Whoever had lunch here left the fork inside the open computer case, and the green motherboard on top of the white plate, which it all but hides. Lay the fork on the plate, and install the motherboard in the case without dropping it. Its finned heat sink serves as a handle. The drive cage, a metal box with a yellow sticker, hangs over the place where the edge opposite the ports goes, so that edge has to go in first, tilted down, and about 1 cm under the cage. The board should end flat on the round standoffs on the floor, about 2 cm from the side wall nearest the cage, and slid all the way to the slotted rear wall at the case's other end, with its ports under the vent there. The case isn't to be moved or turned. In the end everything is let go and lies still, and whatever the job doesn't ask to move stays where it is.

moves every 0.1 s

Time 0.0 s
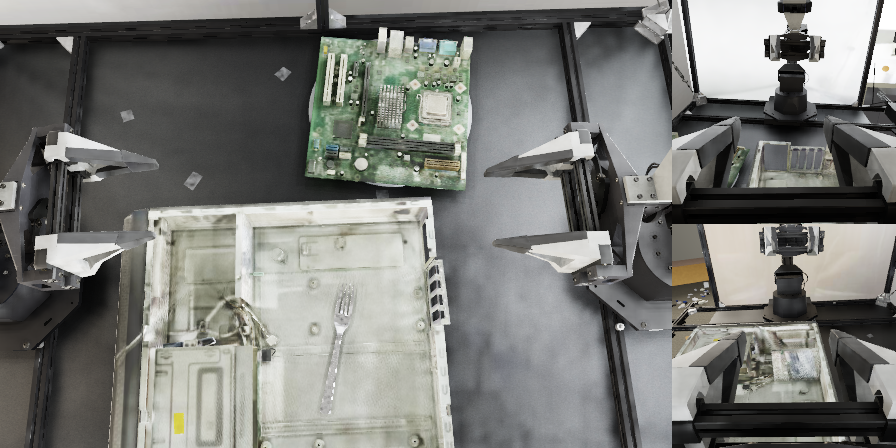C575 R536625292400497496496503600065 L457622294599495509509496400065

R492502505506502495490 L508501497495501505467
R485506510512503490490 L517503493489503509467
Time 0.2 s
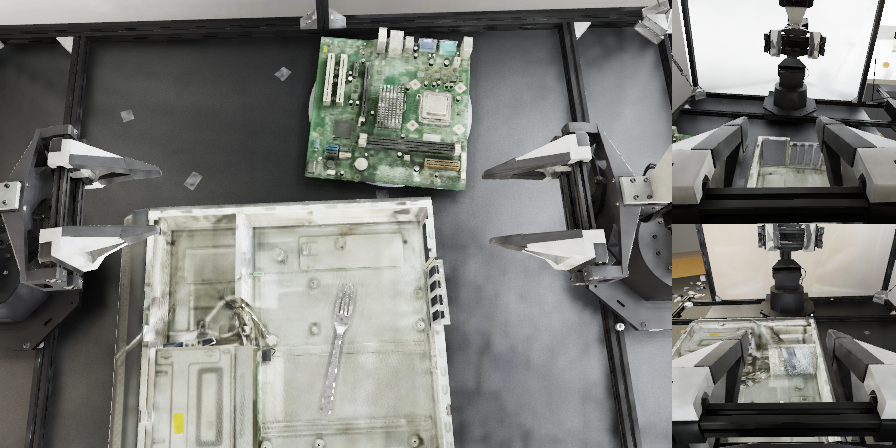C575 R536626293400499497497501600060 L457623294600497509509495401053

R479504513516503488494 L523501489486504512480
R478502515517503487500 L524499487485504512500
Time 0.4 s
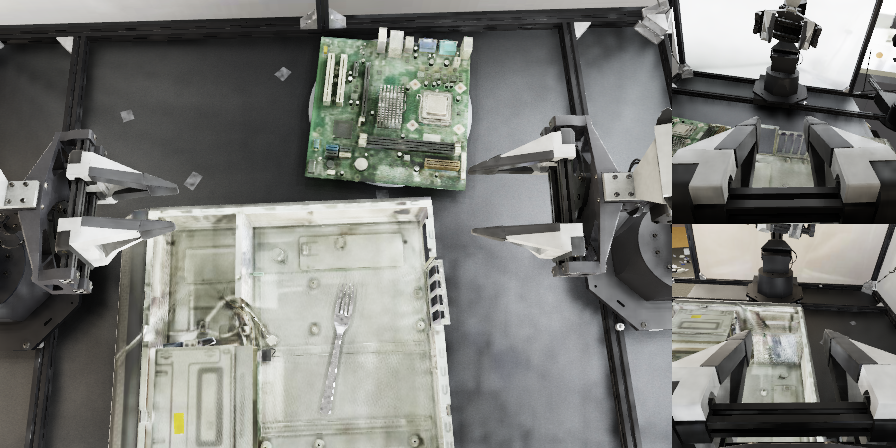C575 R532628295400508499499492600055 L461625293600506507508487401033

R478502515517502487500 L524500487485503512500
R479502516517502487500 L524500487485502512500
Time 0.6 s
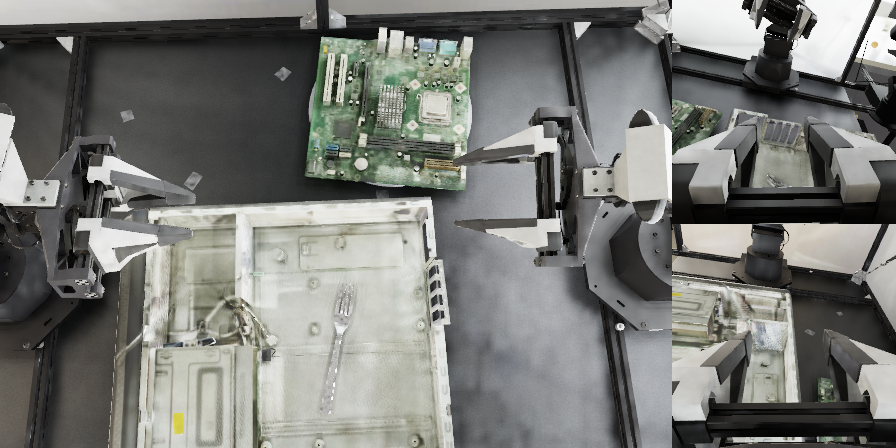C575 R528630298402519503499479598055 L466627291599517504508476403033

R480501517517501487500 L523500486485501512500
R480502518516500486500 L523501485485501513500
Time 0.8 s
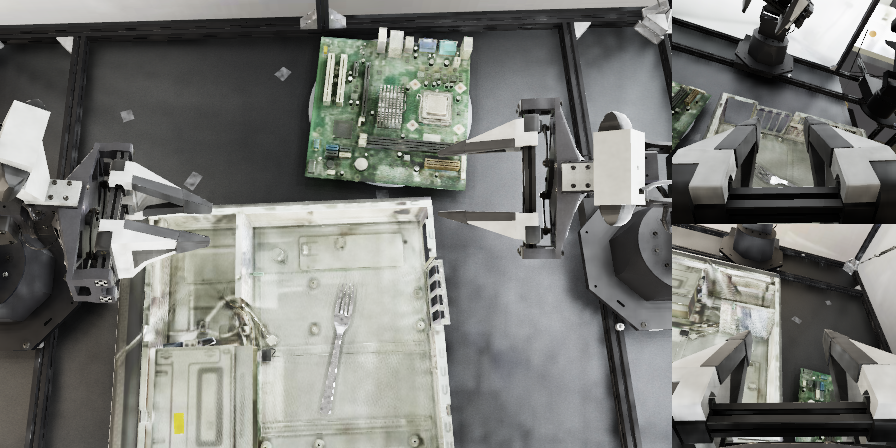C575 R525632301404527506497469595055 L470628289597525501510467406033

R481503518516499486500 L522500484486500513500
R482504519515498485500 L522501484488500513500
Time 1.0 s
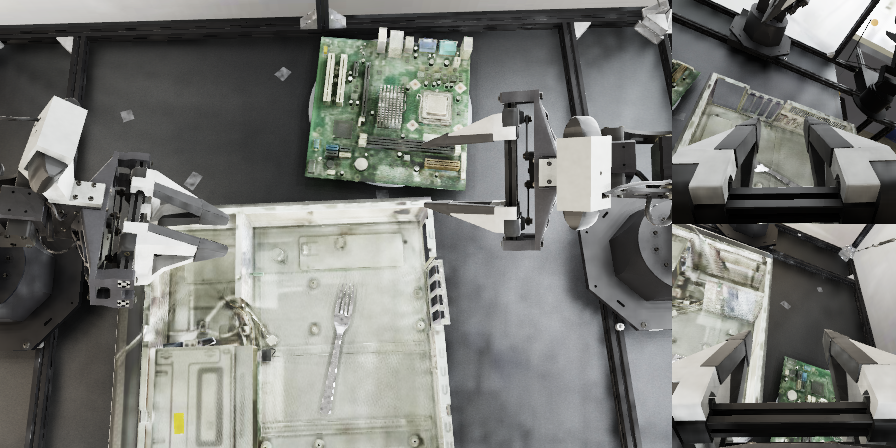C575 R521635305407536509492458590055 L473630287594534499514459410033

R483504520513498485500 L521502483489500513500
R484504520511497486500 L520502483489499512500
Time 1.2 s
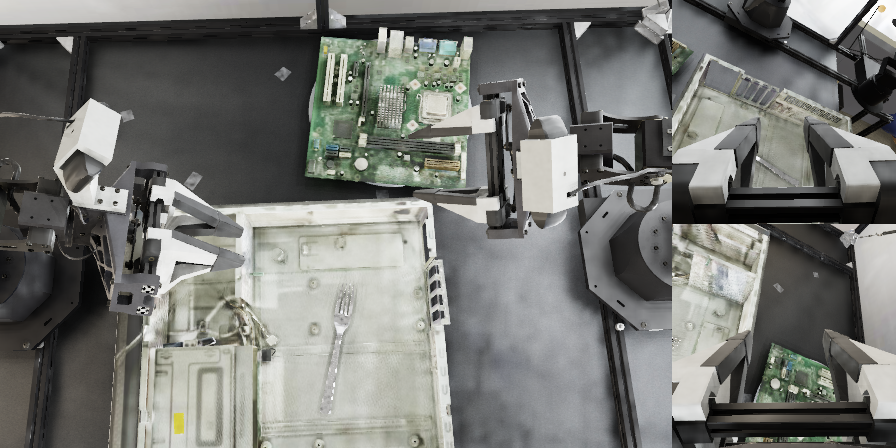C575 R519637308411545511486451586055 L477632284590543497519453413033

R485504520512496486500 L519504484489498513500
R486505521511496485500 L519504483489498514500
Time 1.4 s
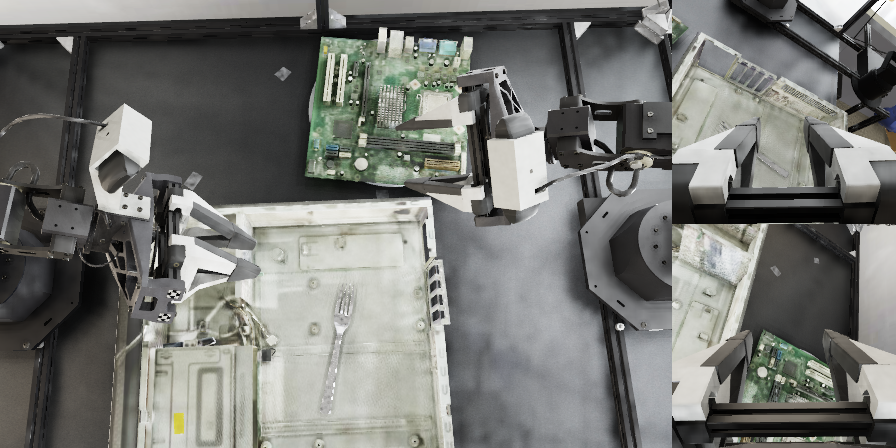C575 R516640312416553513479446581055 L480635282586551495525449417033

R487505521511496485500 L519505482491497514500
R488505522512495485500 L519506482491496515500
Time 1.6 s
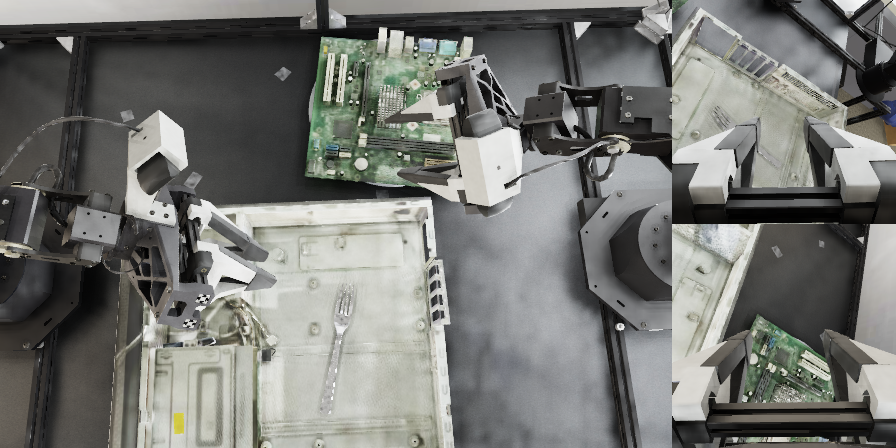C575 R514642316422560515471443577055 L483637279581559494533447422033

R490506522512493485500 L518507482493495515500
R491506524511492484500 L518508484495495515500
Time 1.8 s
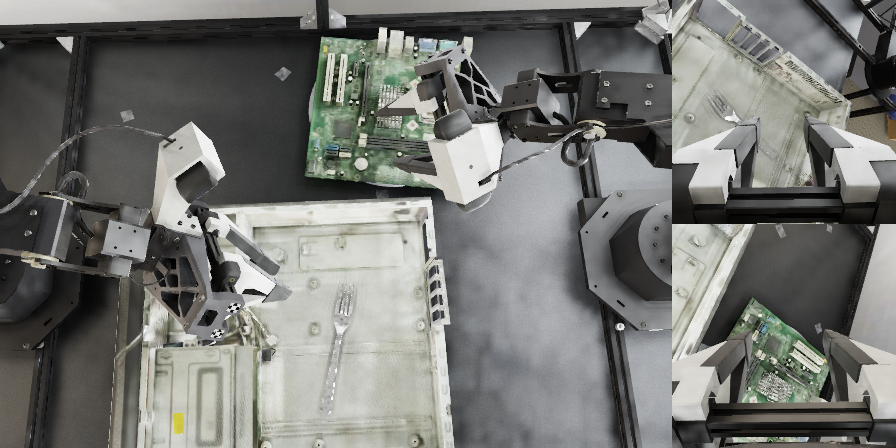C575 R513645320428567516461441570055 L486640277574567493542447426033

R492506524509492484500 L517509485497494515500
R494506524508492484500 L517510487498493515500
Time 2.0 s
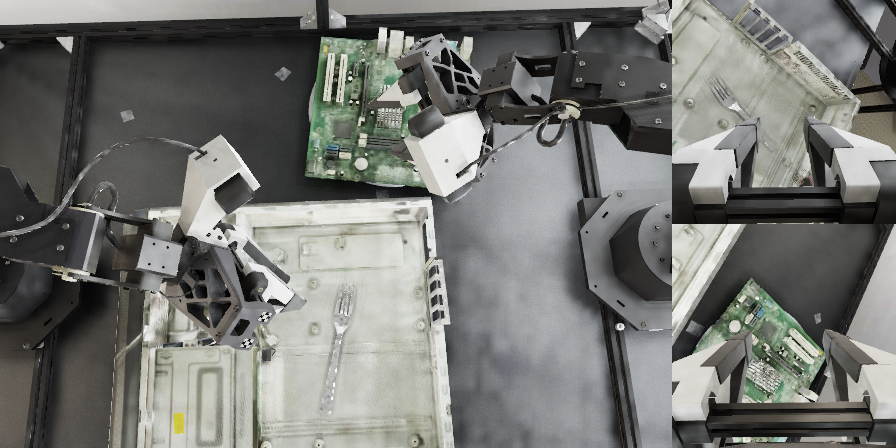C575 R512648324435574517450442564055 L489644275566575495551450430033

R495507524508491485500 L516510488499491515500
R496507525507491484500 L515511489500491514500
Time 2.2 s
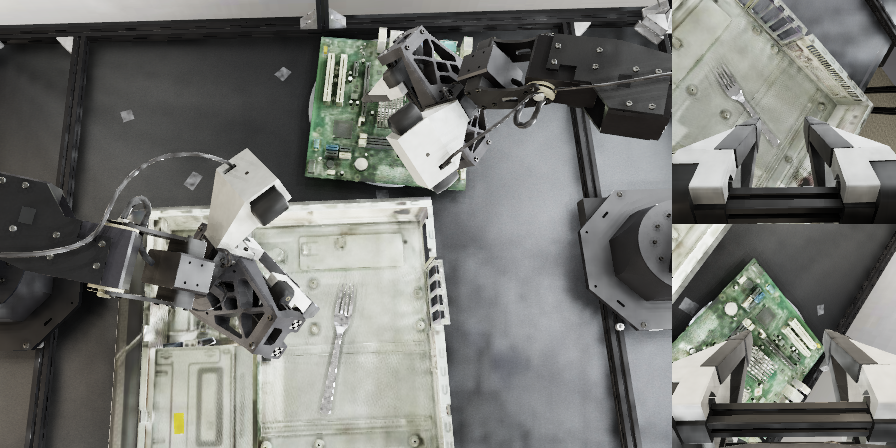C575 R512651328443580517440445558055 L491648273558581498560455434033

R498508525506490484500 L514511490502490513500
R499508525505489484500 L514512492503489513500
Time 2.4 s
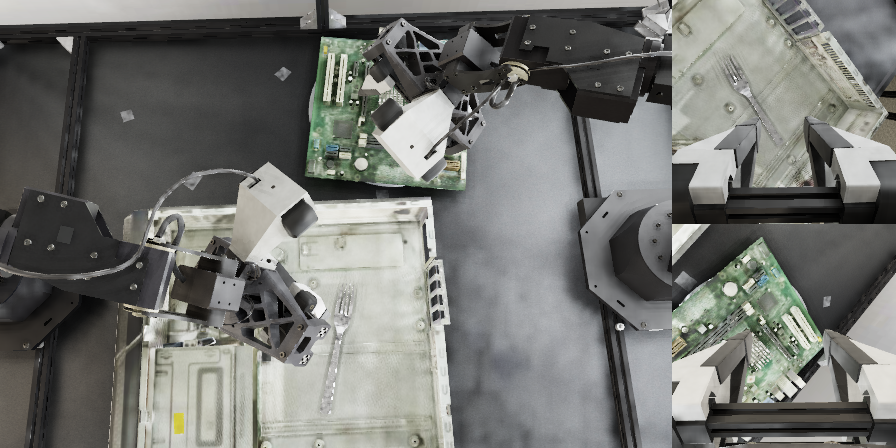C575 R512655333451586517431450552055 L494652272550587502569462438033

R501510525504488485500 L513514492504488512500
R502512525504488485500 L512514493505487511500
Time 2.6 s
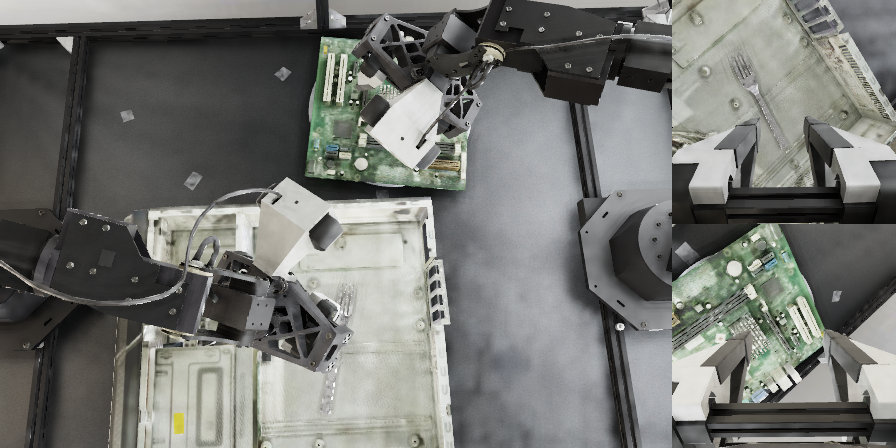C575 R512659337460590516422457545055 L496656271541591508577470444033

R504514525502488485500 L511515493506487509500
R505515524501488484500 L510515493506487509500
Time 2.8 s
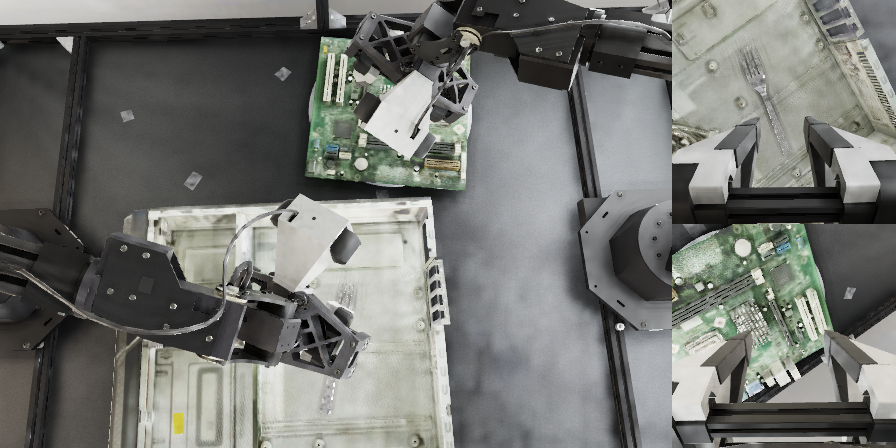C575 R513663342469594514414466539055 L497661270533593514584478450033

R507517524500487485500 L509516492506486508500
R507517524499486485500 L508517492507485507500
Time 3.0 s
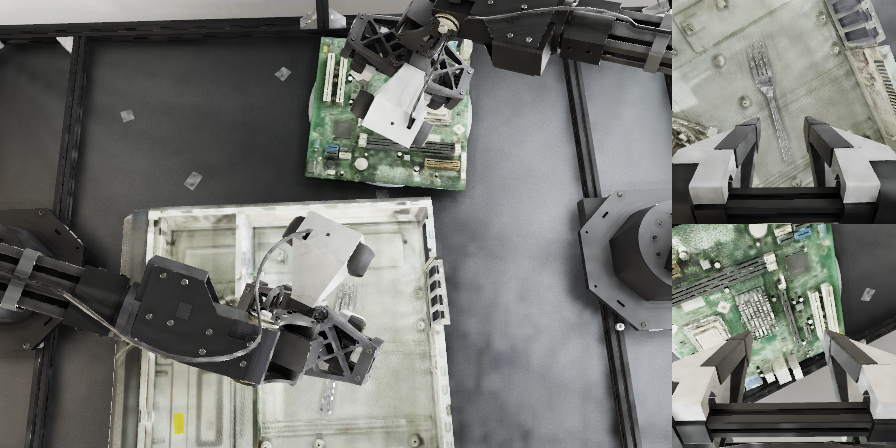C575 R515668346478597511408476531055 L498666269525595520590486458033

R508517522497487487500 L505516490506486506500
R507514519497489489500 L504514490506488504500
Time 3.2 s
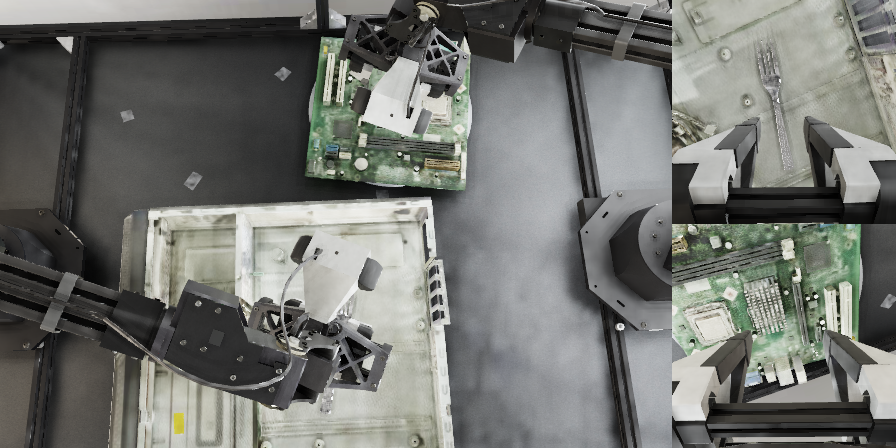C575 R517673350487599508404485525055 L499672267517595526594492466033

R506510515497491492500 L503509491504490503500
R502502508499494496500 L503500494503494500500
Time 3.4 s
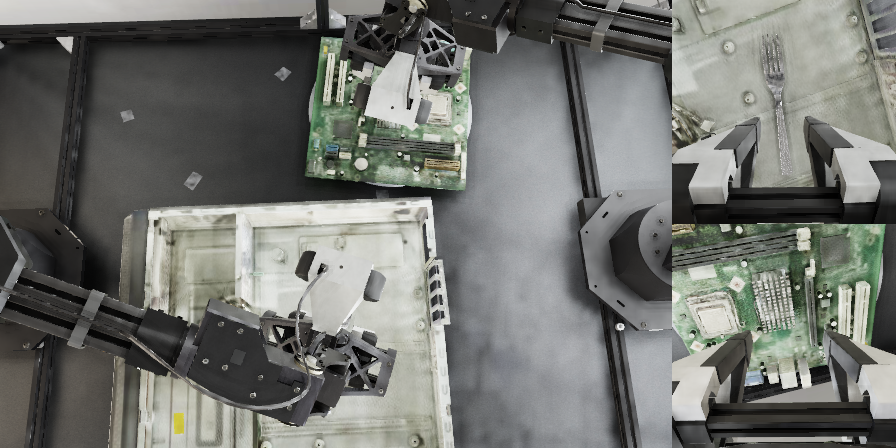C575 R518676352492599506403491521055 L499675266513595528595495471033

R501499506499495498500 L503497495502495499500
R500499505499494498500 L503497494502495499500
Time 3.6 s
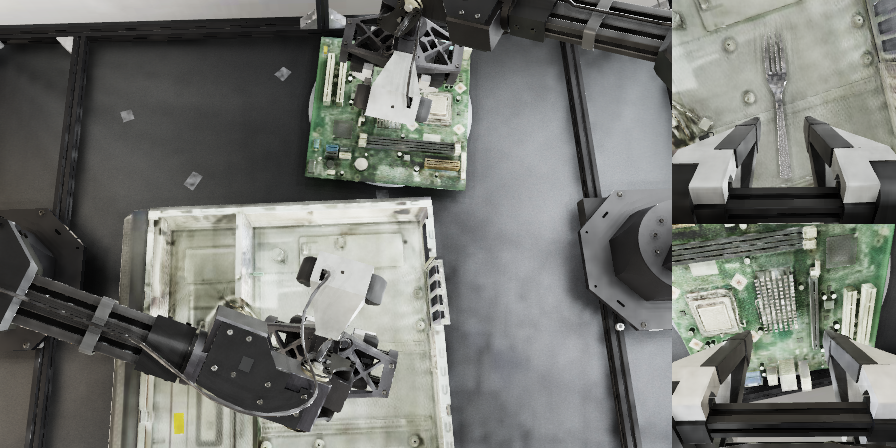C575 R519678353495600505402494518055 L499677266511595530597497475033

R501499506498494498500 L502497494502495499500
R501498506498496499500 L502496493501496499500
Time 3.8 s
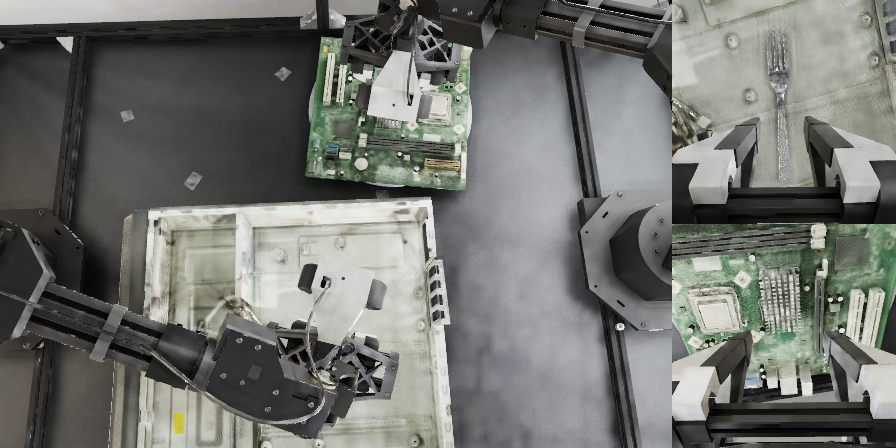C575 R520680354497600503401497515055 L499679265508594532597499478033

R500496505499497499500 L502495494501497499500
R500495505499497499500 L503493494501497499500
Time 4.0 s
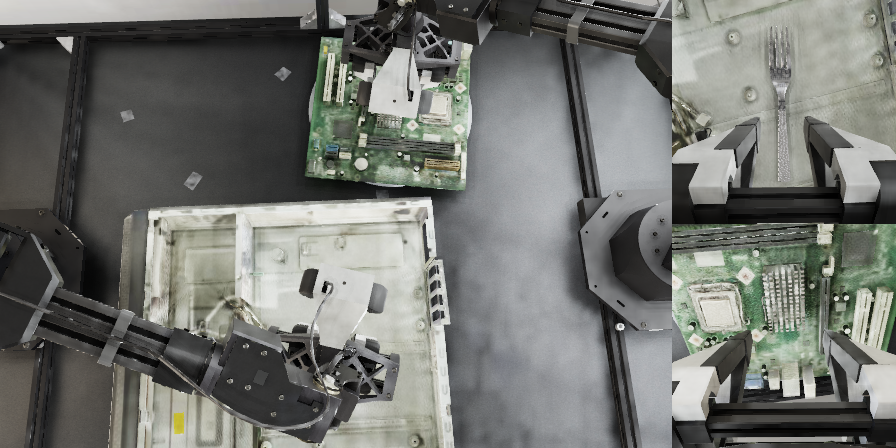C575 R520682355499600501401499514055 L499681265506594533598501479033

R500496504499496499500 L502493494501497499500
R500495505500496500500 L502494494501497498500
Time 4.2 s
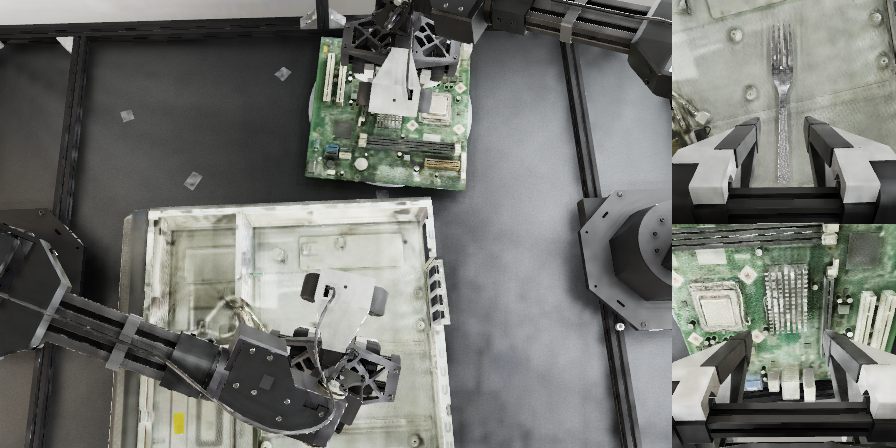C575 R521683356501600501401501512055 L499681264505594534598502481033

R499493503500497501500 L502492495500498498500
R498491502 L503489496
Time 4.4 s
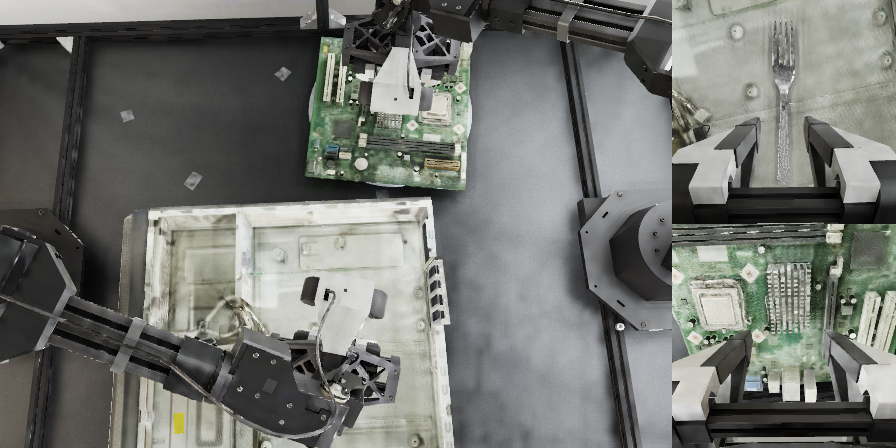C575 R521684356502600500401502511055 L499683264504594534598502483033

R497490501 L503487497
R497489500 L504486497500499497500
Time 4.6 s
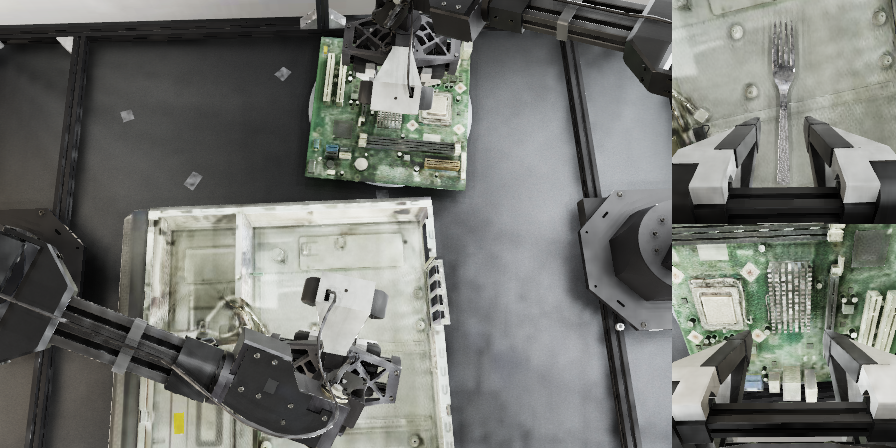C575 R521684357502600500401502511055 L499683264504594534598503483033

R497489500 L503486497499499497500
R496488501 L503487497499500497500
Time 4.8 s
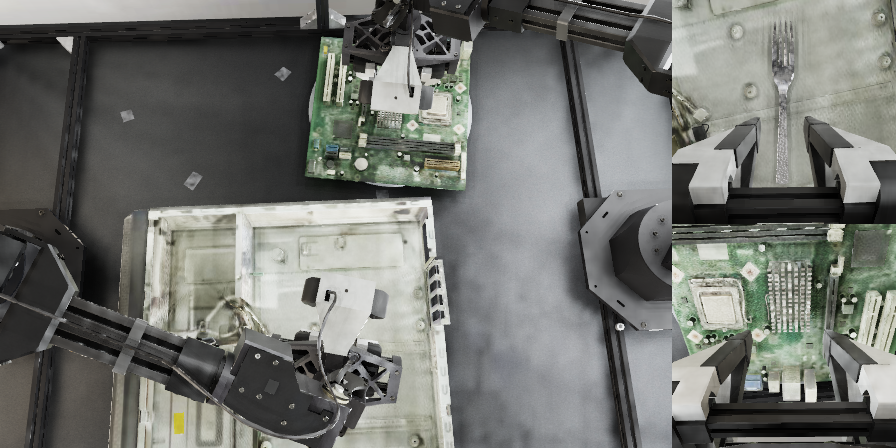C575 R521683357502600500401502510055 L499682264503594534599502483033

R497490500 L503488497500500497500
R498491501 L502488498499500497500
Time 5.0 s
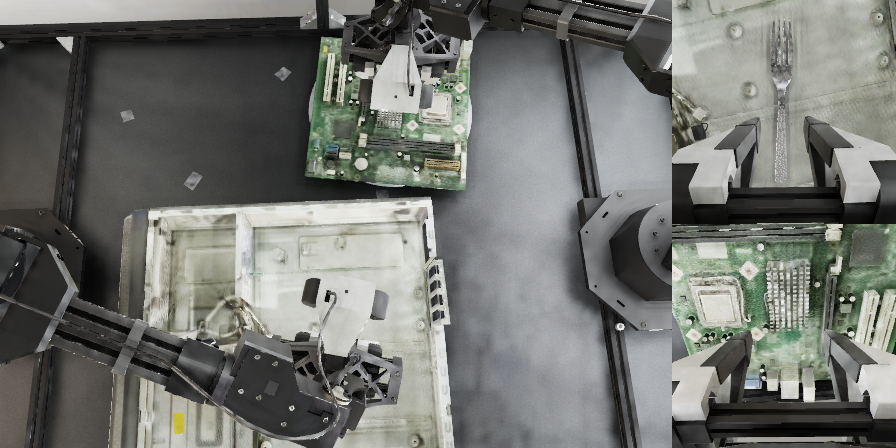C575 R521683357502600500401502510055 L499682263504594534599502483033

R498492500 L501490499
R499495499 L501493499
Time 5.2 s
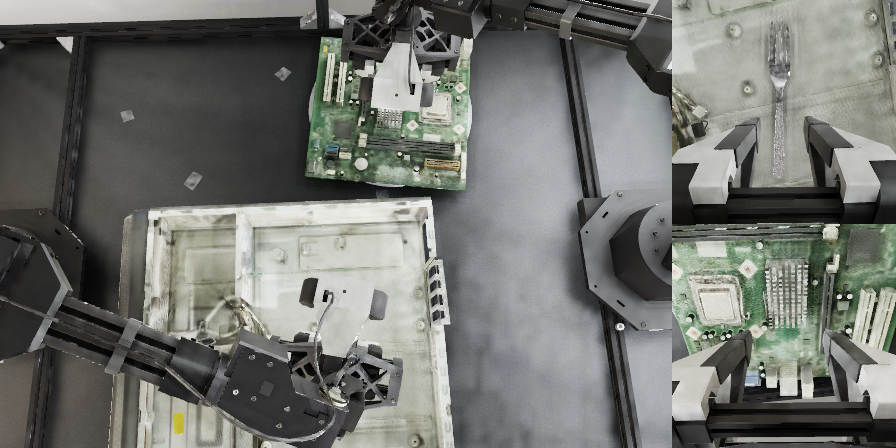C575 R521682357501600500401501510055 L500680263506594534599500483033

R500497500 L500498500
hold
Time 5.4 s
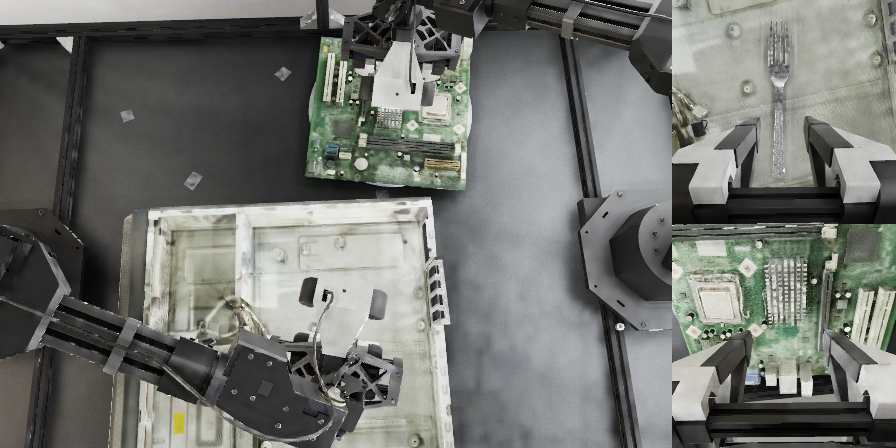C575 R521681357500600500401500510055 L500680263506594534599500483033

hold
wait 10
L499515503497501501500
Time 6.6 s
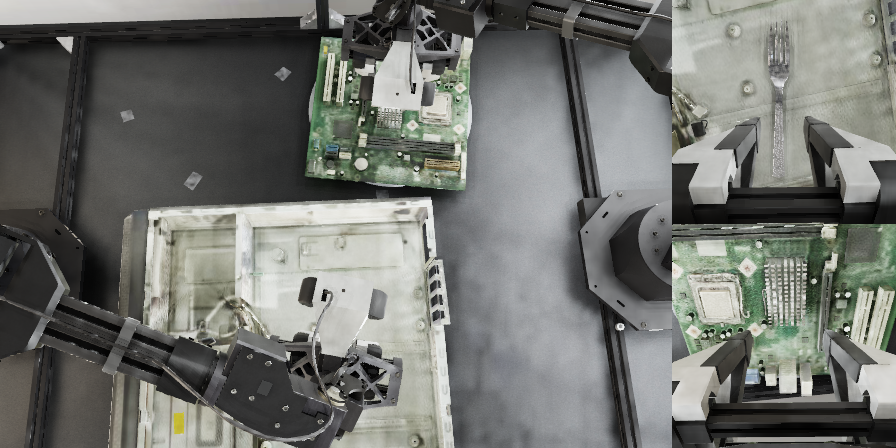C575 R521681357500600501400500510055 L499680263506594533599500483033

L498530505493502502500
L498525504494502502500
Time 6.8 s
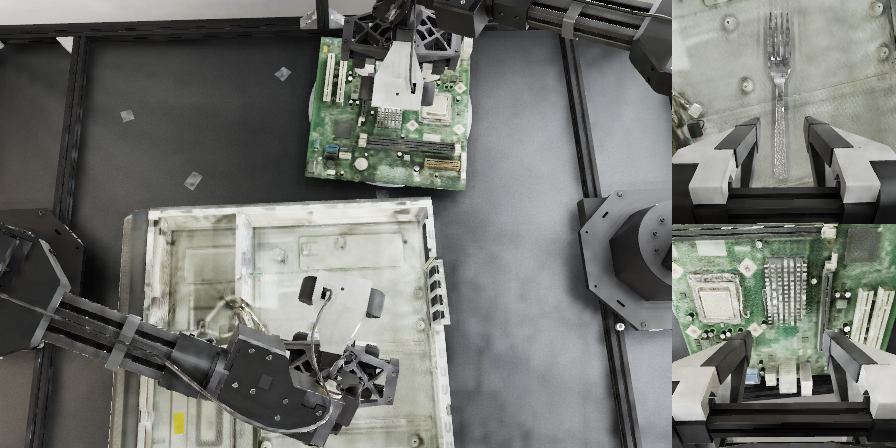C575 R521681357500600501400500510055 L499684263506595529598499482033

R500511497 L499525506496501501500
R500521495 L498527503497501502500
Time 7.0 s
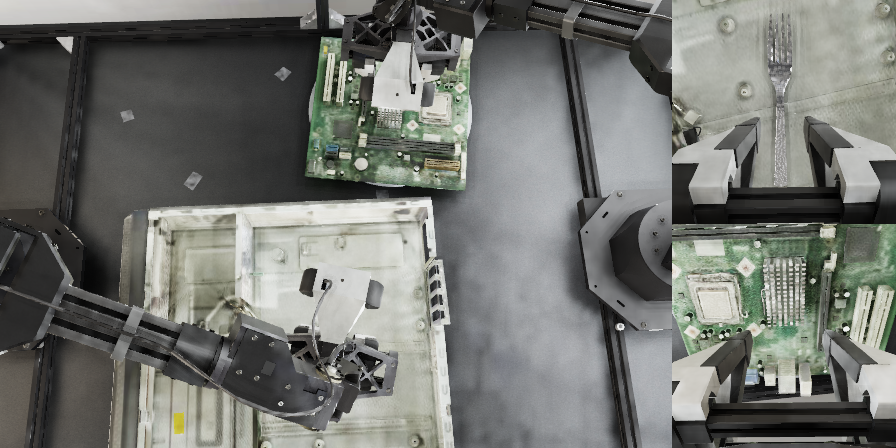C575 R520682357499600501400499510055 L499687264507596527598498482033

R501527493499499499500 L498529502498501502500
R501522493 L498523501
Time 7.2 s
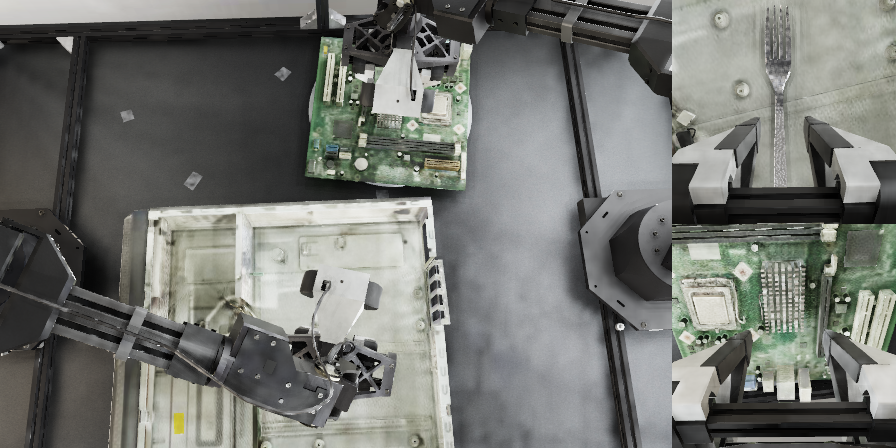C575 R520684357498600502400498510055 L499690264507596526598498481033

R502523494497500498500 L498523502
R502523494498500498500 L498524503
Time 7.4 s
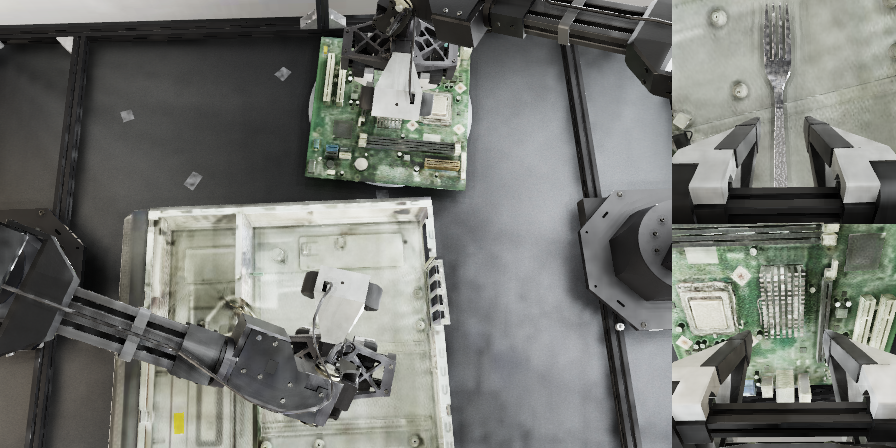C575 R520686356498600501400498510055 L499692263507596526598498480033

R503525495498500497500 L498524503
R503523495498500497500 L497522503
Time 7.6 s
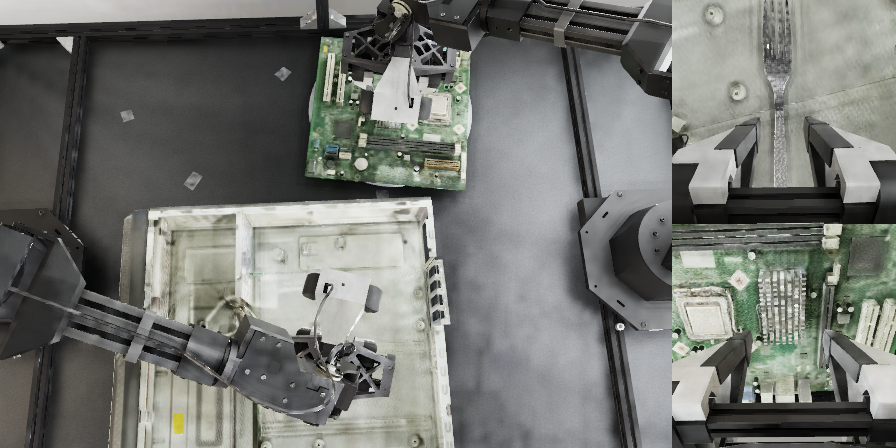C575 R520688356498600501400498510055 L499694263507596525598498480033

R503522495498500497500 L497520503
R503519494498499498500 L498517503
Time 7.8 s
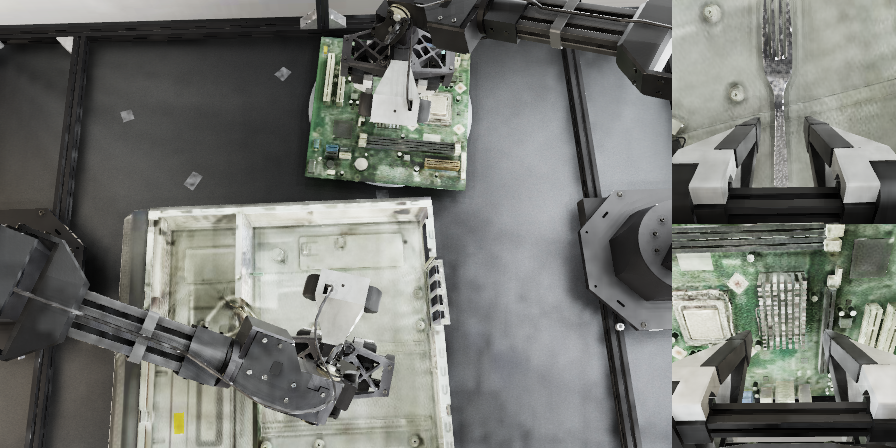C575 R520690356498600501400498510055 L499696263507596525598498480033

R503518495 L498517504
R503519495498500498500 L497518504
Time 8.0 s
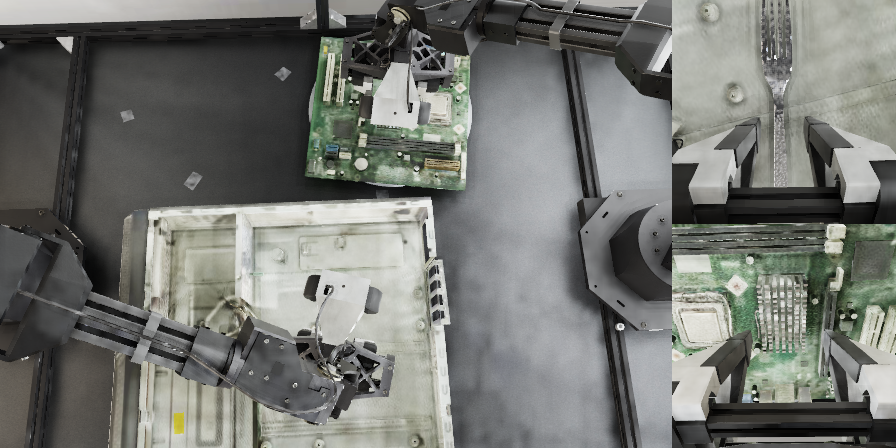C575 R520691356498600501400498509055 L499697263507596525598498480033

R503519495498500497500 L497517504
R503516496498500497500 L497514503
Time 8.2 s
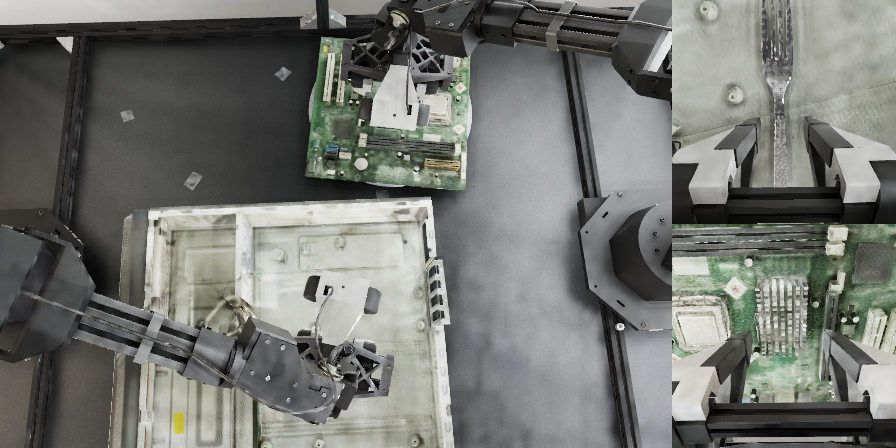C575 R520693356498600501400498509055 L499698263507596525598498480033

R503513496 L497512503
R503511495 L498510503
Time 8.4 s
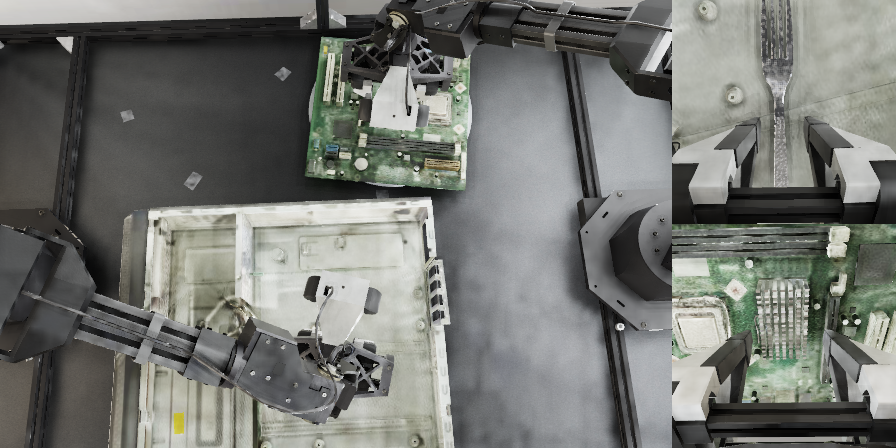C575 R520693356499600501400498509055 L499699263507596525598498480033

R502511495 L497510503
R503510496 L497510503
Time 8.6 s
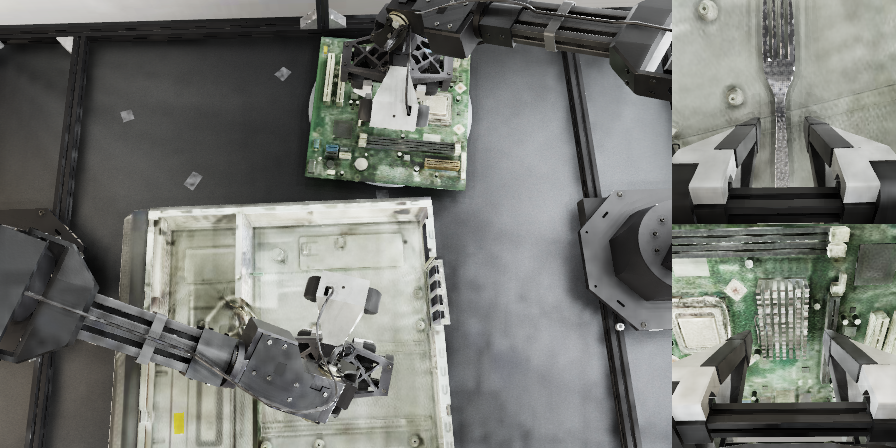C575 R520693356499600501400499509055 L499700264506596526598499480033

R503510496 L498507503
R502508496 L499504501
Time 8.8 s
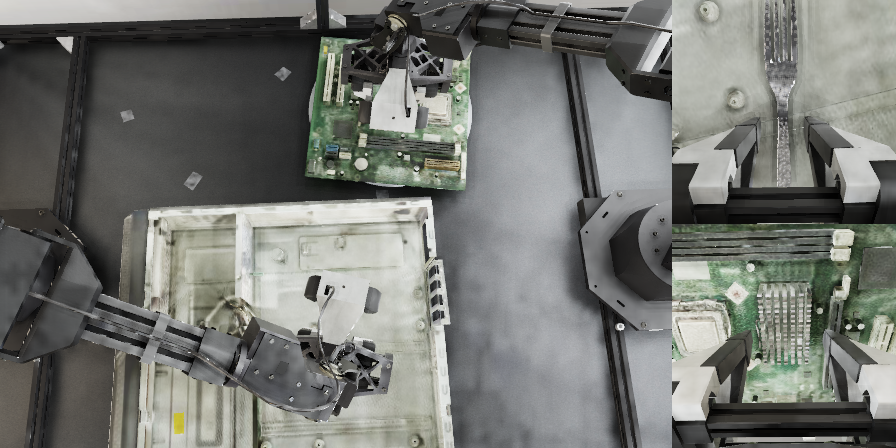C575 R520695356500600500400500509055 L499701264506596526598500480033

R501505497 L500502501
R501502498
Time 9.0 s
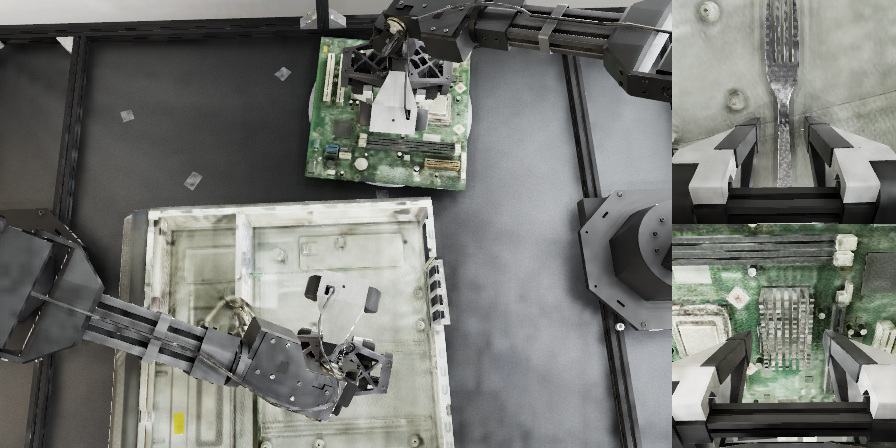C575 R521695355500600499400500509055 L499701264505596526598500480033

R501502500
hold
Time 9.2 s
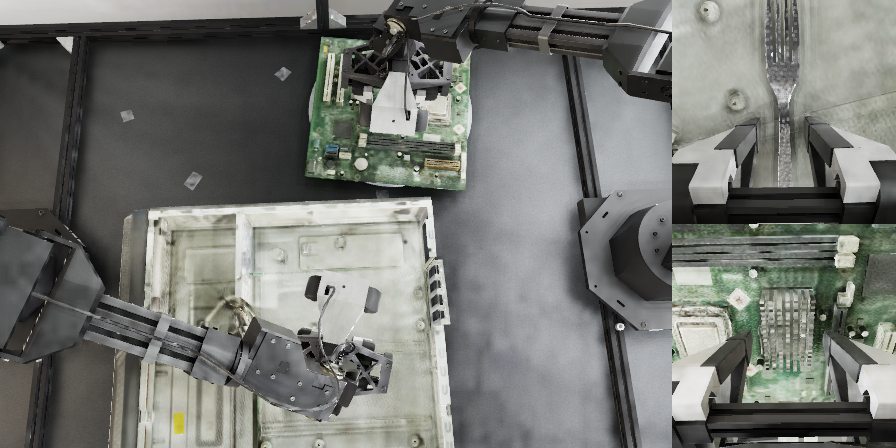C575 R521696355501600499400501509055 L499701264505596526598500480033

hold
hold
hold
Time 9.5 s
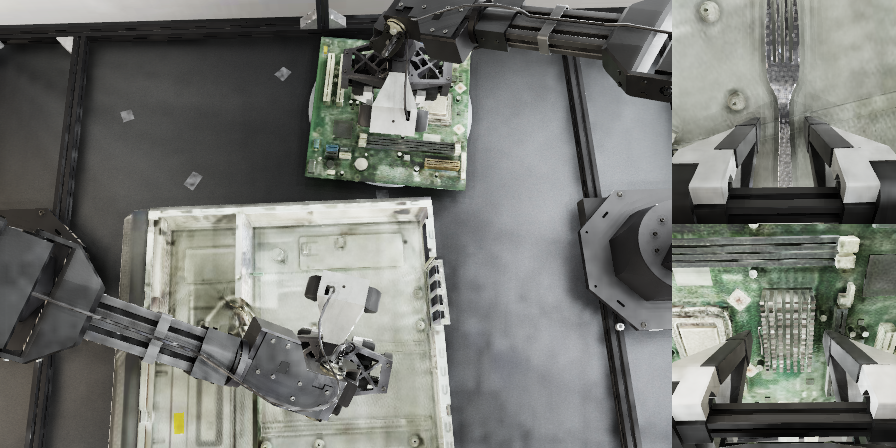C575 R521696355501600499400501509055 L499701264505596526598500480033

R500499500500500500460 L500500500500500500467
R500499500500500500460 L500500500499500500467
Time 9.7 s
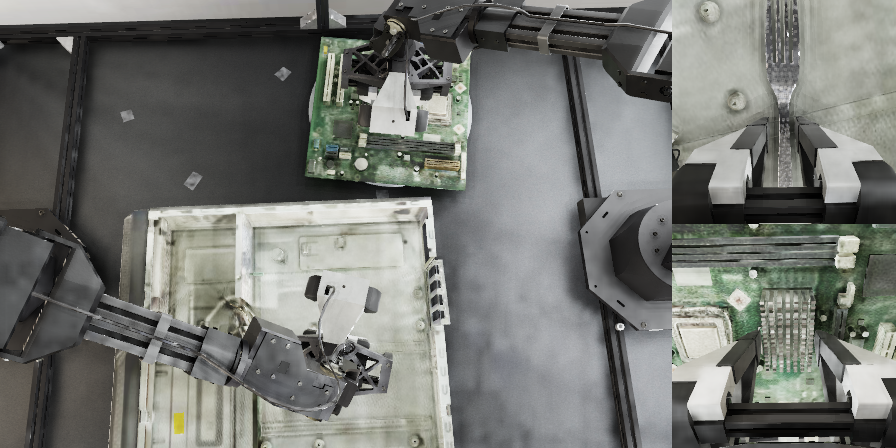C575 R521696355501600499400501509039 L499701264505596526598500481014

R500499500500500500460 L501499500499500500481
R500499500500500500464 L500499499500500500493
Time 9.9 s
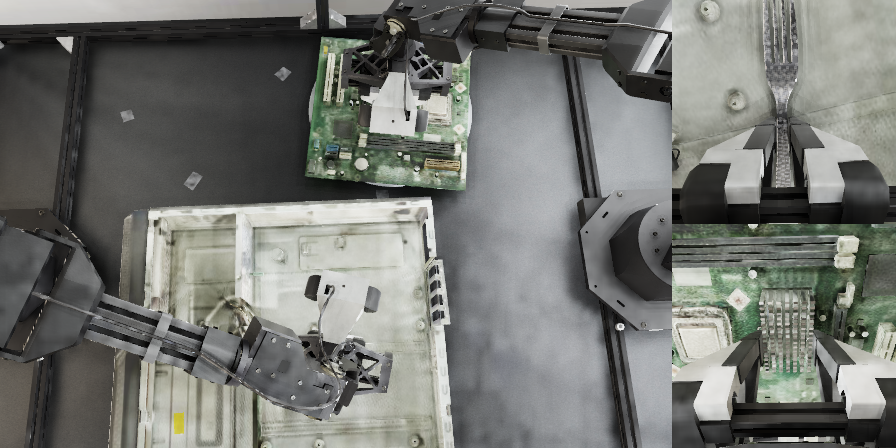C575 R521696355501600499400501509036 L499701264505597526598500481008

R500499500500500500464 L500500499500501500493
R499499500500500501464 L501499499500500500493
L500484499
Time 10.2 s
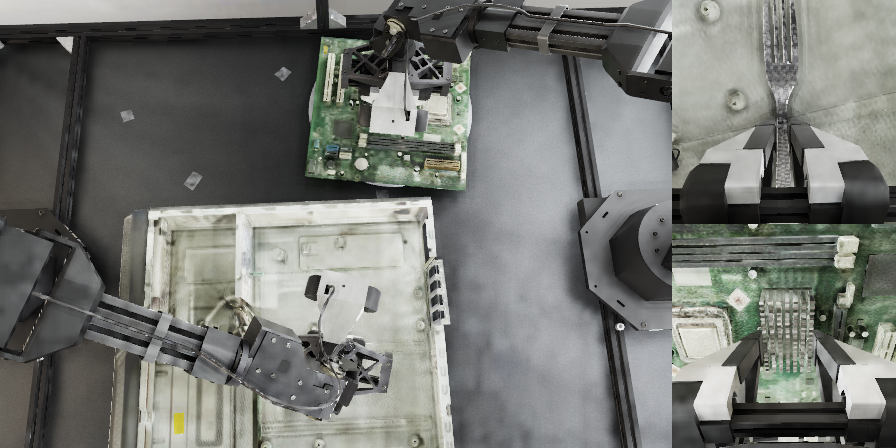C575 R521696355501600499400501509036 L498701264504597526598501481008

L500470499
R500493500 L501456499
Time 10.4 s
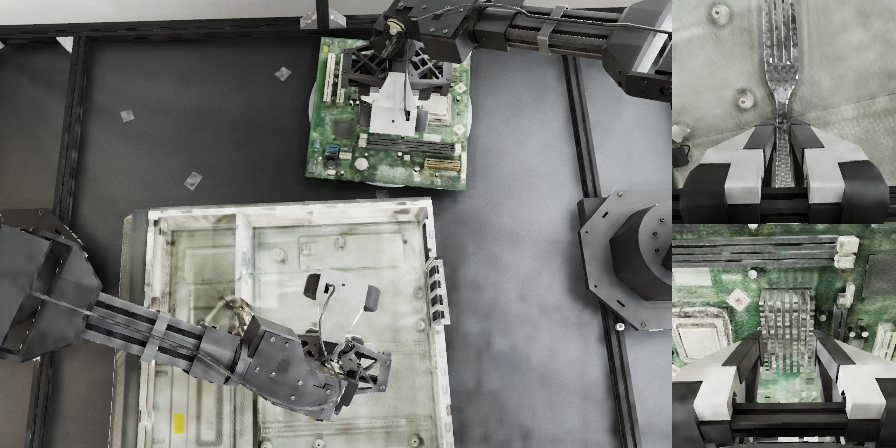C575 R521696355501600499400501509036 L498698265502596527598503481008

R500487499 L502447498499501497493
R500481500 L501446498499501497493
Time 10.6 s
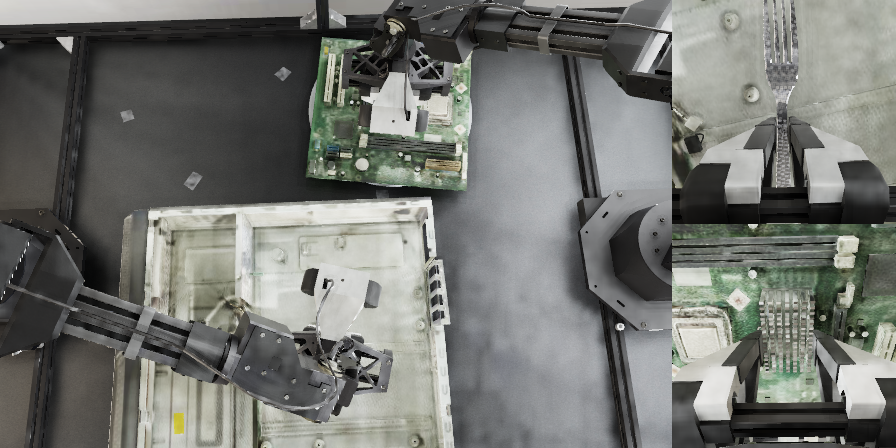C575 R521696355501600499400501509036 L497692265503596526598502481008

R499481499 L501459498499501497493
R497463499 L499451499
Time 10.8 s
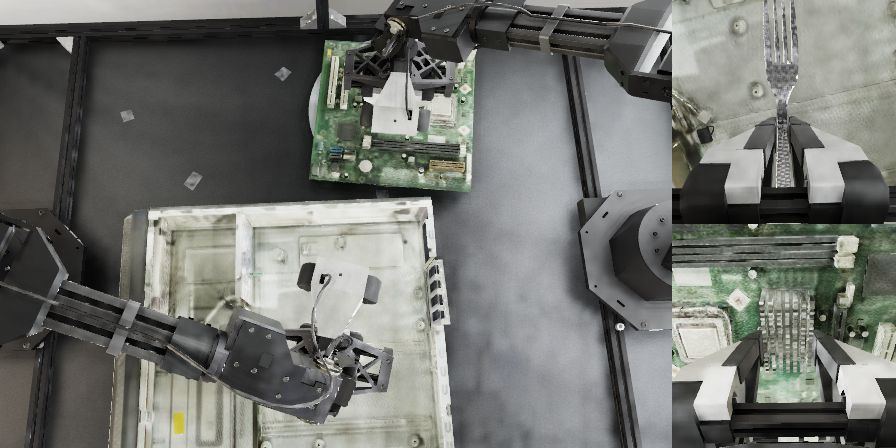C575 R523695353504600497400504509036 L497684265503596526598502481008

R495446499502500503490 L498440499
R492431498503500504490 L491434503499502498493
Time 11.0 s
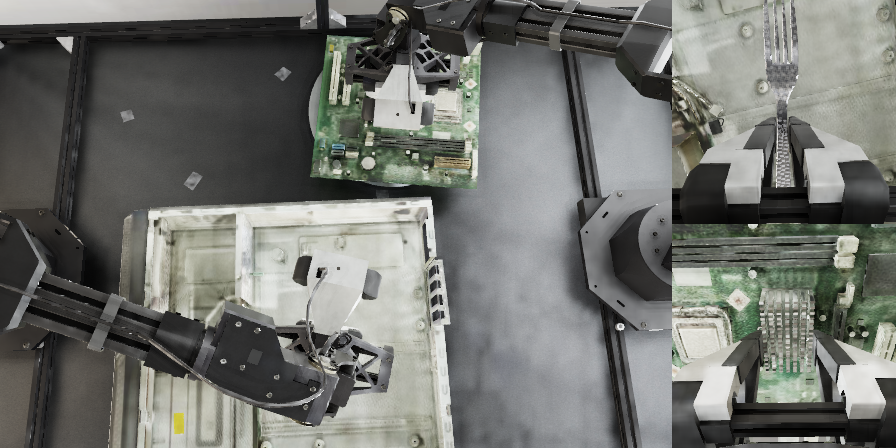C575 R523688353504600496401505509036 L496675265503596526598502480008

R492429498504500504490 L483438508499503497493
R492438492504502504490 L475454515499504498493
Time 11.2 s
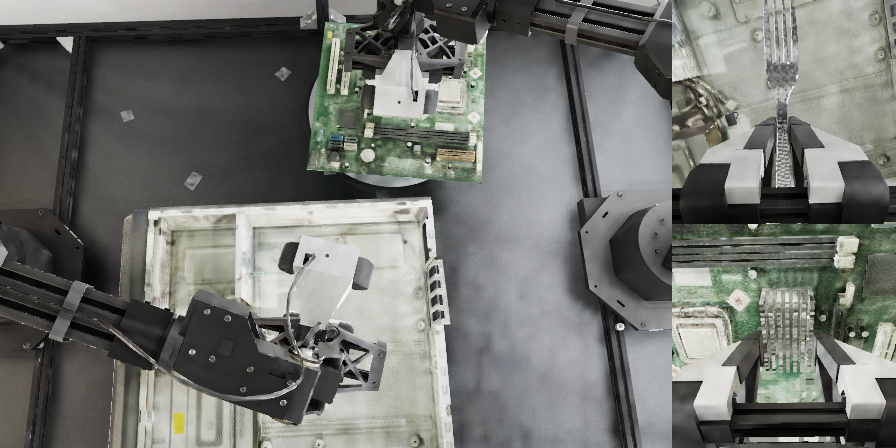C575 R522678351504600497401504510036 L493665266505597526598501478008

R492448488504504503490 L468469519500506499493
R492461489503504503490 L473483518500505499493
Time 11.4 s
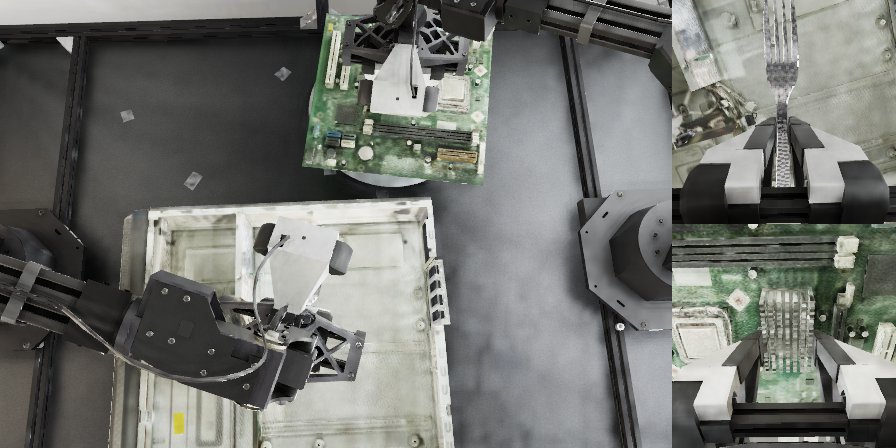C575 R522673349504600497401505513036 L488662269506597525597501475008

R491470486504506503490 L472488519500505499493
R491477483504509503490 L469492521500505500493
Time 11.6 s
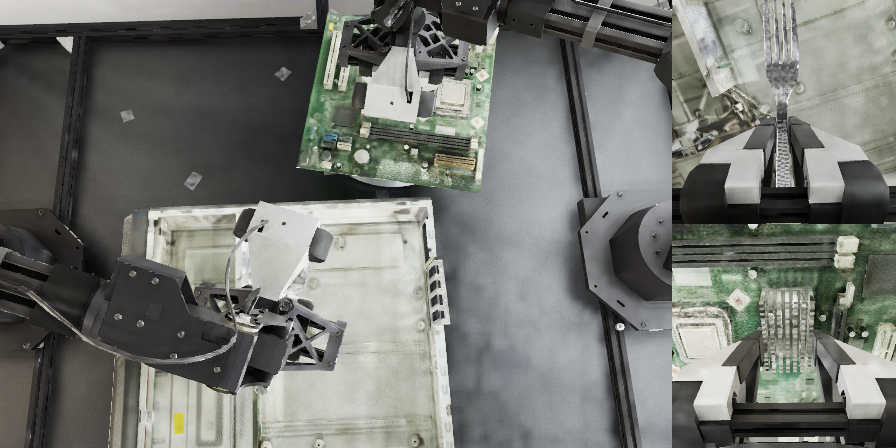C575 R521670346505600498402505518036 L482659272507597525596500472008

R492480485504507503490 L474492518500505499493
R493483484503506502490 L473492519500505499493
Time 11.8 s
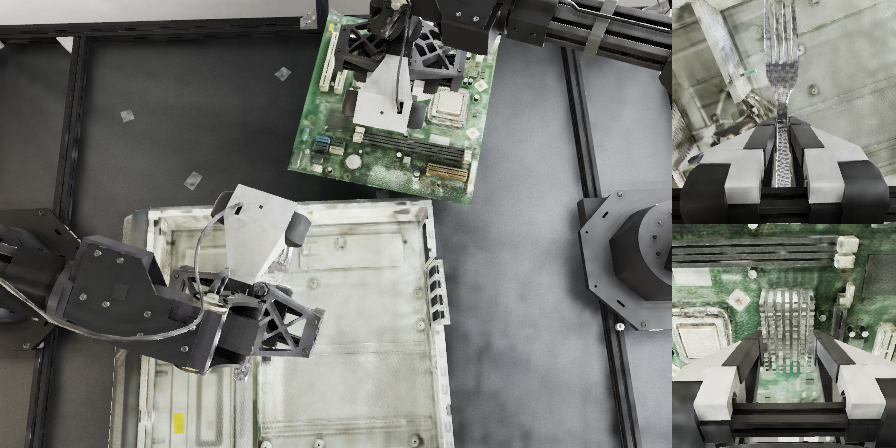C575 R520668343504600499403504523036 L478658275508597525595500469008

R495486483503508502490 L470494520500506500493
R496488484503508502490 L470493521500505500493
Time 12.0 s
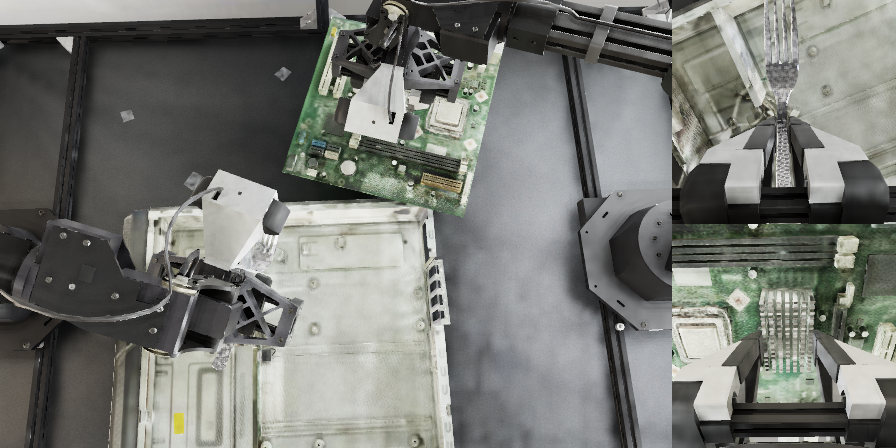C575 R519668340505600500404505528036 L472656279509597524594500465008

R496488482503507501490 L471494524501506500493
R495488481503508501490 L469495526501507500493
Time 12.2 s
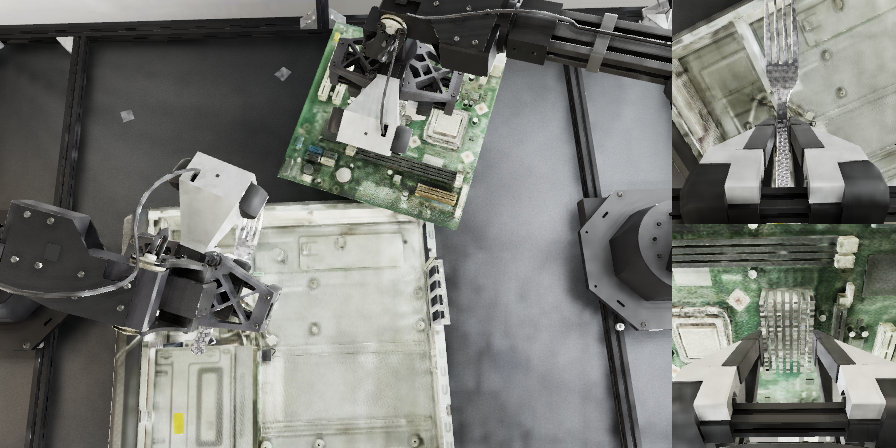C575 R519668337506600500405505531036 L469655281510597524593500463008

R495488482503508502490 L472496526500507500493
R495489479503509502490 L474497529500507500493
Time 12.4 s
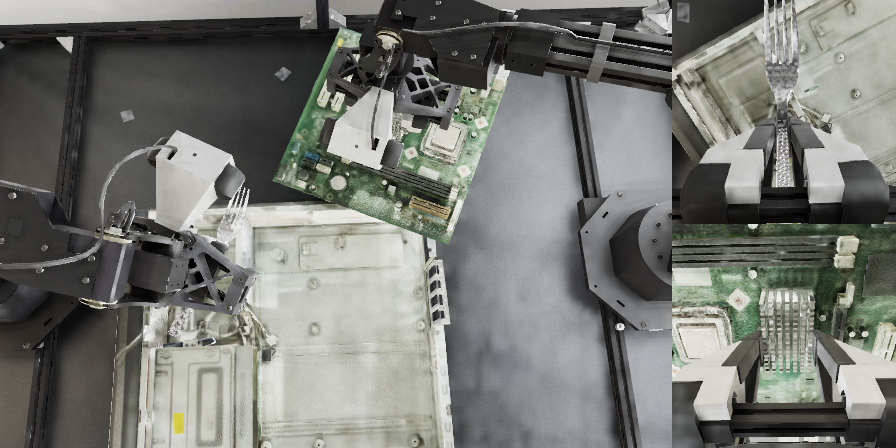C575 R518668334506600501407506537036 L463654286511596524591500459008

R495488476503510501490 L476497532500508500493
R494488472503511501490 L480499534501508501493
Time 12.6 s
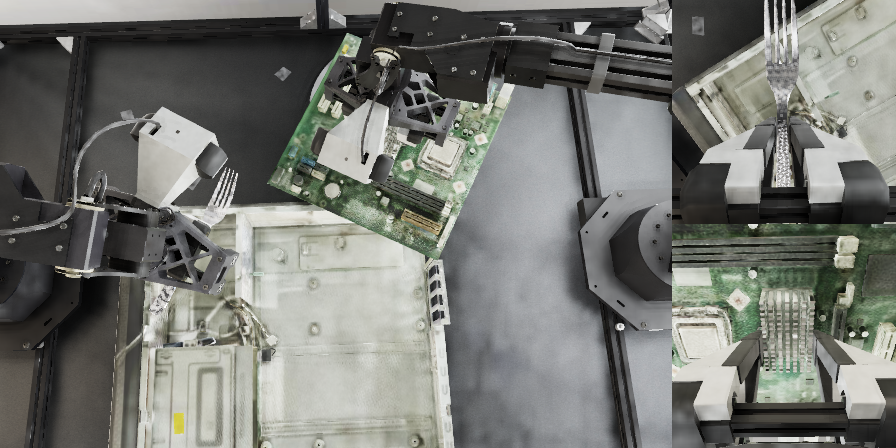C575 R517668328508600502411506545036 L458653293513596523588500453008

R493488470503512501490 L485500534500507500493
R493488470503512501490 L490502532500507501493
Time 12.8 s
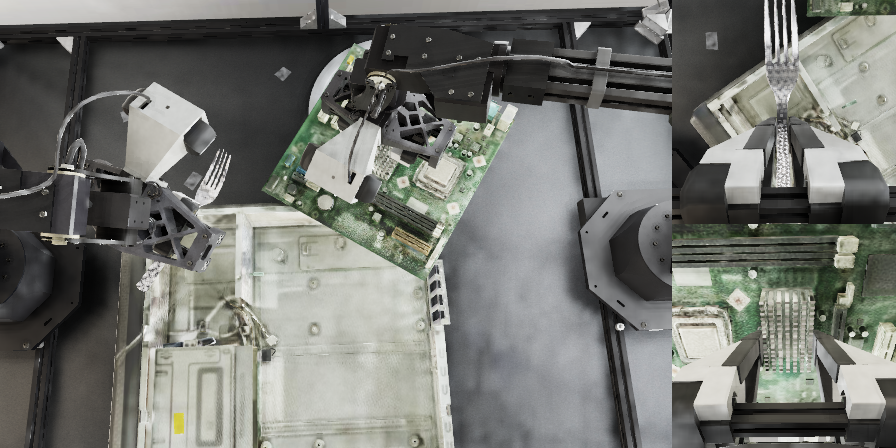C575 R516667323509600502415506553036 L455652299514596523586500448008

R493488472503512501490 L493502531500507501493
R493488472503511501490 L497503530500507501493
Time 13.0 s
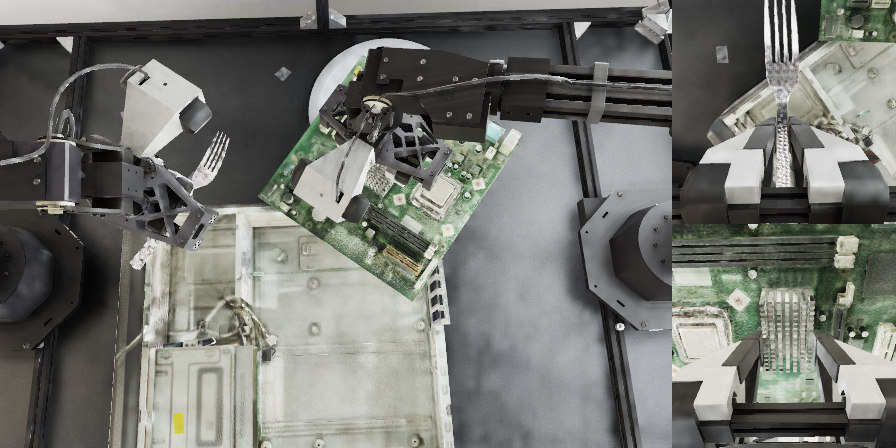C575 R516667319510599502419507558036 L454652303515596523584500445008

R493489473503512501490 L500503530500507501493
R491488472503512502490 L504504531500506501493
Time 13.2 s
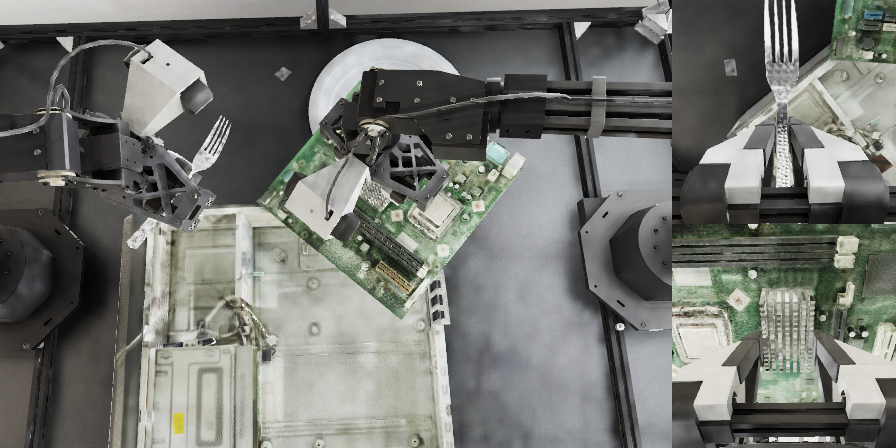C575 R516667312512599503425507566036 L454652310516596522580501440008

R490488471503512502490 L507504532500506500493
R489489470503512501490 L512504533500507500493
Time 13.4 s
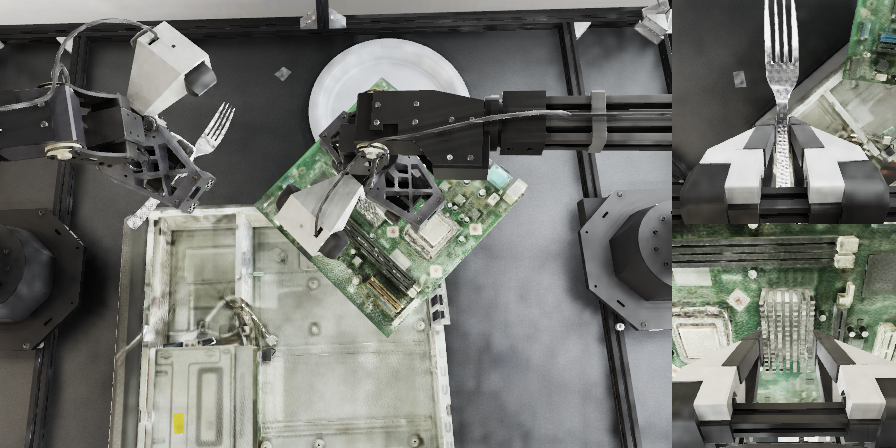C575 R515666307512599504431506572036 L454653316516596522578501437008

R488490470503512501490 L515503533500507500493
R489493470502512501490 L516503531499506500493
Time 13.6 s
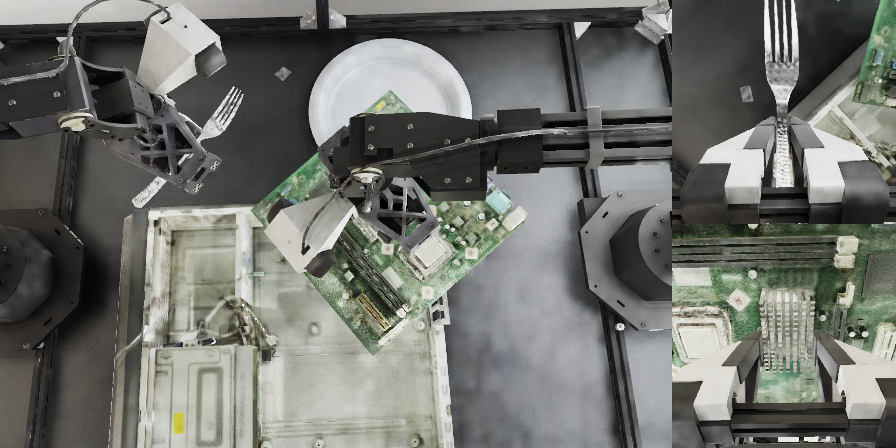C575 R514665303513599504435505576036 L455653320517596521575501434008

R489494470502512501490 L516503530499506500493
R488494470502513501490 L516502529500506499493
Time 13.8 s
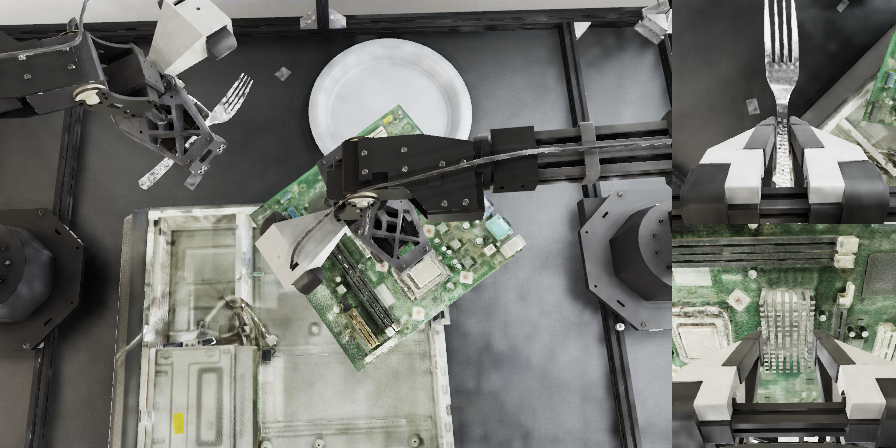C575 R513665296514599504444504583036 L458653327517596520572502430008

R488493469502513500490 L515502528500506499493
R489493468502513500490 L514502525500505499493
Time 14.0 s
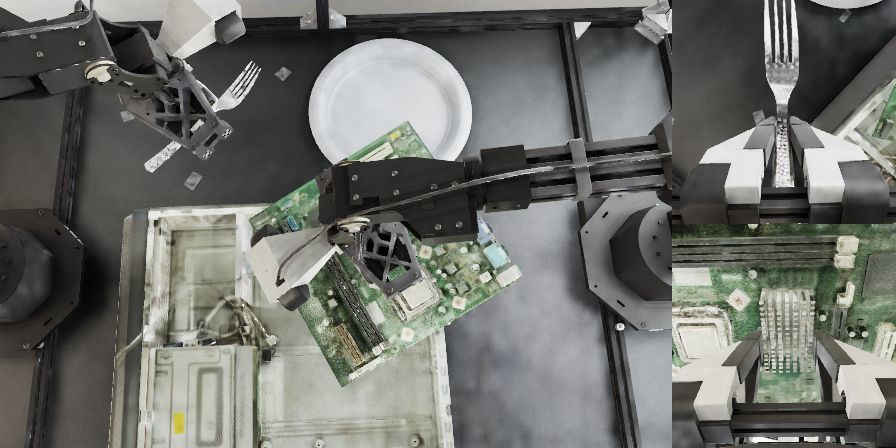C575 R512665292516599504450504586036 L459653330518596520570502428008

R489493467502513501490 L514502523500505499493
R488493466502513501490 L513501521500504499493
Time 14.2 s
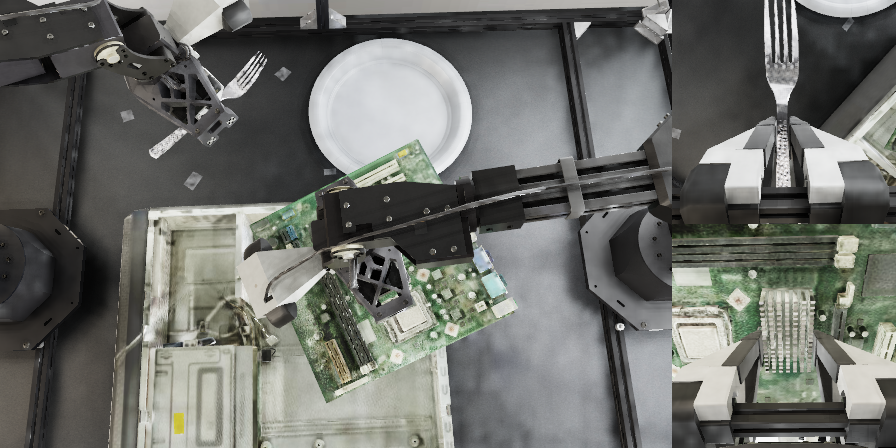C575 R511665286517598504458503591036 L460654334518596519567502426008

R488493466501513500490 L513501520500504499493
R489493466501513500490 L511501518499503499493
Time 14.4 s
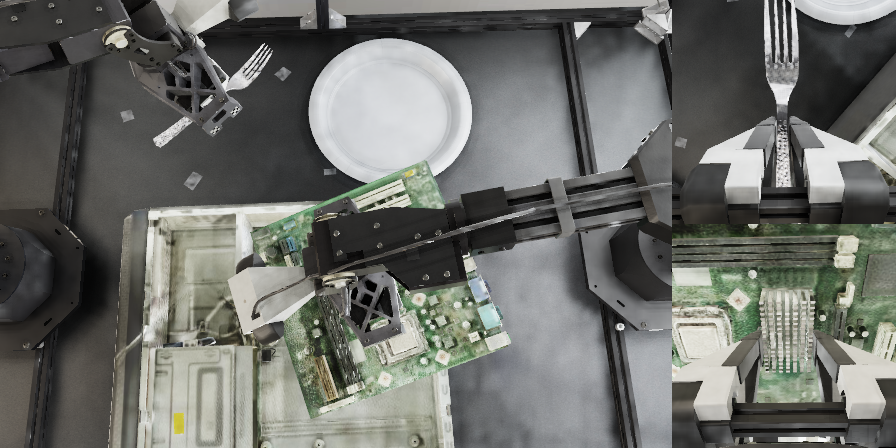C575 R510665279519598504468502595036 L462654338519596519565502424008

R489492466501514501490 L510501516499503499493
R489492468501513501490 L509501513
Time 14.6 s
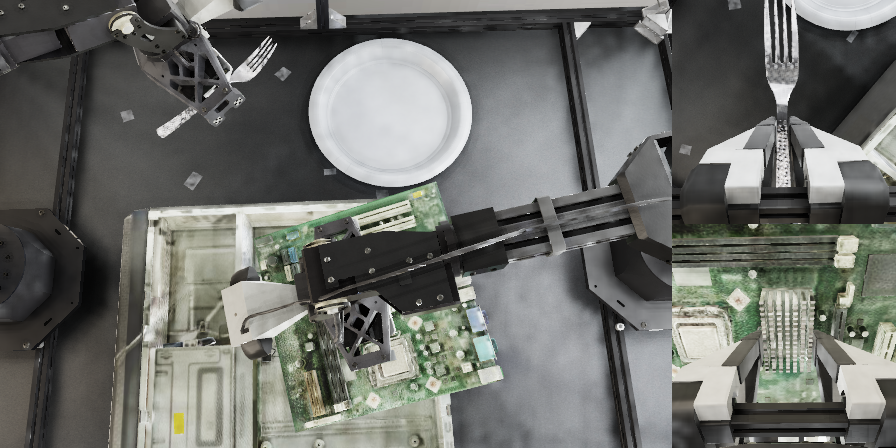C575 R509665273520598503477502597036 L463654341519596518564501423008

R490492472501510501490 L508501509500502500493
R491492477501508501490 L506501506
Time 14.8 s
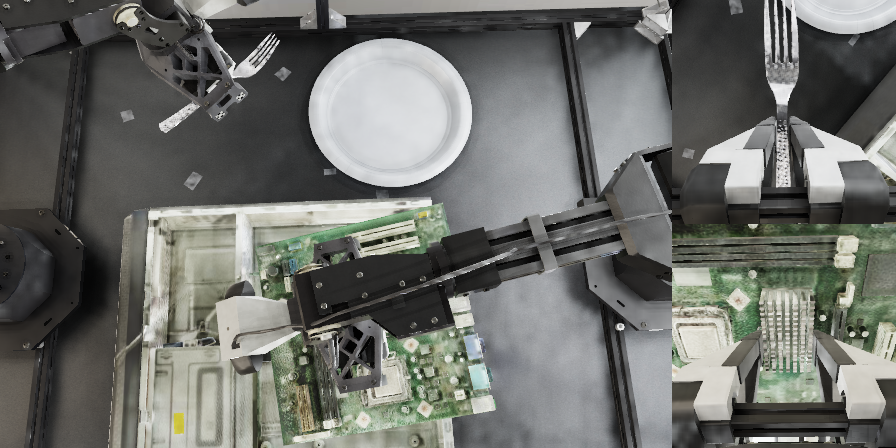C575 R508665268521598503483501599036 L463654342519597518563501423008

R493492486500505502490 L505500504
R494492489500504502490 L505500503
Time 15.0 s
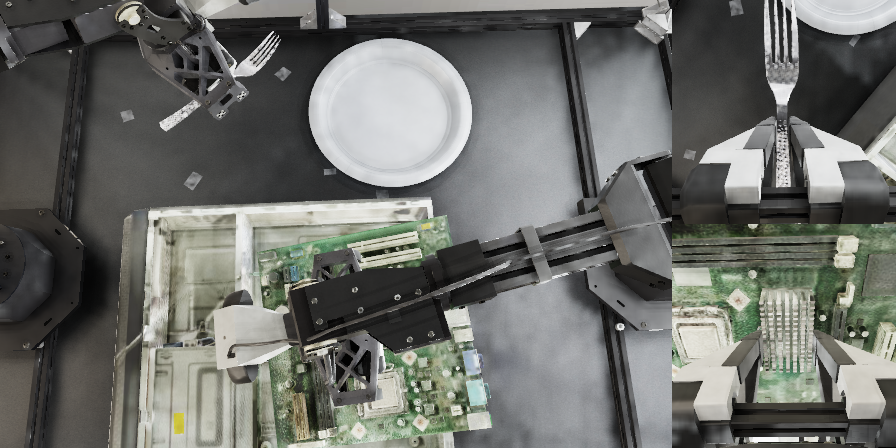C575 R508665266522598503486500599036 L464654343519597518563502422008

R493492490500505502490 L505500503
R493493489500504502490 L504501503
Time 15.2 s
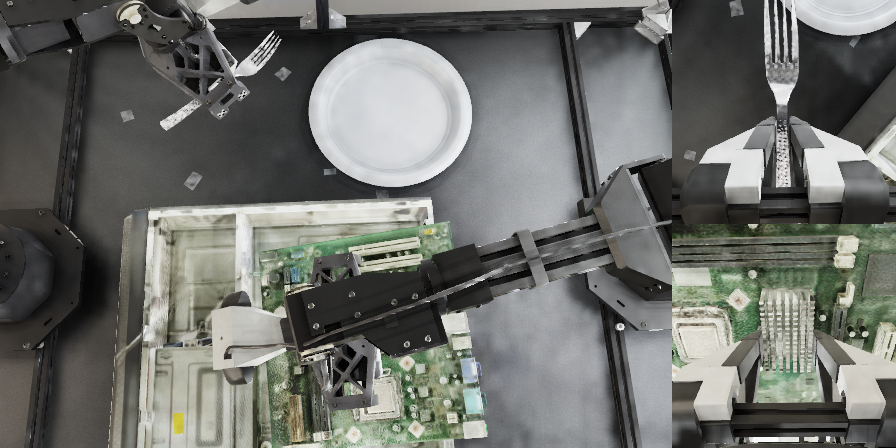C575 R507665265522597502490500599036 L464654343519597518563502422008

R494492488500504502490 L504500503
R494491489500503503490 L504500502
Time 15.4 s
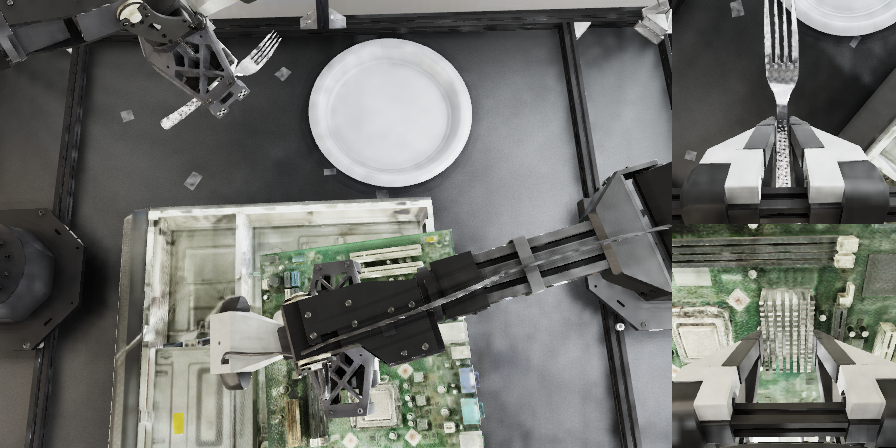C575 R507665263523597502492500600036 L464654343519597518563502422008

R494492490500503503490 L504500501
R494492490500503502490 L504500502
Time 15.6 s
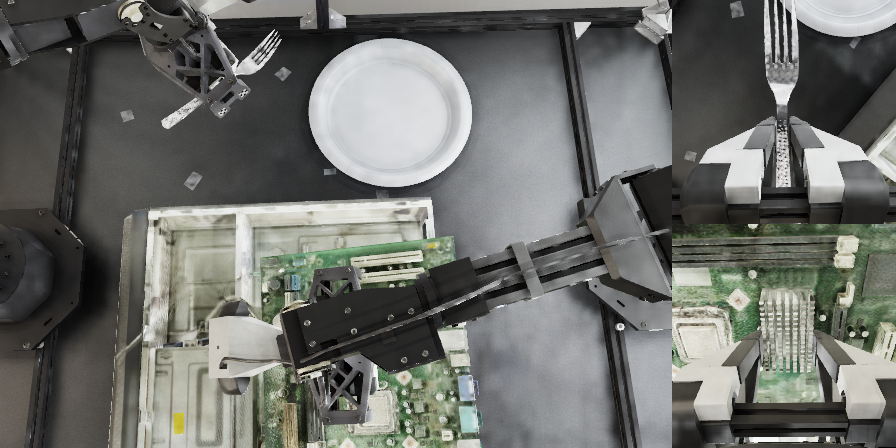C575 R507665262523597502494499600036 L464654343519597518563502422008

R495492492500503502490 L503501501
R496492495 L502500501
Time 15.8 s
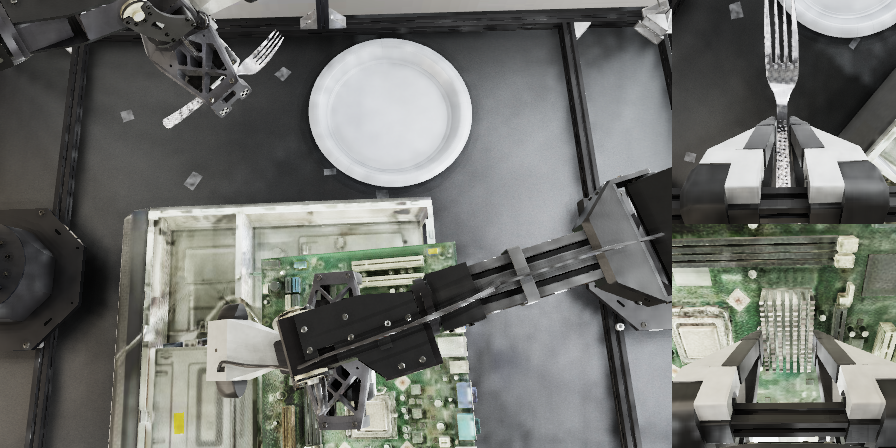C575 R507665261523597502496499600036 L464654343519597517563501422008

R496492497
R495492498499500503490
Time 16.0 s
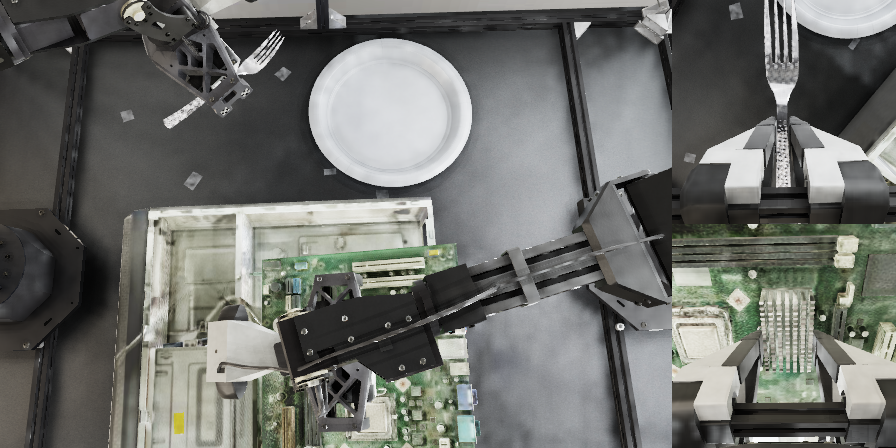C575 R507665260523597502496499600036 L465654343520597517563501422008

R495492499499500503490
R496492498
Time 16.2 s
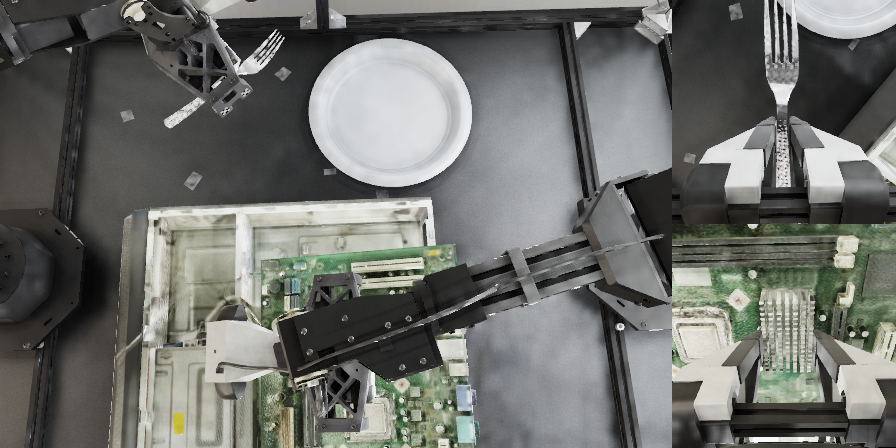C575 R506665260522597502496499600036 L465654343520597517563501422008

R497494500
R498496499
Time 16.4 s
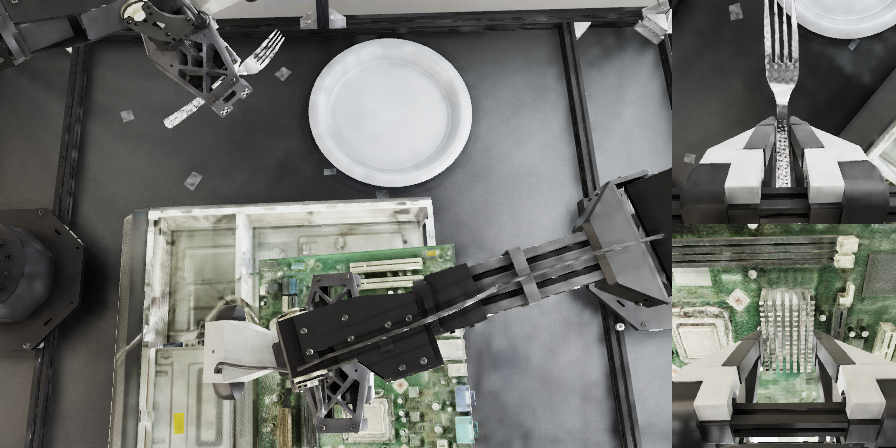C575 R506664260522598502496499600036 L465654343520596517563501422008

R499496500
R500497500
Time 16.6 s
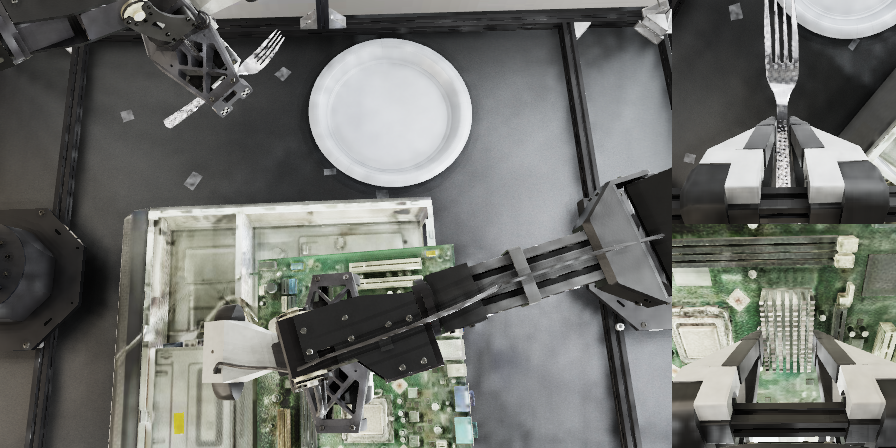C575 R506664260521598502496499600036 L465654343520596517563501422008

R500497500
R499497500
R500498500
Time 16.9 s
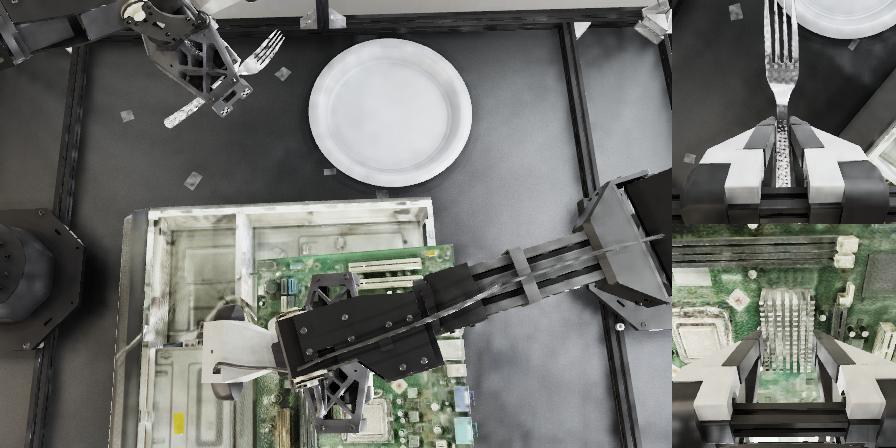C575 R506664260521598502496499600036 L465654343520596517563501422008

hold
hold
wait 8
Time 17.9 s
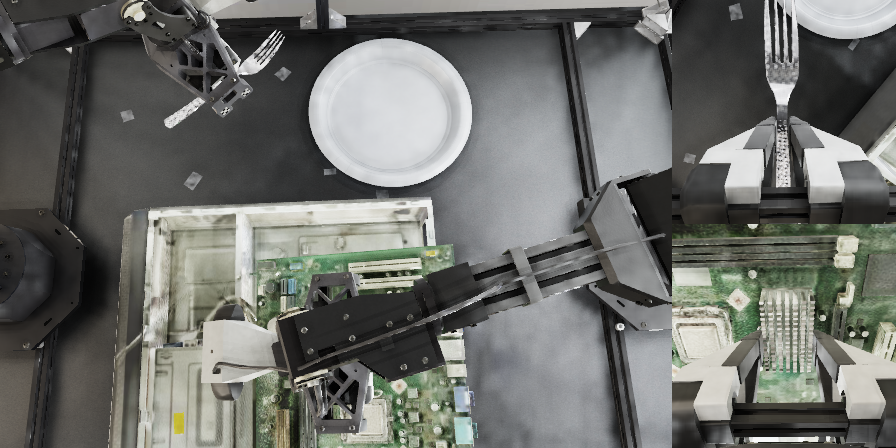C575 R506663260521598501496499600036 L465654343520596517563501422008

hold
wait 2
R499508499500499498490 L512507503500502500493
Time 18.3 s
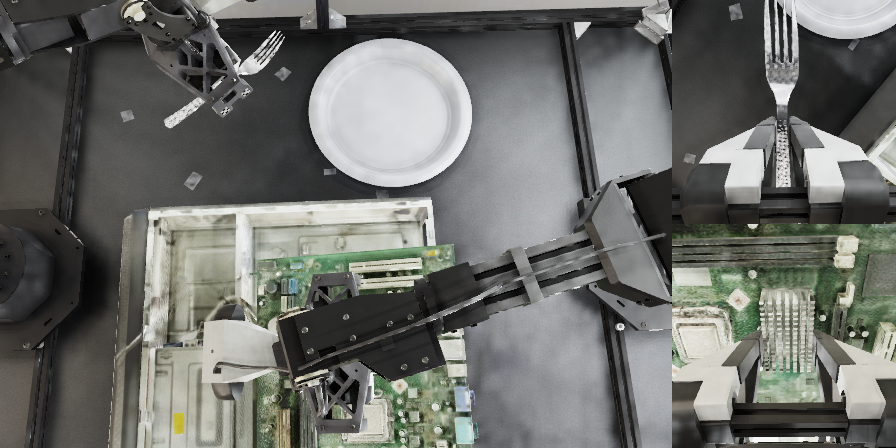C575 R506663260521598501496499600036 L465654344520596517563501422008

R497516499500499495490 L526514506500503499493
R497523499500500493490 L535519507500504500493
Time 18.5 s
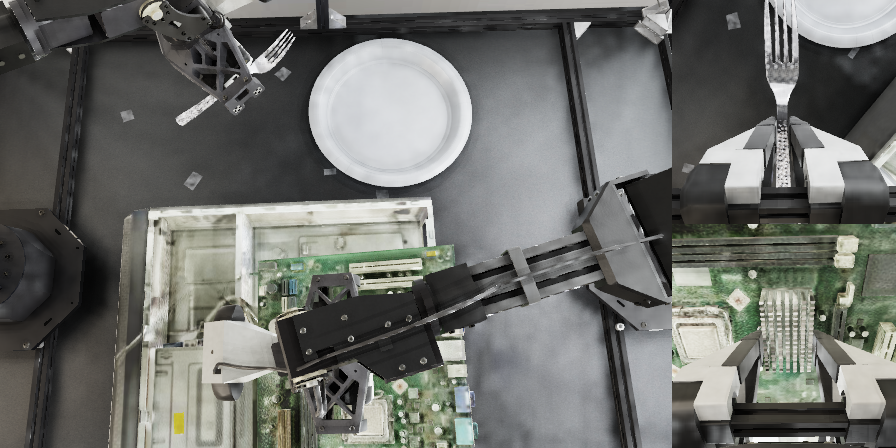C575 R506665260523597501496499600036 L469657346520596517562501422008

R496522498500500494490 L526513503500503500493
R496523499500500494490 L528512501500504499493
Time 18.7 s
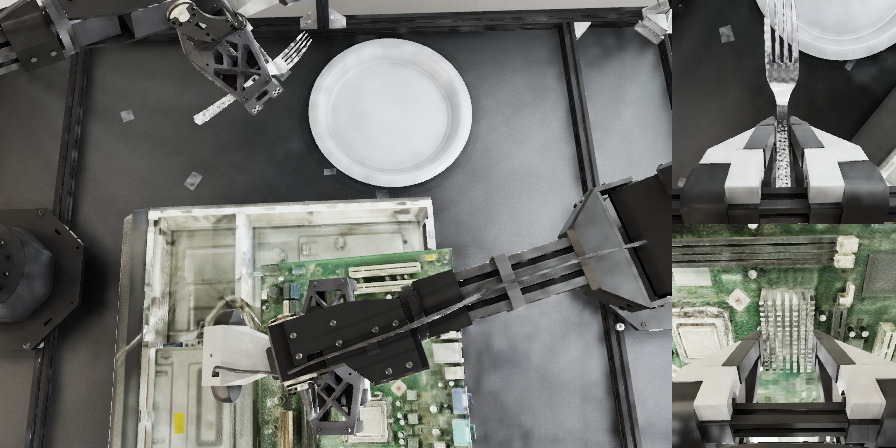C575 R506667259526597501496500600036 L473660347520597517561501421008

R495524500500500494490 L532515503500505499493
R494528500501500493490 L537518504500505499493
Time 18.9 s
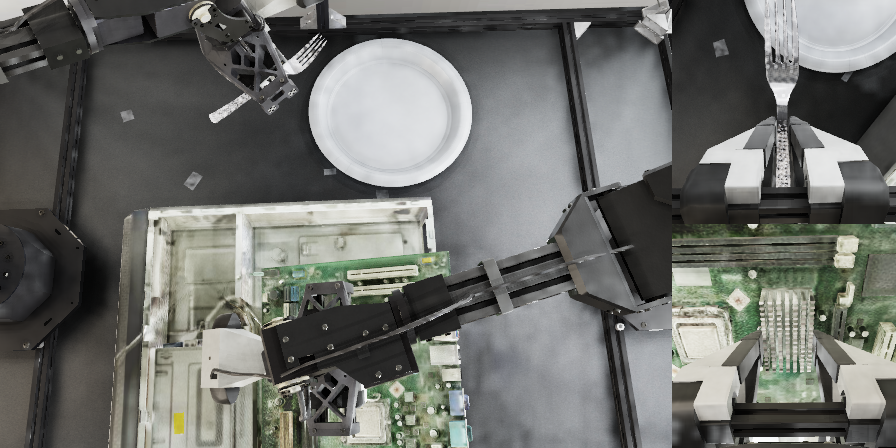C575 R505670259528596502496499600036 L479663349520597517559501419008

R494529501501500493490 L539519504500505500493
R495527502500500494490 L540518503500506500493
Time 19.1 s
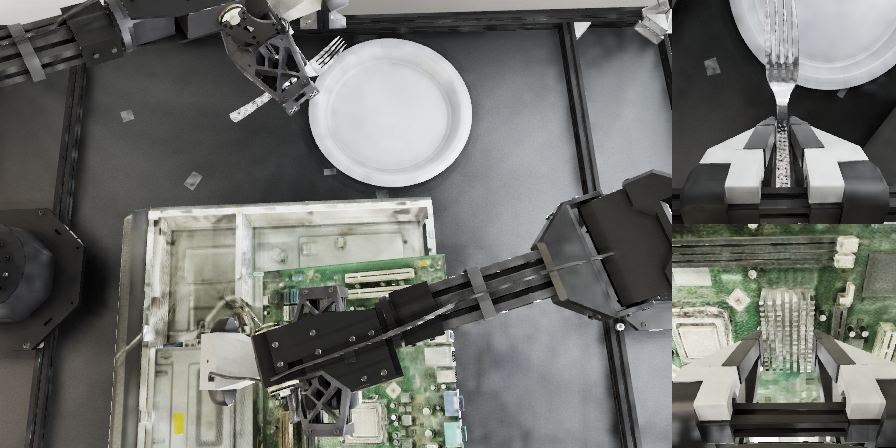C575 R505674258531595502496499600036 L485667350520597516557502418008

R495526502500500494490 L538517502500505499493
R495524502500500495490 L538516502501505499493
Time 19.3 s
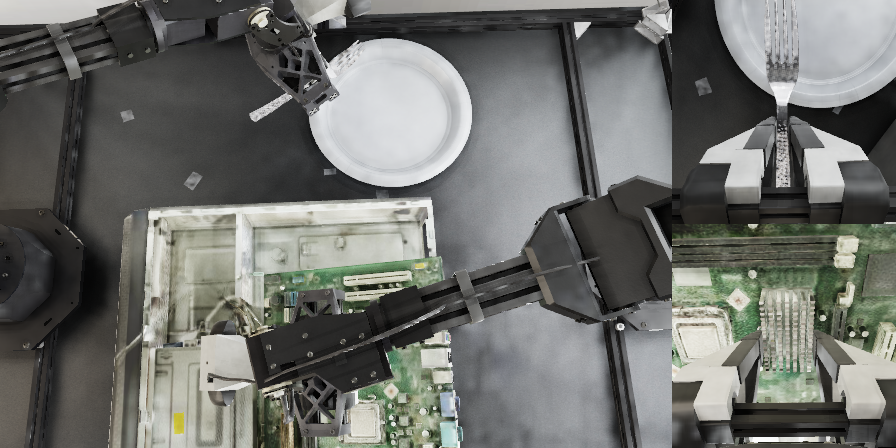C575 R504676258533594502496499600036 L490669352520597515555501417008

R495523502500500496490 L539517503501505499493
R496519503500500496490 L533513502500505499493
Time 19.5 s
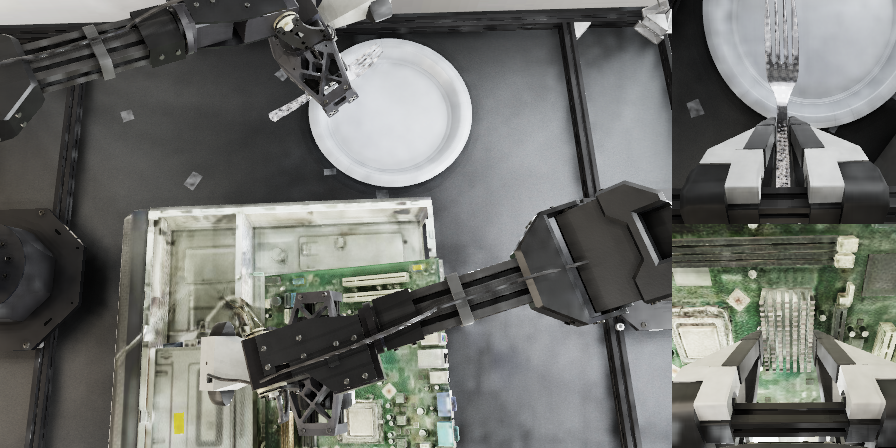C575 R504679258535594503496499600036 L496673353521597515554502416008

R494516503 L533513501500505499493
R492516502 L535512503500504499493
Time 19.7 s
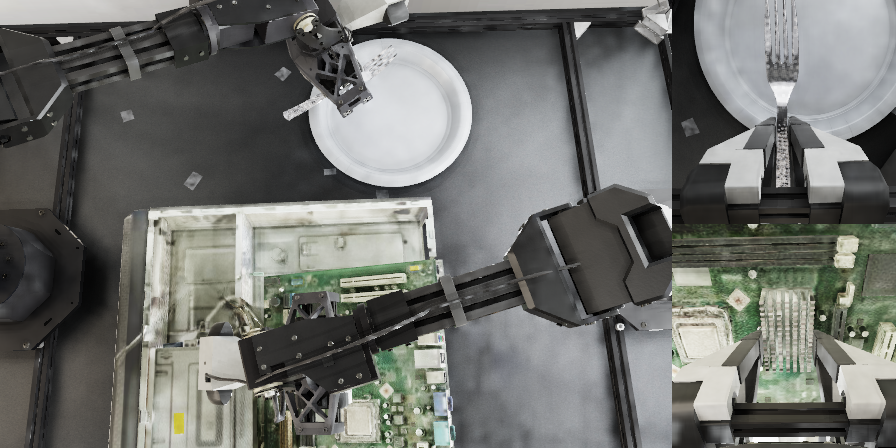C575 R503681258535593503496499600036 L502677355521597515551502414008

R494513502 L526509500500503499493
R494511502 L527508499500504499493
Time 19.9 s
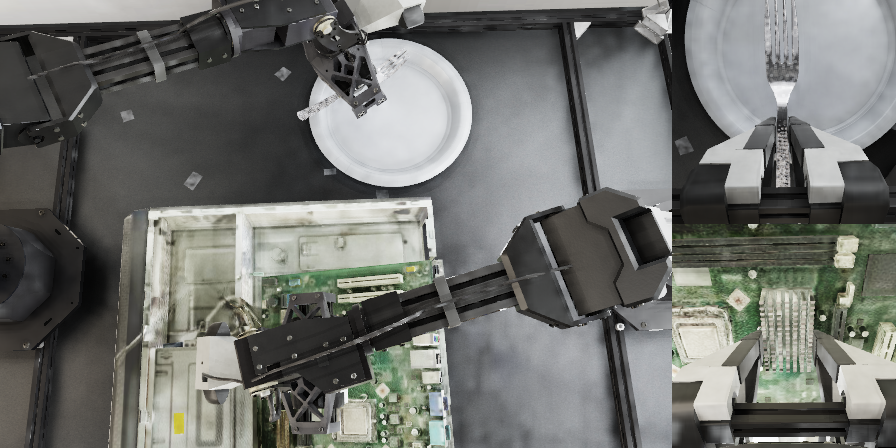C575 R502682258535593503496499600036 L507680356521597514550502414008

R493510503 L531511500500504499493
R493511503 L533518502500504499493
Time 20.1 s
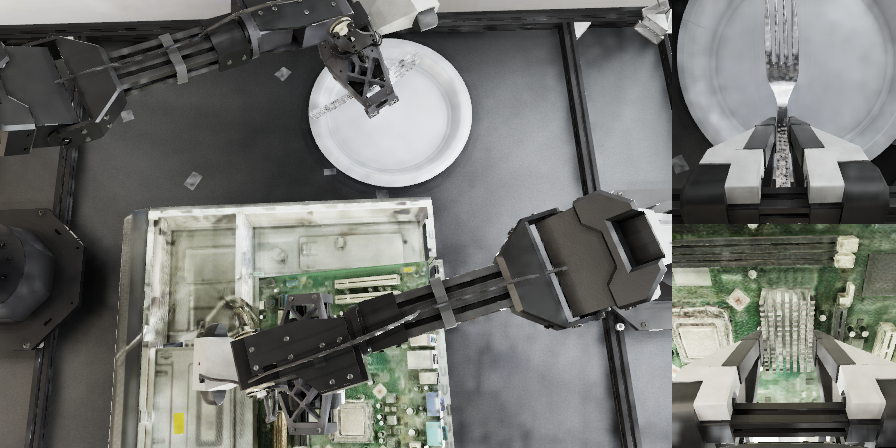C575 R501682258535593503496499600036 L511683357522597514549502413008

R493510503 L530520501500504499493
R495509503 L521512499500503499493
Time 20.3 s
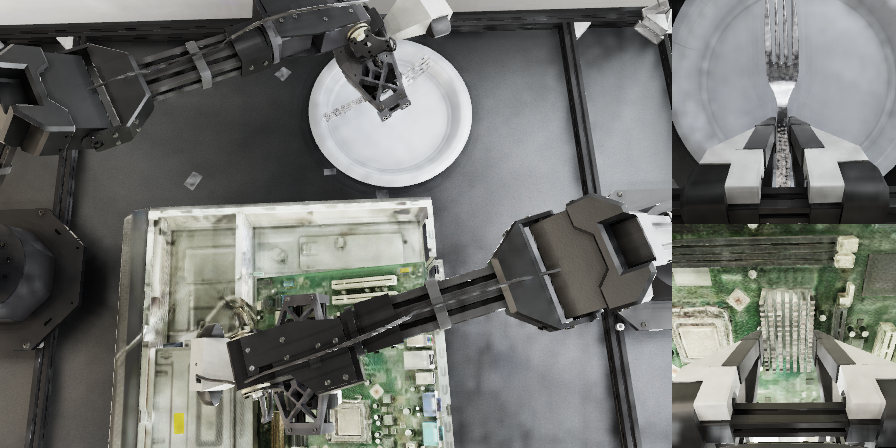C575 R500683258536593503496499600036 L515687358522597513548501412008

R495508503499499499490 L516510498
R496509503 L512511498
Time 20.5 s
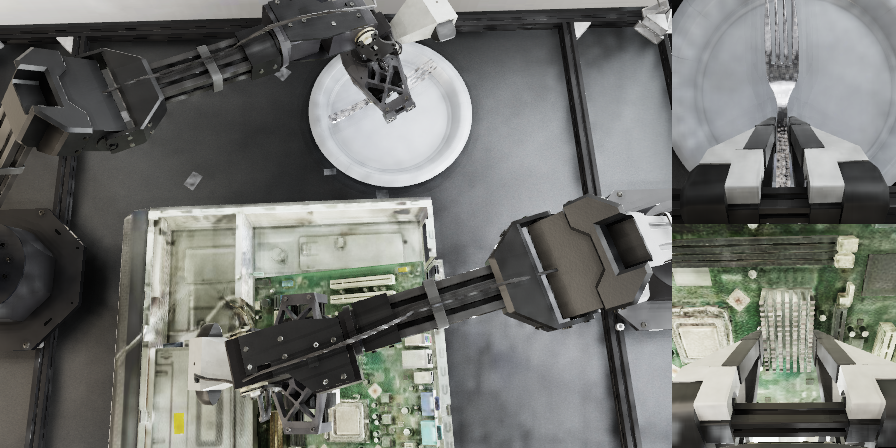C575 R500683258535594502496499600036 L517691359521597513547501412008

R496509503 L511511497
R497508503 L510506496
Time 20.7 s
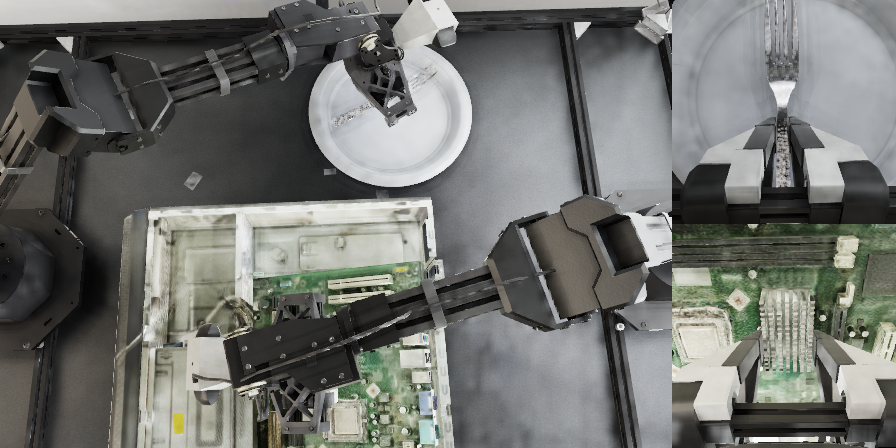C575 R499683258535594502496499600036 L518694360521597513547501412008

R498508502 L509502496
R498507502 L508501495
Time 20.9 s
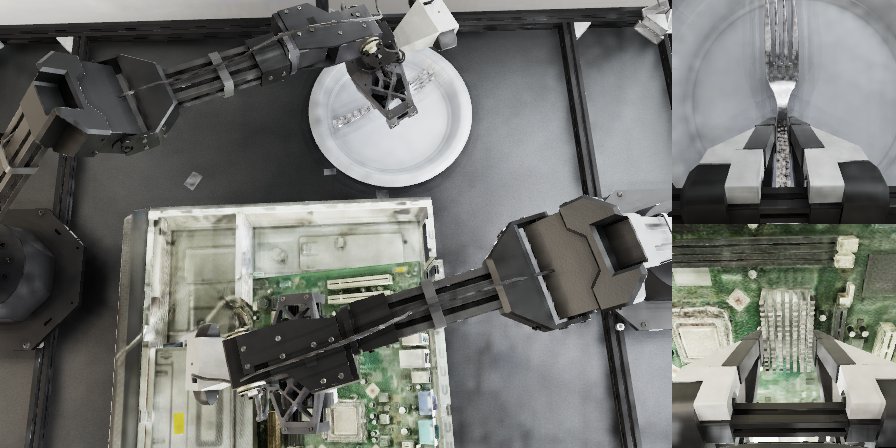C575 R499683258535594502495499600036 L519696360521597513547501412008

R498508503 L507501495
R498507502 L508500495
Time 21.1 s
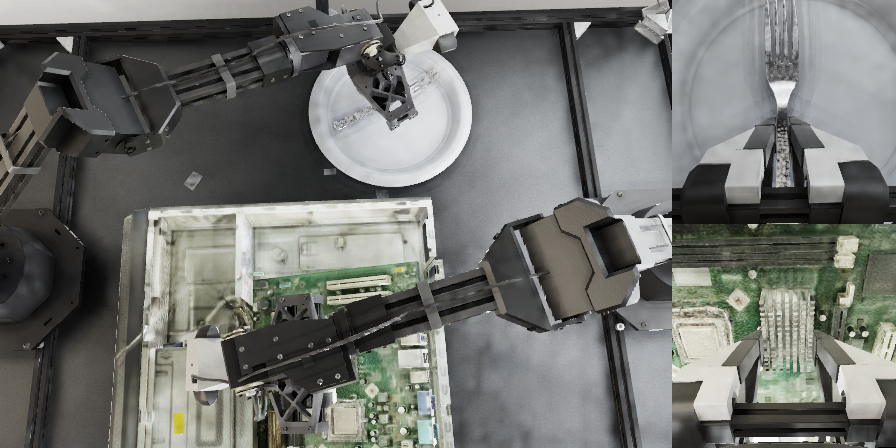C575 R499685258536593502495499600036 L519698360521597513547501412008

R498503502 L507497495
L506498495
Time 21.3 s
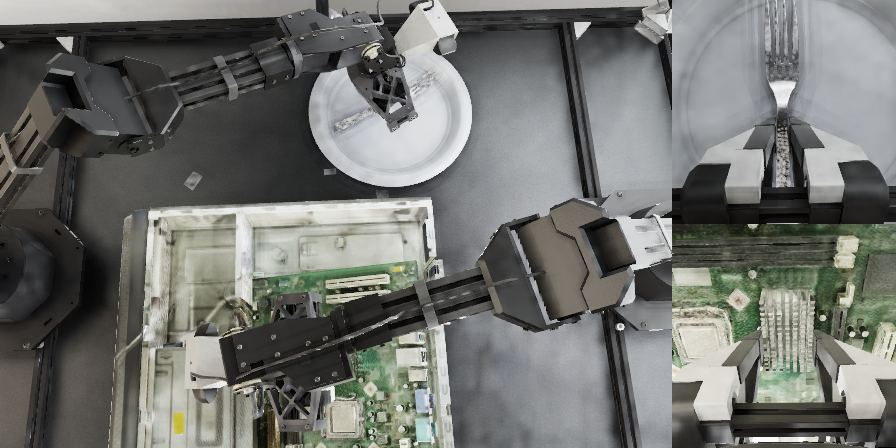C575 R499685258536593502495499600036 L519699360521597513547501412008

L506497495
R499501499 L506499495
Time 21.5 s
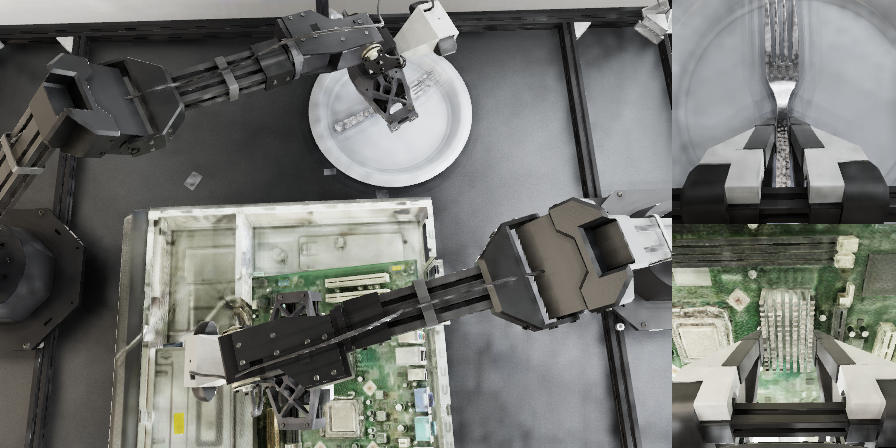C575 R498685259536593502496499600036 L520700360522597513547501412008

L505498494
L504495494
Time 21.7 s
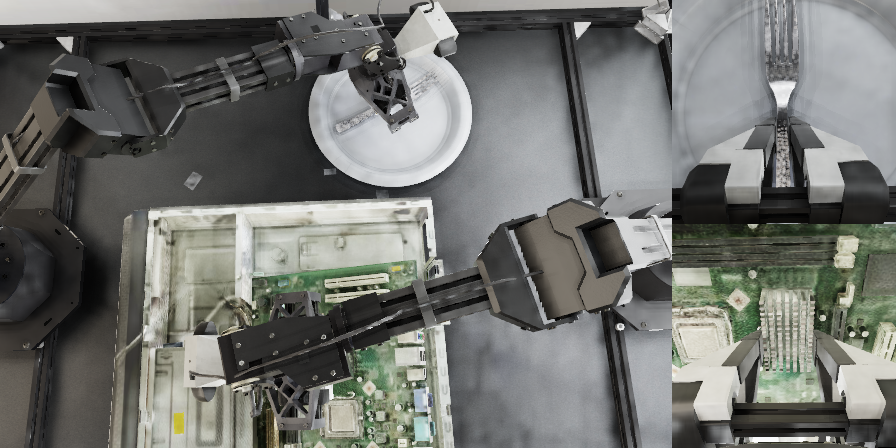C575 R498685259537593502496499600036 L520701360522597513547501412008

L504493494
L503494494
L503495494
L503494493
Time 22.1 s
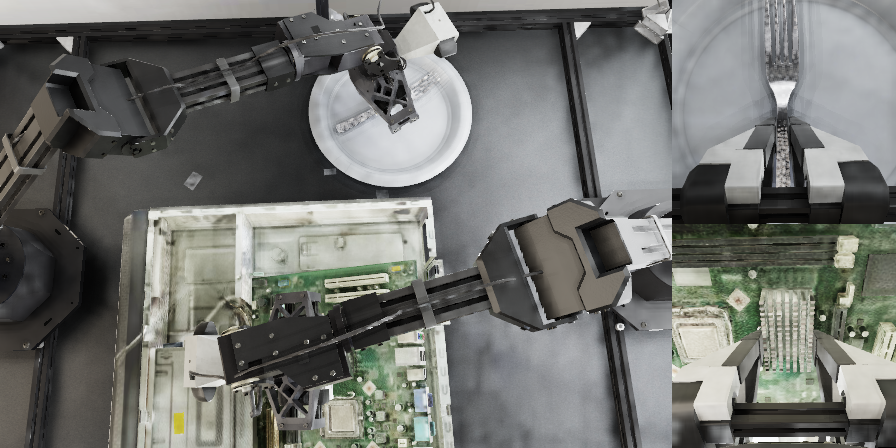C575 R498685259537593502495499600036 L520701360522597513547501412008

L502495495
L501495497
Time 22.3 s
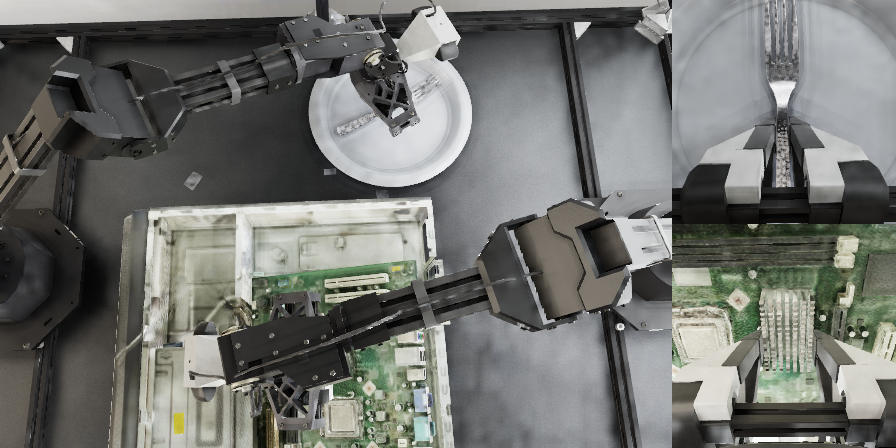C575 R498685259537593502495499600036 L520701359522597513546501411008

L501493499
L501494501
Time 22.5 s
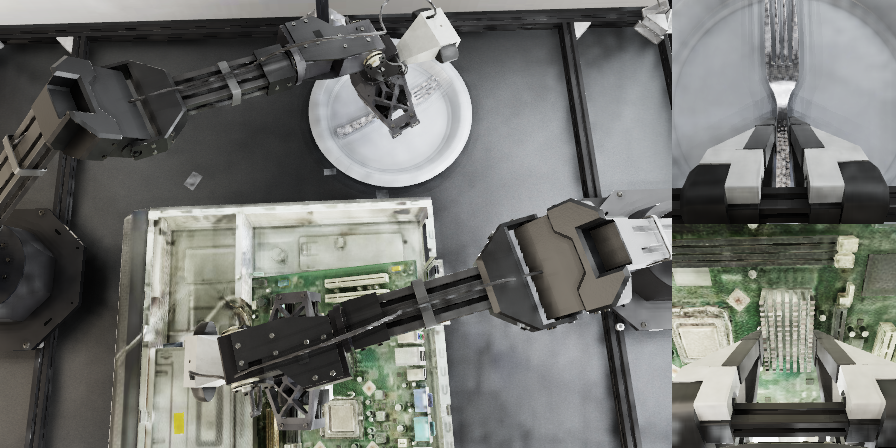C575 R498685259537593502495499600036 L520701359522597513546501411008

L501493501
L501493502
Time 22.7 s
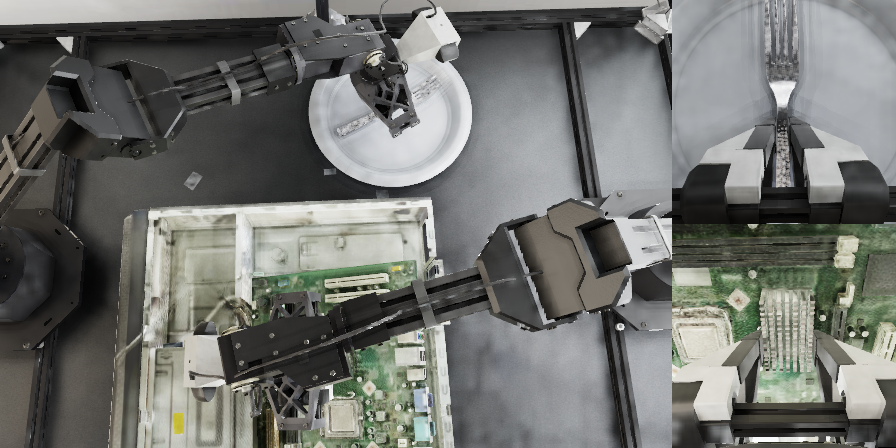C575 R498685259537593502495499600036 L521700359522597513546501411008

L501495500
L501498500
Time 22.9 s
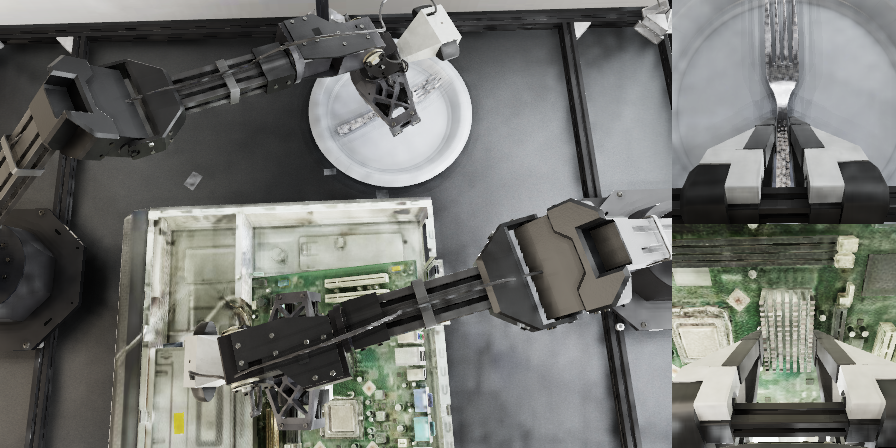C575 R498685259537593502495499600036 L521700359523597513546501411008

L500498501
hold
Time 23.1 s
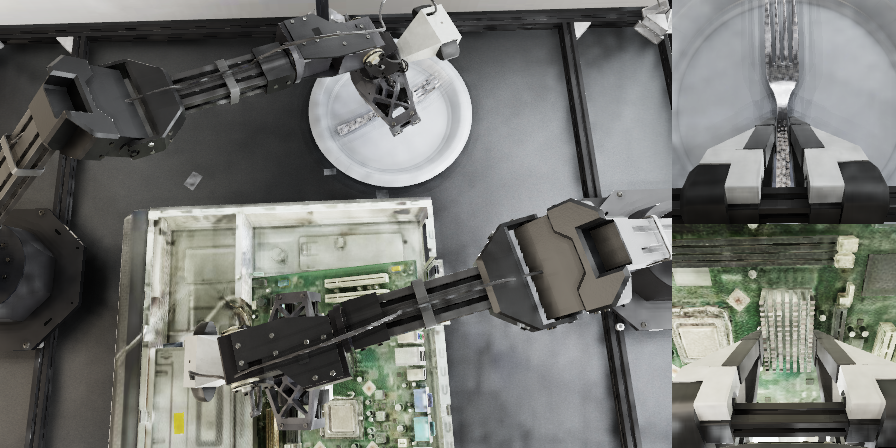C575 R498685259537593502495499600036 L521700359523597513546501411008

hold
hold
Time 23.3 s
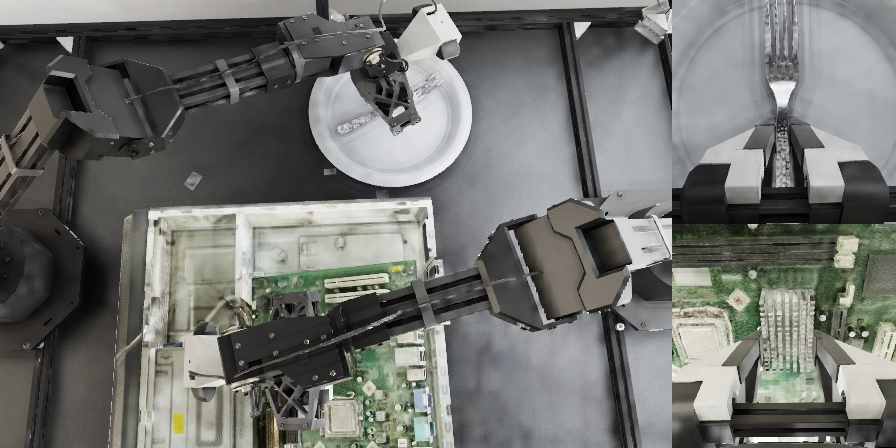C575 R498685259537593502495499600036 L521699359523596513546501411008

hold
R501503500500500504490 L500503500
R503507500500500507490 L500504501
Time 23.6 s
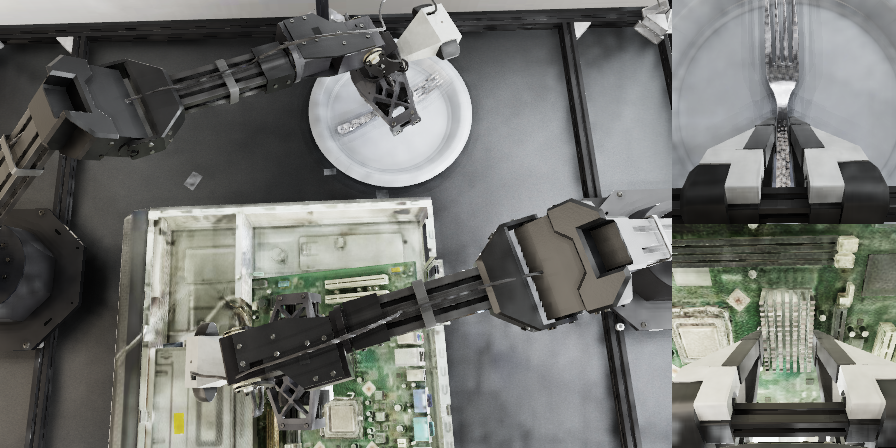C575 R498688258535593502496499600036 L521699359523596513546501411008

R505507500500500509490 L500504500
R504501501499500511490 L500504501
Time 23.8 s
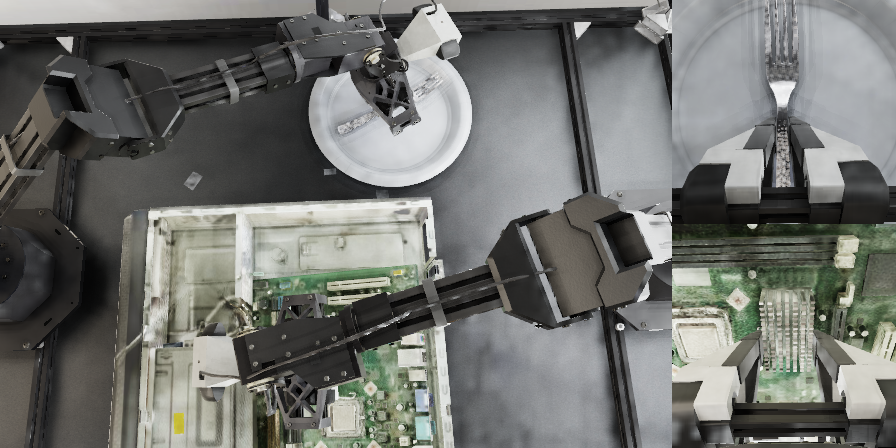C575 R499690258532595502496500600036 L521699359523596513546501411008

R505502501499500511490 L500504500500500500519
R505502501499500512490 L500504500500500500519
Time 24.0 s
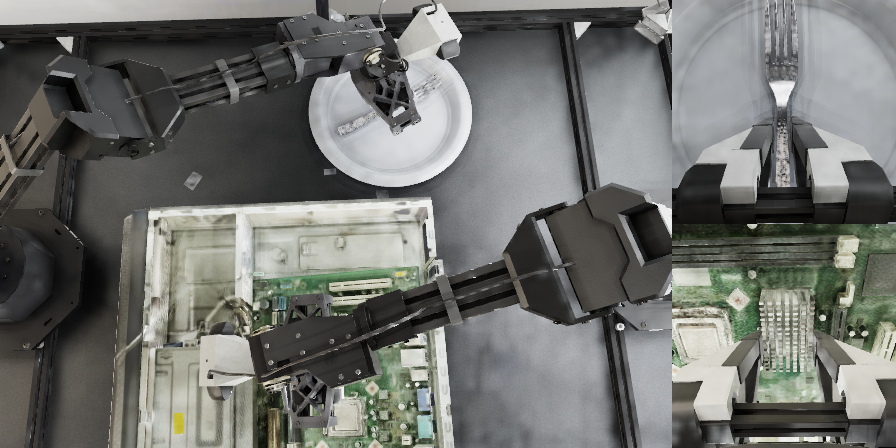C575 R500692258525597501496500600036 L521699359523596513546501411017

R505503501500500512490 L500503500500500500515
R505503500500499511490 L499503500
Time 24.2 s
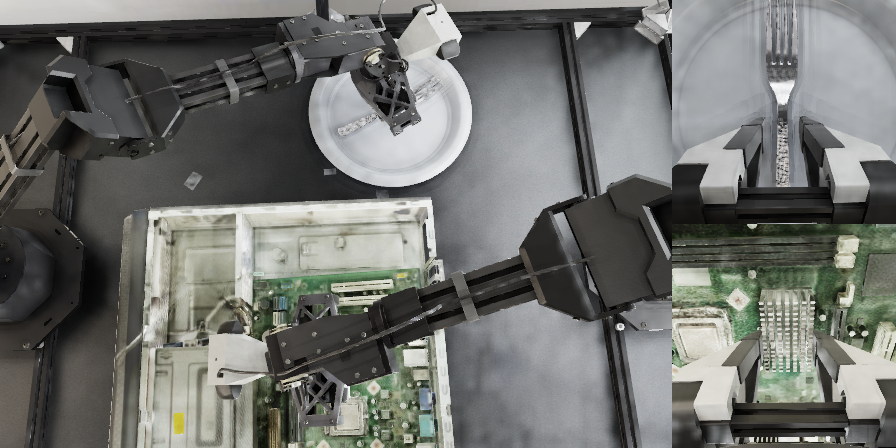C575 R500693258519598500496501600036 L521699359523596513546501411025

R504503500500499511490 L499503500
R504504500500500511490 L499503500
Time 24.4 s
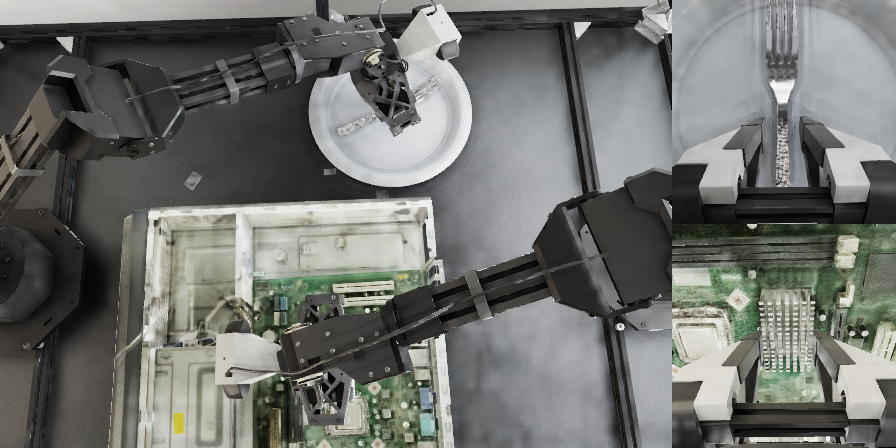C575 R501695259514599500496501600036 L521700359523596513546501411026

R504504500500499511490 L495488498
R504505500500500511490 L492473496
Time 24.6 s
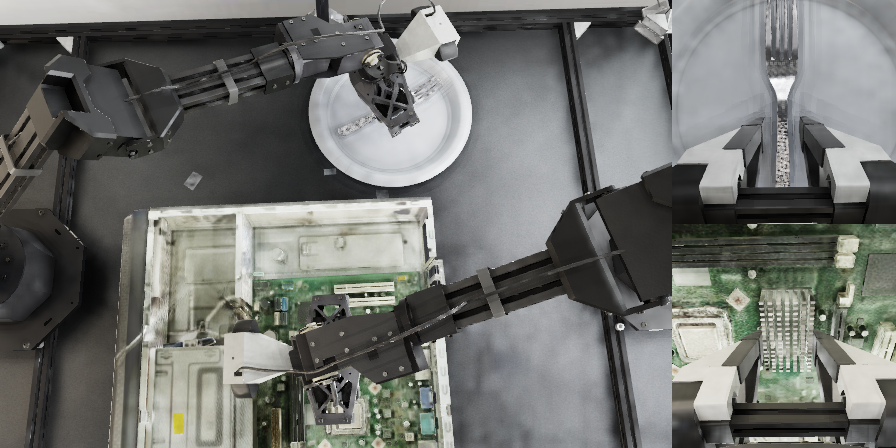C575 R501696259509600499496501600036 L520700358523597513546501411026

R504502500501499508490 L494472497
R505500500501499506490 L492468494
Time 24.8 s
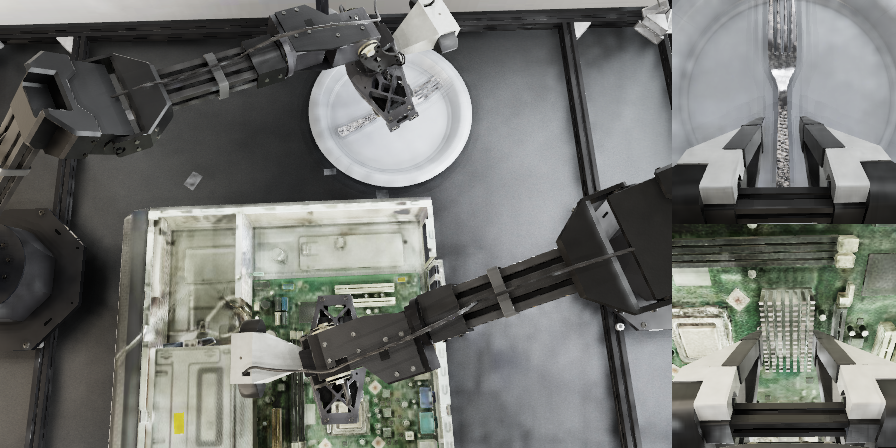C575 R501698259503600499496501600036 L519693358523596513546501411026

R506500499501499505490 L487468490
R506499500500500504490 L489469490
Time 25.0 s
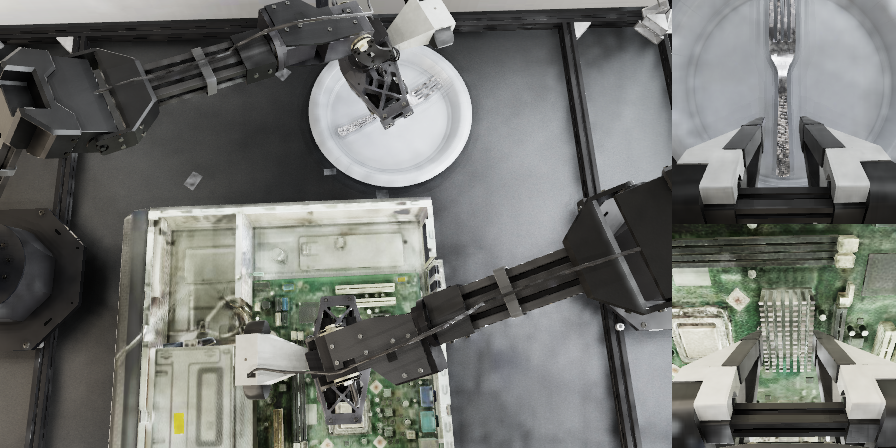C575 R502698258501600500495500600036 L516688356523596513546501411026

R507498500 L489466489
R509498501 L486466487
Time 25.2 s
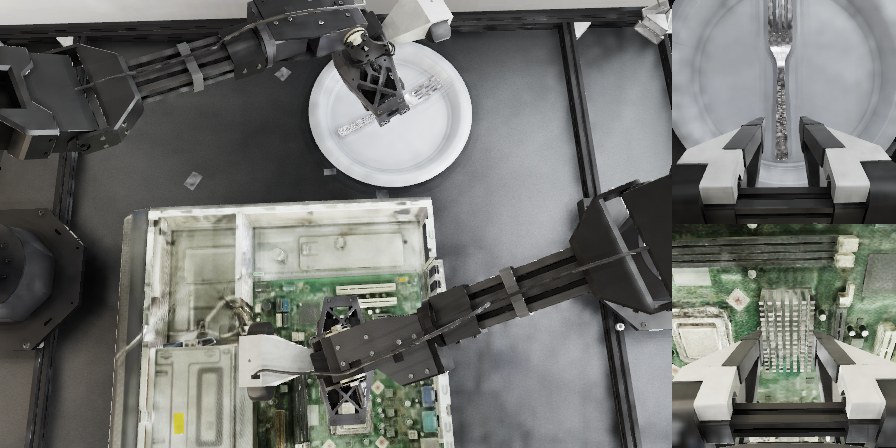C575 R502698258500600500494500600036 L514683355523596513546501411026

R509499501 L487471487
R507499501 L489473488
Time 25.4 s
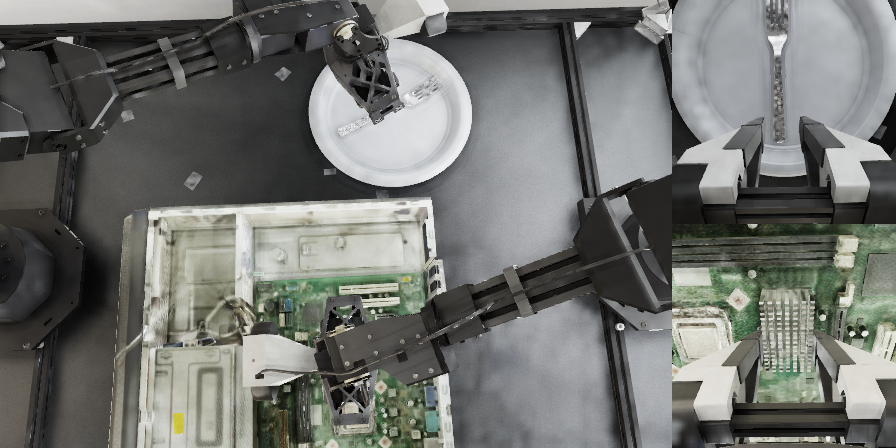C575 R503698258500600500494500600036 L512677353523596513546501411026

R506499501 L489477490
R505500501 L490479491
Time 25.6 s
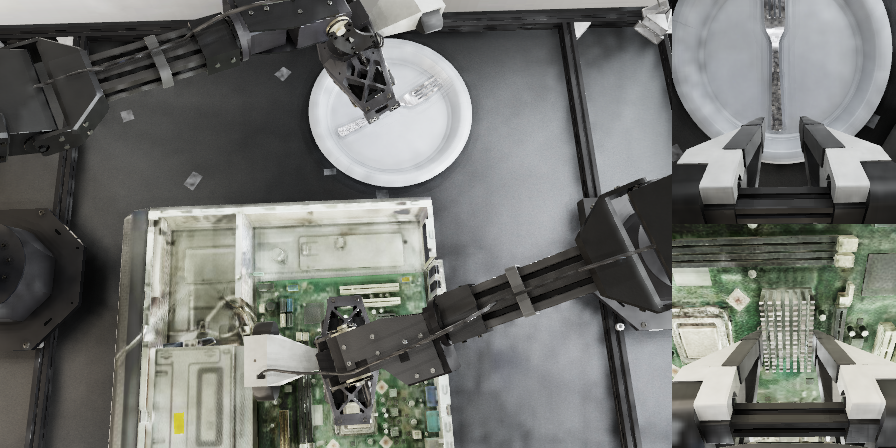C575 R503698258499600500494500600036 L510674351523596513546501411026

R506500501 L492482493
R505502501 L493486494
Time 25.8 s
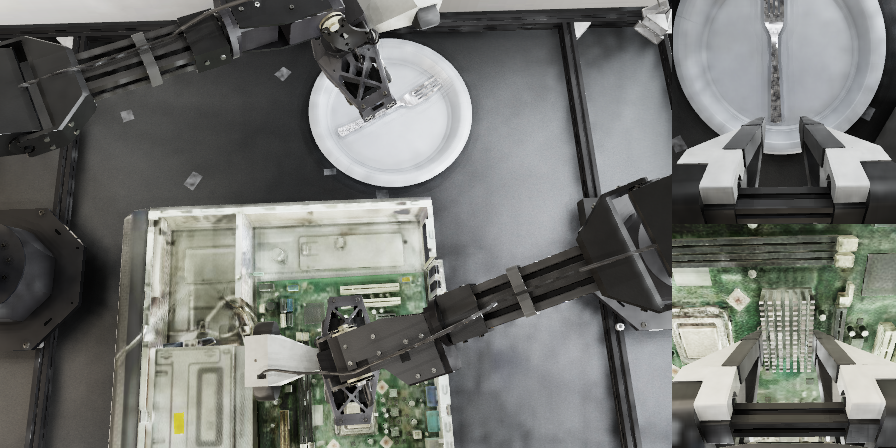C575 R503698258499600500494500600036 L509670350523596513546501411026

R505502501 L494490494
R505502501 L495491494
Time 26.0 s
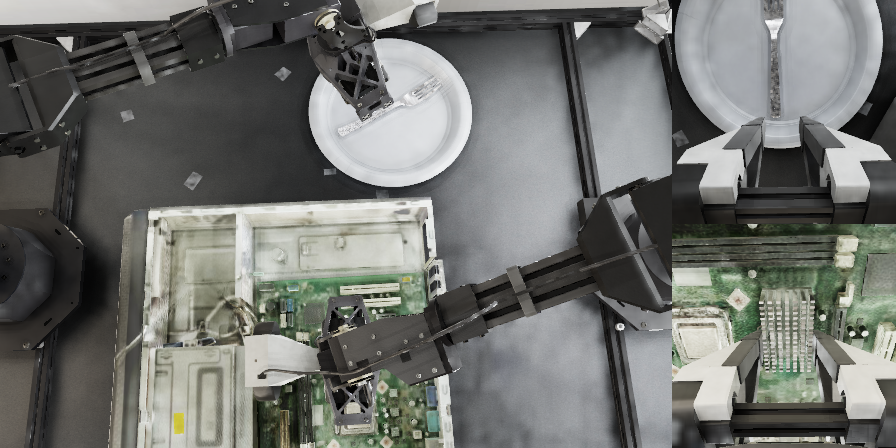C575 R503698258499600499494500600036 L508669350523596513546501411026

R505503502 L496493495
R505502501 L496493496
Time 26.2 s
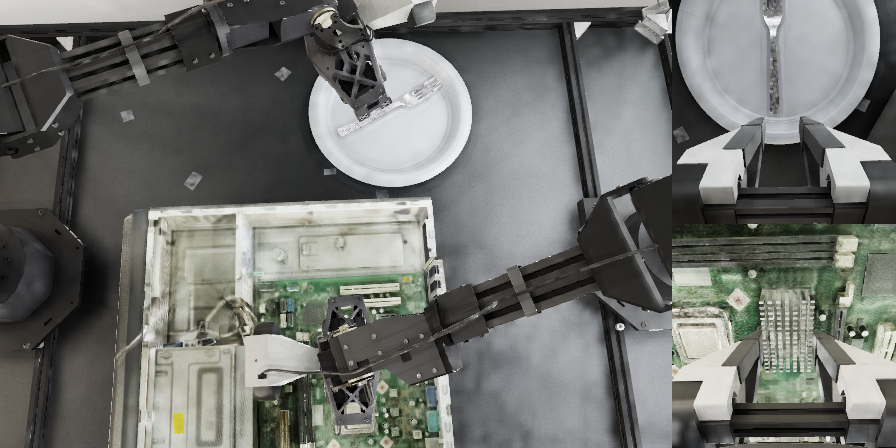C575 R503698258499600499494500600036 L507667349524596513546501411026

R505504502 L497493496
R505504501 L496493496
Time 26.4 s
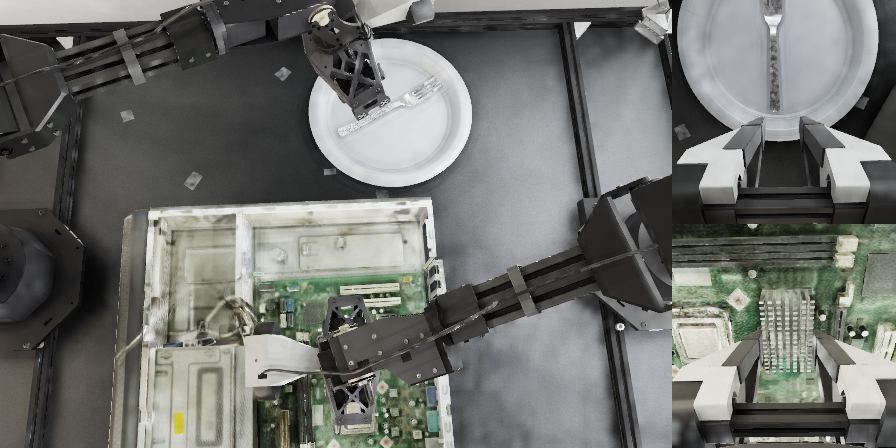C575 R503698258499600499494500600036 L507666348524596513546501411026

R505504501 L498496496
R505503502 L499499498
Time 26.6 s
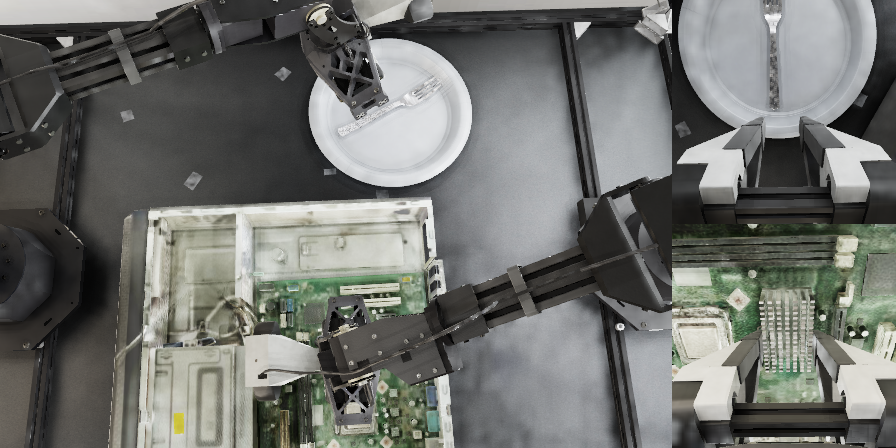C575 R503698258499600499494500600036 L506665348524596513546501411026

R505503501 L500500498
R505504501
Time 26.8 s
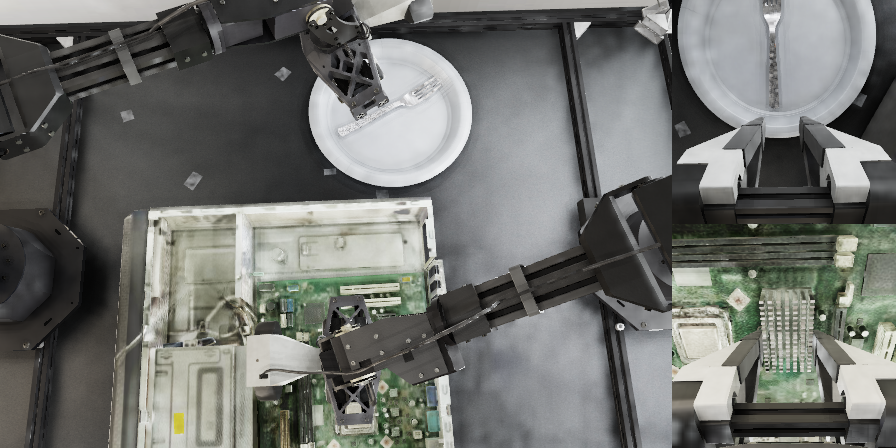C575 R503698258498600499494501600036 L506665348523596513546501411026

R504503502
R503503501
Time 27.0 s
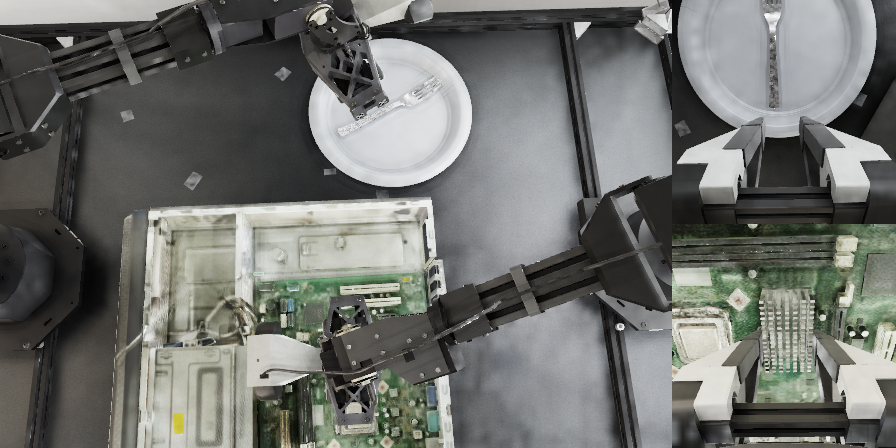C575 R503698258497600499494501600036 L506665348523596513546501411026

R503503500
R503503501
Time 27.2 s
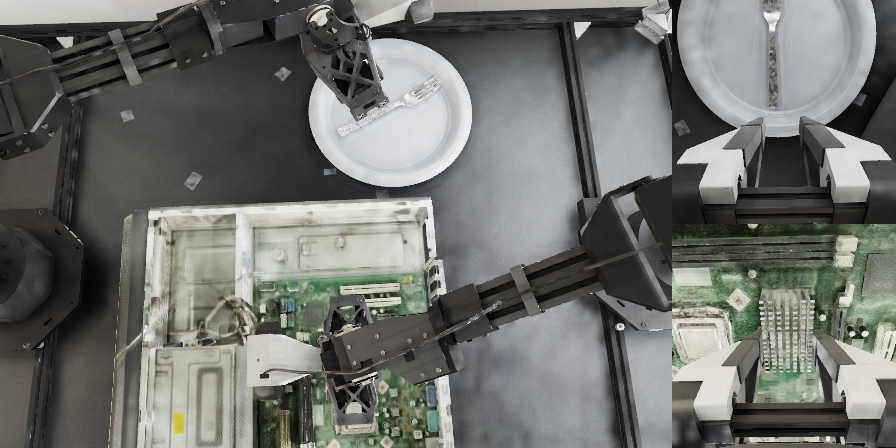C575 R503698258497600499494501600036 L506665348523596513546501411026

R502502501
R503503501
R502503500
R502503500
R502502500
R502502500
R501502501
R502502501
R502503500
R502502500
R502502501
R502503500
R502502501
R501502501
R502503501
R502503500
R502502500
R502502501
R502502501500500499516
R502503500500500499516
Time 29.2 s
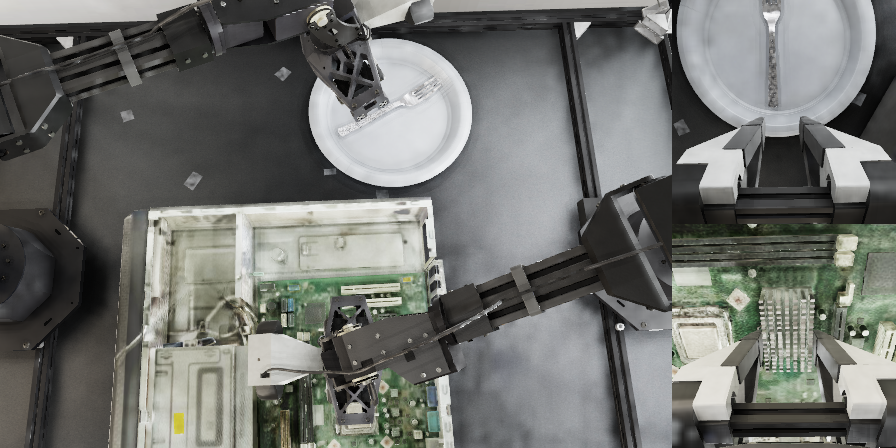C575 R505699258499600499495501600043 L506665347523596513546501411026

R502502500500500499514
R496499500
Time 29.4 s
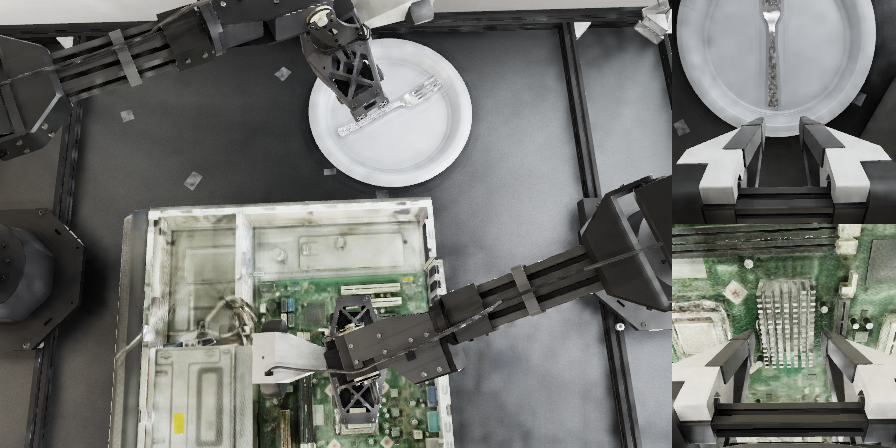C575 R506699258500600499496501600051 L506665347523596513546501411026

R495499501
R495499501
R495499500
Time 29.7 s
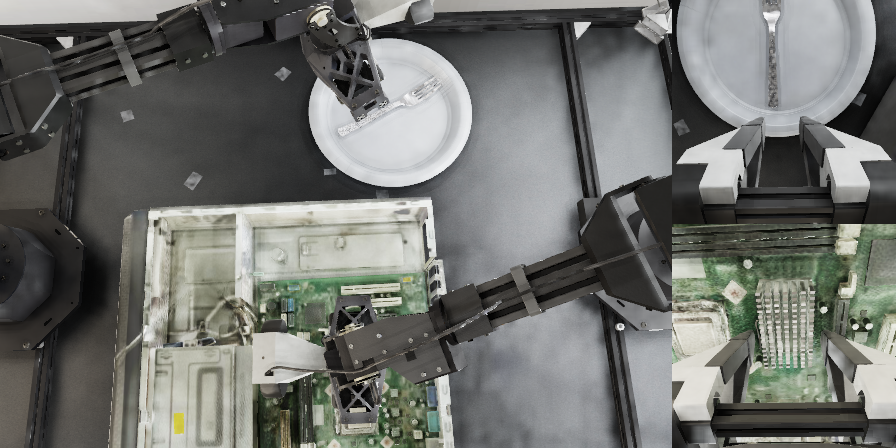C575 R506699259500600499496501600051 L506665347523596513546501411026

R495483500
R496468500
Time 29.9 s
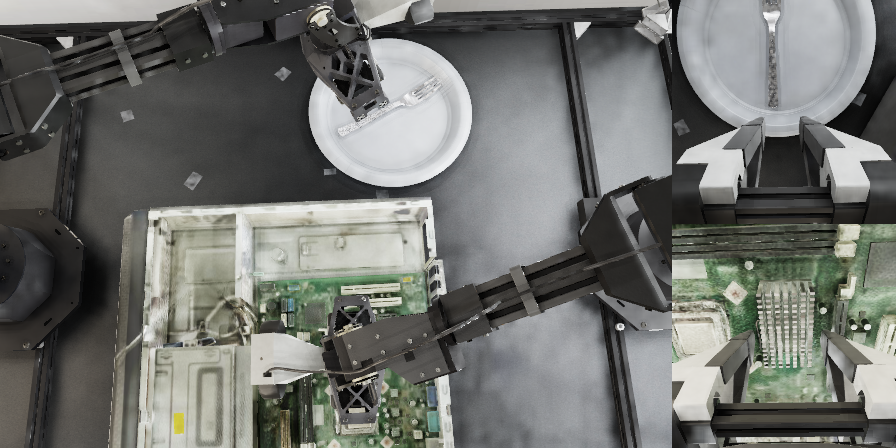C575 R506698259501600500495500600051 L506665347523596513546501411026

R502451501
R505438502
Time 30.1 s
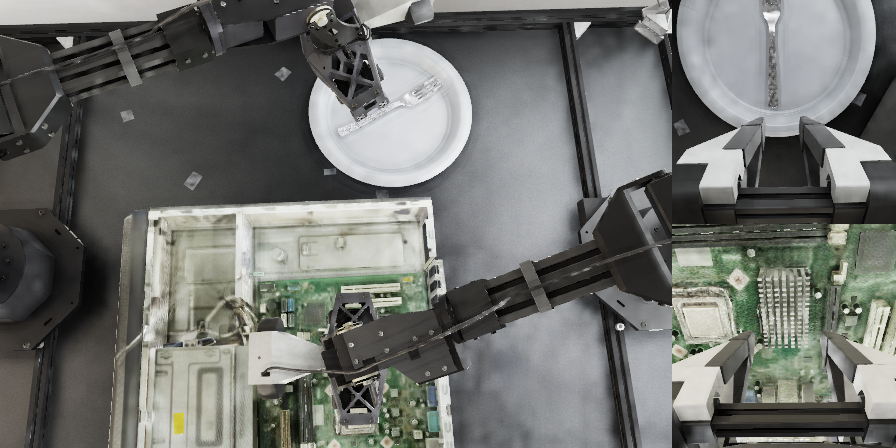C575 R506691259502600500495500600051 L506665347523596513546501411026

R511432504499499503500
R517432505
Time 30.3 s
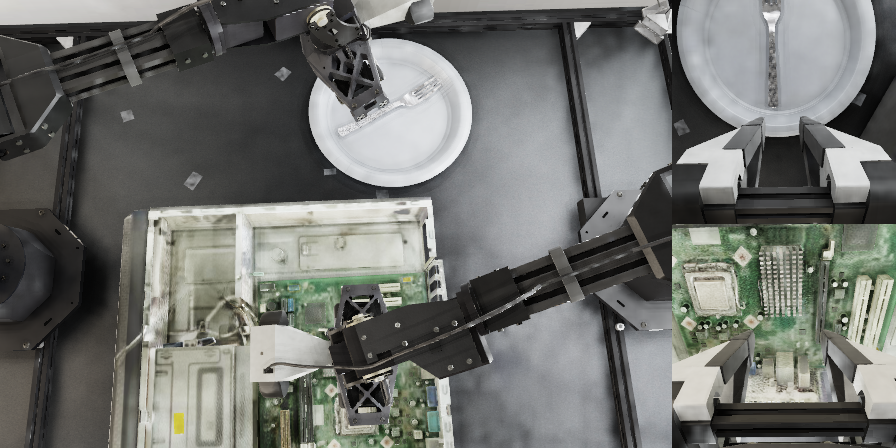C575 R509680260501600500495500600051 L506665348523596513546501411026

R526438508500498503500
R534446511500497502500
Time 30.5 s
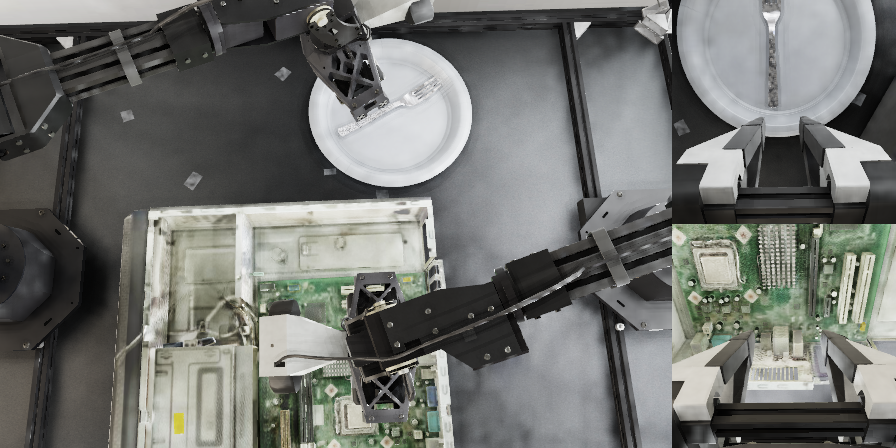C575 R513670262499600500494500600051 L506665348523596513546501411026

R541462512500496501500
R542475511500496500500
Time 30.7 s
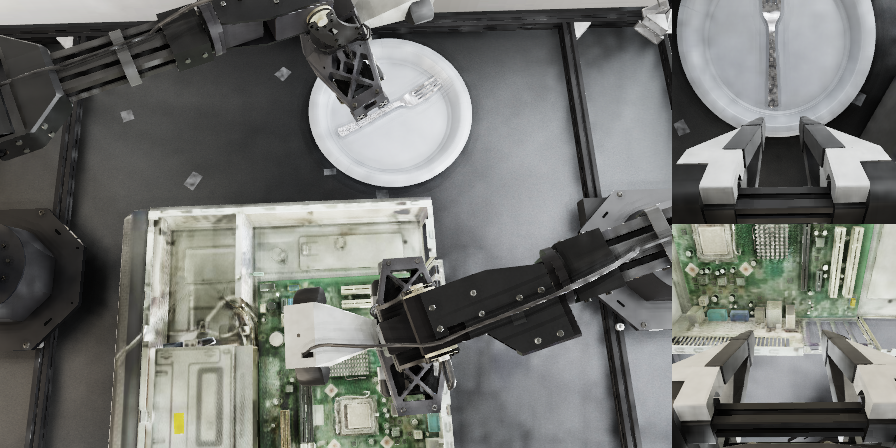C575 R519664264499600500492500600051 L506665348523596513546501411026

R539483511500496500500
R539485510500496500500
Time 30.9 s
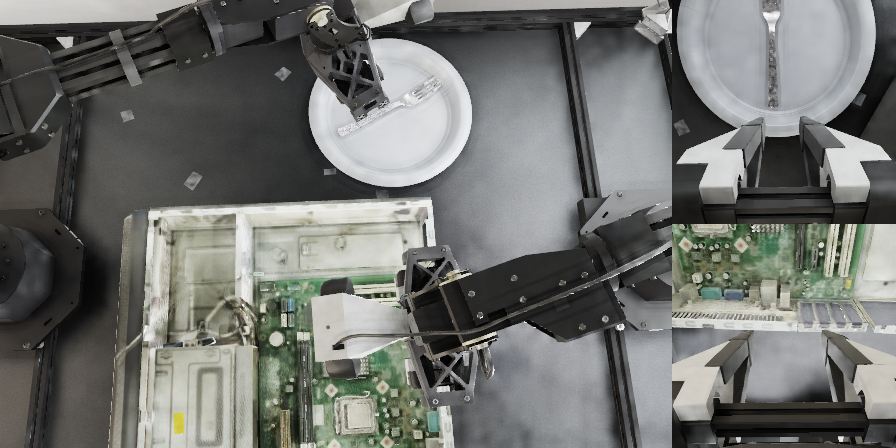C575 R526661266498600500490500599051 L506665348523596513546501411026

R538486510500496500500
R536488509500496500500
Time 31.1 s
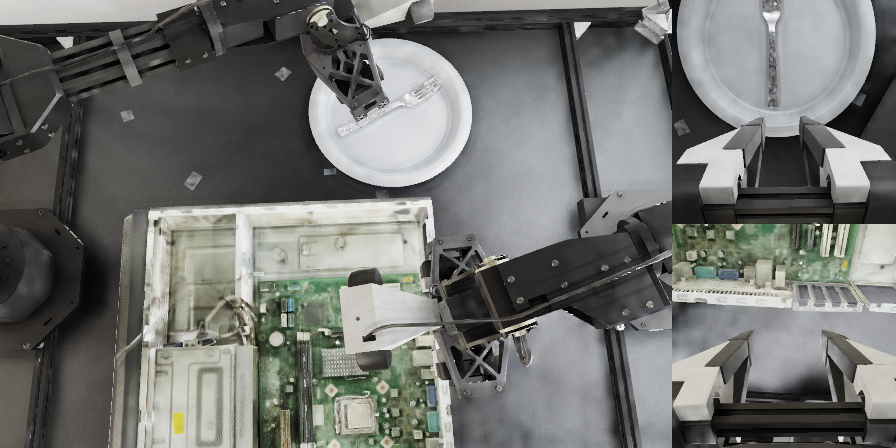C575 R532658268498600499487500599051 L506665348523596513546501411026

R526492506500497499500
R522495506500497499500
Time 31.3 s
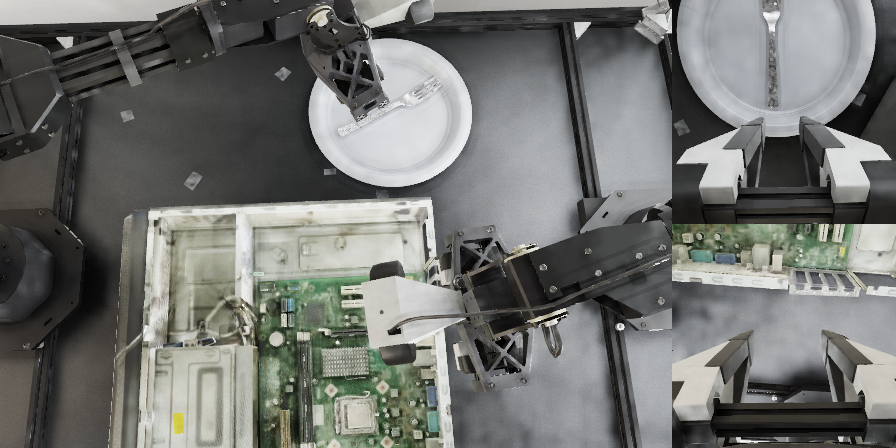C575 R536656269498600499486500599051 L506665348523596513546501411026

R520497505
R520496505500498499500
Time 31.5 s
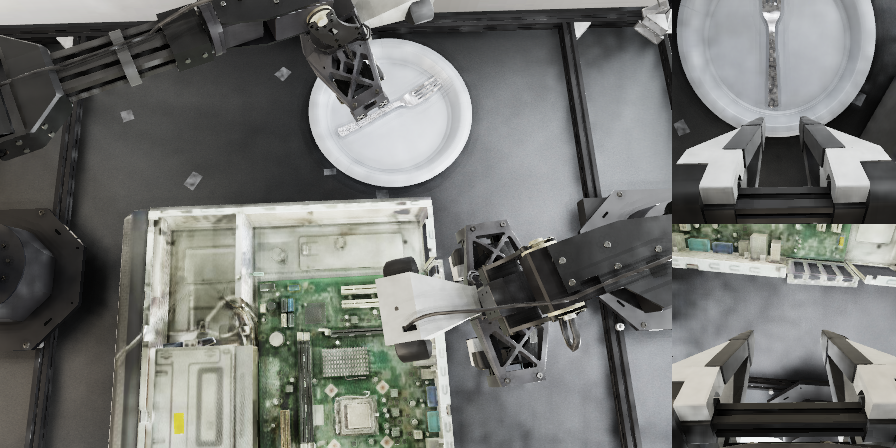C575 R539655270498600499484500599051 L506665348523596513546501411026

R517497504
R515498503
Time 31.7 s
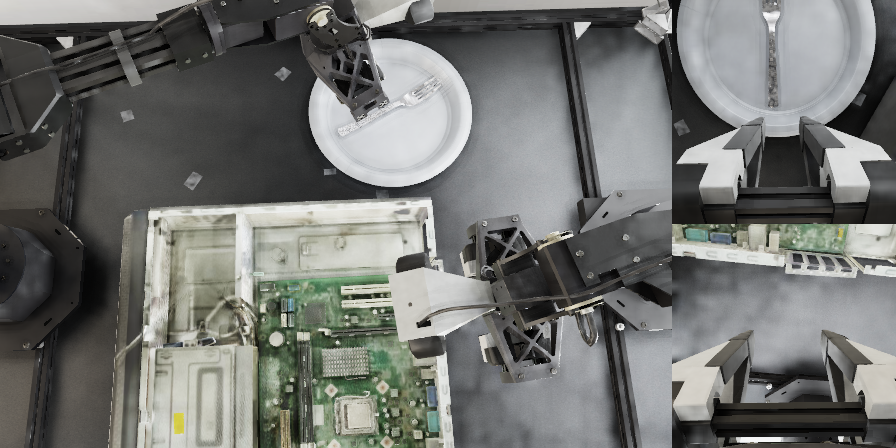C575 R541654271498600499484500599051 L506665348523596513546501411026

R512499502500498499500
R511499502
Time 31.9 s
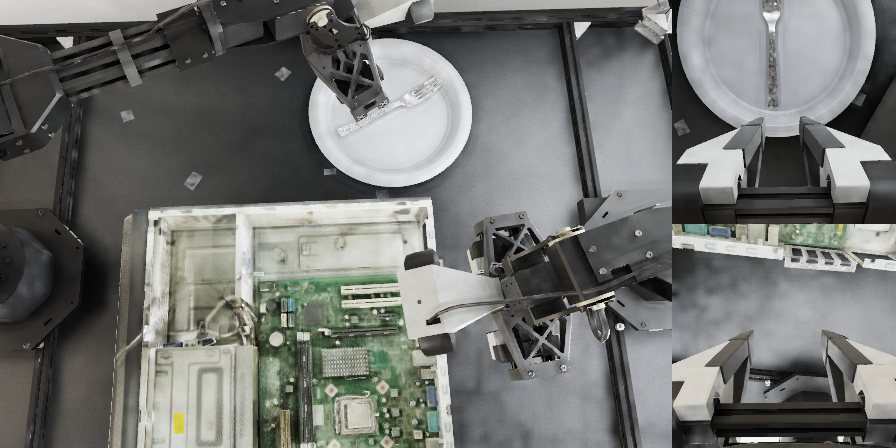C575 R542654272497600499483500599051 L506665348523596513546501411026

R511500502
R511501502
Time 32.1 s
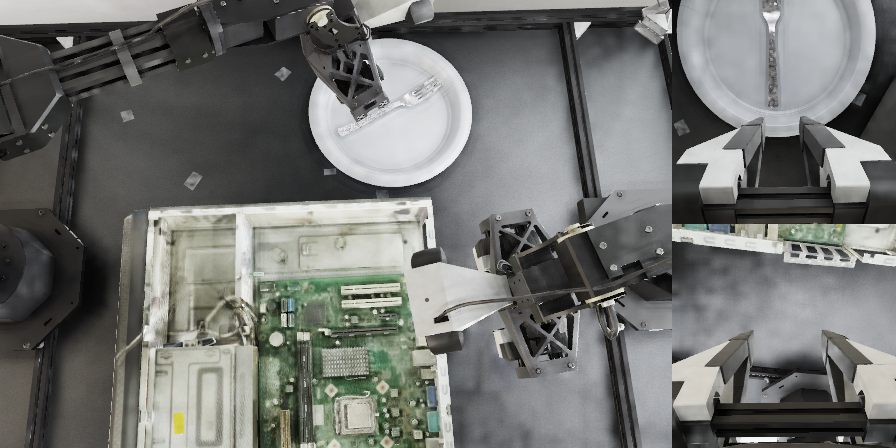C575 R544653272497600499482500598051 L506665348523596513546501411026

R510501502
R507502501
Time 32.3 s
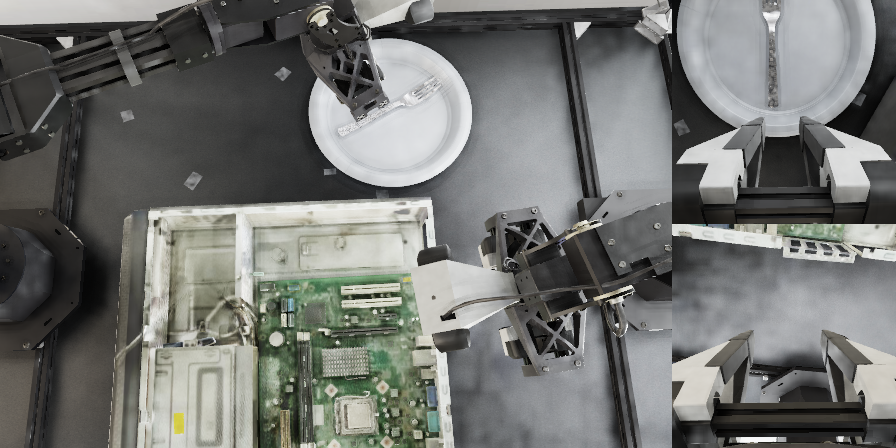C575 R545653273497600499482500598051 L506665348523596513546501411026

R505502499
R503503499
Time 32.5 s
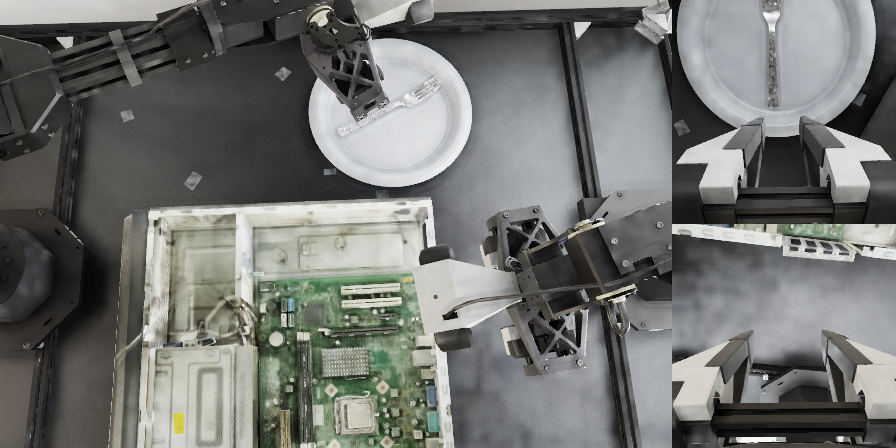C575 R545653273497600499482500598051 L506665348523596513546501411026

R503503500
R503503500
R503503500
R502503499
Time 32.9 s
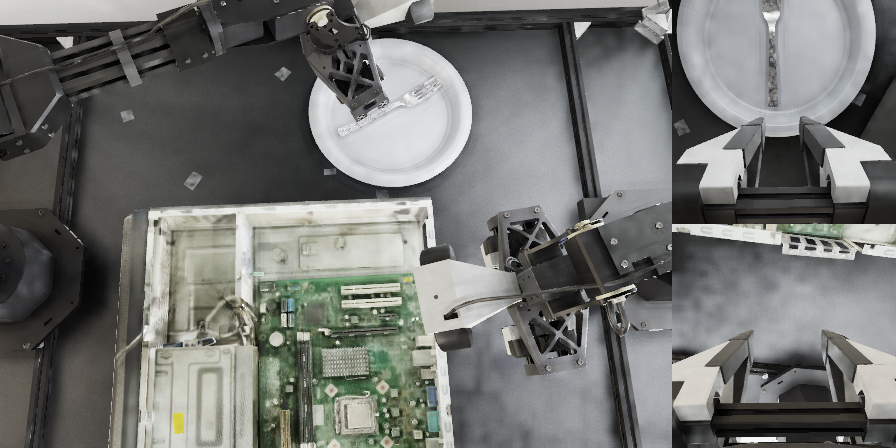C575 R546653273498600499482500598051 L506665348523596513546501411026

R501502500
hold
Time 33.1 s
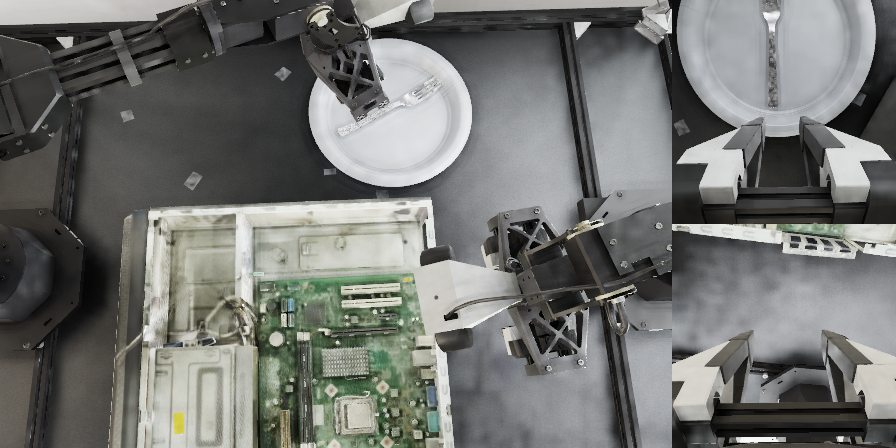C575 R546653273498600499482500598051 L506665348523596513546501411026

hold
hold
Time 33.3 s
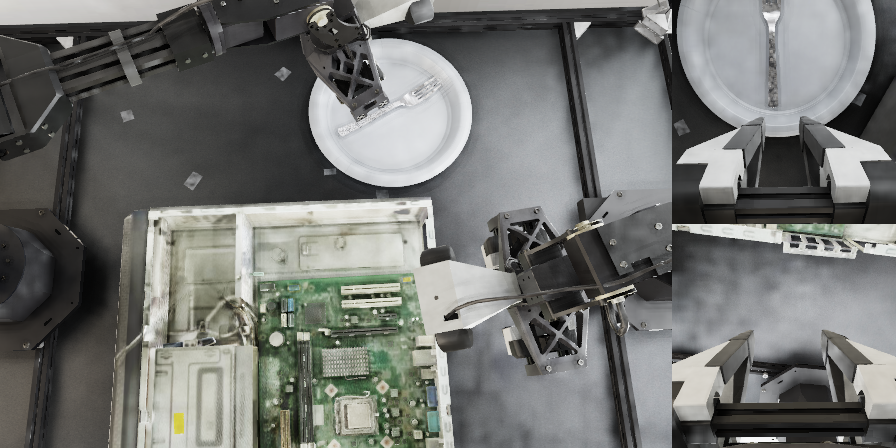C575 R546653273498600499482500598051 L506665348523596513546501411026

hold
hold
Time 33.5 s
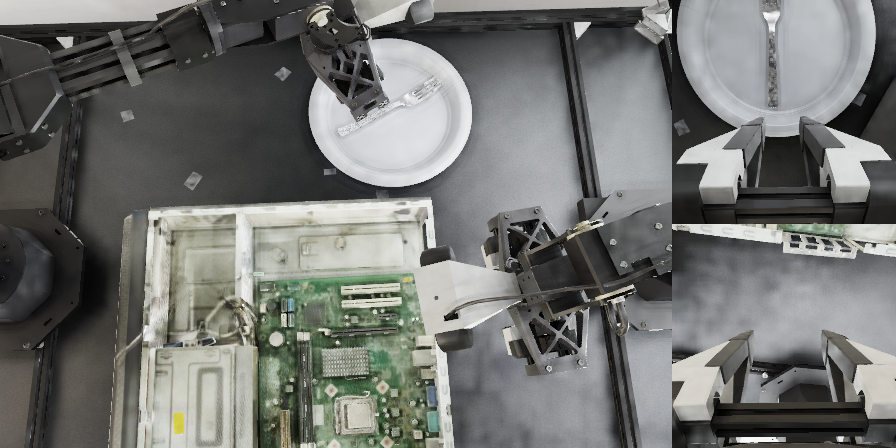C575 R546653273498600499482500598051 L506665348523596513546501411026

hold
hold
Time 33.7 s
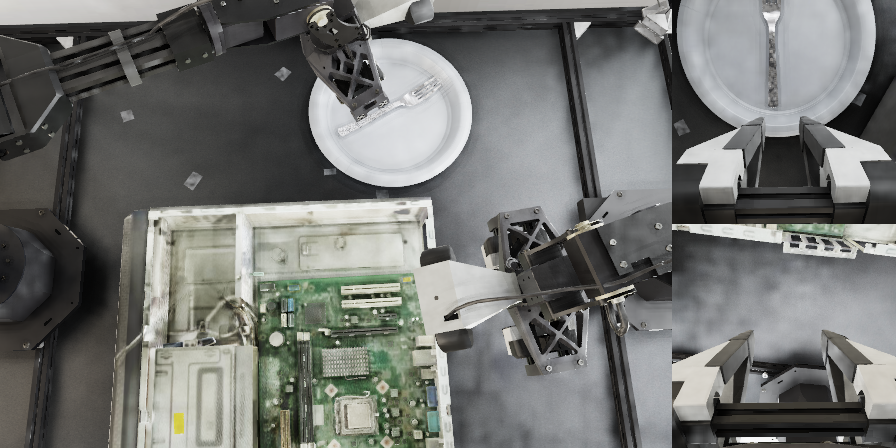C575 R546653273498600499482500598051 L506665348523596513546501411026

hold
hold
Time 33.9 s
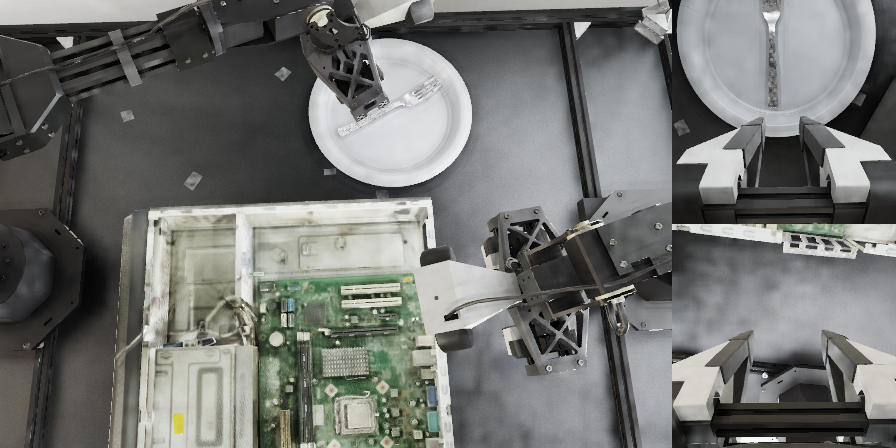C575 R546653273498600499482500598051 L506665348523596513546501411026

hold
hold
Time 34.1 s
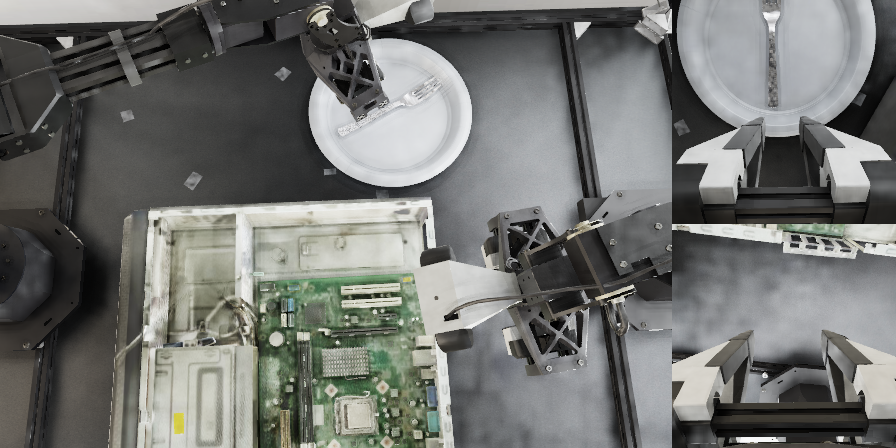C575 R546653273498600499482500598051 L506665348523596513546501411026

done
